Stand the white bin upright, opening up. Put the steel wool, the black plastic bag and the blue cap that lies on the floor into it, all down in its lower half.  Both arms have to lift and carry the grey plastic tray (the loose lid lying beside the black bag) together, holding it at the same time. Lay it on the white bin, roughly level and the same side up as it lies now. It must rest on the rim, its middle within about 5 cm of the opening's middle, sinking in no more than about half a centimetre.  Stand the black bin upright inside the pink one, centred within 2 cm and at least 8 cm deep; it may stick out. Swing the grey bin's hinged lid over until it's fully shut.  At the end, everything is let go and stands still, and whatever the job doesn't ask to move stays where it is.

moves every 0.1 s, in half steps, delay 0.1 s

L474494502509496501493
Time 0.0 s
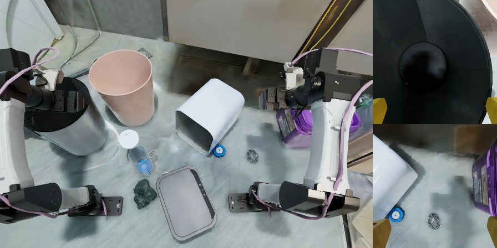C561 R580633350500588548600499502094 L401635348497589546600502504094

L451488505518492502493
L427484509527490503484
L420474511534492503488
L427468516537498506493
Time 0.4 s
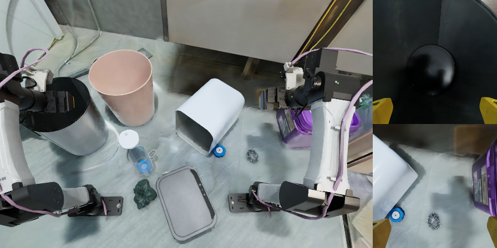C561 R580633350500588548600499502094 L392635348492586550599502512080

L427470519539500507490
L427476523542500506490
L430476523540500508495
L426476525542500509493
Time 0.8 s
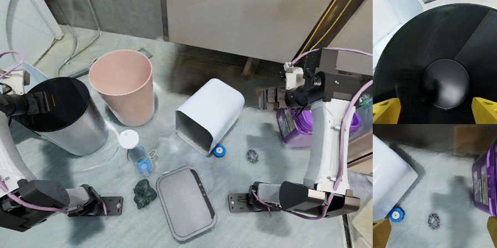C561 R580633350500588548600499502094 L378634349487578562598501520067

L425476526544500510493
L428478524544500510500
L440486525538500511494
L455490528534504511494
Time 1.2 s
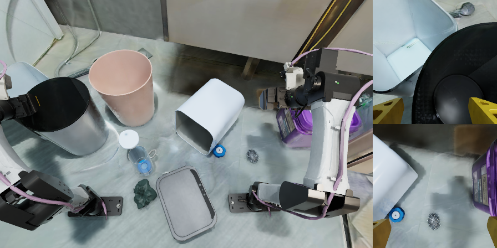C561 R580633350500588548600499502094 L365636350482567572596498526060

L466492525528504512500
L474488521525504509500
L485490519519504508494
L492494516514504507494
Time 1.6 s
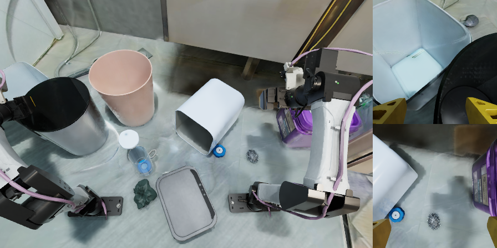C561 R580633350500588548600499502094 L359639352480559578596499526055

L497500512511502505500
L501504510509502501500
L502502508509502501500
L501498510508502503500
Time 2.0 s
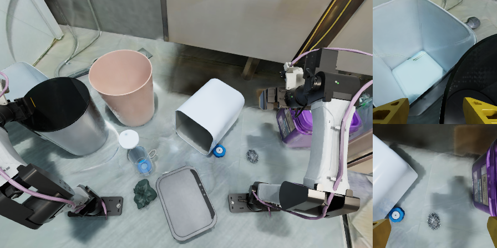C561 R580633350500588548600499502094 L358641353479558579596499526051

L503500509508502503500
L503496509508502503500
L501492506506502502500
L502490504506502502500
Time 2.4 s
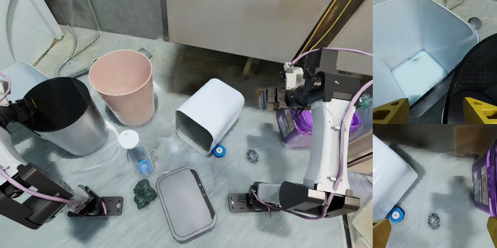C561 R580633350500588548600499502094 L358643354478557580596499526051

L505490503
L505490503
L505490503
L505490503
L505490503
L505490503
L504492501
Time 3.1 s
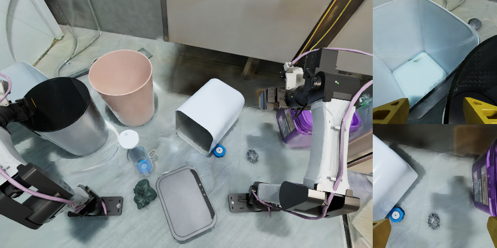C561 R580633350500588548600499502094 L357643354478556580596500526051

L504492501
L504494501
L503494499
L503494499
L503494499
L503494499
L503494499
L503494499
L503494499
L503496499
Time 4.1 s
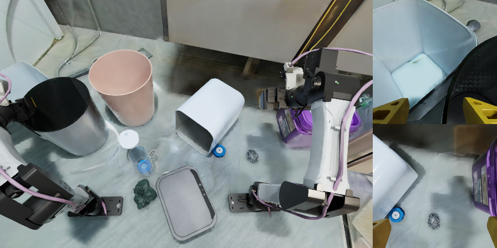C561 R580633350500588548600499502094 L358642354479555581597499526051

hold
hold
hold
hold
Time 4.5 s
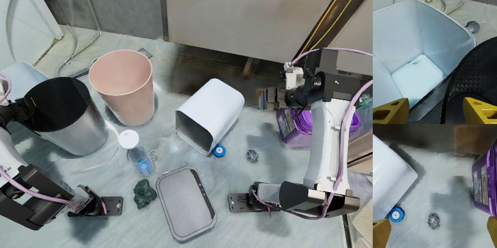C561 R580633350500588548600499502094 L358642354479554581597499526051

L507508497500500500495
L511516495500500500495
L512516496500500500481
L511516498498500499484
L506516499497500498461
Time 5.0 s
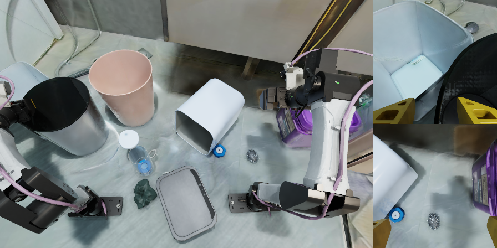C561 R580633350500588548600499502094 L359642354478553582597500525035

L501518498495498497469
L501518498493498496488
L499520497493498496493
L499520497493498496493
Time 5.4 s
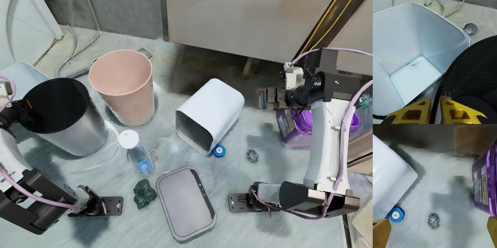C561 R580633350500588548600499502094 L360642354478552583597500525008

L499520497493498496493
L499502497493498496493
L499484497493498496493
L501464496493498496493
L501444496
L502414494
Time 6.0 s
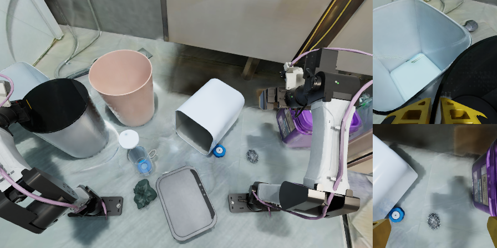C561 R580633350500588548600499502094 L360641353479555581597499526008

L503392492505500503493
L504372486505500503493
L507366483
L506382480
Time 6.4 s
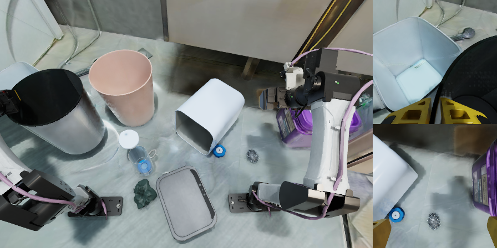C561 R580633350500588548600499502094 L360625352478554581597501526008

L508404481501502498493
L512456486498504492493
L513492492497506491493
L511506498499504490492
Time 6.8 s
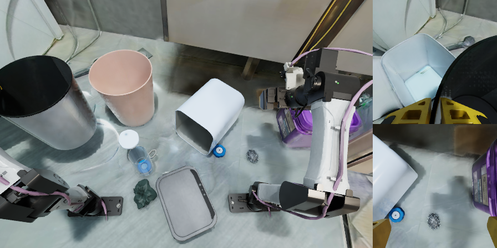C561 R580633350500588548600499502094 L360612350476554581596503527008

L506498502502504494492
L504492505505504496492
L504488505504504498492
L504488505506504499493
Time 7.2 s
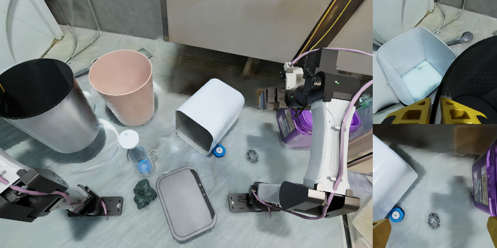C561 R580633350500588548600499502094 L361614349477556580596501527008

L504488505506504499492
L501486506506504499493
L501486506506504499492
L501486506506504499492
L501486506506504499492
L501486506506504499492
L501484506506504499492
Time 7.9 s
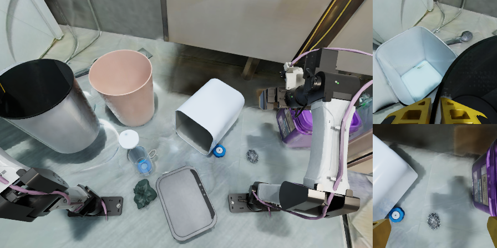C561 R580633350500588548600499502094 L361614349478557579596500526008

L502482504506502502492
L503482502506502502492
L504486501
L504486501
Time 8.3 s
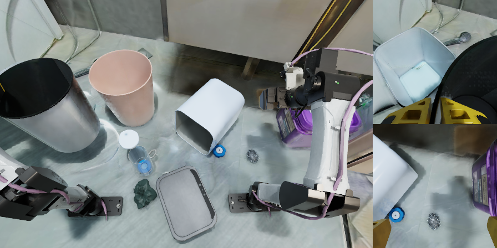C561 R580633350500588548600499502094 L361614350480556580597499525008

L503488499
L503488499
L508464484508496506492
L515440467515494510492
L528406447522490514492
L546376432528488519492
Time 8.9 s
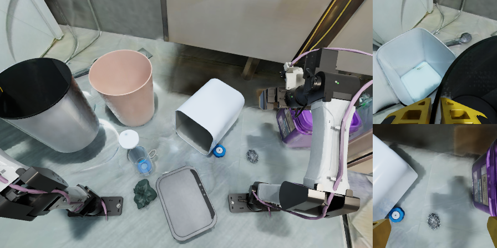C561 R580633350500588548600499502094 L360612348477555580596499527008

L558358431534486521492
L562358433537486517492
L546362446537484517492
L526362457537482517492
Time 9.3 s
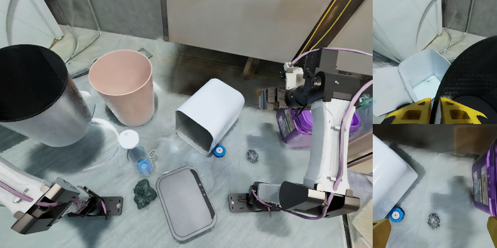C561 R580633350500588548600499502094 L367591337466538586594507534008

L511356476539480514492
L503348488542480513492
L520364516542488502492
L539384538544494491492
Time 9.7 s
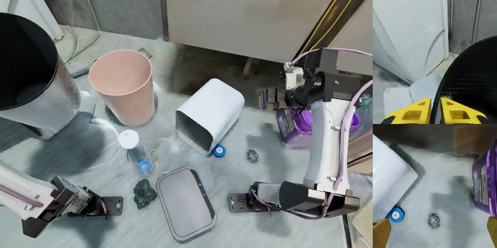C561 R580633350500588548600499502094 L372569333458519589591509541008

L553420550537500481492
L549440545531498480492
L538452537528494480492
L533460537525492481492
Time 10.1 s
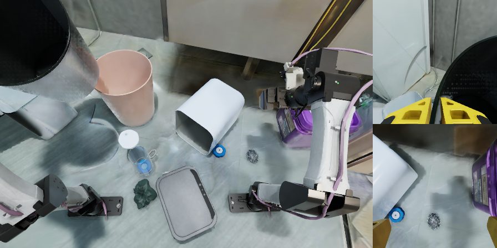C561 R580633350500588548600499502094 L385560343470510595595497530008

L533462541522492481492
L530458544524492482492
L527452549523490484492
L526448551524488485492
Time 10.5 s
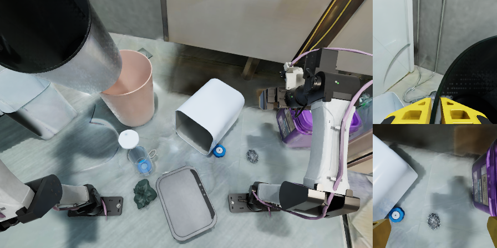C561 R580633350500588548600499502094 L396561353479512597597488522008

L522444546526486486492
L512466539516486487492
L502478530512484489492
L494484523508486491492
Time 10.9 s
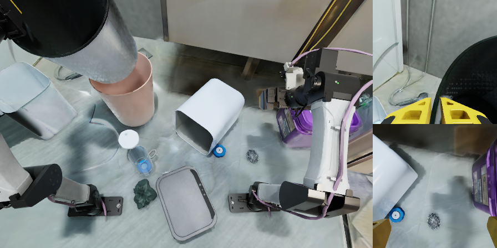C561 R580633350500588548600499502094 L404560363483513598597484519008

L494488513507486493492
L493486510509488494492
L493482507511488495492
L493480507512490493492
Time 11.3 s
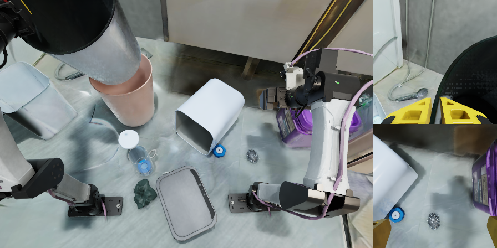C561 R580633350500588548600499502094 L406564367483518597597484520008

L492480509512490493492
L492482512511490495492
L493486514509490494492
L496486514509492494492
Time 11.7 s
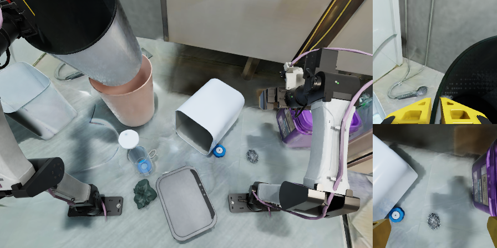C561 R580633350500588548600499502094 L406565368483520596597484520008

L493480510511490495492
L492472502515490496492
L491466499517490497492
L489462495518490495492
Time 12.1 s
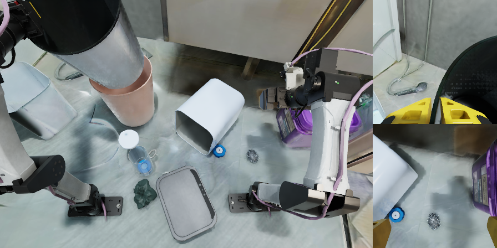C561 R580633350500588548600499502094 L407569370484525596597484520008

L490456493519490496492
L488456492519488496492
L488456492519488496492
L489460495519488496492
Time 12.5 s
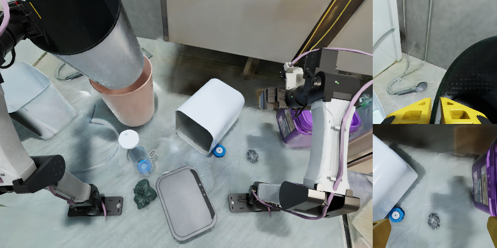C561 R580633350500588548600499502094 L407568370484524596597484520008

L489462498518490495492
L489462498518490495492
L488460497519490496492
L488460497519488496492
L488462497519488496492
L489460495519488496492
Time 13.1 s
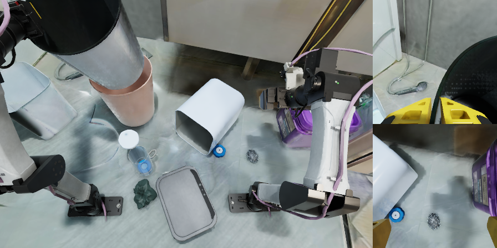C561 R580633350500588548600499502094 L407569370484525595597484520008

L489456495519488496492
L489448491524490497492
L500500500500500500492
L500500500
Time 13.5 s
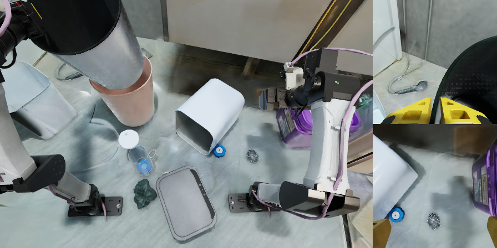C561 R580633350500588548600499502094 L407570370484526595597484521008

L498494499
L497482501509498501492
L497480498510496499492
L498478496512496501492
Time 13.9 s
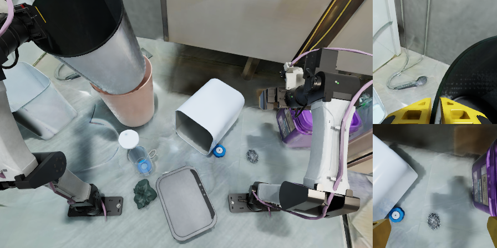C561 R580633350500588548600499502094 L407573371486530594597485520008

L498468489513496502492
L497468491513496502492
L496466488514496500492
L496466488514496500492
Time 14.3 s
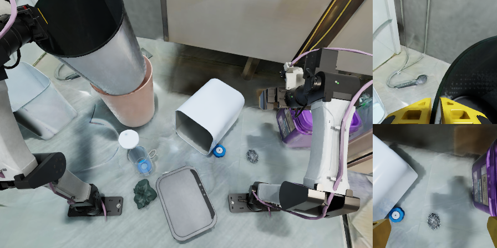C561 R580633350500588548600499502094 L407574372486531594597485520008

L495474497511496502492
L497480505509496504492
L498492518505498503492
L497504529501498506493
L498514542498500506492
L501520549497500508492
L504522551496502507492
L508524553494502508492
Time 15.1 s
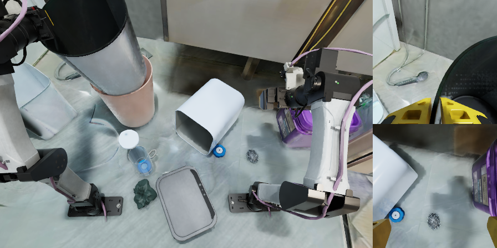C561 R580633350500588548600499502094 L407579377486536592597488519008

L511528555494502508492
L512528551496502509492
L508524546497502508492
L507526548497502508492
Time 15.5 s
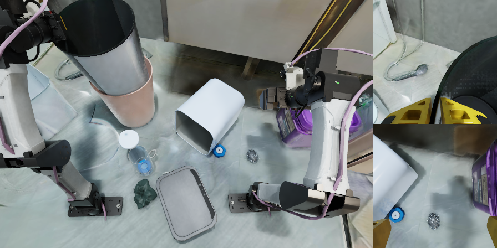C561 R580633350500588548600499502094 L409588385488545589598492517008

L507530550497502508492
L508528546497500508492
L505510535503500507492
L503500531506498506492
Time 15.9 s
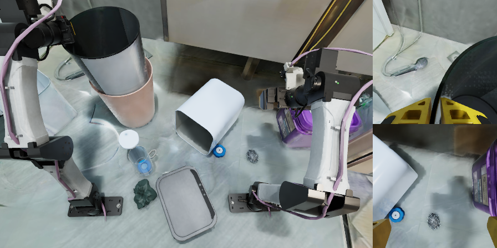C561 R580633350500588548600499502094 L410596391490552585599496515008

L500496529507498504492
L501494527508498506492
L501492524509498504492
L503488521509498504492
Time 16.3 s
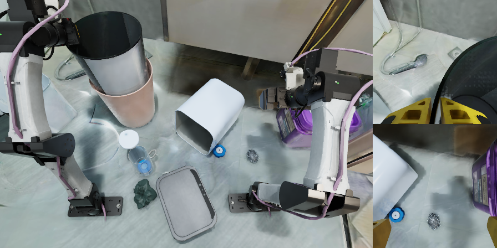C561 R580633350500588548600499502094 L410600394490555583599497514008

L502488523509498504492
L503486521509498504492
L503488521509498504514
L503488521509498504506
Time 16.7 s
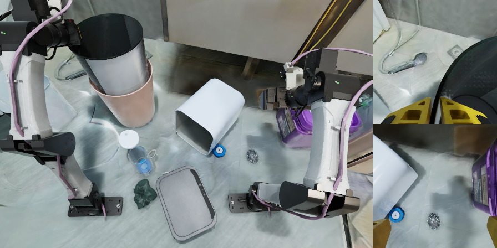C561 R580633350500588548600499502094 L411602395491556582599497513009

L501488520508498506500
L498496513506496506523
L497502512503496507526
L496506509500494507514
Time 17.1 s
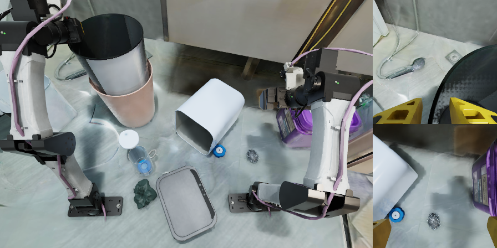C561 R580633350500588548600499502094 L411600397492553585599496512032

L496506507498494506500
L497506505498494506500
L494506506498494506500
L494512506496494507500
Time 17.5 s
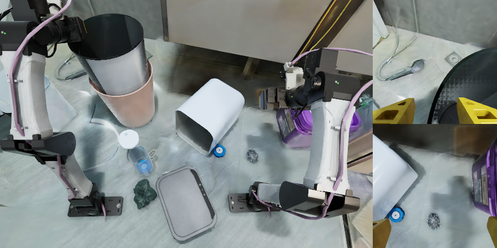C561 R580633350500588548600499502094 L412599397492552585599496512039

L494512506496494507500
L494514506496494507500
L494518506496494507500
L494520506494494506500
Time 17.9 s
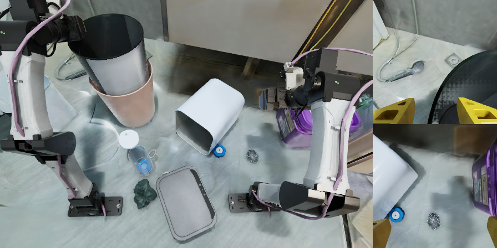C561 R580633350500588548600499502094 L412598397492551586599496512039

L494518506494494506500
L495510504496494507500
L495510504496494507500
L495516504496494507500
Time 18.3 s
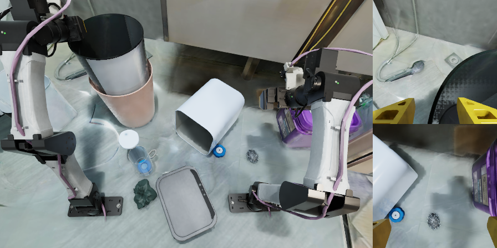C561 R580633350500588548600499502094 L412598397492550586599496512039

L495524504493494507500
L495524504493494507500
L494510501496494507500
L493506500498494506500
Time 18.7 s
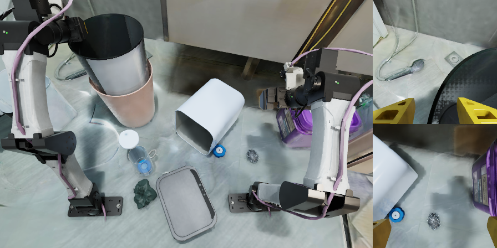C561 R580633350500588548600499502094 L412600398492552585599496512039

L493506500498494506500
L493510500496494507500
L493508500497494508500
L493508500498494506500
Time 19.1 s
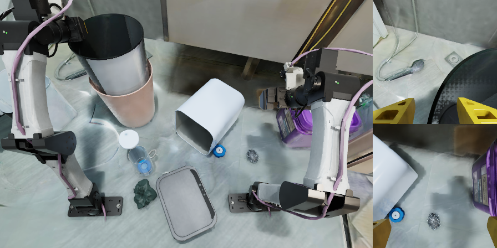C561 R580633350500588548600499502094 L412599398492552585599496512039

L493510500497494508500
L493508500498494506500
L492500497500494507500
L492500497500494507500
L493498496500494507500
L496476485507496504500
L502436465521498504500
L502414453527498503500
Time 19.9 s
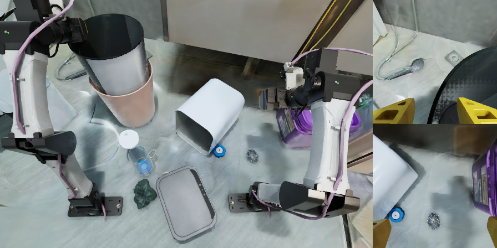C561 R580633350500588548600499502094 L412600398493552585599496511039

L502422458526498505500
L499444473518496505500
L497480493509496504500
L497504505499494504500
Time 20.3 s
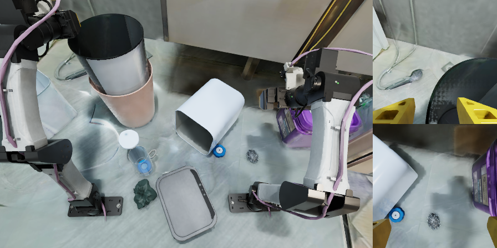C561 R580633350500588548600499502094 L413589392494542591599494510039

L497508505498494503500
L494504501499494504500
L495508504497494505500
L495510504497494505500
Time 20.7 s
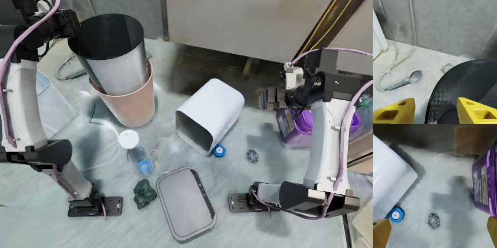C561 R580633350500588548600499502094 L413588392494541591599493509039

L495508504497494505500
L495512504497494505500
L495512504497494505500
L495514504497494505500
L495514504497494505500
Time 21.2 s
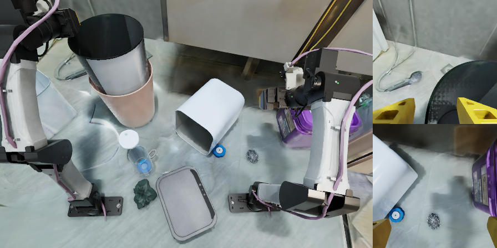C561 R580633350500588548600499502094 L413588392494541591599493509039

L495512504497494505500
L494504501499494504500
L494502501499494504500
L494502501499494504500
L494502501499494504500
L494502501499494504500
L494502501499494504500
L494502501499494504500
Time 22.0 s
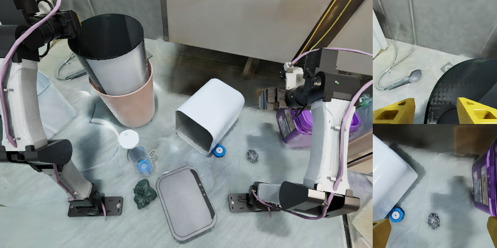C561 R580633350500588548600499502094 L413589392495542591599493509039

L493502500499494504500
L493502500499496504500
L493502500
L494502501
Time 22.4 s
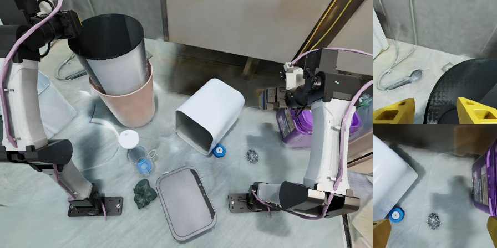C561 R580633350500588548600499502094 L413589392494542591599494510039

L494502501
L476504493502490497500
L456506483507484490500
L432506469511476481500
L416490456521470473500
L432474464524476478500
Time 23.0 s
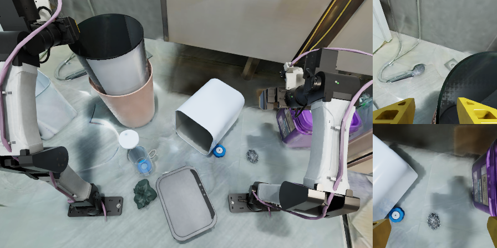C561 R580633350500588548600499502094 L410594391491545589598491515039

L438480466527478477500
L439494469527478475500
L443506474521480476500
L441506470524478475500
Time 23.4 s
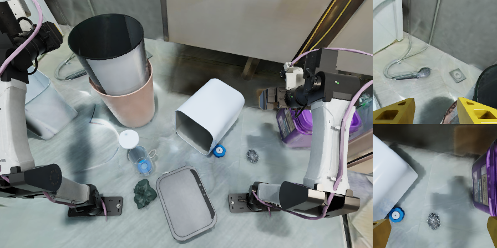C561 R580633350500588548600499502094 L397595384481538591593476529039

L442504468528480476500
L447508467524482478500
L444508465526480479500
L444510465529480478500
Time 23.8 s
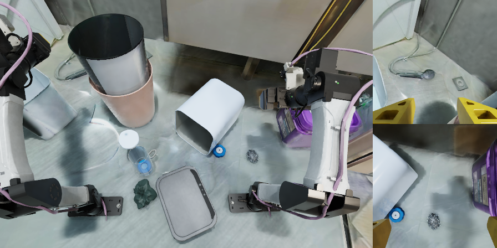C561 R580633350500588548600499502094 L387600378475533591585462537039

L448514466525480481500
L445516463526480479506
L446516462529480478506
L448520463527480482500
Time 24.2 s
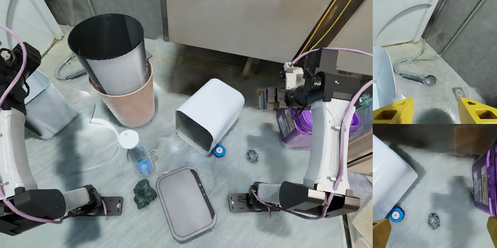C561 R580633350500588548600499502094 L378605372467528590575449543043

L449522461527480482500
L447522460529480481500
L450522459528482483500
L450524457528480483505
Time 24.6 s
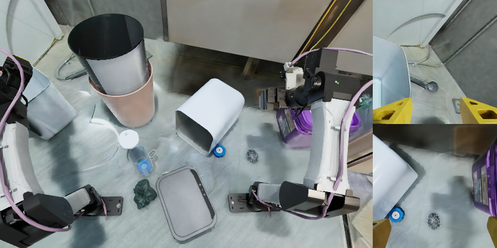C561 R580633350500588548600499502094 L369612366459523588563437546045

L451524458529480481505
L454524457528482483500
L452528456528482483500
L452530453530482484500
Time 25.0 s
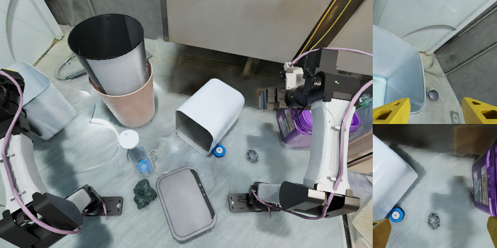C561 R580633350500588548600499502094 L361619359451519585550426545049

L455530456527482485500
L455530453529482486505
L455530453529480486505
L457530452528482487500
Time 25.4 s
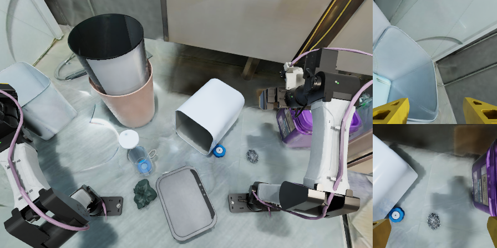C561 R580633350500588548600499502094 L353627351443515581537417541052

L457532452529480486500
L456532451531480487500
L457530452528482487500
L455534453528482487500
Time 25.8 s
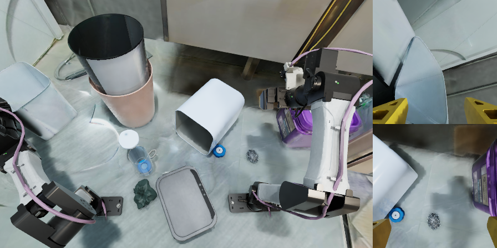C561 R580633350500588548600499502094 L345634344435512575524409535053

L452540453529482486500
L456544458527482485500
L453548459527482485500
L451544458529480486500
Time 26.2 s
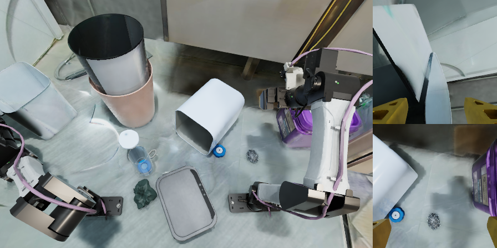C561 R580633350500588548600499502094 L337642336428509569512404526053

L452538461526482486500
L450538467526482486500
L453530473527484489500
L455530477523484491500
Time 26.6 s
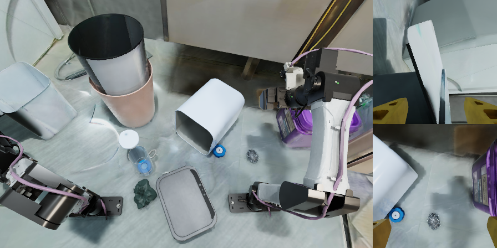C561 R580633350500588548600499502094 L330649332423509563501401516053

L462528477520486492500
L475514481515488496500
L477510480514488497500
L478512483511490498500
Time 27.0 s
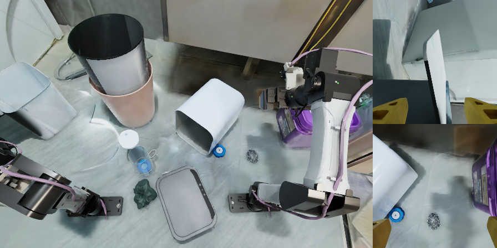C561 R580633350500588548600499502094 L324653330420508560495400506053

L476516482509490497500
L478518483507490497500
L480512484507490497500
L480508484506490499500
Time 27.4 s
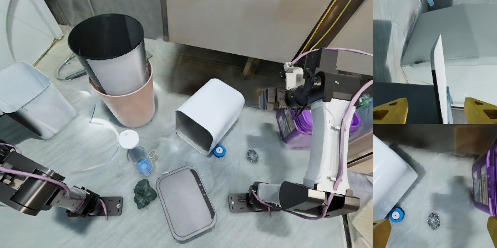C561 R580633350500588548600499502094 L322656330419507559492400501053

L478508483507490497500
L480504484506490499500
L483500486503492502500
L486494488502492504500
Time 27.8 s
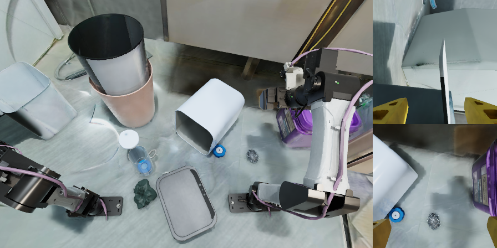C561 R580633350500588548600499502094 L320658329418508557489401499053

L489490488502494504500
L489492488501494503500
L491494489501494503500
L491494489501494503500
L491494489501494503500
L491494489501494503500
L491494489501494503500
L492494490
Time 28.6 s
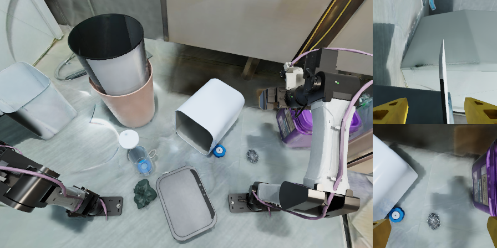C561 R580633350500588548600499502094 L319658328418507556489401498053

L493496493
L497498498
hold
hold
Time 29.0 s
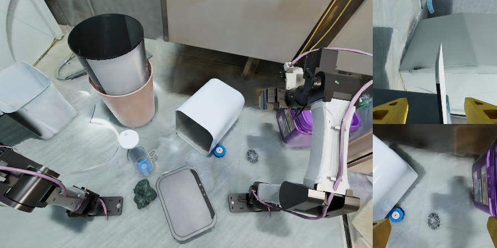C561 R580633350500588548600499502094 L319657327417506555490400497053

hold
L480500515
L462498532
L446494548499500502492
L443494556497498501492
L463482545488500507491
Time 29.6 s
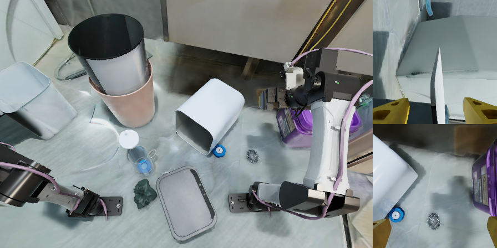C561 R580633350500588548600499502094 L311656331416506553491400497048

L479474527478500514500
L494470508468500519495
L501468506460500524500
L505456503458500530500
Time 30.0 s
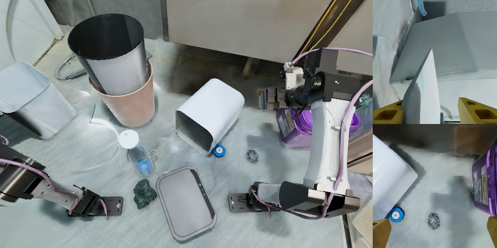C561 R580633350500588548600499502094 L306652336415504553498400504041

L508438503458500534500
L511430505462500535500
L513430506465502534500
L515438510467502531500
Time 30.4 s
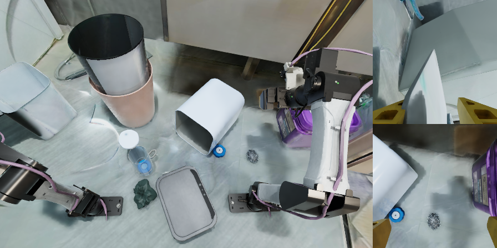C561 R580633350500588548600499502094 L306647335415503552510403522040

L516444513468504529500
L519446515468504529500
L520444516470504530500
L524444518471506529500
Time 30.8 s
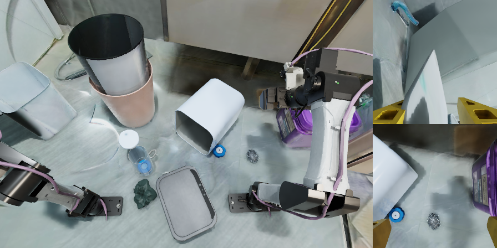C561 R580633350500588548600499502094 L306642336414501552520409535040

L524442518471506529500
L526442522471506529500
L528444523471506529500
L528446523471506529500
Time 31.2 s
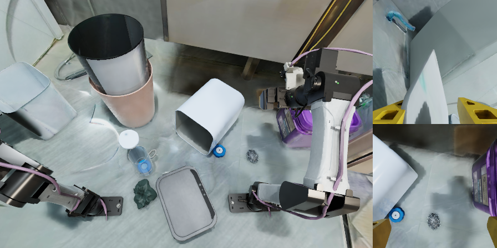C561 R580633350500588548600499502094 L307638337414499552529417547040

L529450524469508528500
L530452527471508526500
L532456528472508524500
L533458529472508524500
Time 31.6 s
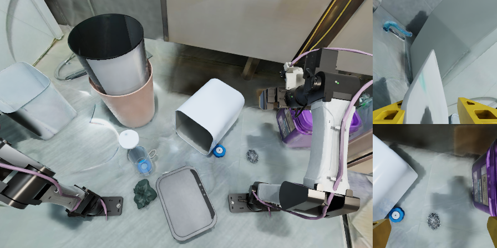C561 R580633350500588548600499502094 L308633339415496552538427557040

L533460529472508524500
L533462529473508523500
L533464529473508523500
L535466531473510523500
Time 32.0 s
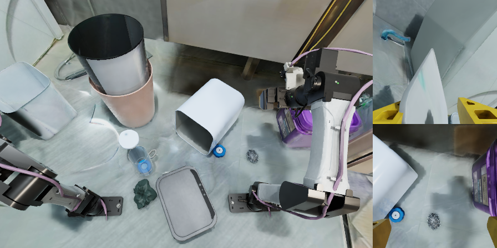C561 R580633350500588548600499502094 L310630341415495553544438564040

L535468531471510522500
L535470531471510522500
L537470532471508522500
L537472532472508520500
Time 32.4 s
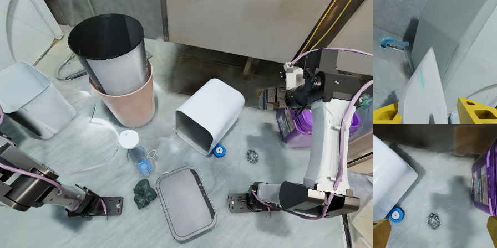C561 R580633350500588548600499502094 L312627343416493555550450571040

L537474532472508520500
L535476531472508520500
L535478531471508519500
L535482531471508519500
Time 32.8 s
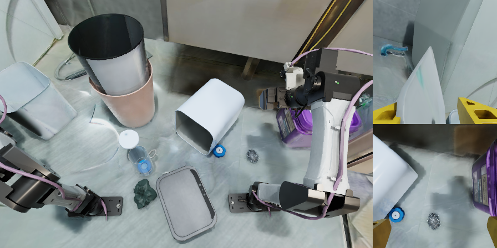C561 R580633350500588548600499502094 L314624347418492556554463575040

L538484530471508519500
L538486530471508519500
L538488530471508519500
L536488529471508519500
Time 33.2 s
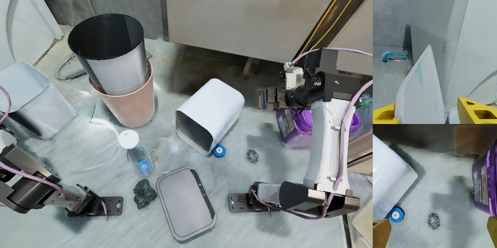C561 R580633350500588548600499502094 L317622350419492558558476578040

L536490529469508518500
L536492529469508518500
L536492529469508518500
L536494529469508518500
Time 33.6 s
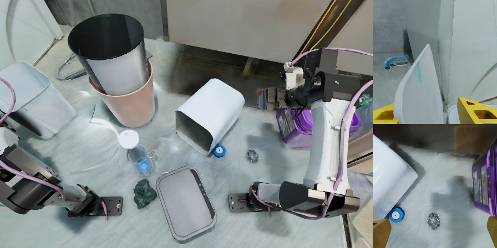C561 R580633350500588548600499502094 L320621353420492560560491579040

L536496529469506518500
L536498529470506516500
L536500529470506516500
L535502526470506516500
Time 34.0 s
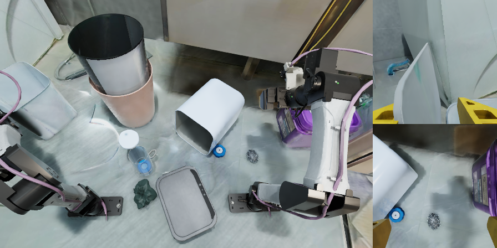C561 R580633350500588548600499502094 L323620357422493562561505579040

L534502525467506517500
L535504526466506518500
L537506527463506519500
L537508527463506519500
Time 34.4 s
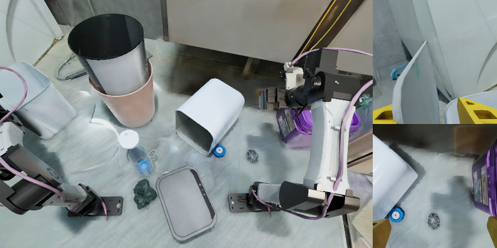C561 R580633350500588548600499502094 L326620360423494563561520576040

L537510527463506519500
L535510526463506519500
L535512526463506519500
L534514525463506519500
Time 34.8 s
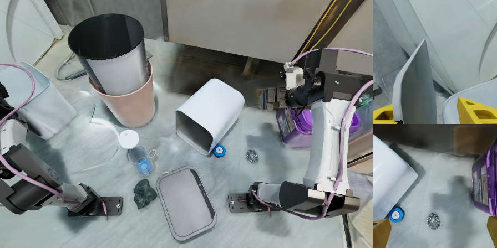C561 R580633350500588548600499502094 L329622364425497566560537571040

L531516526462506518500
L531518526461506519500
L533522527458506520500
L533528529454506522500
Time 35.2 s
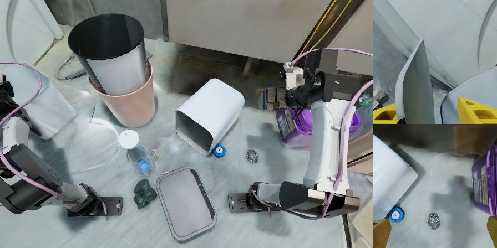C561 R580633350500588548600499502094 L333623368426500568557553563040

L532534531448506523500
L531540533446506524500
L529548532442506522500
L528556531441506520500
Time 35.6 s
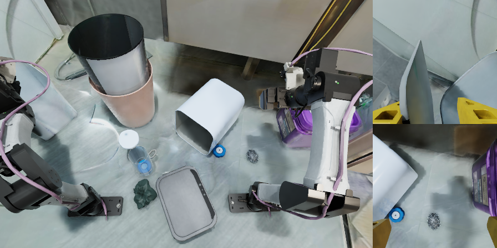C561 R580633350500588548600499502094 L337625372428505569551571548040

L527560528437506518500
L527560525438506517500
L527560521438506514500
L539548500453506509500
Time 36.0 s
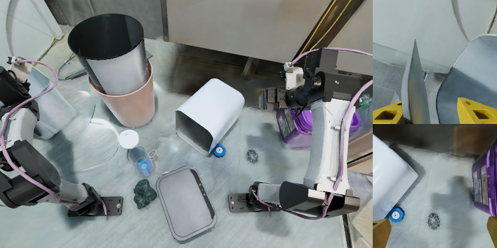C561 R580633350500588548600499502094 L341631377428516568545585527040

L548536482468504505500
L551524471480502501500
L544516467487500501500
L537510470490500501500
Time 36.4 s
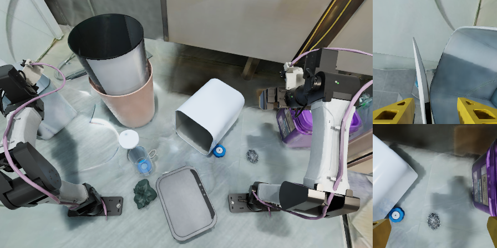C561 R580633350500588548600499502094 L347635377429523567542590514040

L532514473491500499500
L533520476489502498500
L532520478489502498500
L531518480492502497500
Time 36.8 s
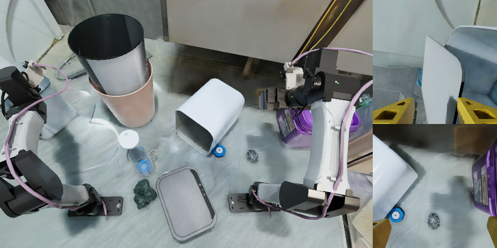C561 R580633350500588548600499502094 L350634374428523566541590514040

L529518478492502497500
L529520478492502497500
L527518482492502497500
L522518486494502498500
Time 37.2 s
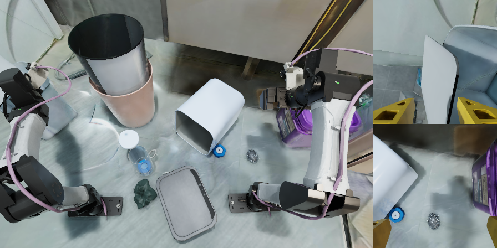C561 R580633350500588548600499502094 L352634372429523566541590513040

L517518489494502498500
L514520490492502497500
L514516490495502497500
L514516490495502497500
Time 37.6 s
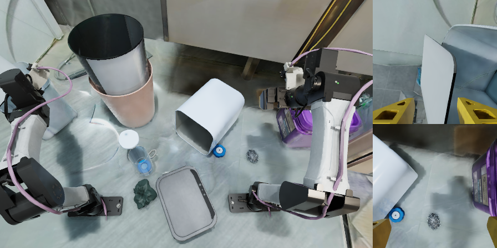C561 R580633350500588548600499502094 L353634371428523566541590513040

L513516492495502497500
L514516490495502497500
L513516492495502497500
L514516490495502497500
L514516490495502497500
L514516490495502497500
L514516490495502497500
L513516492495502497500
L512514493
L509510497
L507508497
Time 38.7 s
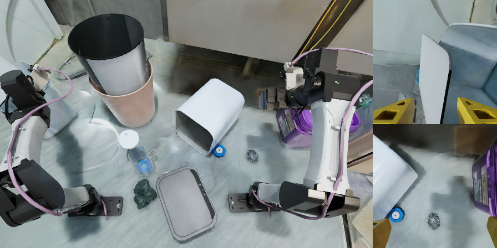C561 R580633350500588548600499502094 L354635371429524566542590512040

L507508497
L504506498
L504506498
L504506498
L504506498
L504506498
L504506498
L504506498
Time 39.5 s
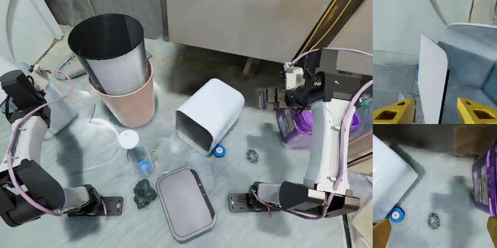C561 R580633350500588548600499502094 L354635371429525566542590511040

L504504498
L503502499
hold
hold
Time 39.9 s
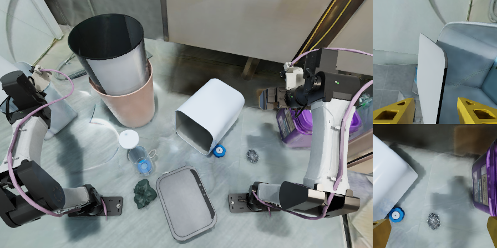C561 R580633350500588548600499502094 L355636370429525566542590511040

hold
L523504494504500491500
L544506488509500482500
L567510480514500471500
L575512474517498463500
L561516473513496466500
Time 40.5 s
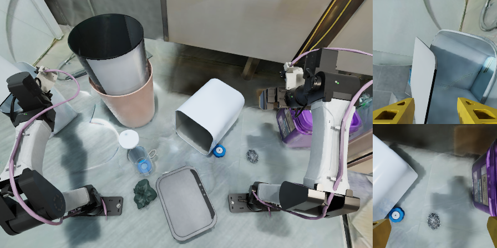C561 R580633350500588548600499502094 L363636369433528569550586514040

L562522472513496463500
L565528471512494460500
L561528473510494463500
L562526472513494463500
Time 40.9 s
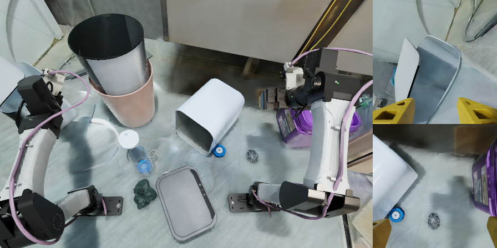C561 R580633350500588548600499502094 L375637365439533572564574520040

L563526467512494460500
L556526470510494463500
L561522471511494462500
L564526469512494460500
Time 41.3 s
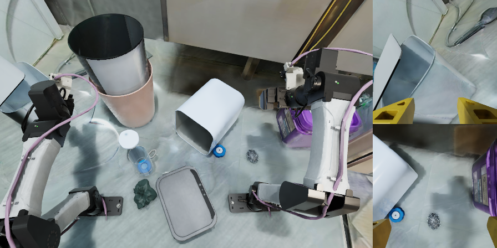C561 R580633350500588548600499502094 L387638361446537575576560525040

L555526472509494465500
L556524470510494463500
L559522470511492462500
L554522473508494467500
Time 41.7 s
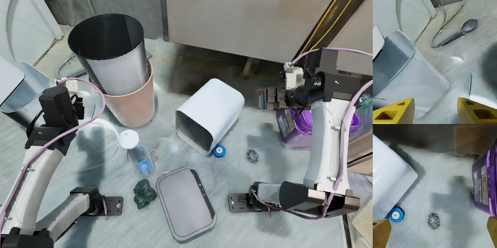C561 R580633350500588548600499502094 L398640357454541579586543528040

L555522472509494465500
L558522471510492461500
L548520475508494467500
L553518475509494465500
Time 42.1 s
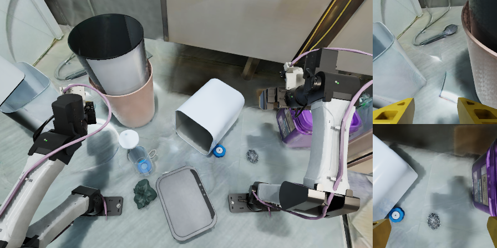C561 R580633350500588548600499502094 L410641353464543583593524528040

L556518475508492462500
L546516478507494468500
L549516480506492466505
L554516481508492462505
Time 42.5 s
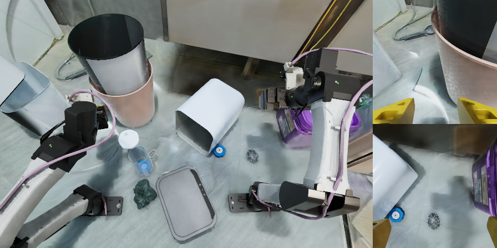C561 R580633350500588548600499502094 L421642350474545586596505526041

L544514484507492471500
L549512487508492467500
L553510490508490462500
L546508492508490470500
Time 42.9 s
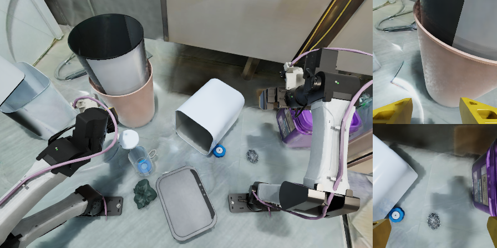C561 R580633350500588548600499502094 L431643347484544588596485525044

L554510495507490468500
L559510501509488465500
L554508502507490471500
L560502504509490465506
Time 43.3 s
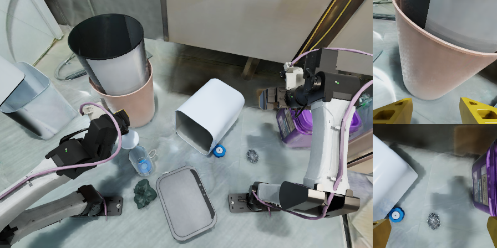C561 R580633350500588548600499502094 L442645345492544590592468524044

L564500505511488462506
L557494505512490465500
L563494506513488463500
L569490505513488458500
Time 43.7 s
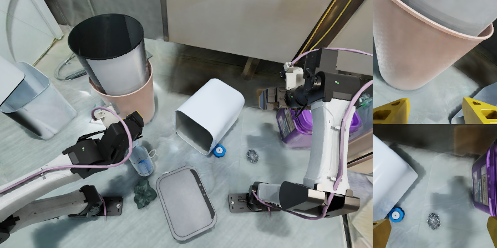C561 R580633350500588548600499502094 L453647344498542591585453524049

L564490505512490465500
L569490505511488462500
L572484505513486458500
L567482504514488461500
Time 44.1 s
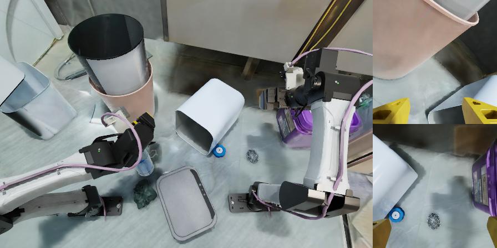C561 R580633350500588548600499502094 L464648343504540592575438524049

L571482502513488458500
L574482501514486454500
L568482502512488460500
L572486500511488459500
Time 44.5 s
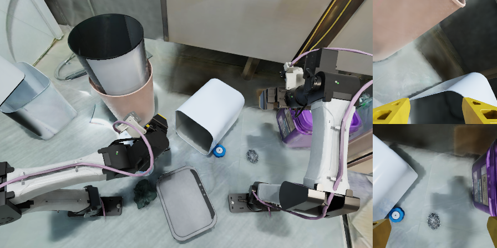C561 R580633350500588548600499502094 L475649342508535593563426523049

L573484498511488455500
L569484498511488459500
L573488496511488459500
L575490495510486456500
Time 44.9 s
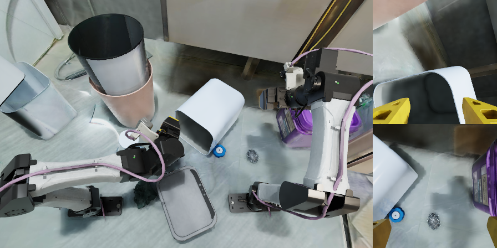C561 R580633350500588548600499502094 L488650340513530595545413521049

L565488496510488461500
L561492495510490463500
L552490498508488467500
L552490498508490470500
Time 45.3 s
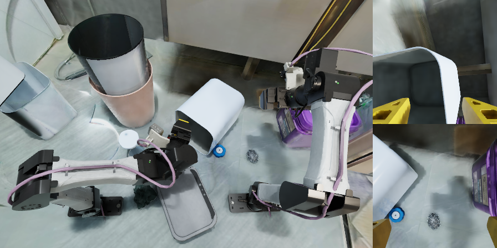C561 R580633350500588548600499502094 L498650338515525596528406520049

L547492498506490473500
L532496500505492482500
L526496501506492484500
L523496501505494489500
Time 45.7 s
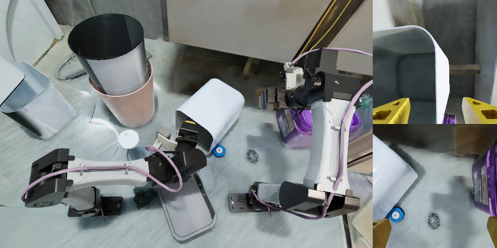C561 R580633350500588548600499502094 L505650337516521596515403519049

L524498499504494491500
L526498501504494491500
L524500499504494491500
L523502501503494492500
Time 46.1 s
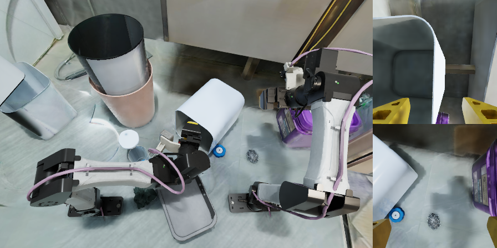C561 R580633350500588548600499502094 L507650336516519597509402518049

L521502502503494495500
L515500503504496498500
L509500504
L507500504
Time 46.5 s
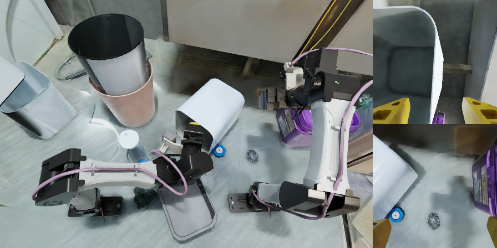C561 R580633350500588548600499502094 L510650336516518597504402517049

L507504504501496506500
L505506503501496506500
L505506503503496507500
L505506503502496508500
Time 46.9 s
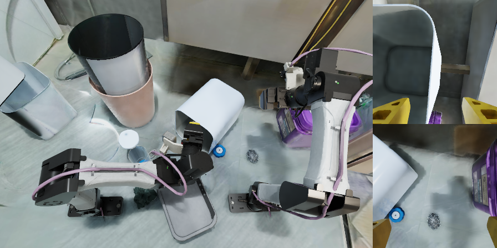C561 R580633350500588548600499502094 L510649336516517597501401517049

L505506503502496508500
L507508504502498508500
L507508504502498508500
L508508503502498508500
L508508503502498508500
L507508504502498508500
L514512522504498508500
L522516539509498508500
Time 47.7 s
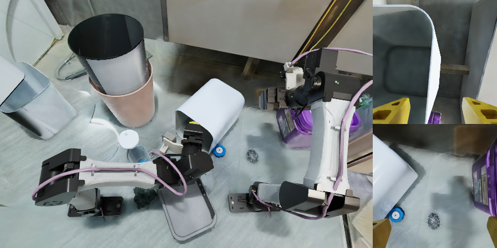C561 R580633350500588548600499502094 L510649336516516597500401516049

L529520551512498508492
L528520555511500509492
L525516548509500508494
L521510533507502507500
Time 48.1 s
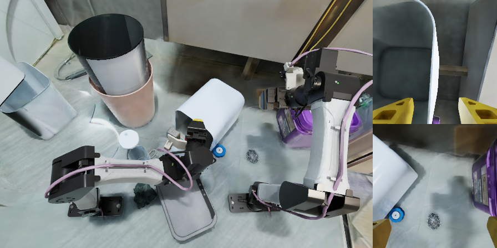C561 R580633350500588548600499502094 L513651341515512598500401512042

L520510528507502507494
L521508526507502507495
L519512529504502508500
L519514529504502508500
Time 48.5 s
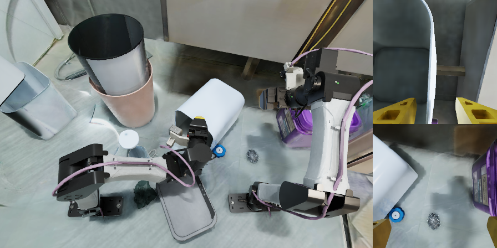C561 R580633350500588548600499502094 L515651344515508599499400509037

L517510528504502508500
L520510528504502508500
L519508525504502508500
L515506520503502507463
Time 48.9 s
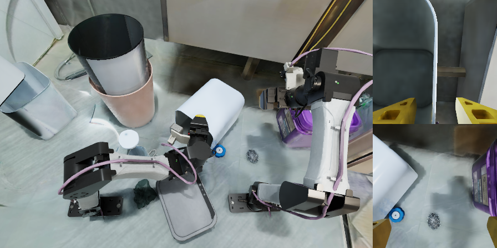C561 R580633350500588548600499502094 L515652347515507599500400507037

L513506516503502507463
L513506513503502507485
L514504512
L514504512
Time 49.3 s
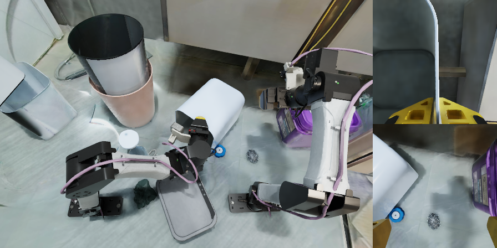C561 R580633350500588548600499502094 L516652348514506599501400506004

L512504511
L511504512
L511504512
L512506511
L511506512
L511504512
L511506512
L512506511
L512504511
L511504512
L511506512
L511506512
L511504512
L512504511
L516488516499506509497
L522472522499510516497
L527452521497518529497
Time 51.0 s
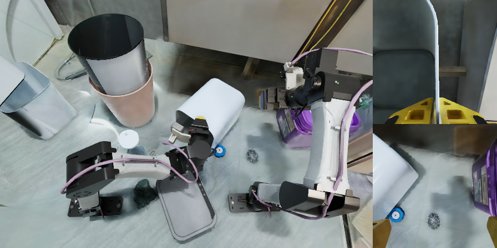C561 R580633350500588548600499502094 L516652348515506599502400506004

L529436517496526538497
L528428512494532544497
L529426503495534550497
L529432500494536552497
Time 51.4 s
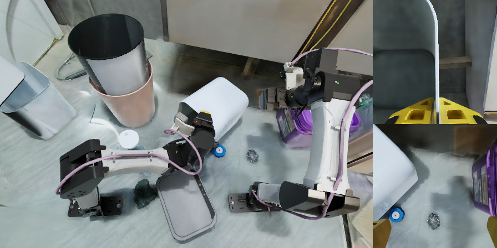C561 R580633350500588548600499502094 L520646350524513596518402508004

L527436499494536552497
L523442498496536553497
L518448498496534553497
L515454496499534552497
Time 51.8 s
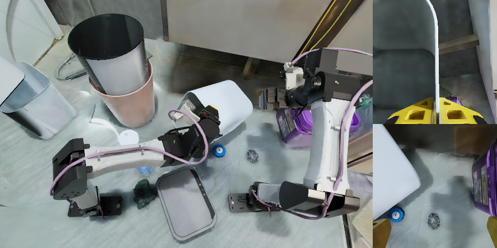C561 R580633350500588548600499502094 L525639350536523591540409508004

L512460496498534554497
L508468496498534554497
L505474496498534554497
L504482498499534552497
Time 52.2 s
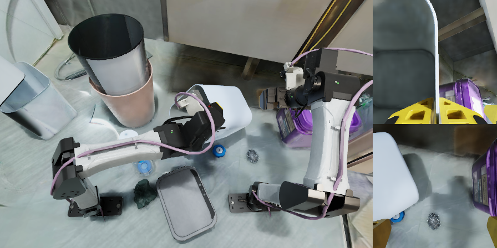C561 R580633350500588548600499502094 L528634348544536583560420503004

L504488501499534552497
L504496501502534552497
L502502501502534552497
L497510501502534552497
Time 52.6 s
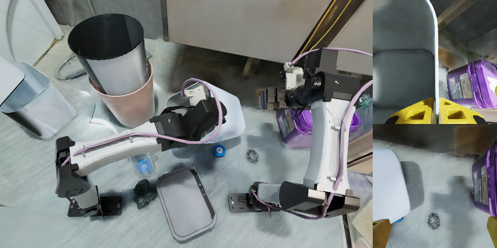C561 R580633350500588548600499502094 L528633346547549573576435495004

L494516501502532552497
L487524501502532552497
L484532499500534553497
L477542499501534556497
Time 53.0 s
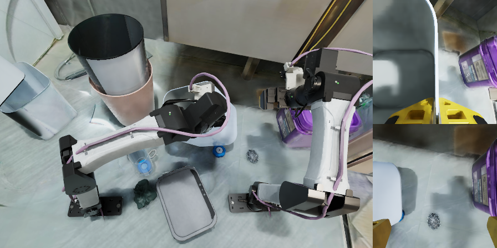C561 R580633350500588548600499502094 L528635343547560564585451483004

L472552498500534558497
L468562498500534558497
L462570499499534559497
L456580497498534561497
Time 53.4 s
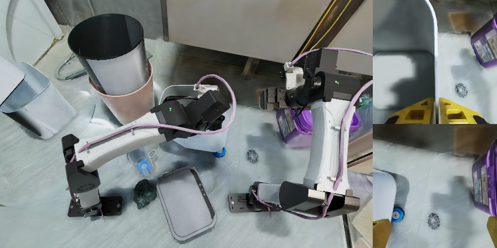C561 R580633350500588548600499502094 L526640341544570556590468470004

L455586499496532560497
L458578501497526551497
L462574503498522547497
L463570504498518539497
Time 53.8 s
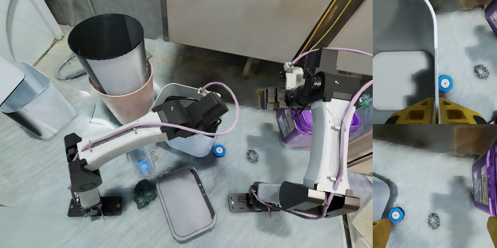C561 R580633350500588548600499502094 L523647338538578550589485457004

L465566505497514537497
L469560506498512532497
L471550507496508528497
L474548509496504524497
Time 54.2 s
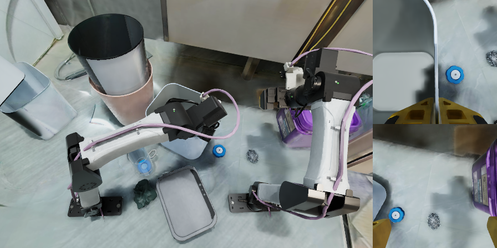C561 R580633350500588548600499502094 L520652337533582547586494450004

L479546510497502519497
L482546512498502518497
L482548512498502518497
L485544512497500515497
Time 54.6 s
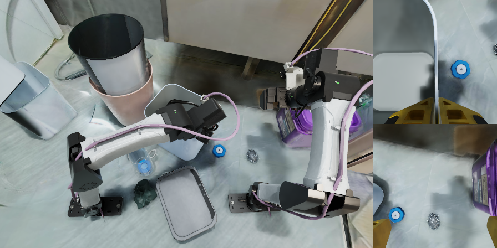C561 R580633350500588548600499502094 L518655337529584546585499447004

L488538511496498509540
L491532511494498508540
L492526512496498507529
L497516512
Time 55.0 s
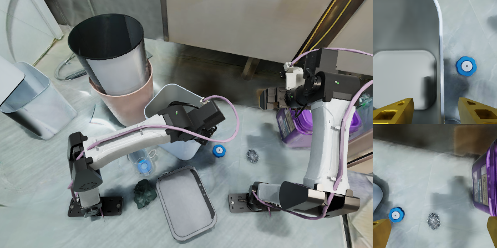C561 R580633350500588548600499502094 L517658337527585546585502447042

L498516511
L499516509
L499516509
L498516511
L499516509
L499516509
L499516509
L499516509
L499516509
L499516509
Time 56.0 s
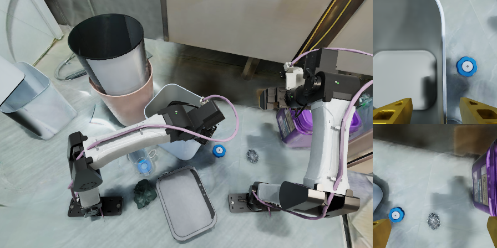C561 R580633350500588548600499502094 L517658337526585546585502447044

L498514506
L501508503
hold
hold
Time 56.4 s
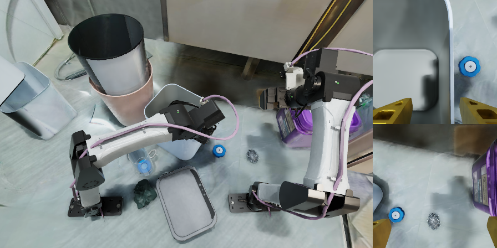C561 R580633350500588548600499502094 L516660338525586545585503448044

hold
L497472493504500498500
L493444488508500496500
R489516495 L486418481512502493500
R475530491498498499500 L476398479516502491500
R467542488 L467388473518502491500
R458546487501496498500 L444400472513508492500
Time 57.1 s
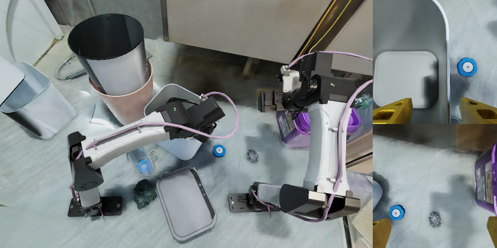C561 R579635349499589546600499502094 L516655338526585546585503448044

R458552487 L423418475509512494500
R456558487504500498500 L405444477504516498500
R467542495 L422468479502514501500
R471540497506502499494 L427484480499516502506
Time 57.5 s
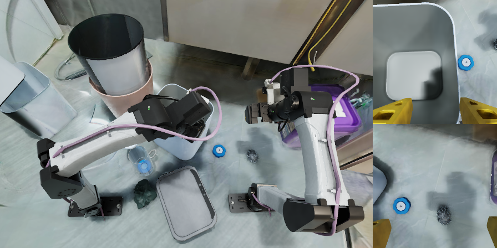C561 R570647344497590543600500508094 L506641334532581548583501444044

R469546496506504499494 L429494477498520503505
R460560488506500499500 L417498473496524502500
R468546493506502499500 L435486478498520499500
R472544496507504500495 L437484475501520496506
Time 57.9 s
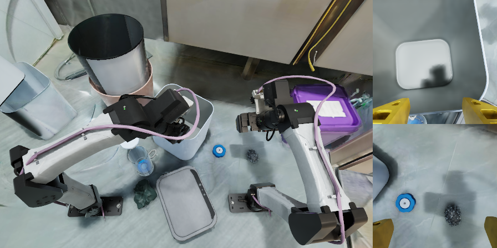C561 R563656341496591541599499511089 L494642332533583544579501439049

R469546496510504499495 L436494469499522497506
R460560488507500500500 L421506467498524499500
R471544493507502500500 L438496473501520498500
R472544496509504501500 L441496470502522497505
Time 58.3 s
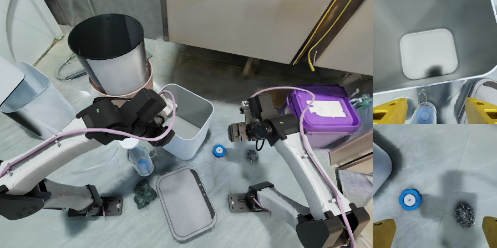C561 R557666337495591541599499515085 L482642329536584541575500434054

R470548494509504501500 L438504466501522498505
R462562484509500501500 L426514463501524498500
R472546491509504501500 L442504468501520498500
R473544494511504502500 L445504463502522497500
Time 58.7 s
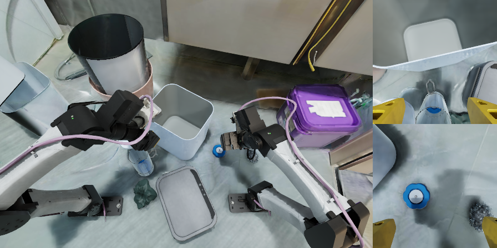C561 R551676334494591540598499518085 L471643326539584538570500429059

R473544494511504502500 L446510462501522498500
R471550490509502501500 L443520459501520498500
R477544492508504503500 L449514461501520498500
R484524502509506504500 L469508467501518498500
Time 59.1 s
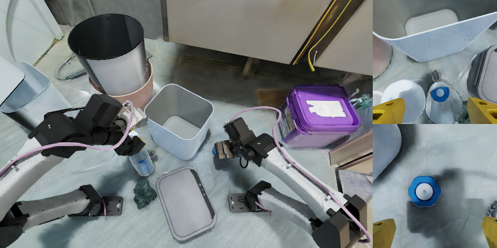C561 R547685330493591540598499520085 L462644322542583537567499425059

R488518504511506502500 L477510470501516498500
R489516502511504502500 L482512473501516498500
R489518498509502501500 L479512474501512498500
R494516498506504502500 L482506476501512498500
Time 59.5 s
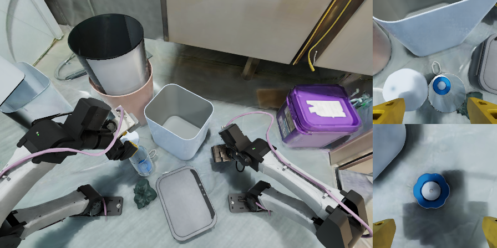C561 R544689328492590542598499520085 L457645320544583535563500422059

R493512500506504502500 L487506477501512498500
R494512501507504500500 L488508478501510498500
R494514498506502499500 L487508479501510498500
R496514499 L486506478501508498500
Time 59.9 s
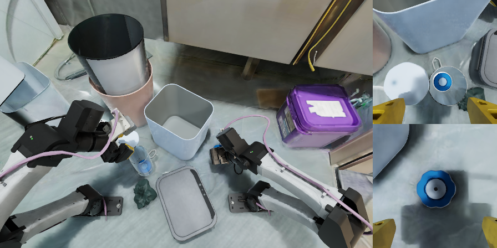C561 R543691327491590543598500521085 L455646318545582535561500421059

R499510502 L491504482501508498500
R502508504 L497506483499508497500
R504506505 L500504486499508497500
R504504505 L501504488499506497500
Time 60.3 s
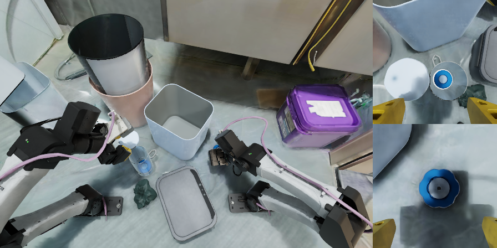C561 R542692327490590543598501521085 L453646317545582535560500420059

R505504503 L501502488
R505504503 L501504488
R505504503 L501504488
R505504503 L501502488
R505504503 L501502488
R505504503 L501502488
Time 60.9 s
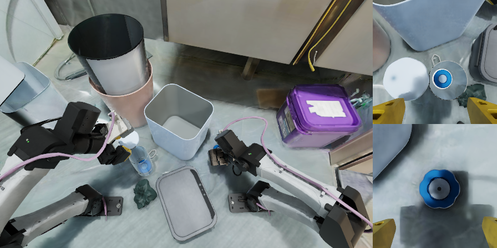C561 R542692327490589544598501521085 L453647317545582534560500420059

R503504502 L501502488
L501502488
L502502489
L501500491
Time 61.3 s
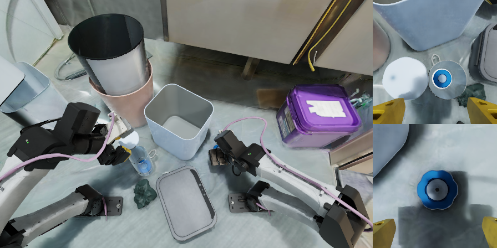C561 R542693327492589544598499520085 L453647316546582534560500420059

L501500496
L502500497
hold
hold
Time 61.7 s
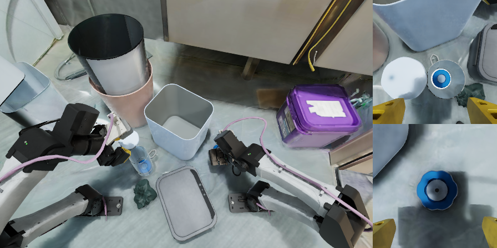C561 R542693328492589545598499520085 L453647316547582534559500419059

R498520511
R494538520
R493554529
R489554538
R485544540506498506500
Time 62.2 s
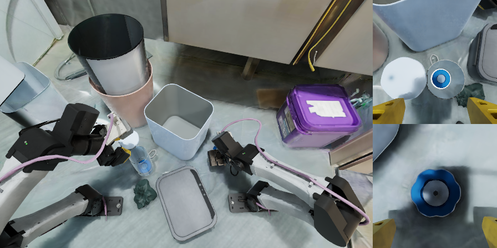C561 R543700329495591542598497519085 L453647316547582533559499419059

R479532542508496510500
R478522536508494510500
R481516528506494509500
R486510517504494505495
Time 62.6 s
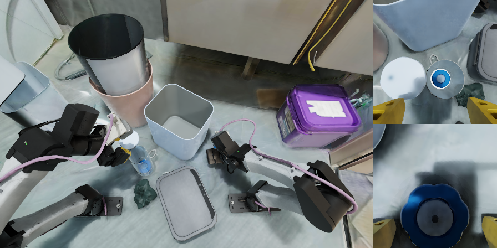C561 R541707334494590544598498518084 L453647316547582533559499419059

R494508506501496503495
R499508497497496501490
R503508495496496499490
R504508493496496499490
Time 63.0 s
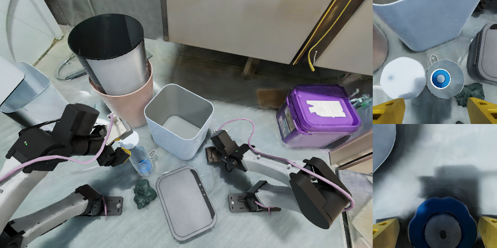C561 R540707336492588547598500519077 L453647316547582533559499419059

R504508493494496498490
R506508494494498498490
R507508493494498498490
R507508493495498497490
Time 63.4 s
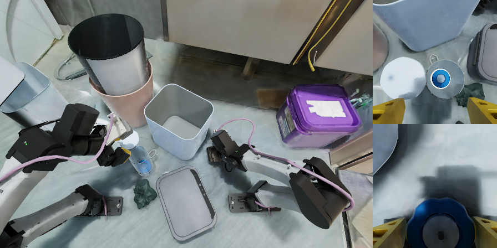C561 R539707336491588547598500519060 L453647316547582533559499419059

R507508493495498497490
R507508493495498497490
R507508493495498497495
R507508493495498497495
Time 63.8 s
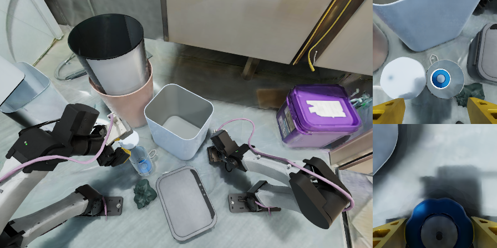C561 R539707336491588547598500519058 L453647316547582533559499419059

R508478488495498497495
R508450484495498497505
R508422481
R501400488
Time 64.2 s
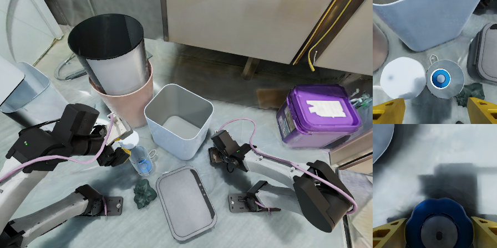C561 R541704334492589545598499520058 L453647316547582533559499419059

R498424492
R502460489
R503488488
R499490494
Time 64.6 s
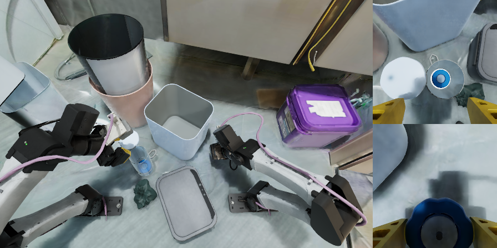C561 R541695333492589545598499520058 L453647316547582533559499419059

R494484501
R492484504
R491482506504500505500
R490482508504500505500
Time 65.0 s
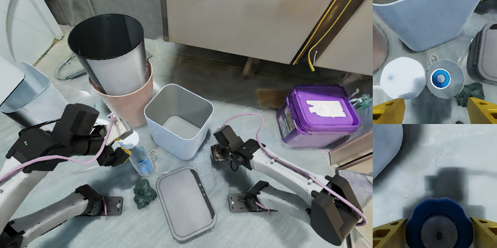C561 R542696332494590543598497520058 L453647316547582533559499419059

R490482508504500505500
R490482508504500505500
R490482508504500505500
R490482508504500505500
R490482508506500506500
R491484506504500505500
R493490503
R493492503
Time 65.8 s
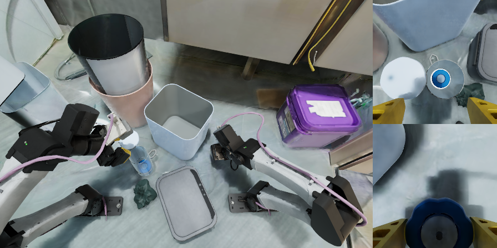C561 R542694333493590544598498520058 L453647316547582533559499419059

R493492503
R493492503
R494494501
R494494501
R494494501
R494494501
R494494501
R494494501
R494494501
R494496501
R496496499
R497498501
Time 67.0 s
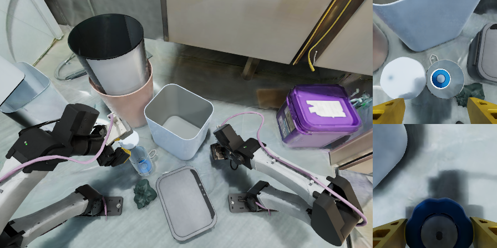C561 R541694333492589544598498520058 L453647316547582533559499419059

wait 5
R506472494502496501500
R513444487501492498500
R519404482501484496500
R524384475498476492500
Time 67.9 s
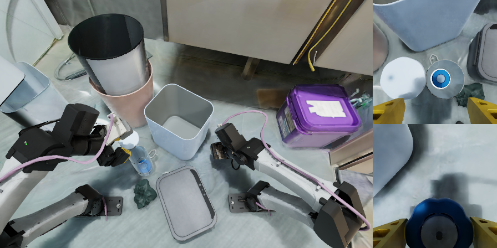C561 R541687333489588546598501522058 L453647316547582533559499419059

R517380475493468486500
R509386475487464479500
R491394482485458476500
R481400489483456474500
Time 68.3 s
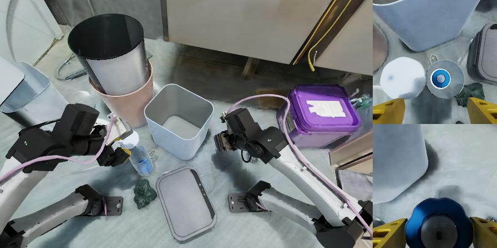C561 R540662333483585549594499534058 L453647316547582533559499419059

R467410499485454473500
R453414505485450473500
R446438509485454476500
R445460514487460477500
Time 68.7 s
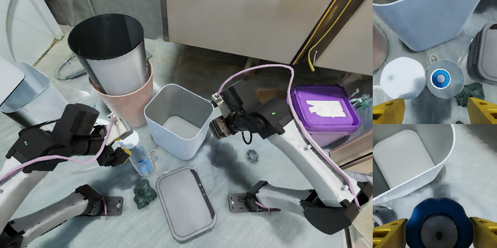C561 R534645336481588544586493550058 L453647316547582533559499419059

R446482517487464477500
R466500508489474481500
R460508517489476483500
R452514521489474483500
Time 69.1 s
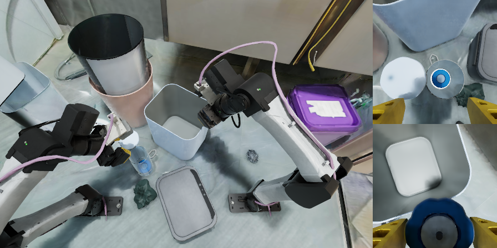C561 R523636341481591538575488565058 L453647316547582533559499419059

R431512535491472484500
R446518527493476486500
R452536521491478484500
R455548520488478482500
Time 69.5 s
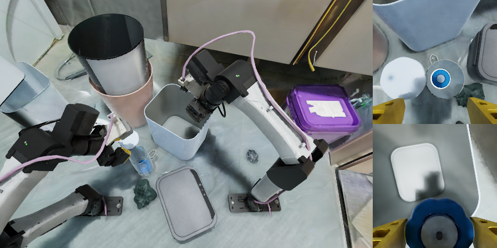C561 R513636347482592534567486573058 L453647316547582533559499419059

R445556528489478481500
R457580522485482480500
R476596508481486478500
R490596501483490479500
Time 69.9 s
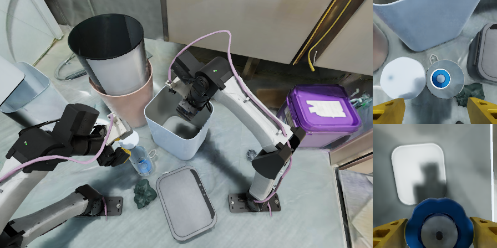C561 R506644350486595528560485579058 L453647316547582533559499419059

R490602501483492482500
R489610502483494482500
R488602504485494483500
R491604503485496483500
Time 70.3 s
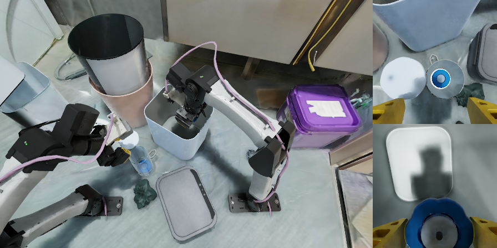C561 R506656350494598520557487581058 L453647316547582533559499419059

R492604502485496483500
R497600498485496483500
R501604496485496483500
R503608495485496483500
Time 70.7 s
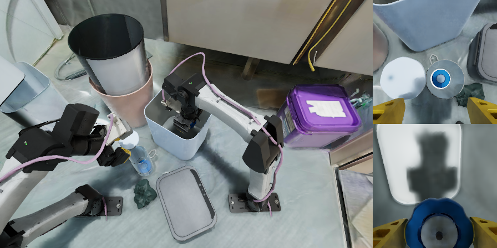C561 R505669350500599514556488582058 L453647316547582533559499419059

R507600493487496484500
R507600493487498484500
R509594494488498485500
R510588492490498486500
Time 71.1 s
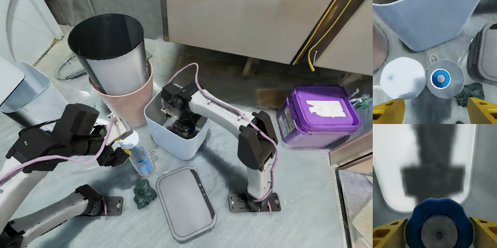C561 R505681350505599509555489583058 L453647316547582533559499419059

R511580491490498486500
R511568491492498487500
R511560491493498488500
R514556490493498488500
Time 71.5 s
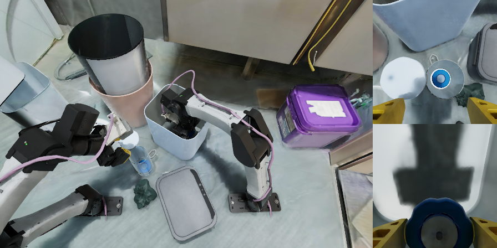C561 R505690350508599507555490583058 L453647316547582533559499419059

R517552489492498487500
R517550489492498487500
R517550489492498487500
R519548486492498487500
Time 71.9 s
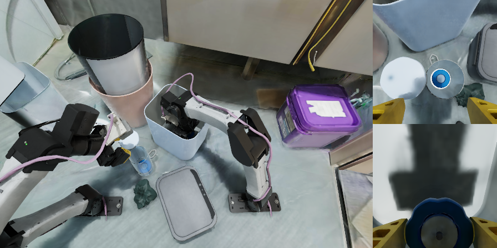C561 R505693350509599507555490583058 L453647316547582533559499419059

R519548486492498487500
R519542486492498487514
R518536488492498487514
R518532488492498487510
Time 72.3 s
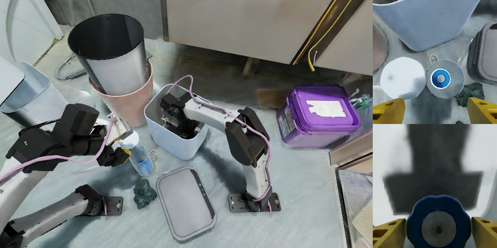C561 R505696350509599506554490583066 L453647316547582533559499419059

R519530486492498487500
R518528488493498488500
R518526488493498488500
R518528488493498488500
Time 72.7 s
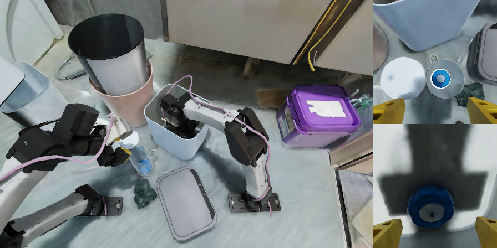C561 R505696350510599506554490583071 L453647316547582533559499419059

R518526488493498488500
R518526488493498488500
R519526486492498490500
R517528485492498490500
R517528485492498490500
R519528486492498490500
R519528486491498489500
R520526485492498487500
R518526483491498489500
R519526486491498489500
R518526483491498489500
R518526483491498489500
R516500487494498491500
R512470489496498495500
R508426491502498501500
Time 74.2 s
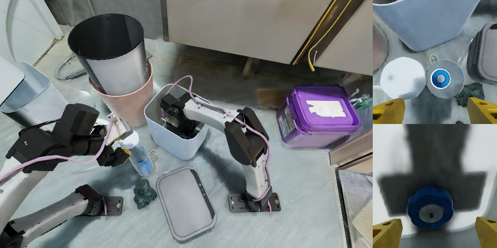C561 R505696350510599506554489583071 L453647316547582533559499419059

R505386496507498507500
R506356494511496512500
R508348491512496515500
R517356485510498514500
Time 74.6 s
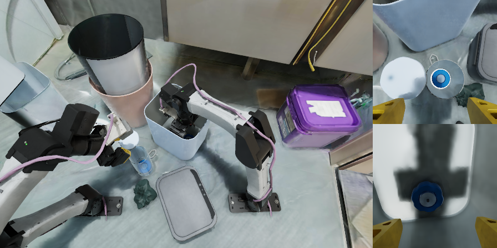C561 R502678352501599514555487582071 L453647316547582533559499419059

R524366482508498513500
R529372481509498511500
R529372481513498513500
R555388472508496513500
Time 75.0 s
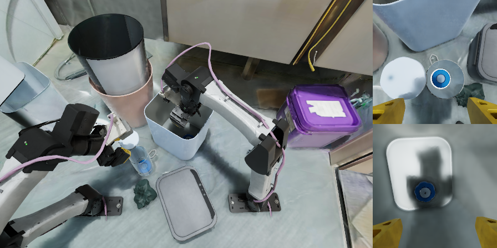C561 R502654352490596525557485581071 L453647316547582533559499419059

R582404468505496511500
R604448464496496502500
R604480464492494497500
R598510462487490494500
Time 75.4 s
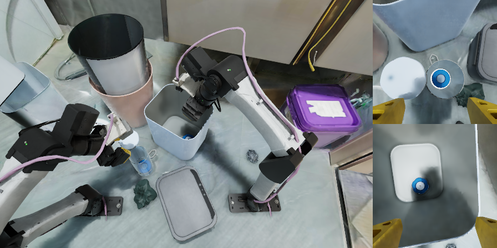C561 R513637349482593532559485579071 L453647316547582533559499419059

R565524471486488493500
R560534475486488493500
R562544476486488493500
R575552471484488492500
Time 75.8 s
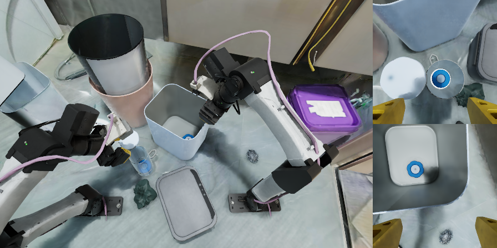C561 R526639345483595527557487581071 L453647316547582533559499419059

R556534482489490495500
R547538483491488496505
R549552485489488495505
R562570479486488493500
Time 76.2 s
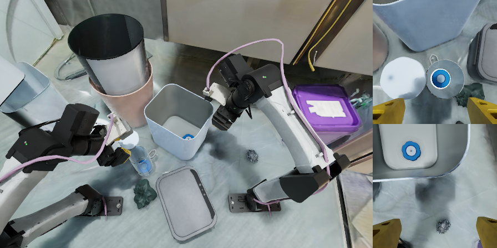C561 R536644342486596522556489582074 L453647316547582533559499419059

R547550488489490495500
R541550489492490497500
R541556489492490497500
R553572482489490495500
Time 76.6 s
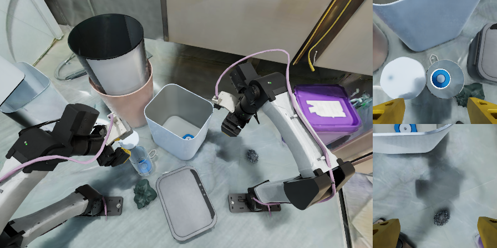C561 R545652340489598517554492583075 L453647316547582533559499419059

R541554489491490496500
R538554490491490496506
R542558487491490496505
R555572479489490495500
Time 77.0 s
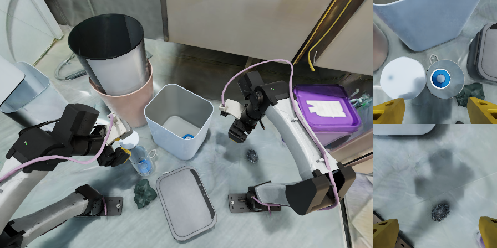C561 R553660339492599513553493584079 L453647316547582533559499419059

R541556482491490496500
R538556482492490497500
R542560485492490497500
R554574476489492495500
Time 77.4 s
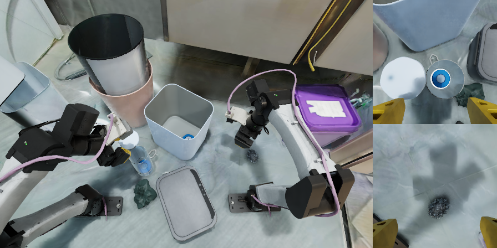C561 R560668337494599509552495585080 L453647316547582533559499419059

R542558480491492496500
R539556481492490494500
R541556479493490496500
R546562475492492494500
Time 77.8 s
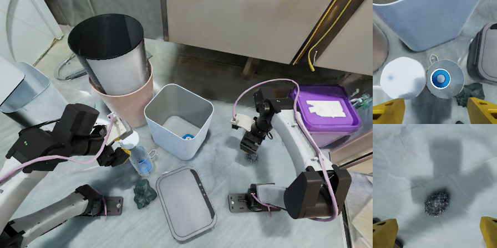C561 R567677335496600506551497586080 L453647316547582533559499419059

R541556475492492494500
R528540483493490496500
R524534482493492496500
R521532483492492497500
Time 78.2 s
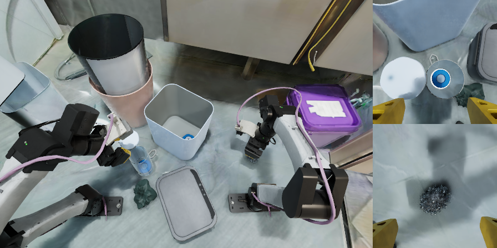C561 R572684333498600504550497586080 L453647316547582533559499419059

R520534477492494497500
R518532476491494499500
R516530477489496498500
R514526478491496499500
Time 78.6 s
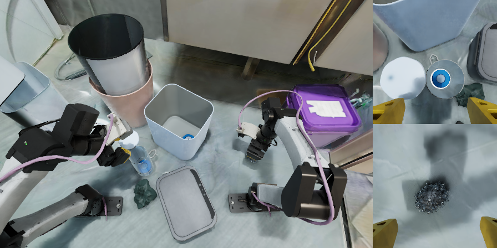C561 R575687332500600504549497587080 L453647316547582533559499419059

R513528477489496498500
R514530476488496499500
R509524475488496499500
R507522476490496501500
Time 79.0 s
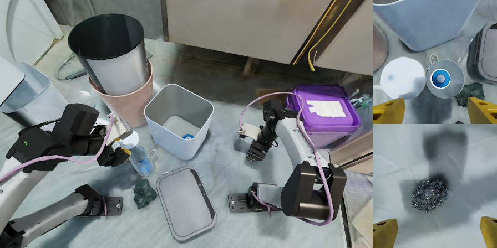C561 R577688332500600504549496587080 L453647316547582533559499419059

R503520478490496501500
R503518478490498501500
R503516478490498501500
R503516478488498499500
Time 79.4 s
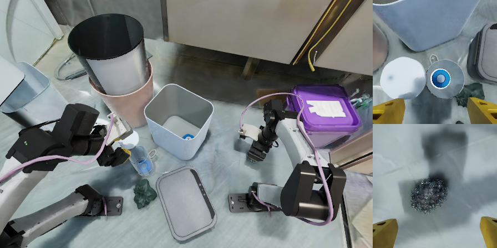C561 R577689332501600504548496587080 L453647316547582533559499419059

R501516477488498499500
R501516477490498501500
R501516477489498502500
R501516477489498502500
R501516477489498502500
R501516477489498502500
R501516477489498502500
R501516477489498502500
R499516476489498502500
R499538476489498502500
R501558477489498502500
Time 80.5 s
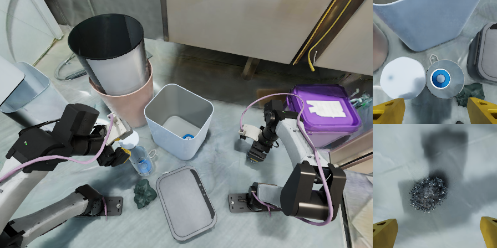C561 R578689331501600504548496588080 L453647316547582533559499419059

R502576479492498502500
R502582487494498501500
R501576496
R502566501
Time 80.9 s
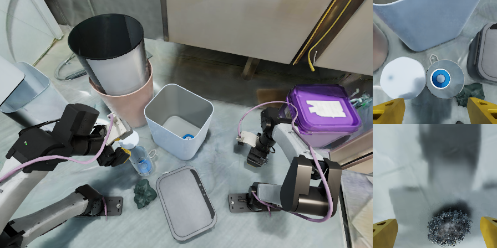C561 R578700328500600500548500588080 L453647316547582533559499419059

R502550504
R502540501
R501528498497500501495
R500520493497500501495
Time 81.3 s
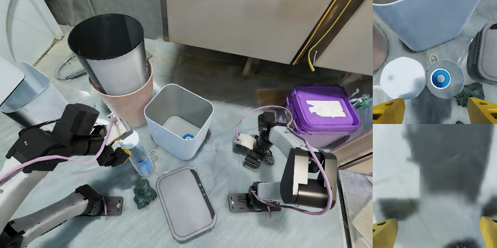C561 R578706330501600501548498588079 L453647316547582533559499419059

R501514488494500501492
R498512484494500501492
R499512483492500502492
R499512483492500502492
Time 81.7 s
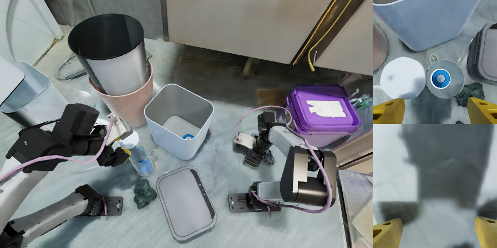C561 R578707331501600503548497588069 L453647316547582533559499419059

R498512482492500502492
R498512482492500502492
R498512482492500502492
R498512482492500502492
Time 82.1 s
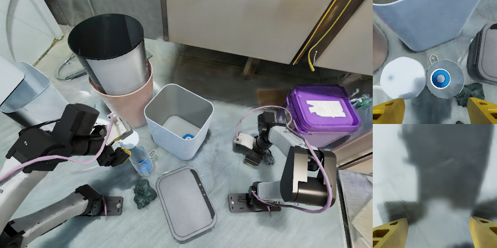C561 R578707331501600503548497588058 L453647316547582533559499419059

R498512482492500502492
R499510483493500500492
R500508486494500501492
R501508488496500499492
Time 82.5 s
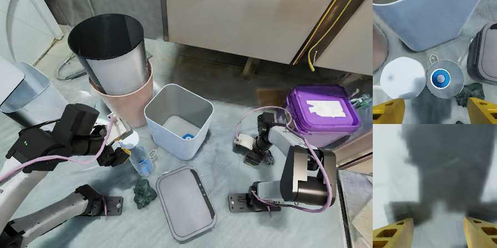C561 R578707330500600501548499588047 L453647316547582533559499419059

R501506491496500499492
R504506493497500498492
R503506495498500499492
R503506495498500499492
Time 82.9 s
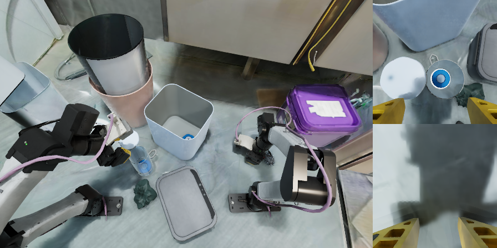C561 R577707329500600500548500588036 L453647316547582533559499419059

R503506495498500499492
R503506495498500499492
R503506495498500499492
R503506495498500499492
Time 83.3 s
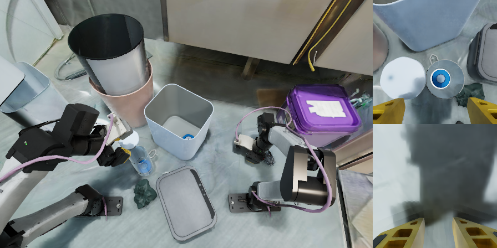C561 R577707329499600500548500588025 L453647316547582533559499419059

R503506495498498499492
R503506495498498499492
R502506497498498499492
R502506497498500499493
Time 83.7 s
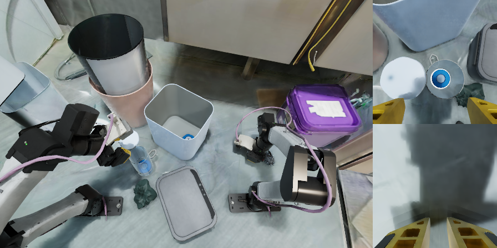C561 R577707329499600500548500588014 L453647316547582533559499419059

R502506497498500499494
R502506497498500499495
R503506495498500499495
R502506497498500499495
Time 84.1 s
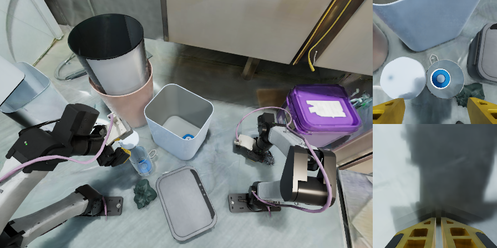C561 R577707329499600500548500588002 L453647316547582533559499419059

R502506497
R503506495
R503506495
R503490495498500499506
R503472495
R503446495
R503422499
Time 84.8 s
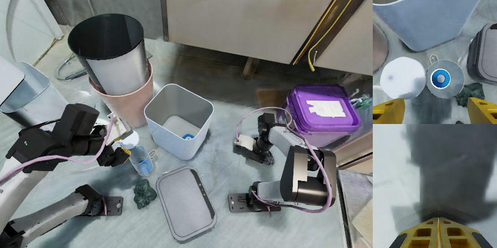C561 R578707328499600499548501588000 L453647316547582533559499419059

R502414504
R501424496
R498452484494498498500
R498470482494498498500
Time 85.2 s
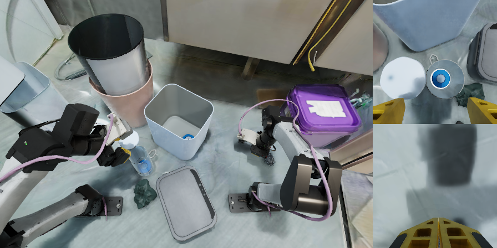C561 R578696331500600502548498588000 L453647316547582533559499419059

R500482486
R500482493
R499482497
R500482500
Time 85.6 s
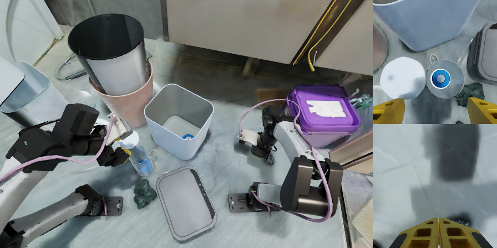C561 R578695329500600499548501588000 L453647316547582533559499419059

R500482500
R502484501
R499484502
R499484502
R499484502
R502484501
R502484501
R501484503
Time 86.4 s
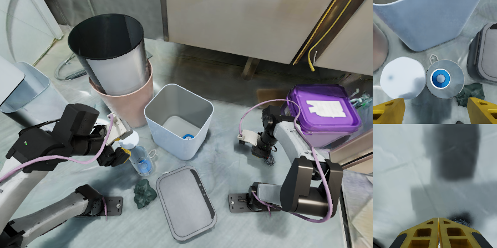C561 R578695328500600499548501588000 L453647316547582533559499419059

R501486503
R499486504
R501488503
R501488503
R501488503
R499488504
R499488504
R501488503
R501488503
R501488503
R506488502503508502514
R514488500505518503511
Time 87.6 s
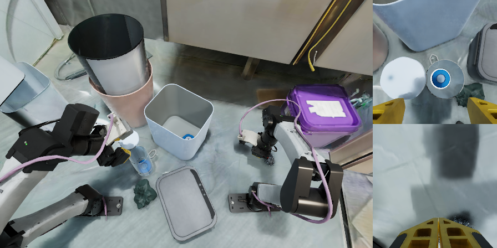C561 R578695328500600499548501588002 L453647316547582533559499419059

R524488497508530506526
R528490495510540507519
R527494492511544509530
R525500488511546512520
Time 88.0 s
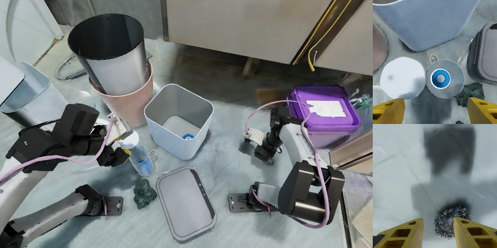C561 R583693327500600503560498580033 L453647316547582533559499419059

R523506487510548514525
R524506490513548513515
R524506497514548512517
R524506499514544512510
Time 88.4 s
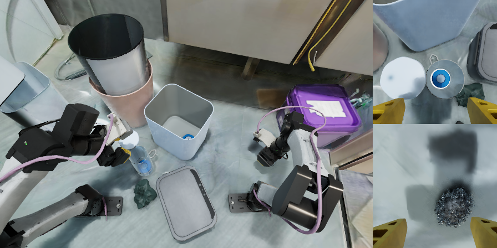C561 R589693324497600507579498562064 L453647316547582533559499419059

R515506503512532511506
R511506505513528509509
R508506506512526508509
R511504505512526508505
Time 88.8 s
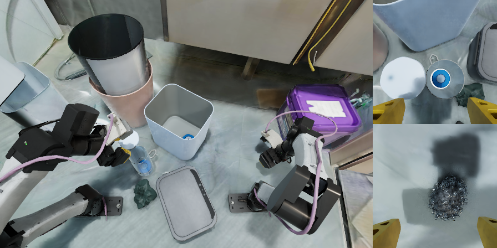C561 R592694323496599511588499547077 L453647316547582533559499419059

R511504505510524507500
R511504505510524507506
R511504505510524507506
R509504504511520505500
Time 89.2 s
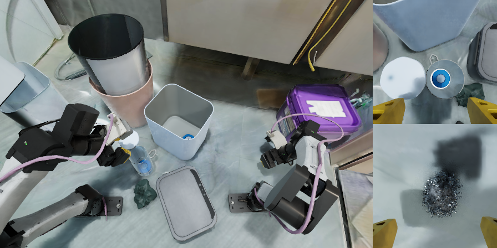C561 R595695322495599514593499536083 L453647316547582533559499419059

R504502508509514504500
R499502509508508503500
R496500509507504504500
R496500509507504504500
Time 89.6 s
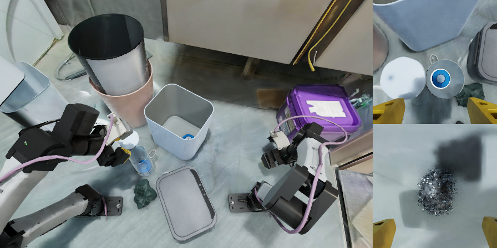C561 R596695322495599516595500530084 L453647316547582533559499419059

R497500508507502504500
R497502508506502502500
R497502508506502502500
R497502508
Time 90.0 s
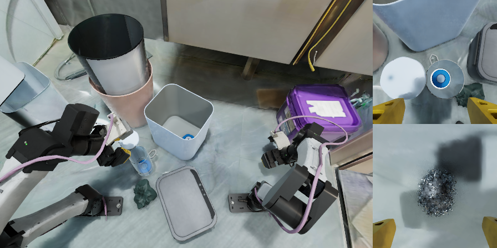C561 R596695322495598517596500529084 L453647316547582533559499419059

R497502508
R497502508
R497502508
R496502507
R496500507
R497500505
R499500504
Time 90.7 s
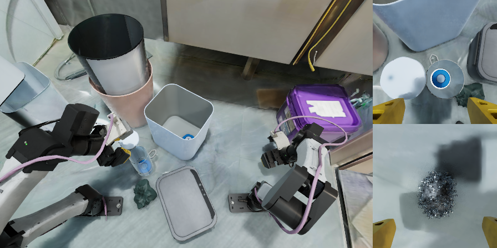C561 R596695322495598518596500529084 L453647316547582533559499419059

hold
hold
hold
hold
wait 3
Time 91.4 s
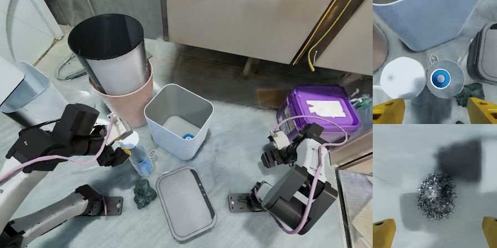C561 R596695323495598519596500529084 L453647316547582533559499419059

R497510501508504503500
R497520501514508504500
R496536502523510506500
R497542512530512506500
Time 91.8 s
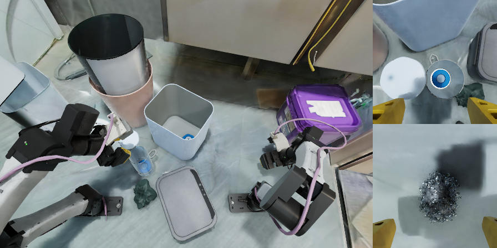C561 R595698322493597522597501526084 L453647316547582533559499419059

R499544523525506502500
R504542534519502501500
R510530538514500497500
R509526533509500497500
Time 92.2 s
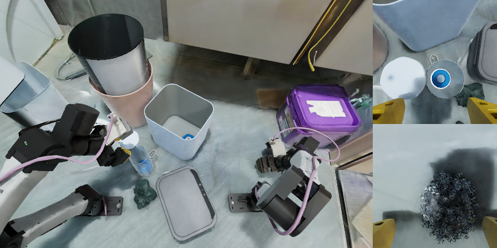C561 R594706322491595531598503521084 L453647316547582533559499419059

R505512525508498496495
R502508516504498498495
R498508506500498500492
R498508503499498502492
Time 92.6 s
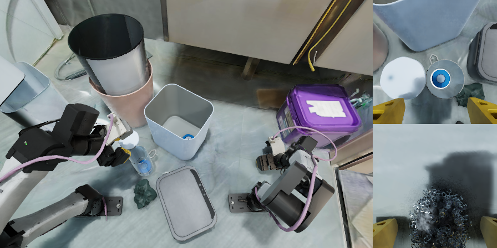C561 R595707325493594535598500520079 L453647316547582533559499419059

R496508502497498501492
R497508501497498501492
R497508498497498501492
R497508498496498499492
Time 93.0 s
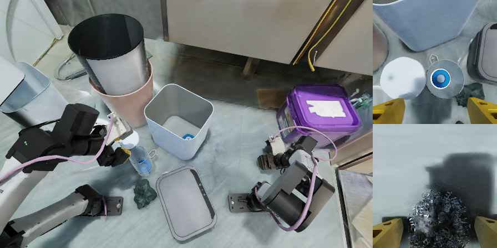C561 R595707326492593536598500520068 L453647316547582533559499419059

R497508498496498499492
R496508495496498499492
R496508495496498499492
R496508495496498499492
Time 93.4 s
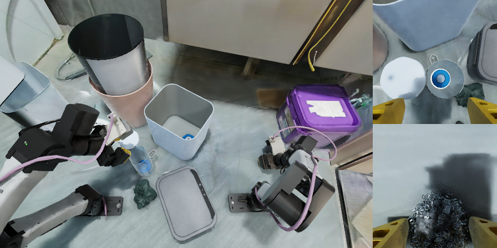C561 R595707326492593536598500520057 L453647316547582533559499419059

R496508495496498499492
R497508493496498499492
R497508493493498500492
R497508493493498500492
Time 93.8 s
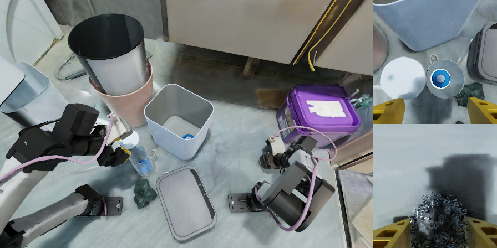C561 R595707326492593536598500520047 L453647316547582533559499419059

R497508493493498500492
R497508493493498500492
R498508492493498500492
R500508493496500499492
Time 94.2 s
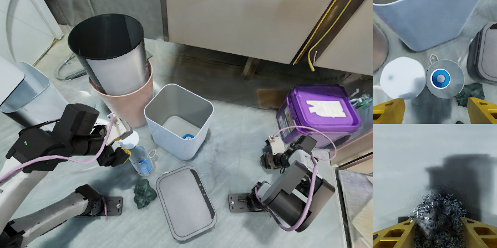C561 R595707326492593536598500521036 L453647316547582533559499419059

R500508493496500499492
R498508492494500498492
R498508492493500500495
R498508492493500500495
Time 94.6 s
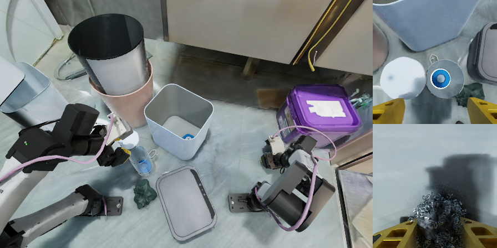C561 R595707326492593536598500521034 L453647316547582533559499419059

R501478488493500500506
R501448484
R503420485
R506402487
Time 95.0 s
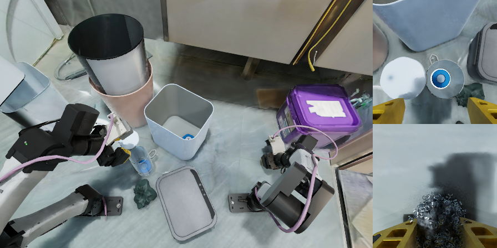C561 R594704325492594534598501521034 L453647316547582533559499419059

R503430488
R497464483
R491490484495496504500
R497492491
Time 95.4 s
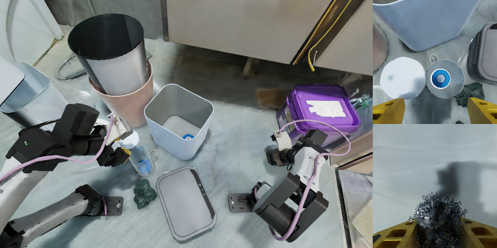C561 R595695325493593535598500520034 L453647316547582533559499419059

R502490497
R503490499
R504490501
R504490501
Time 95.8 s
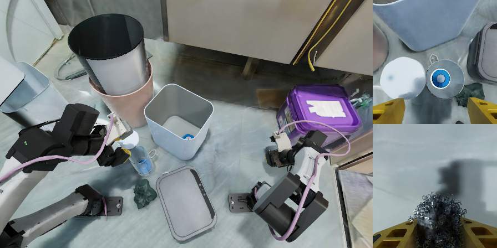C561 R594695324491594533598502521034 L453647316547582533559499419059

R504490501
R504490501
R503490502
R503490502
R503490502
R487470513501492498500
R468452522501486498500
R443422539500478500500
R427404545500476500500
R414398541496478502500
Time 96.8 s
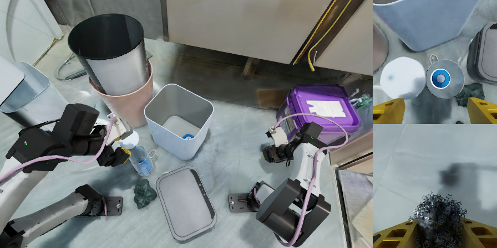C561 R588688328488594533595501532034 L453647316547582533559499419059

R411400532495482504500
R410404524492484504500
R411410522491484503500
R409412521492484502500
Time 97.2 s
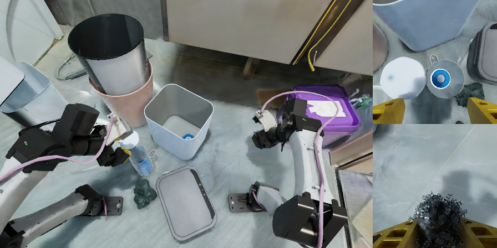C561 R572671336481593531587501549034 L453647316547582533559499419059

R407412520493486500500
R406412519494486498500
R406414519496486499500
R403420519497486498500
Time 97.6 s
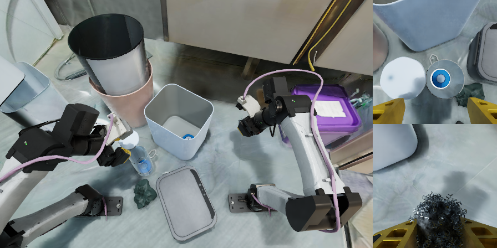C561 R555656341476593527579502562034 L453647316547582533559499419059

R402424516498488496500
R411436515499490497500
R423450514499492497500
R432460512501494496500
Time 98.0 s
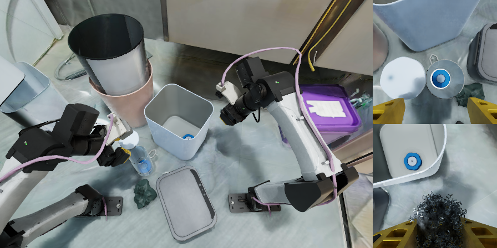C561 R537644344473593524570502571034 L453647316547582533559499419059

R456472509
R450478510502496497500
R443480513502496497500
R423476518505492496500
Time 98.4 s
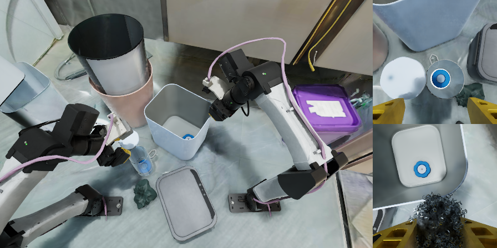C561 R528640346473594522567502575034 L453647316547582533559499419059

R443482517504494498500
R446492517505496496500
R440498518503496495500
R421500521505492496500
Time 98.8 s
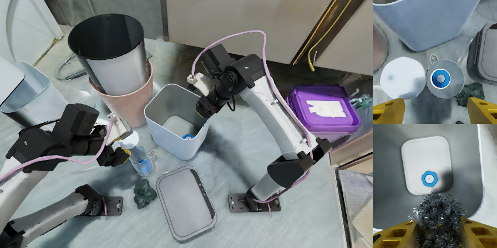C561 R517638347473594521562500578034 L453647316547582533559499419059

R437502518504494498500
R448522516503496495500
R452534518503496495500
R441540520503494495500
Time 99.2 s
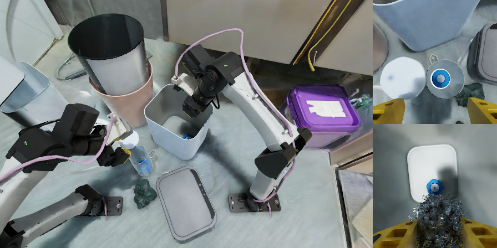C561 R507641349474595519558499582034 L453647316547582533559499419059

R450562524502496497500
R467574524502498497500
R481574521502500497500
R483570522506500499500
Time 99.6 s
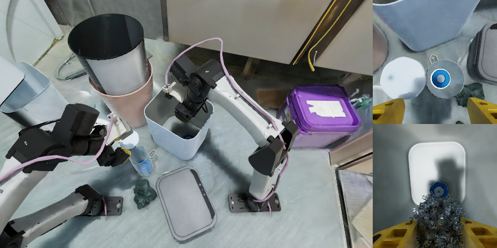C561 R502653349479597514555500584034 L453647316547582533559499419059

R480566523508500503500
R481560521508500503500
R481558521508500503500
R478560522509498504500
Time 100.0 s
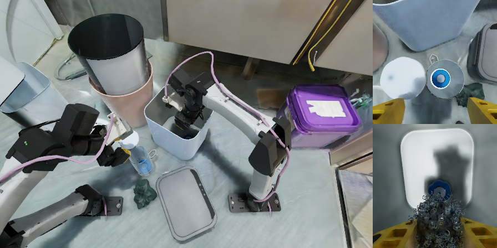C561 R502666349483598510555501583034 L453647316547582533559499419059

R479560520508498503500
R481568518506498502500
R479574520506498502500
R481574518
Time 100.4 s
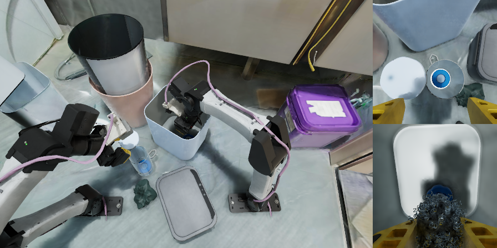C561 R501676350483598510555501584034 L453647316547582533559499419059

R482578517503498499500
R481570518
R481564518504498501500
R483554515
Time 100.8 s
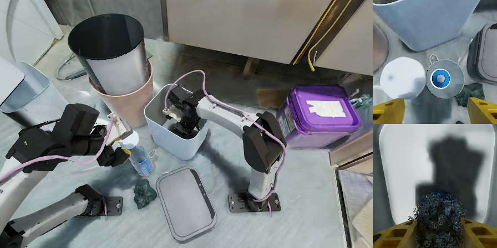C561 R501688350484598508555502584034 L453647316547582533559499419059

R483544515
R487538513
R489534509
R489530509
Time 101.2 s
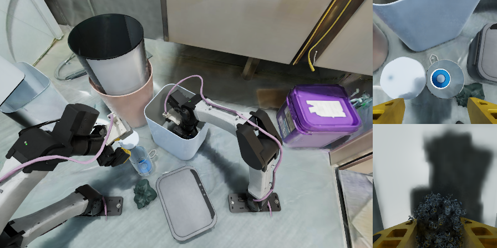C561 R500695351484598508555502584034 L453647316547582533559499419059

R490528508503498499500
R490528508
R491528506
R492528504
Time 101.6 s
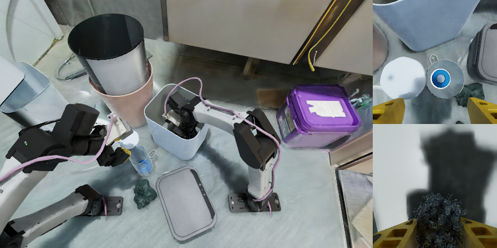C561 R499698352484598509555502584034 L453647316547582533559499419059

R492520504501498498528
R494516506503498499528
R495512504503498499517
R495510504
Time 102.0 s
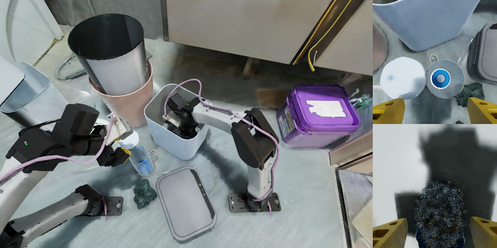C561 R499700352484598508555502584060 L453647316547582533559499419059

R495510504
R495508504
R495508504
R495508504
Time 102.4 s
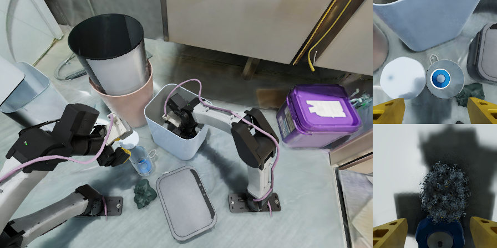C561 R499700352484598509555502584061 L453647316547582533559499419059

R495508504
R495508504
R496508502
R496506502
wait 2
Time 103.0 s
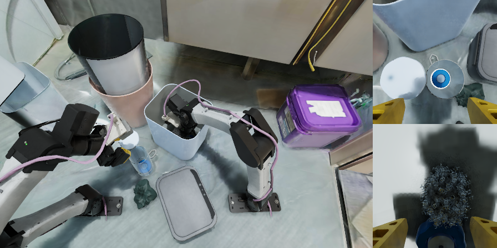C561 R498701352484598509554501584061 L453647316547582533559499419059

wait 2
R502474501 L512504489499498502500
R503444499502500501500 L526508476498496503500
R503414499503500502500 L531510468496492502500
R503390499507500504500 L527512475497484501500
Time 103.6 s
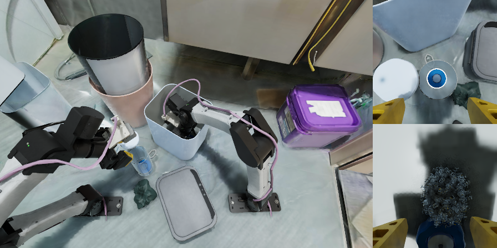C561 R498699352484598509554501584061 L456647312547583531555499417059

R504376498508500506500 L521514483499478502500
R508398496507500504500 L513510494500480500500
R510400492504500505500 L517510492500478500500
R515402488502502504500 L522512488500478500500
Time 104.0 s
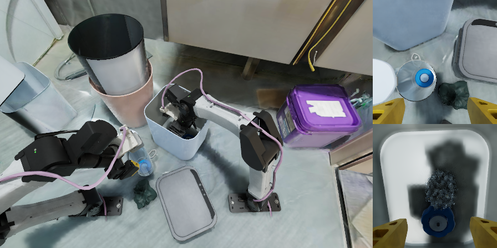C561 R497686353482598512554500584061 L461649306546584530557498418059

R515388488504502505500 L533516476499480502500
R513402492506502506500 L522512488500480500500
R516398491507502507500 L521516490502476501510
R518398488506502506500 L523518487503476499510
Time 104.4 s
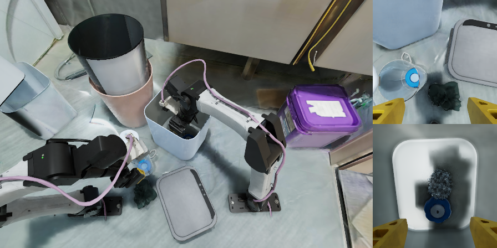C561 R497675353481597513554499584061 L465650301545584530559497419061

R517386489506502506500 L528518476503478499506
R516402491506502506500 L521514487503480499500
R521402487506504506500 L519514489506476499507
R524406482504504505500 L522516486506478499507
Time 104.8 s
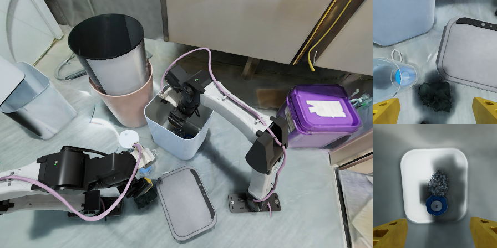C561 R497662353478596516554498584061 L469653295542585531562498421070

R523390484506504506500 L527518475506480499500
R521410487506504506500 L519514486506480499500
R535424473503498507500 L520516485507478497506
R551438460497490508500 L523516477508478496506
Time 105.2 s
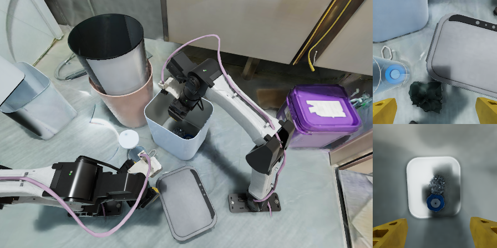C561 R498649353474594520554497584061 L473655290540585533565499424076

R556430453498486511500 L524518471508480496500
R566432441499478519500 L524522468509478497506
R573448431498472521500 L523520470512476493506
R569466429497470519500 L522518471512476493500
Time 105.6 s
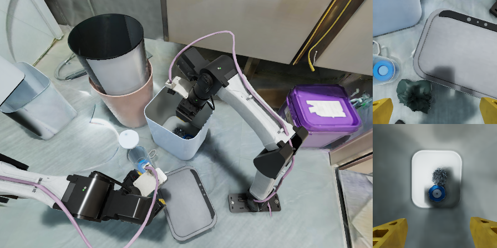C561 R503643349471594518550499587061 L477658283539585535567499426082

R559476429497466522505 L522516471511476491506
R555484426498464525505 L523516470512476489506
R551490428498464525500 L523512470512478489500
R545492426502464530506 L525512466512480489500
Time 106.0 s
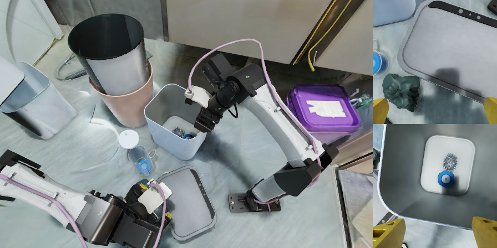C561 R516642337462592509536506593065 L481664274537584540572502430090

R540498426502460533506 L524510463512478486500
R533504429502464530500 L521506468512480486500
R525514435502462533506 L521512466514482486500
R518528433502460533506 L521516466514482486500
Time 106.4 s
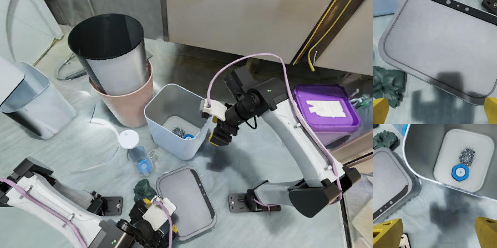C561 R525645327451587502521510597071 L484668266536582544576502435090

R513528441503464531500 L518514469516484487500
R504532447504462534506 L517518468516482487500
R496538452506462538506 L518518466516482484500
R493536459504466534500 L514516471516486487500
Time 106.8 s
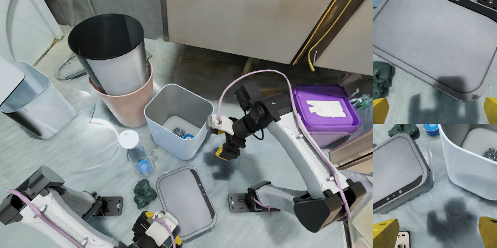C561 R529653319443582491503513599079 L487673257537579549579501439090

R490540462504466537505 L511524473517486489500
R486540464505466539505 L512528475518486488500
R487538465504470537500 L509524479517488489500
R481540468506470538500 L507528486518490491500
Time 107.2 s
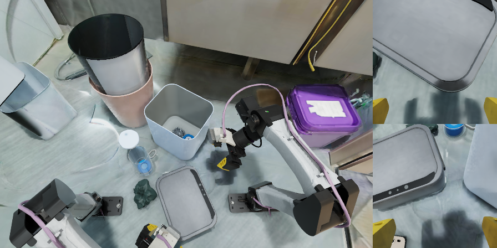C561 R529665313436574479486515598084 L489679250536576554582501443090

R476544472507468541500 L510530492518490488500
R480540477503474536500 L512524496517492489500
R473542479502472537500 L513530499517494489500
R465544484504470541500 L513530502518496488500
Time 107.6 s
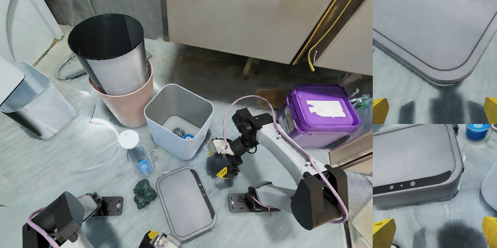C561 R527675309432566469469513594084 L490686247535573558585501447090

R468534486503476536500 L511522505517498489500
R466538487504478537500 L510528514518498491500
R461538490506478538500 L509530523520500492500
R463534490502482533500 L505530525521500494500
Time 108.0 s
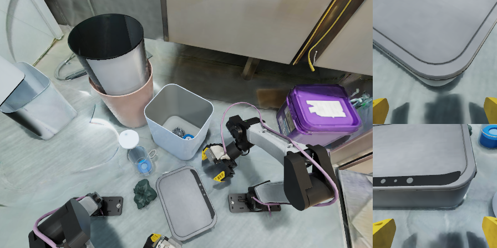C561 R524685307429557459455508589084 L492691246538570560586498449090

R468534491502488526500 L503532528522500496500
R473526494504496522500 L505526528521500494500
R477528494501498517500 L503524528521500494500
R482518495498502513500 L502518526519502496500
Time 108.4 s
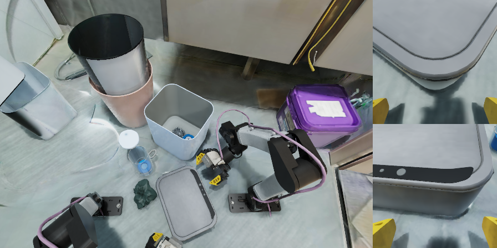C561 R520693305428552454447502585084 L493696247539567562586498448090

R484512499497502512500 L502516526518500498500
R486508496496504509500 L501514527518500498500
R487508494493504507500 L500514529520500499500
R489506491491504506500 L499512531519500501500
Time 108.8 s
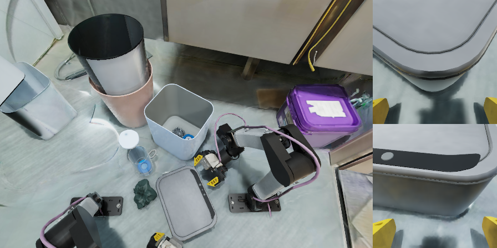C561 R518698305427552454446498584084 L494699247541566563585497448090

R491502492488506507500 L497510529519500501500
R491502492488506507500 L497510529519500501500
R492502490488506507500 L497510529519500501500
R492498490489504505500 L497508529519500501500
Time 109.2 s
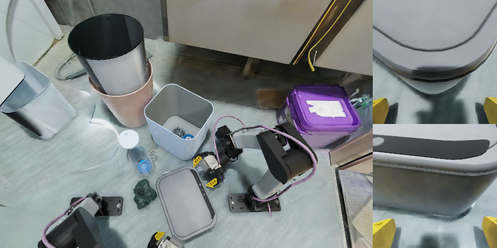C561 R518701305427551455446497584084 L494700247542565564585496448090

R492492490489504505500 L496504528518500502500
R494488491488504504500 L494502527518500502500
R497486491488504504500 L494500527518500502500
R498486489488504504500 L494500527519500503500
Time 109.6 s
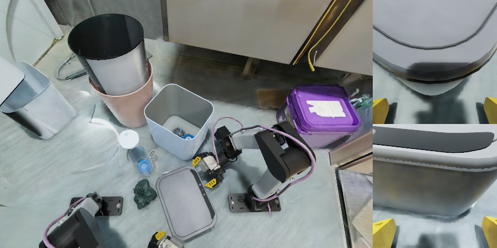C561 R517702305427552455446496584084 L495701248542564564586495448090

R498486489488504504500 L492500526519500503500
R498486489488504504500 L492500526519500503500
R498486489486504503500 L492498526518500502500
R499486487486504503500 L492498526518500502500
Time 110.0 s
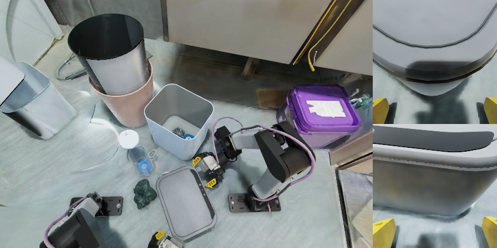C561 R517702306427552455446496584084 L495702248542564564586496448090

R499486487486504503500 L492498526517500504500
R499486487486504503500 L492498526517500504500
R499486487486504503500 L492498526517500504500
R498486489486504503500 L492498526517500504500
R499486487488504504500 L492498526517500504500
R501490488489504502500 L492498523517500504500
R502492489490502501500 L492498519512500503500
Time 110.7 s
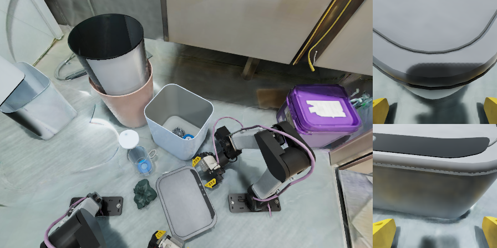C561 R517702305426550455447497585084 L495701249542562566586497448090

R500492493493502500500 L494498513508500503500
R501492496494502501500 L496498509
R501492496494502501500 L496496507
R501492496494502501500 L497496505
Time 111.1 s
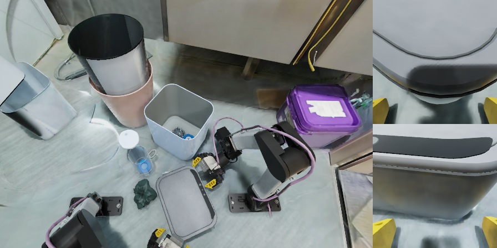C561 R517702305426549455447498585084 L494702250542561568586499448090

R501492496494502501500 L497498505
R501492496 L497498505
R501492496 L497498505
R501492496 L497498505
R501492496 L497498505
R501494496 L497498505
R501496498 L498498503
R501496498
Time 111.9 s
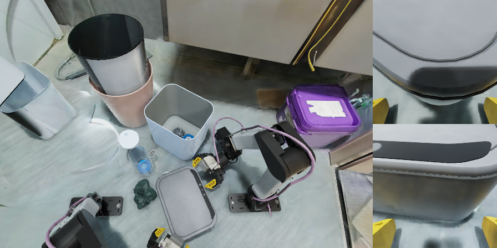C561 R517701304425548454447500585084 L494701251541560568585500448090

hold
hold
hold
hold
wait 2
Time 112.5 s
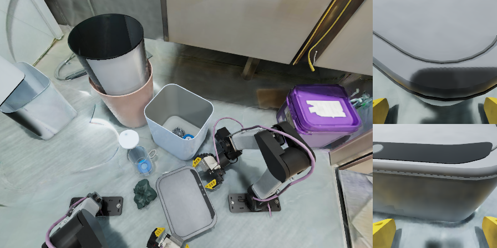C561 R517701304425548454448500585084 L494701251541560569585501448090

hold
hold
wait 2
R484500492 L511500517
R469500482 L522500536
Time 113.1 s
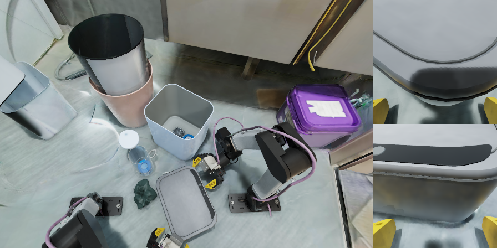C561 R517701304425548454448500585084 L494701251541560569586501448090

R472500474497498501500 L518496541504500501495
R483498479493498500500 L514488533507502500495
R495492475487498501500 L507472529513504499500
R498484470483498503500 L504462534514504497500
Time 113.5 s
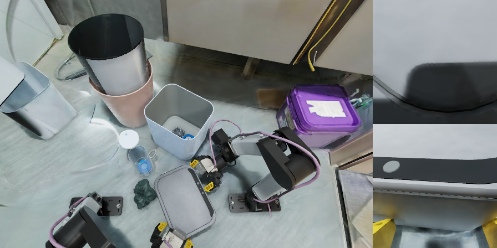C561 R514700301426548453447501585085 L496703256540559570586503449087

R504484469486500503500 L500464532513506494500
R508484470488502499500 L499464533513508494500
R518488466489504498500 L498466532516514491500
R525494466489506495500 L498466532518518488500
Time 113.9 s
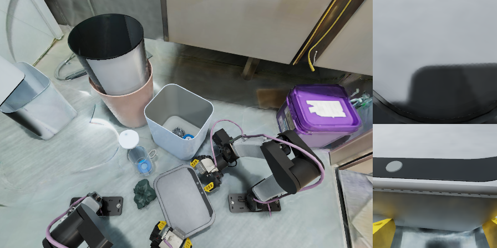C561 R514699301424548456450500586085 L495702257542558569584504445087

R532498463489510491500 L497466534519522486500
R534502460492510487500 L498466532520524485500
R535504458493510486500 L500466532519526482500
R535506458491512484500 L502464530519526482500
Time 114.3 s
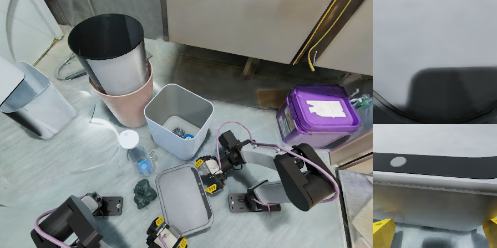C561 R518697300422550464457497590085 L493702259552555565577503436087

R533508457487512484500 L504464529519524479500
R534508456484510484500 L508464527517522478500
R529506457483508486500 L510462524516518477500
R526506457484506487500 L512462522513514477500
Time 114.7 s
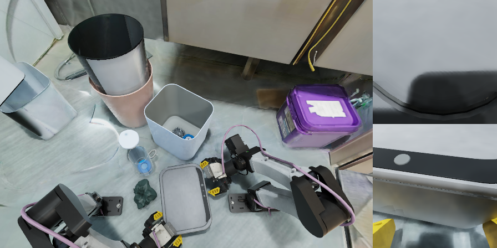C561 R521697299421555473464495593085 L491702261562552559567503426086

R519506460485504490500 L514462519512508479500
R517506463484502492500 L515462517511504481500
R513510470486500493500 L514468514507500483500
R510514478488500492500 L512476511504500486500
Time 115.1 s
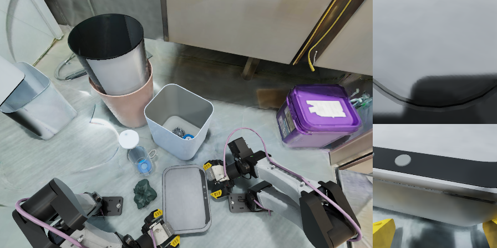C561 R524698297423559477470498595085 L490702262569549554559504420086

R509518494496502492508 L511484502499500487508
R508518506501502491508 L511490495494502491508
R505514511504502493505 L510490492496502492505
R508508517506502494500 L504486486493502493500
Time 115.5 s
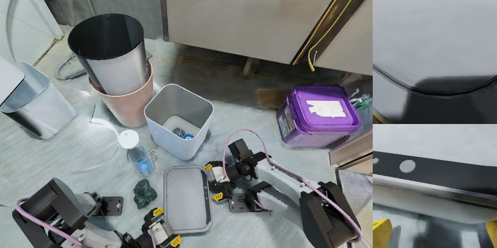C561 R526699296424561476471502596093 L490702262570548554559505419093

R510504521508500496500 L499482483494502494500
R513502523508500496500 L496478481494502494500
R510498524509498497500 L494474479493502493500
R509492526511496498500 L497470476492502490500
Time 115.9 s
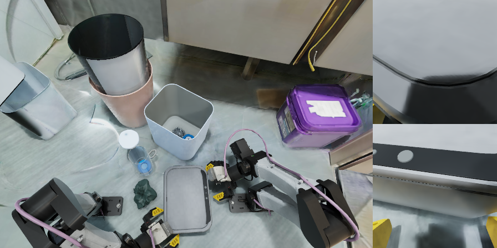C561 R527700296425561476473504596093 L489702263569548554559506420093

R509492526511496498500 L499468473491502489500
R509492523511496498500 L503468473491502489500
R507496519509496497500 L507472476489502488500
R504498515509494497500 L509474479489500488500
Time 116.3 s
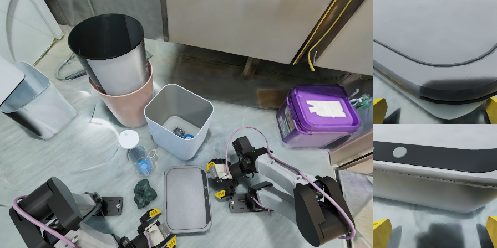C561 R528699298425562477473503596093 L487701262569548555559507419093

R502500516509496497500 L512476479489502488500
R502500516509496497500 L513478477489502488500
R501500517509498497500 L514478478489502488500
R501502517509498497500 L514478478489502488500
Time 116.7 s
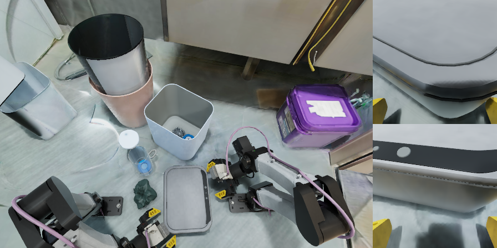C561 R529699298425562476472503596093 L486700262569548555559507420093

R501500517509498497500 L514478478491502489500
R501502517509498497500 L514478478491502489500
R501502517509498497500 L514478478489502488500
R501502517509498497500 L514480478489504488500
R501502517509498497500 L513480477488504489500
R501502517509498497500 L513480477489504491500
R501500517508498498500 L513480477489504491500
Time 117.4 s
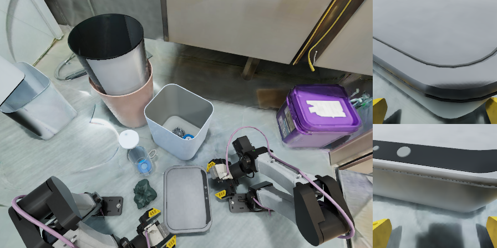C561 R529699298425562476472503596093 L486700262569547555560507420093

R500500514508498498500 L513480477489504491500
R501502510 L513480477489504491500
R500502507 L513480477489504491500
R500500507 L513480477489504491500
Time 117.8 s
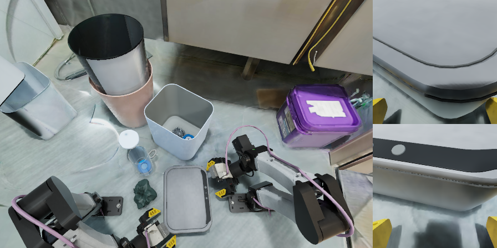C561 R529699299426563476471502596093 L486700262569547555560507420093

R500500507 L513480477489504491500
R500500507 L513482480489502491500
R500500507 L511490483493502493500
R500500507 L507496490
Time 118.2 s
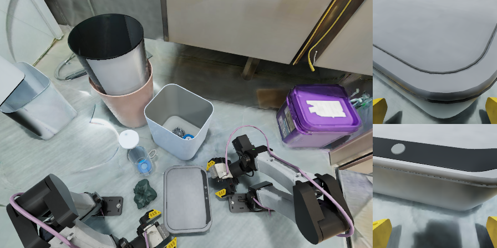C561 R529699299426563476471501596093 L487698260570547553559503419093

R500500507 L504498493
R498500506 L503500495
R499500504 L503500495
L503500495
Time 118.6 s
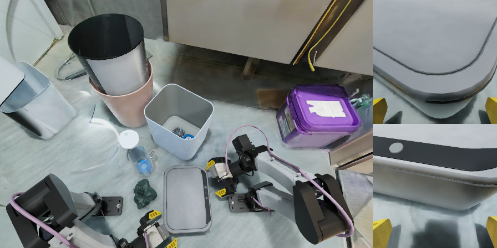C561 R529699300426564477471500596093 L487698260571547553559502419093

L503500495
L503500495
L502500497
hold
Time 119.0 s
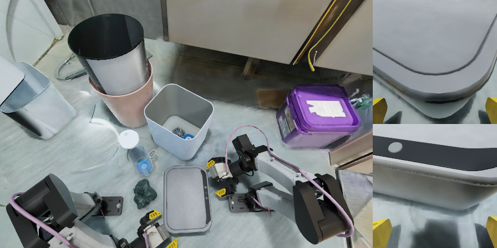C561 R529699300426564477471500596093 L488698259571547552559501419093

hold
hold
R495502504498496503500 L495474497497500505500
R490502508497490505500 L490446493493500510500
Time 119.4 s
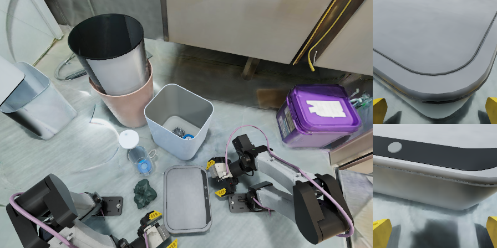C561 R529699300426564477471500596093 L488697259571547552559501419093

R485502512497486508500 L482422491492504519500
R482500509498484511500 L470418492493510529500
R482496505499486512500 L461446500498512535500
R479494506500486514500 L454478508507520543500
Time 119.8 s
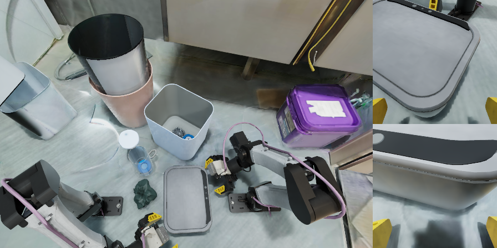C561 R528700302428563472466502594093 L488683256572551547557495418094

R479496503497484515500 L451498508514530551500
R474496502494480516500 L452504511517536554500
R474496502493480517500 L457500510513540552500
R474494502493480517500 L462502513513540552500
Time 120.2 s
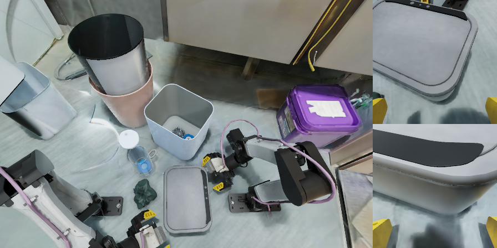C561 R526701305427560467459501591093 L483679256568562540546507411093

R477494499493480517500 L464506517513540552500
R482492491494486513500 L464510522515542553500
R491492482492490509500 L464510522513544552500
R496490478490494508500 L463510523512544551500
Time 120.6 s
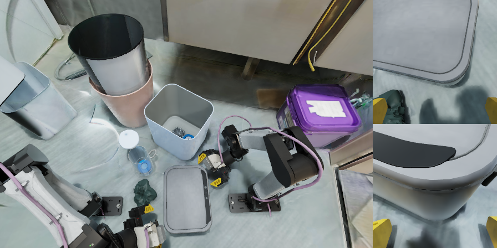C561 R523702308427557462452497588093 L479678260560573534527522406094

R497492476489496505500 L463510523513546549500
R497492479488498504500 L463514523511546548500
R497492479486500503500 L462516525511548548500
R497492479486500503500 L463514526509548547500
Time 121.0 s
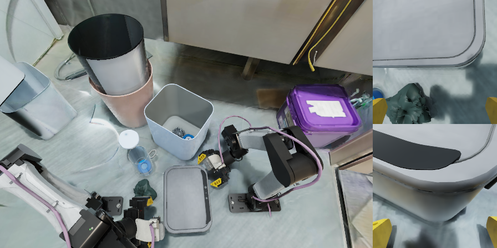C561 R523702308427556461451496587093 L474679265549582530505532405094

R497492479486500503500 L464514524508548546500
R497492479486500503500 L467512524505548547500
R497492479486500503500 L468514522505550547500
R499494480489498502500 L469514520503550545500
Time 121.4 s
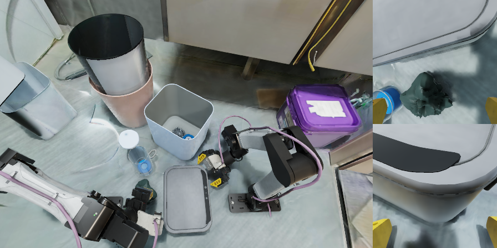C561 R522701307427555461451496587093 L470680272536589528480536409094

R499498483490498501500 L469516520502550544500
R501500488494500498500 L469516520500550546500
R500500493 L471516522499550545500
R502500494 L473514518496550545500
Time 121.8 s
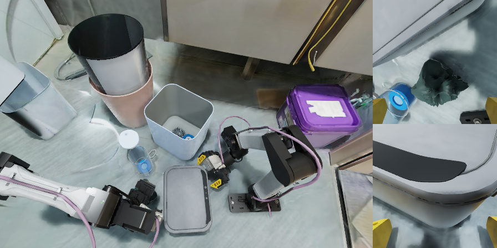C561 R522701306426553458450499587093 L467682278523594526456534417094

R502500494 L475516519496550545500
R502500494 L475516519493548546500
R502500494 L475520519492548545500
R502500494 L477522516490544539500
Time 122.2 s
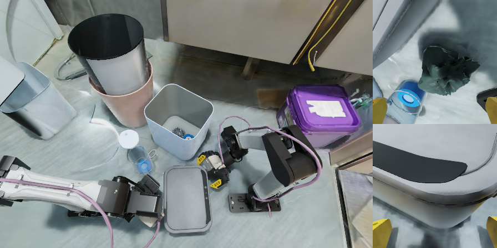C561 R522701306426553458450499587093 L465684284508596526434525429094

R502500494 L481524511489538534500
R501500496 L484522506488532528500
L486520503489526524500
L489514495489516517500
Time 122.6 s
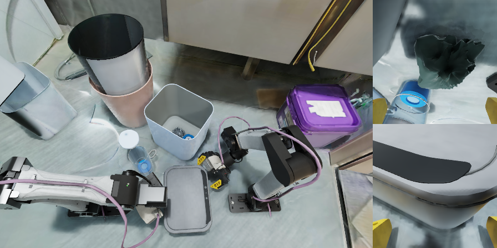C561 R522701305427553458450500587093 L463687288497597525420513441094

L491514496490514515500
L489514498490512515500
L490518501489510517500
L490518501490510515500
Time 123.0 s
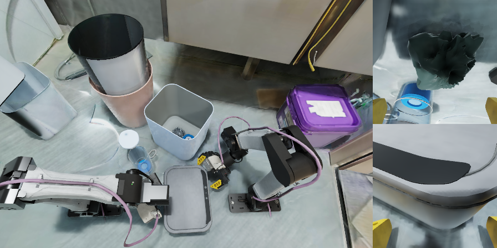C561 R522701305427553458451500587093 L462689289493596525415508448094

L492514497489508512500
L494510494490504508500
L493508493491502506500
L494508491492500504500
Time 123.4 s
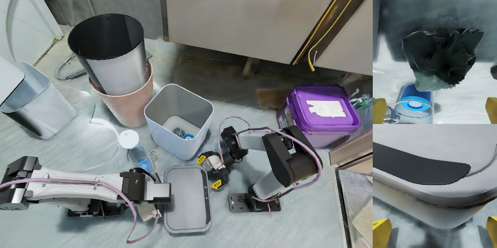C561 R522701305427553458451500587093 L462690290490596525413504451094

L494508491492500504500
L494508491492498504500
L492508490491498506500
L492508490491498506500
L492508490491498506500
L492506490491498503500
L492506490491498503500
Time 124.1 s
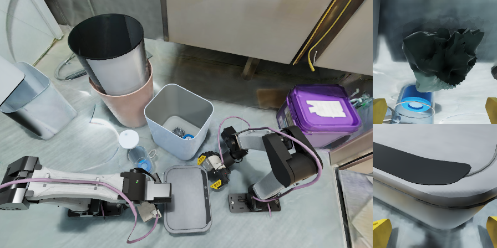C561 R522701305427553458451500587093 L462690290490596525413504451094

L493506493492498504500
L493506493492498504500
L493506493492498504500
L488524499492502504500
L484546506492506504500
L481566511493506503500
L485576512493506503500
L496570509496504499500
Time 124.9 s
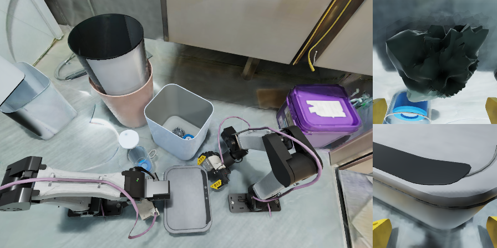C561 R522701305427553458451500587093 L459697292488596524412501452094

L502564508495504497500
L504550505496504495500
L502540504
L503526499498502496495
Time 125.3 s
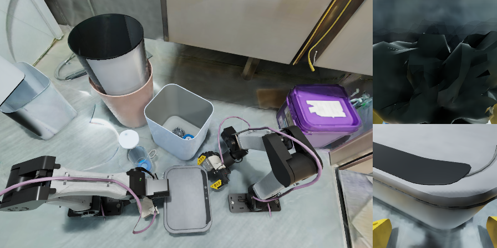C561 R522701305427553458451500587093 L458705293488596523411500454094

L499516497497500498495
L497510498497500501492
L493508496496500502492
L491508496496500502492
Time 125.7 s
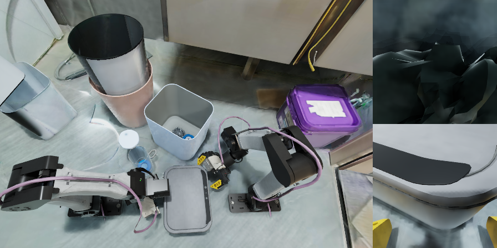C561 R522701305427553458451500587093 L459707294490597524411502454086

L489508495496500502492
L489508495496498502492
L489508495495498504492
L489508495495498504492
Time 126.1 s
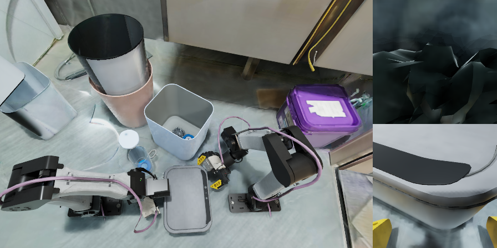C561 R522701305427553458451500587093 L460707294491597524411503454075

L489508495495498504492
L489508495495500504492
L489508495496500502495
L490506493498500503495
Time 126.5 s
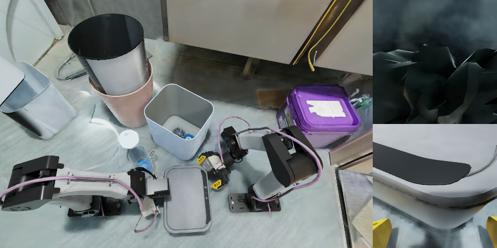C561 R522701305427553458451500587093 L459707294490597523411502454072

L490484493498500503506
L491462492
L491430492
L498404492
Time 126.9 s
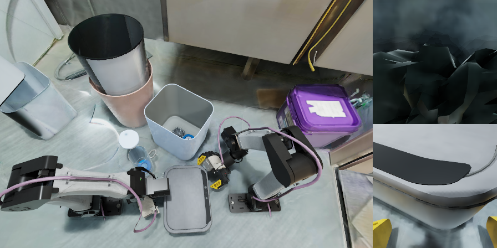C561 R522701305427553458451500587093 L459705294489597523411501454072

L492394490
L482394488496498507500
L473408487496498509500
L471418486495498511500
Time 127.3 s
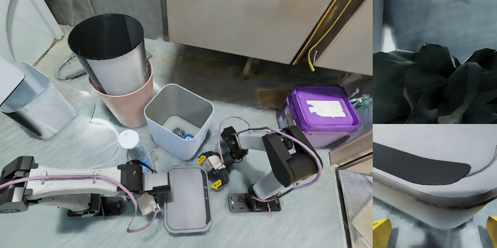C561 R522701305427553458451500587093 L462689294493597524411505454072

L473448487496498509500
L476472486496498509500
L479488488496498507500
L485492490
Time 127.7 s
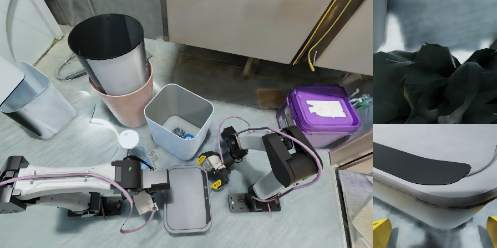C561 R522701305427553458451500587093 L460682294490597523411502455072

L491492492
L494492491
L494492491
L494492491
L494492491
L496492492
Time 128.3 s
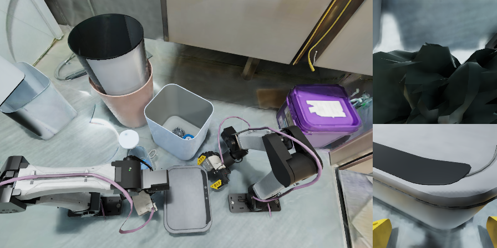C561 R522701305427553458451500587093 L459682294488597523411500455072

L497492493
L499494494
L501496496
L499496497
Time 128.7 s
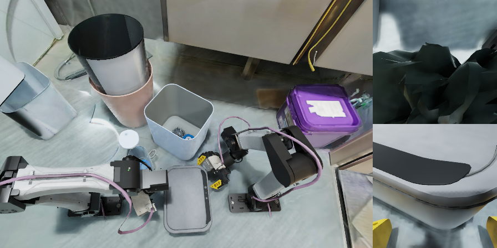C561 R522701305427553458451500587093 L459681293488597522411499454072

L499496497
L499496497
L499496497
L499496497
L501496498
L501496498
L501496498
L501496498
L516476491500490493500
L532454485499482487500
L554428483497470479500
L560418485496460478500
L557420502494454479500
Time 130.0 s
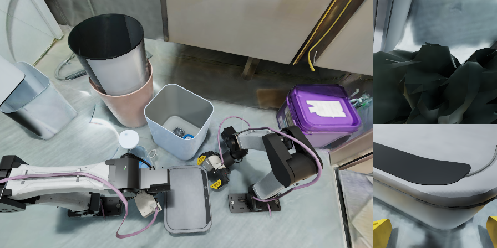C561 R522701305427553458451500587093 L466672291497598521416509447072

L550424515496450481500
L543432536498450482500
L539438553498448482500
L535446569499448483500
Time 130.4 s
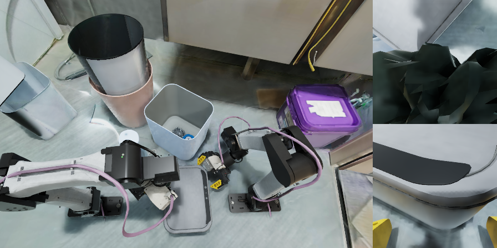C561 R522701305427553458451500587093 L476657294507598520432519429072

L536450575499448483500
L538454581501450481500
L539456586500450478500
L537462585500454478500
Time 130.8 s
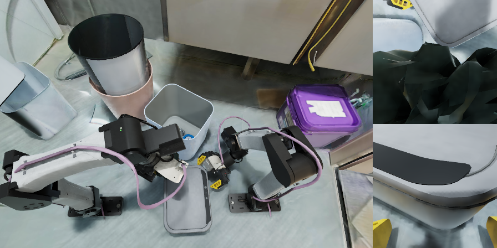C561 R522701305427553458451500587093 L481647306512597523456526414072

L535466584500458478500
L530478566499466483500
L531482569499468483500
L533482573501466481500
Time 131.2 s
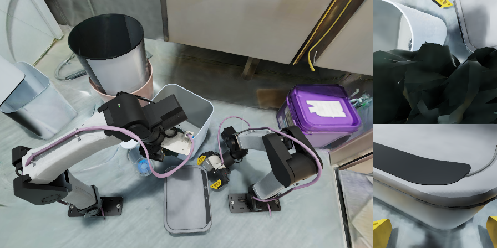C561 R522701305427553458451500587093 L485641318517595527478530407072

L533484570501468484500
L534486576502466482500
L535488581502466479500
L530492578502468482500
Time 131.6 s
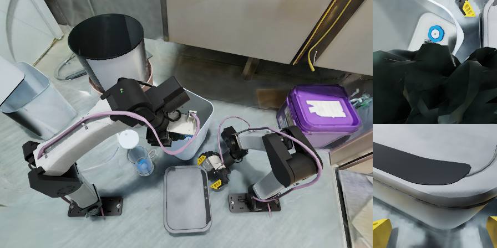C561 R522701305427553458451500587093 L489637328520593530496532405072

L534500585502466482500
L541506590502466479500
L542508588503468481500
L541516593504466479500
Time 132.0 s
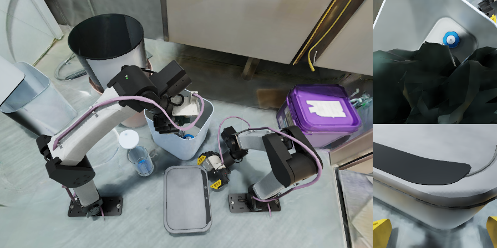C561 R522701305427553458451500587093 L492636339521592533514531406072

L545520595504466479500
L546524600504464479500
L541546590505470482500
L536568572504478486500
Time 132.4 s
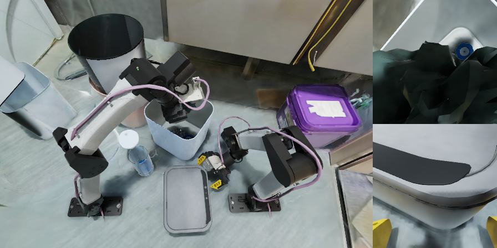C561 R522701305427553458451500587093 L496639351521591537531529409072

L528578555505484489500
L525572546509492489500
L522562539513496487500
L518548534516498487500
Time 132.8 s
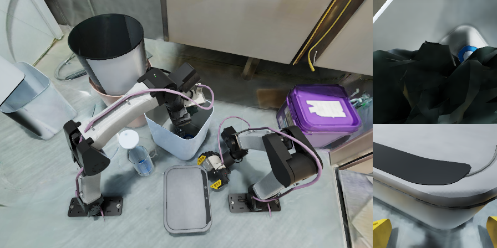C561 R522701305427553458451500587093 L497656355516593533535526410072

L517546533518500488500
L517552533518502491500
L513552531517504492500
L512558529515508496500
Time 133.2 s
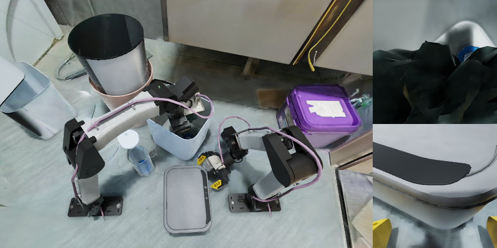C561 R522701305427553458451500587093 L497669355516593533535526410072

L509558530514510500500
L506552531514510500500
L502560530511512505500
L497566529511510509500
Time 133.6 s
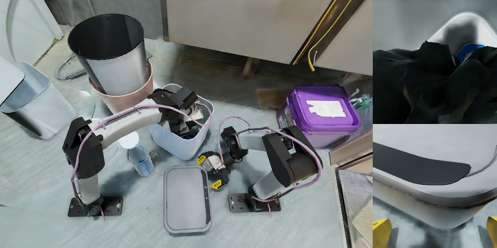C561 R522701305427553458451500587093 L497679355516593533531527409072

L496568528508510510500
L494568527507508512500
L493564524504508512500
L493554524505506511500
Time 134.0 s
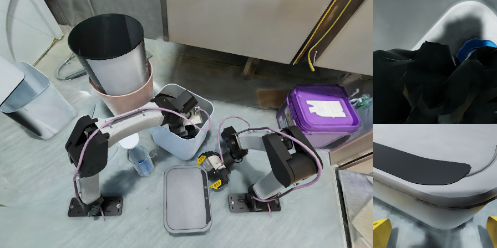C561 R522701305427553458451500587093 L496686356513594532525528407072

L494548523506506509500
L491546521506504509500
L491544521506504509500
L491544521503502509500
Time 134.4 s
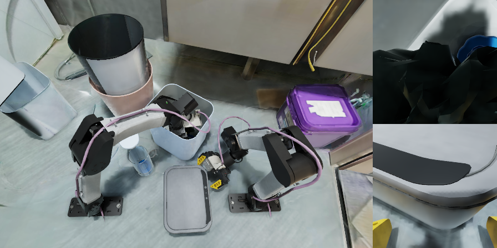C561 R522701305427553458451500587093 L496690356511594532522529407072

L491542521503502509500
L491542518503502509500
L492534519504502508514
L492528519506502506514
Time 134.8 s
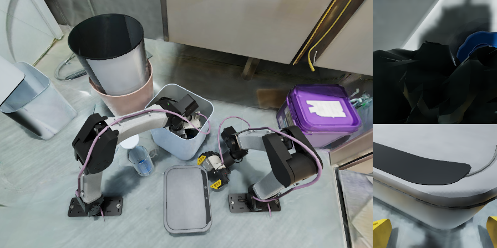C561 R522701305427553458451500587093 L495694356509595531520528406074

L493526517507502504510
L493524517505500503500
L493524517505500503500
L493522517505500503500
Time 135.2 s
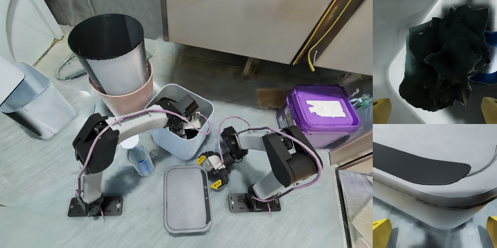C561 R522701305427553458451500587093 L495694357509595531519529406085

L494522516505500503500
L492522516504500505500
L493524514504500505500
L493524514504500505500
L493524514504500505500
L492522516504500505500
L493522514504500505500
L494520513
L495518511
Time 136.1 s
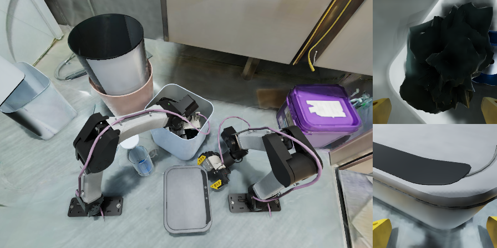C561 R522701305427553458451500587093 L495695357508595531519529406085

L495518511
L495518511
L495518511
L495518511
L495518511
L495518511
L495516511
L495516511
L494514508
L497512505
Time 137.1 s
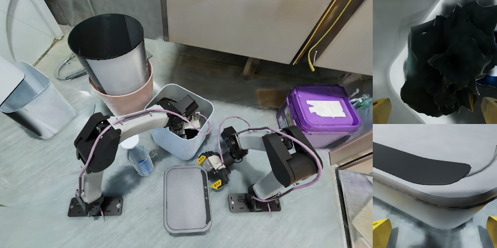C561 R522701305427553458451500587093 L495696358508594532519530407085

L497512505
L497512505
L497512505
L497512505
L495512504
L495510504
L496506502
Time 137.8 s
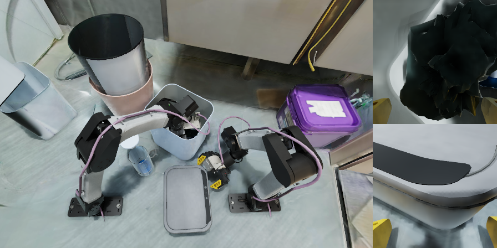C561 R522701305427553458451500587093 L495696358507594532519530407085

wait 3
L504472501503496492500
L512442501506492484500
L519396501508488477500
L526350501511482466500
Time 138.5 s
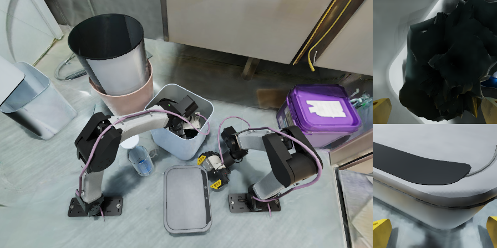C561 R522701305427553458451500587093 L495696359507594533520531407085

L525360502511484469500
L524346499509484468500
L518348491503484473500
L513336487498486477500
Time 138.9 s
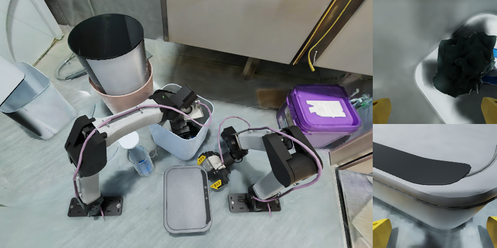C561 R522701305427553458451500587093 L498678361516590540530534411085

L508322484498486477500
L500328471495488482500
L491346456491490489500
L490402428487488494500
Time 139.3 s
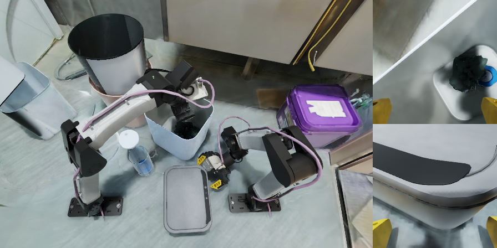C561 R522701305427553458451500587093 L501649363525585546540534415085

L489456406486486500500
L492488386484486502500
L492478411492488497500
L487458419501482488500
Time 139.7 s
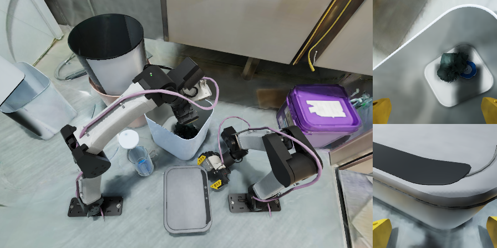C561 R522701305427553458451500587093 L503643352523588541543529414085

L485454418506480484500
L486460409506478484500
L495462425507482486500
L499470430508480481500
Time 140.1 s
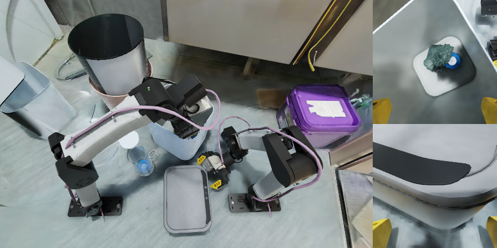C561 R522701305427553458451500587093 L502641338522588542548528417085

L493480431508478484500
L490486418509476482500
L497474436509482479500
L495476436508480477500
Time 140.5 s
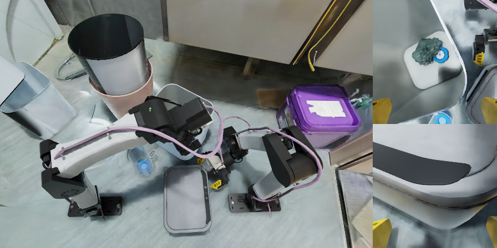C561 R522701305427553458451500587093 L502643326521587545552529420085

L493482438509478475500
L490492426510478478500
L495486439509482479500
L493488442509480475505
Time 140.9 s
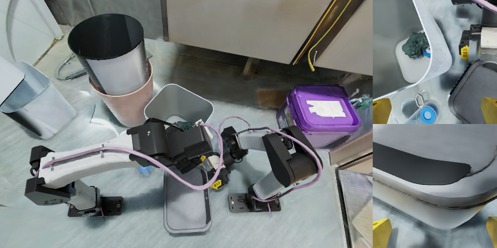C561 R522701305427553458451500587093 L502645314522585548557529423085

L490494443509478475505
L483502431511478473500
L489490445509484475500
L488494449509482472500
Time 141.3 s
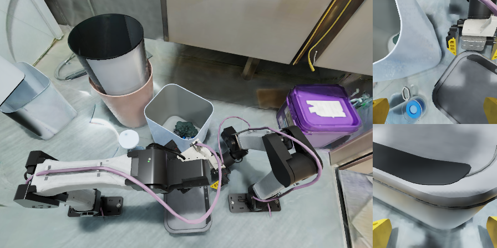C561 R522701305427553458451500587093 L501649302524582552562529427090

L487498448509480472500
L482506437509480472500
L487500448508484474500
L483502453507484471500
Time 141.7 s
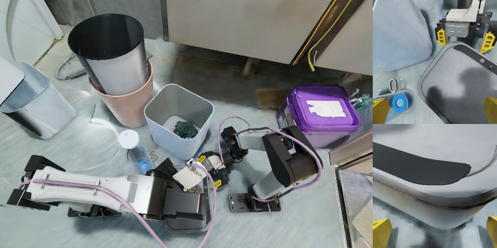C561 R522701305427553458451500587093 L500654291526579556566527430090

L482504452508484470500
L478510442509484468500
L485502451507486471500
L483506457506486470505
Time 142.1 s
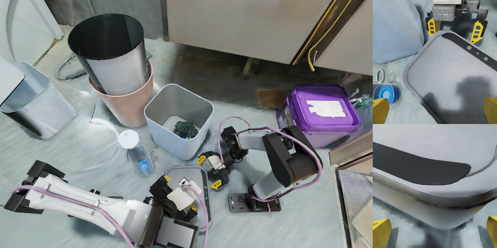C561 R522701305427553458451500587093 L497660281531575559570524433090

L481512456507486468505
L476524446508486470500
L482514454508490474500
L485518458506488473500
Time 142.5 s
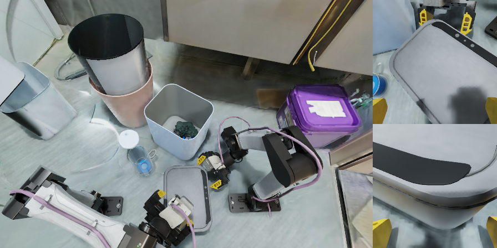C561 R522701305427553458451500587093 L495665271537570561574518435093

L481528461509488472500
L475538452510490471500
L481528461509494475500
L481528463506494473500
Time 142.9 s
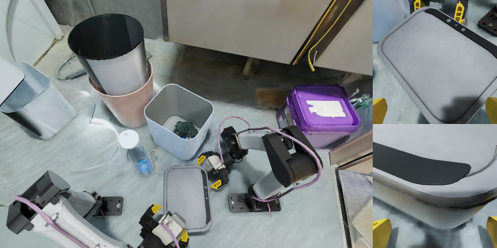C561 R522701305427553458451500587093 L491672263542565564576514437093

L480528465506494470500
L475542459508494470500
L480532465508496474500
L489538481508496474500
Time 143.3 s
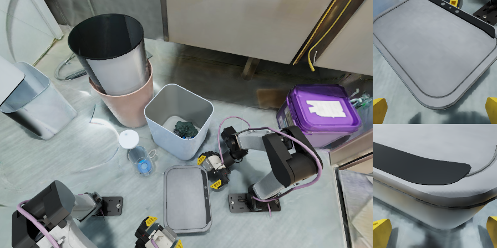C561 R522701305427553458451500587093 L488680255547559566577508437093

L496544492509496472500
L497540498511498476500
L505540503512500479500
L512530508509500479500
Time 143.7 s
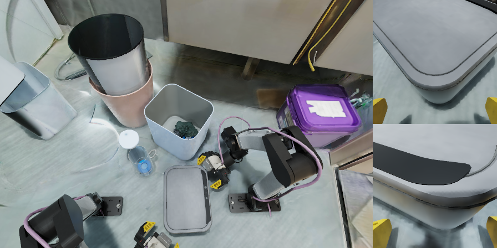C561 R522701305427553458451500587093 L486690254550552569579505439093

L516528513511500481500
L513518509510502485500
L512514511511502488500
L511506512508502488500
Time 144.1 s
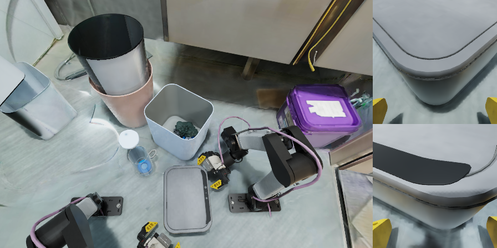C561 R522701305427553458451500587093 L487696254553548570579502439093

L510506514509502489500
L508506513510502492500
L508504510511502495500
L507504512512502496500
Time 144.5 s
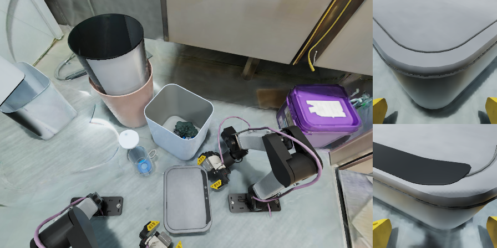C561 R522701305427553458451500587093 L489700255555545570579498439093

L506502513512502496500
L503500514514502497500
L502494511511502498500
L502490508510502499500
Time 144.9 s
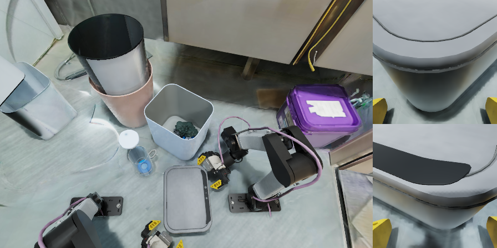C561 R522701305427553458451500587093 L489702256555544571580498439093

L499488509510502499500
L499486509512502501500
L499486509512502501500
L499486509512502501500
L499486509512502501500
L499486509512502501500
L499488509512502501500
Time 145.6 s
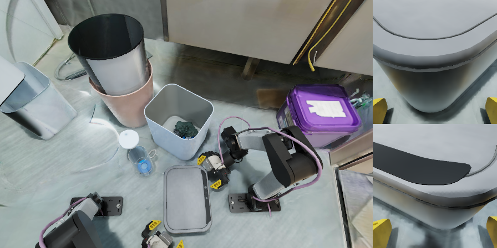C561 R522701305427553458451500587093 L490702256556543571579497439093

L497488508511502502500
L497490508508502503500
L497492505506502502500
L497494505
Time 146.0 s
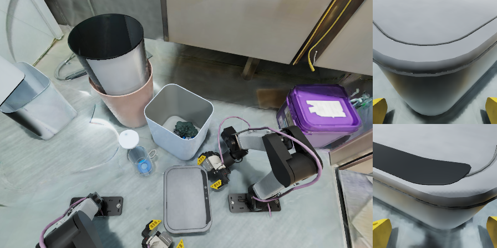C561 R522701305427553458451500587093 L490702256556541572579498439093

L497494505
L497494505
L497494505
L497494505
L497494505
L497494505
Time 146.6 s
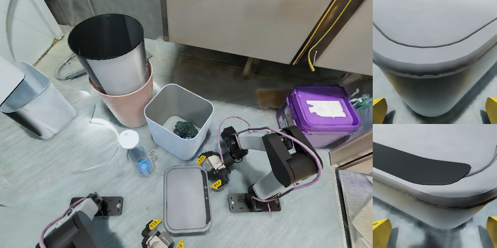C561 R522701305427553458451500587093 L490701257557540572579499438093

L498496503
L499496502
L500496500
L500496500
L500496500
L500496500
L500496500
L500496500
L500496500
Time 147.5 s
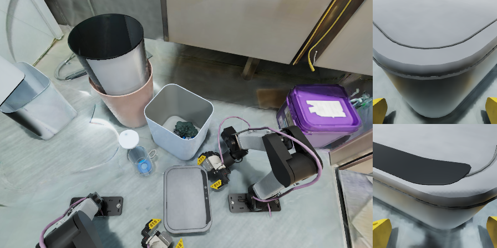C561 R522701305427553458451500587093 L490701257557540572579500438093

L501496498
R484500487499500502500 L516496516
R467500473 L530496534
R472496469492500504492 L527492535499498497492
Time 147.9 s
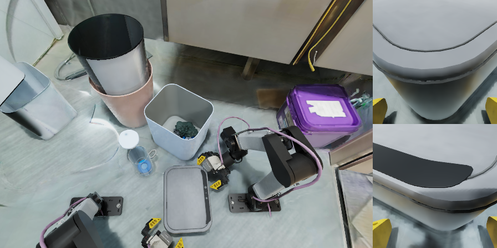C561 R521701304427554457450500586093 L490701259556540573579503438093

R483488479487504506492 L520486516500500493492
R496474463471504507495 L516468516509500489495
R499458451463504512500 L514450519514502486500
R503442445461508512500 L512434518516504484500
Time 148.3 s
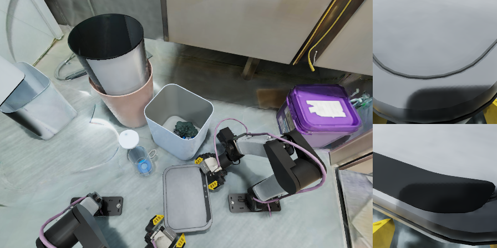C561 R519701304427555460450497587087 L492701261556540572578504437087

R507428440458510515500 L512422518515506481500
R510414435457514517500 L511408517517508478500
R510406432453516519500 L509400516518510476500
R511398430452518521500 L506394513518510476500
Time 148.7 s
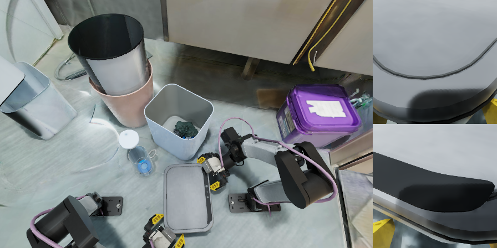C561 R520695302424553463455496589087 L492694261560538570574505433087

R511394430451518523500 L504392512518512476500
R510392432452518525500 L502392511518512476500
R507390432452518525500 L502392511517510478500
R507388432454518525500 L502390508516510477500
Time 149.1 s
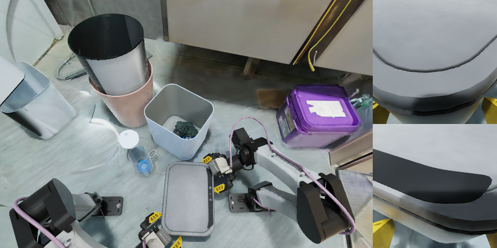C561 R523683299417548470463496593087 L491682260568534565568504427087

R506384434458518527500 L501388510513510477500
R504376440458518530500 L498384513513508477500
R502370443460516531500 L498380513511508476500
R501368445464514532500 L498382513508506477500
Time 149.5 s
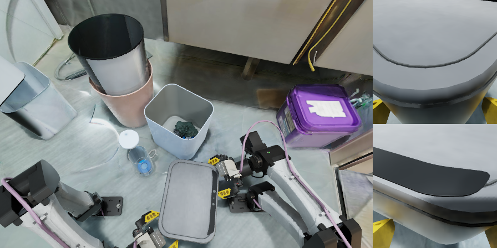C561 R525671294412543478474496596087 L489670258576531558559504420087

R501368448466514533500 L497382515508506477500
R500372450469514532500 L498386518506506477500
R501376452472512532500 L498388518502506479500
R501378452474512531500 L499392516499508480500
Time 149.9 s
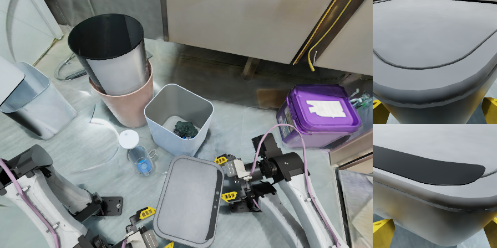C561 R527658290408537487484496599087 L488656258582527550551506414087

R500380454478510533500 L500396514495510482500
R500384454482510531500 L503396514491514482500
R497388457486510532500 L503394514488516482500
R498392467490510529500 L503390521486520481500
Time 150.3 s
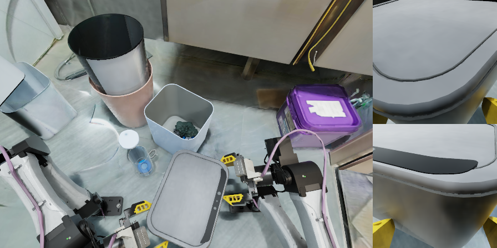C561 R528645287405532496495499600087 L486646260587526542542508409087

R497396476493510529500 L502386526486522478500
R495400489497508527500 L504382534483524474500
R494404498499508526500 L503380538481524471500
R493412507498504525500 L505380539482520466500
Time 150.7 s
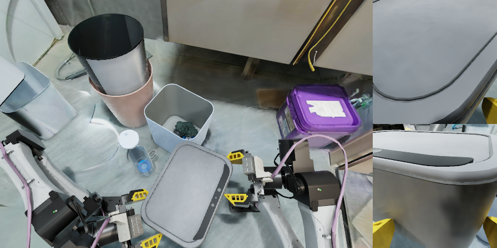C561 R528634287404528507507498600087 L484638266591527531529509405087

R492418509498500525500 L505380539482518462500
R489426509501496524500 L508382534483516460500
R489430509505494525500 L508382534485514458500
R489434509508492524500 L509382530486512457500
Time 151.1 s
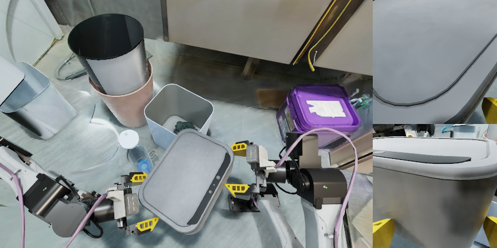C561 R529628292405527514514500599087 L483633273593526524523508403087

R489436509509490523500 L508382527487512455500
R488438511508488520500 L510380528488510453500
R488438511508486520500 L510380528489510452500
R488442514509484518500 L510378528492510451500
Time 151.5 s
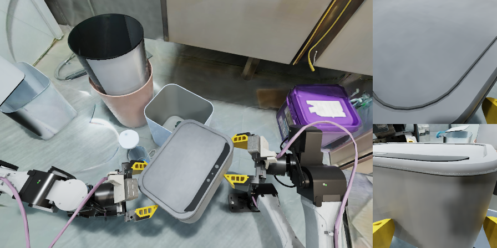C561 R528624298405524518519501598087 L482631281594526521520506402087

R487444513509484518500 L508374527496510449500
R487448513511482517500 L508370527498510448500
R487448513512482518500 L507366529501510448500
R486452514512480515500 L506366531504508447500
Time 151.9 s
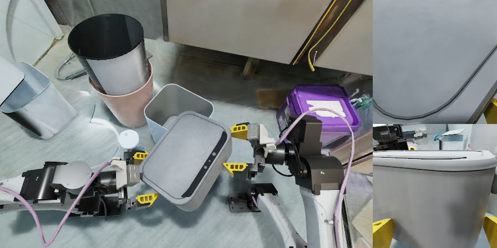C561 R528622304404522519519502598087 L482632288594527519520502402087

R484452516513480516500 L508364532508508448500
R483452518516480516500 L508368532513510448500
R485452519516480516500 L509368533516510451500
R483454522516480516500 L509370537521510451500
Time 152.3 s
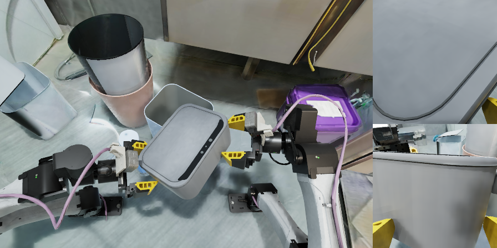C561 R527621311404522518519503598087 L481631295594526520521498402087

R482454527516480516500 L509370537524510453500
R481454533520480516500 L509372544526512455500
R479456539520480516500 L508374549530514455500
R478458550523480516500 L508378560533514457500
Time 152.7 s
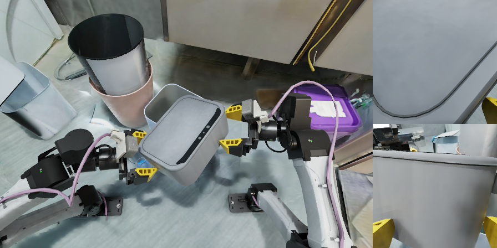C561 R527621321404521517519505598087 L480631304595525520523494403087

R477460557523478516500 L508382568538516461500
R478458536523478516500 L510380546540516462500
R477458535524480514500 L510384546542516466500
R475454534526480515500 L509384552544516467500
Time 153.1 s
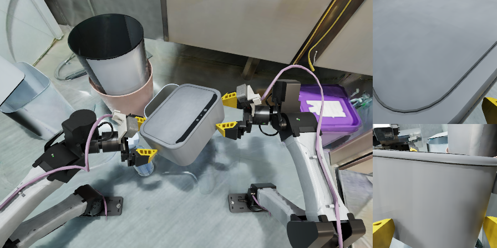C561 R525624333404520516518506598087 L479631316595524521524490403087

R476456537523480516500 L508386553544514470500
R473462544522480514500 L509396562543514471500
R471462548521478512500 L507400565544512474500
R470458538523478513500 L508398560546512475500
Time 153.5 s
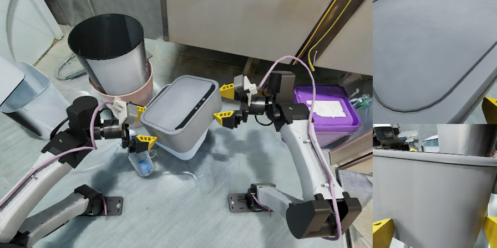C561 R525625344403519517519506598087 L478631327596522520523489403087

R468464537523478513500 L508404560546512478500
R467474531523478513500 L507416562545510480500
R468490519524478511500 L507432550545508480500
R468506508522478510500 L512448537545508480500
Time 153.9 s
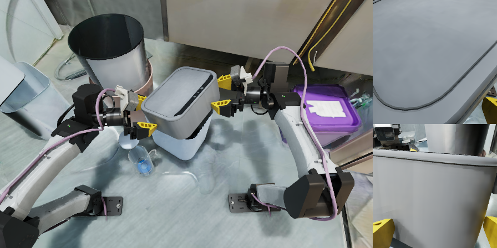C561 R524627355403518518519506598087 L477633338596520520522489403087

R472518488522480510500 L511460517544506481500
R475532481518480509500 L510478507540506483500
R476530479514482507500 L509480504534506485500
R479518481514484507500 L508478506533506486500
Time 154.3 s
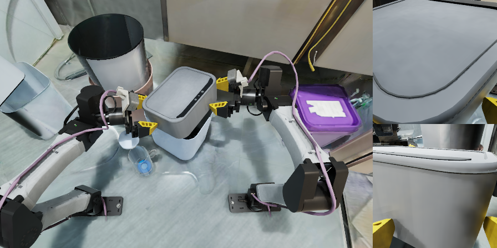C561 R523635357403518518519503598087 L477638340596517521522493403087

R482508483513484506500 L507474507529504486500
R484506484512486508500 L506480506524504490500
R485504490508488506500 L506490506514502493500
R489506495505492503500 L506502506505502496500
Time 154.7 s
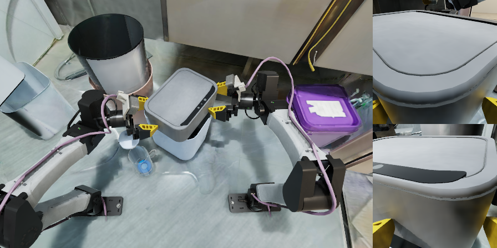C561 R523640357403518518519504598087 L477640340597515521521497402087

R489500495505492503500 L506500506505502496500
R493502500505494503507 L504500505505502496508
R497502505504498501507 L501500506502502497508
R505500503506498499505 L493494503503502499505
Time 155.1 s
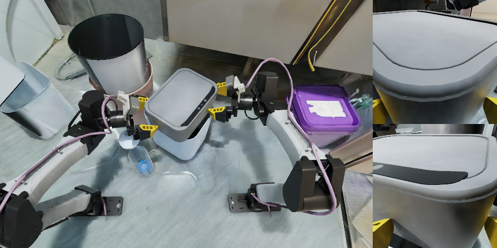C561 R523640357403518518519503598091 L477641341597515521522496403091

R514498504505498496500 L488482497507504500500
R519496503 L484478494509504501500
R521494502 L487466491512506501500
R523494501504498498500 L489456488516510498500
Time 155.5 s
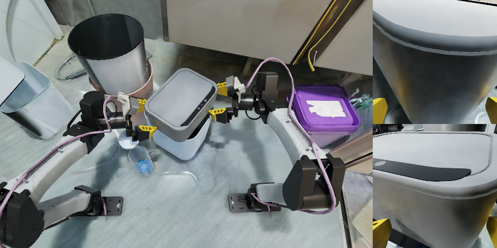C561 R524640357403520517518503598093 L475645342595520523525491404094

R521492502505498496500 L487452487517510499500
R519490503507498497500 L488454485517512499500
R513490502506498499500 L497452483518514495500
R509492504 L504454483517514492500
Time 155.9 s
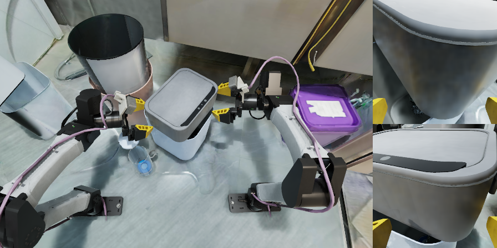C561 R527640356404522517518503598093 L471645342594525525528492404094

R506492506 L508454484517516489500
R505490511506498502500 L510452485518514491500
R505488511508500503500 L509450487519514489500
R505488511508500503500 L509450487519514489500
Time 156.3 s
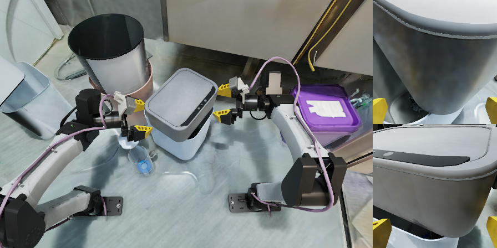C561 R527641355404523516517504598093 L471646342593526524527491404094

R505488511508500503500 L509448487519514489500
R505488511508500503500 L509448487519514489500
R505488511508500503500 L511448488519514489500
R505488511508500503500 L509448489519514489500
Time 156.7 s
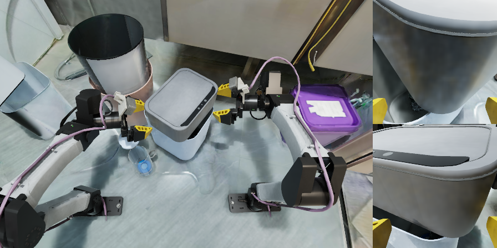C561 R527641355404523516517504598093 L471646342593526524527491404094

R505488511508500503500 L509446489521514487500
R505488511508500503500 L509446489521514487500
R505488511508500503500 L509446489521514487500
R500500500500500500500 L500500500500500500500
R500500500
hold
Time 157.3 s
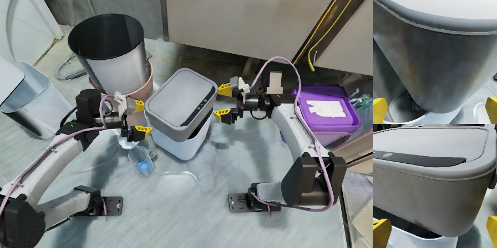C561 R528641356404523516518504598093 L471646341593527524527490404094

hold
hold
R520492499 L488478492507504493500
R539482500 L476460486512506486500
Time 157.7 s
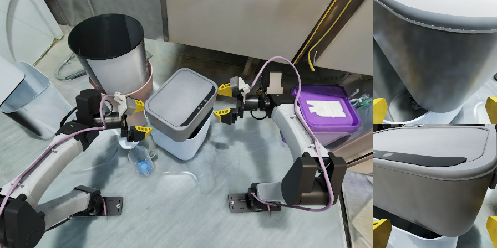C561 R528640356404523516518504598093 L471646342593527524528491404094

R551474486501510503500 L465440469517504482500
R549474463499516504500 L466424451521504480500
R539478449499516504500 L471428442518504481500
R530474448501518506500 L476438443512498486500
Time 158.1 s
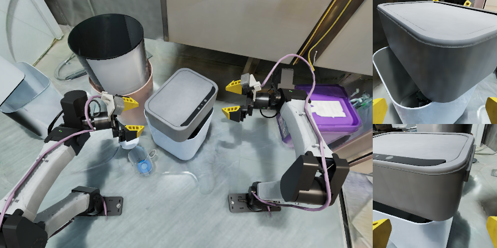C561 R536636356405522524525502597093 L464638339593520531532497405094

R523480455498518506500 L480454448504492491500
R518490462496518507500 L483464453498490492500
R515488474498516506500 L485474461497488493500
R511494483498512506500 L488488478494490494500
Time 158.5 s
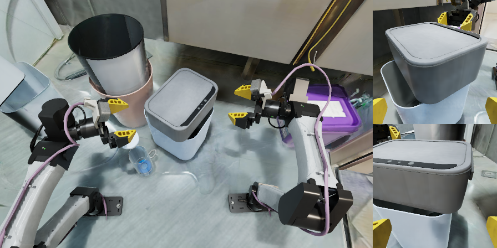C561 R541632349408520533534500594093 L460629331592513537537502407094

R511496488498510503500 L491494484493492496500
R508498491498510503500 L492494490495492497500
R508498488498510503500 L492494490495492497500
R506500487499508502500 L493490488499494497500
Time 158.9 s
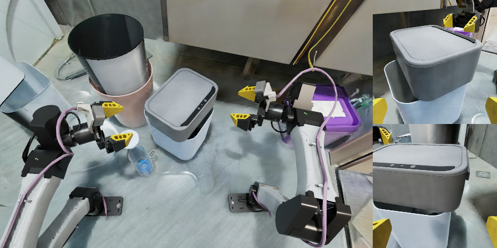C561 R542631347409518538539501592093 L458627328590513542542500409094

R508498491499508502500 L492486487499494497500
R508500491499508502500 L493484488501494498500
R507502493499508502500 L495484489502494497500
R504504493 L498482492
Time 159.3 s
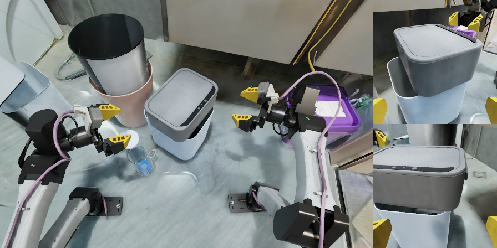C561 R543630345411518541542500591093 L457627326588514546546498411094

R502506497 L499482494
R501508498 L501484498
R501508498 L501486498
R501508498 L501484498
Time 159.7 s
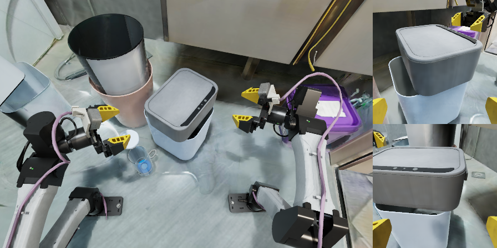C561 R544629345411517542543501590093 L456627326587513547548498412094

R501508498 L502484497
R501506498 L502484497504502498500
R501506498 L502484497506502499500
R501508498 L502484497507504497500
R501508498 L502482497507504497500
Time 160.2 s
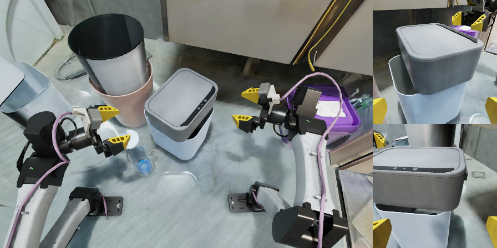C561 R544629345411517542543501590093 L456627326587514548548497413094

R501508498 L502480497508504498500
R501508498 L505480496508504498500
R501508498 L505480496508504498500
R501506498 L505480496508504498500
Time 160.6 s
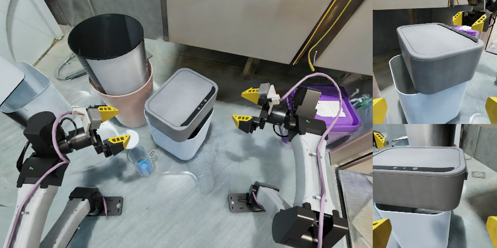C561 R544630345411517542543501590093 L456627326587514548549497413094

L505480496508504498500
L505480496508504498500
L502480497508504498500
L502480497508504498500
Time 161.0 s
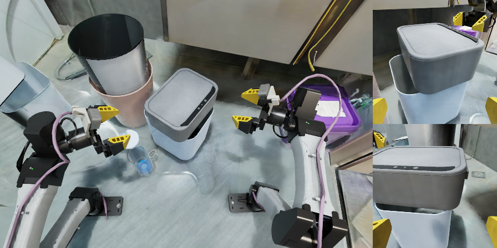C561 R544630344411517543543501590093 L456627326587514548549497413094

L504480498508504498500
L505480496508504498500
L505480496508504498500
L504480498508504498500
L502480497508504498500
L502480497508504498500
L505480496508504498500
L505480496508504498500
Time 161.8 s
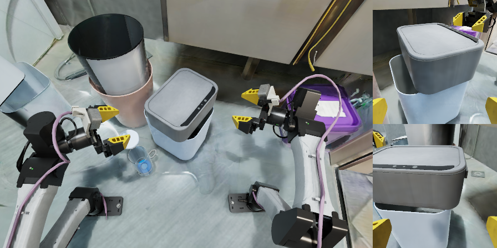C561 R544630345411517543544501590093 L456627326587514548549497413094

L505480496508504498500
L502480497508504498500
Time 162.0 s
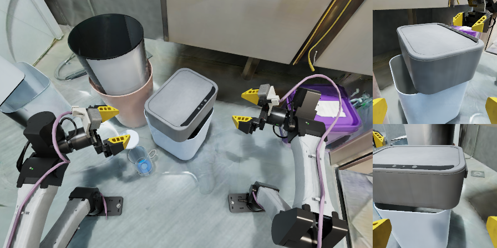C561 R544630345411517543544501590093 L456627326587514548549497413094

done
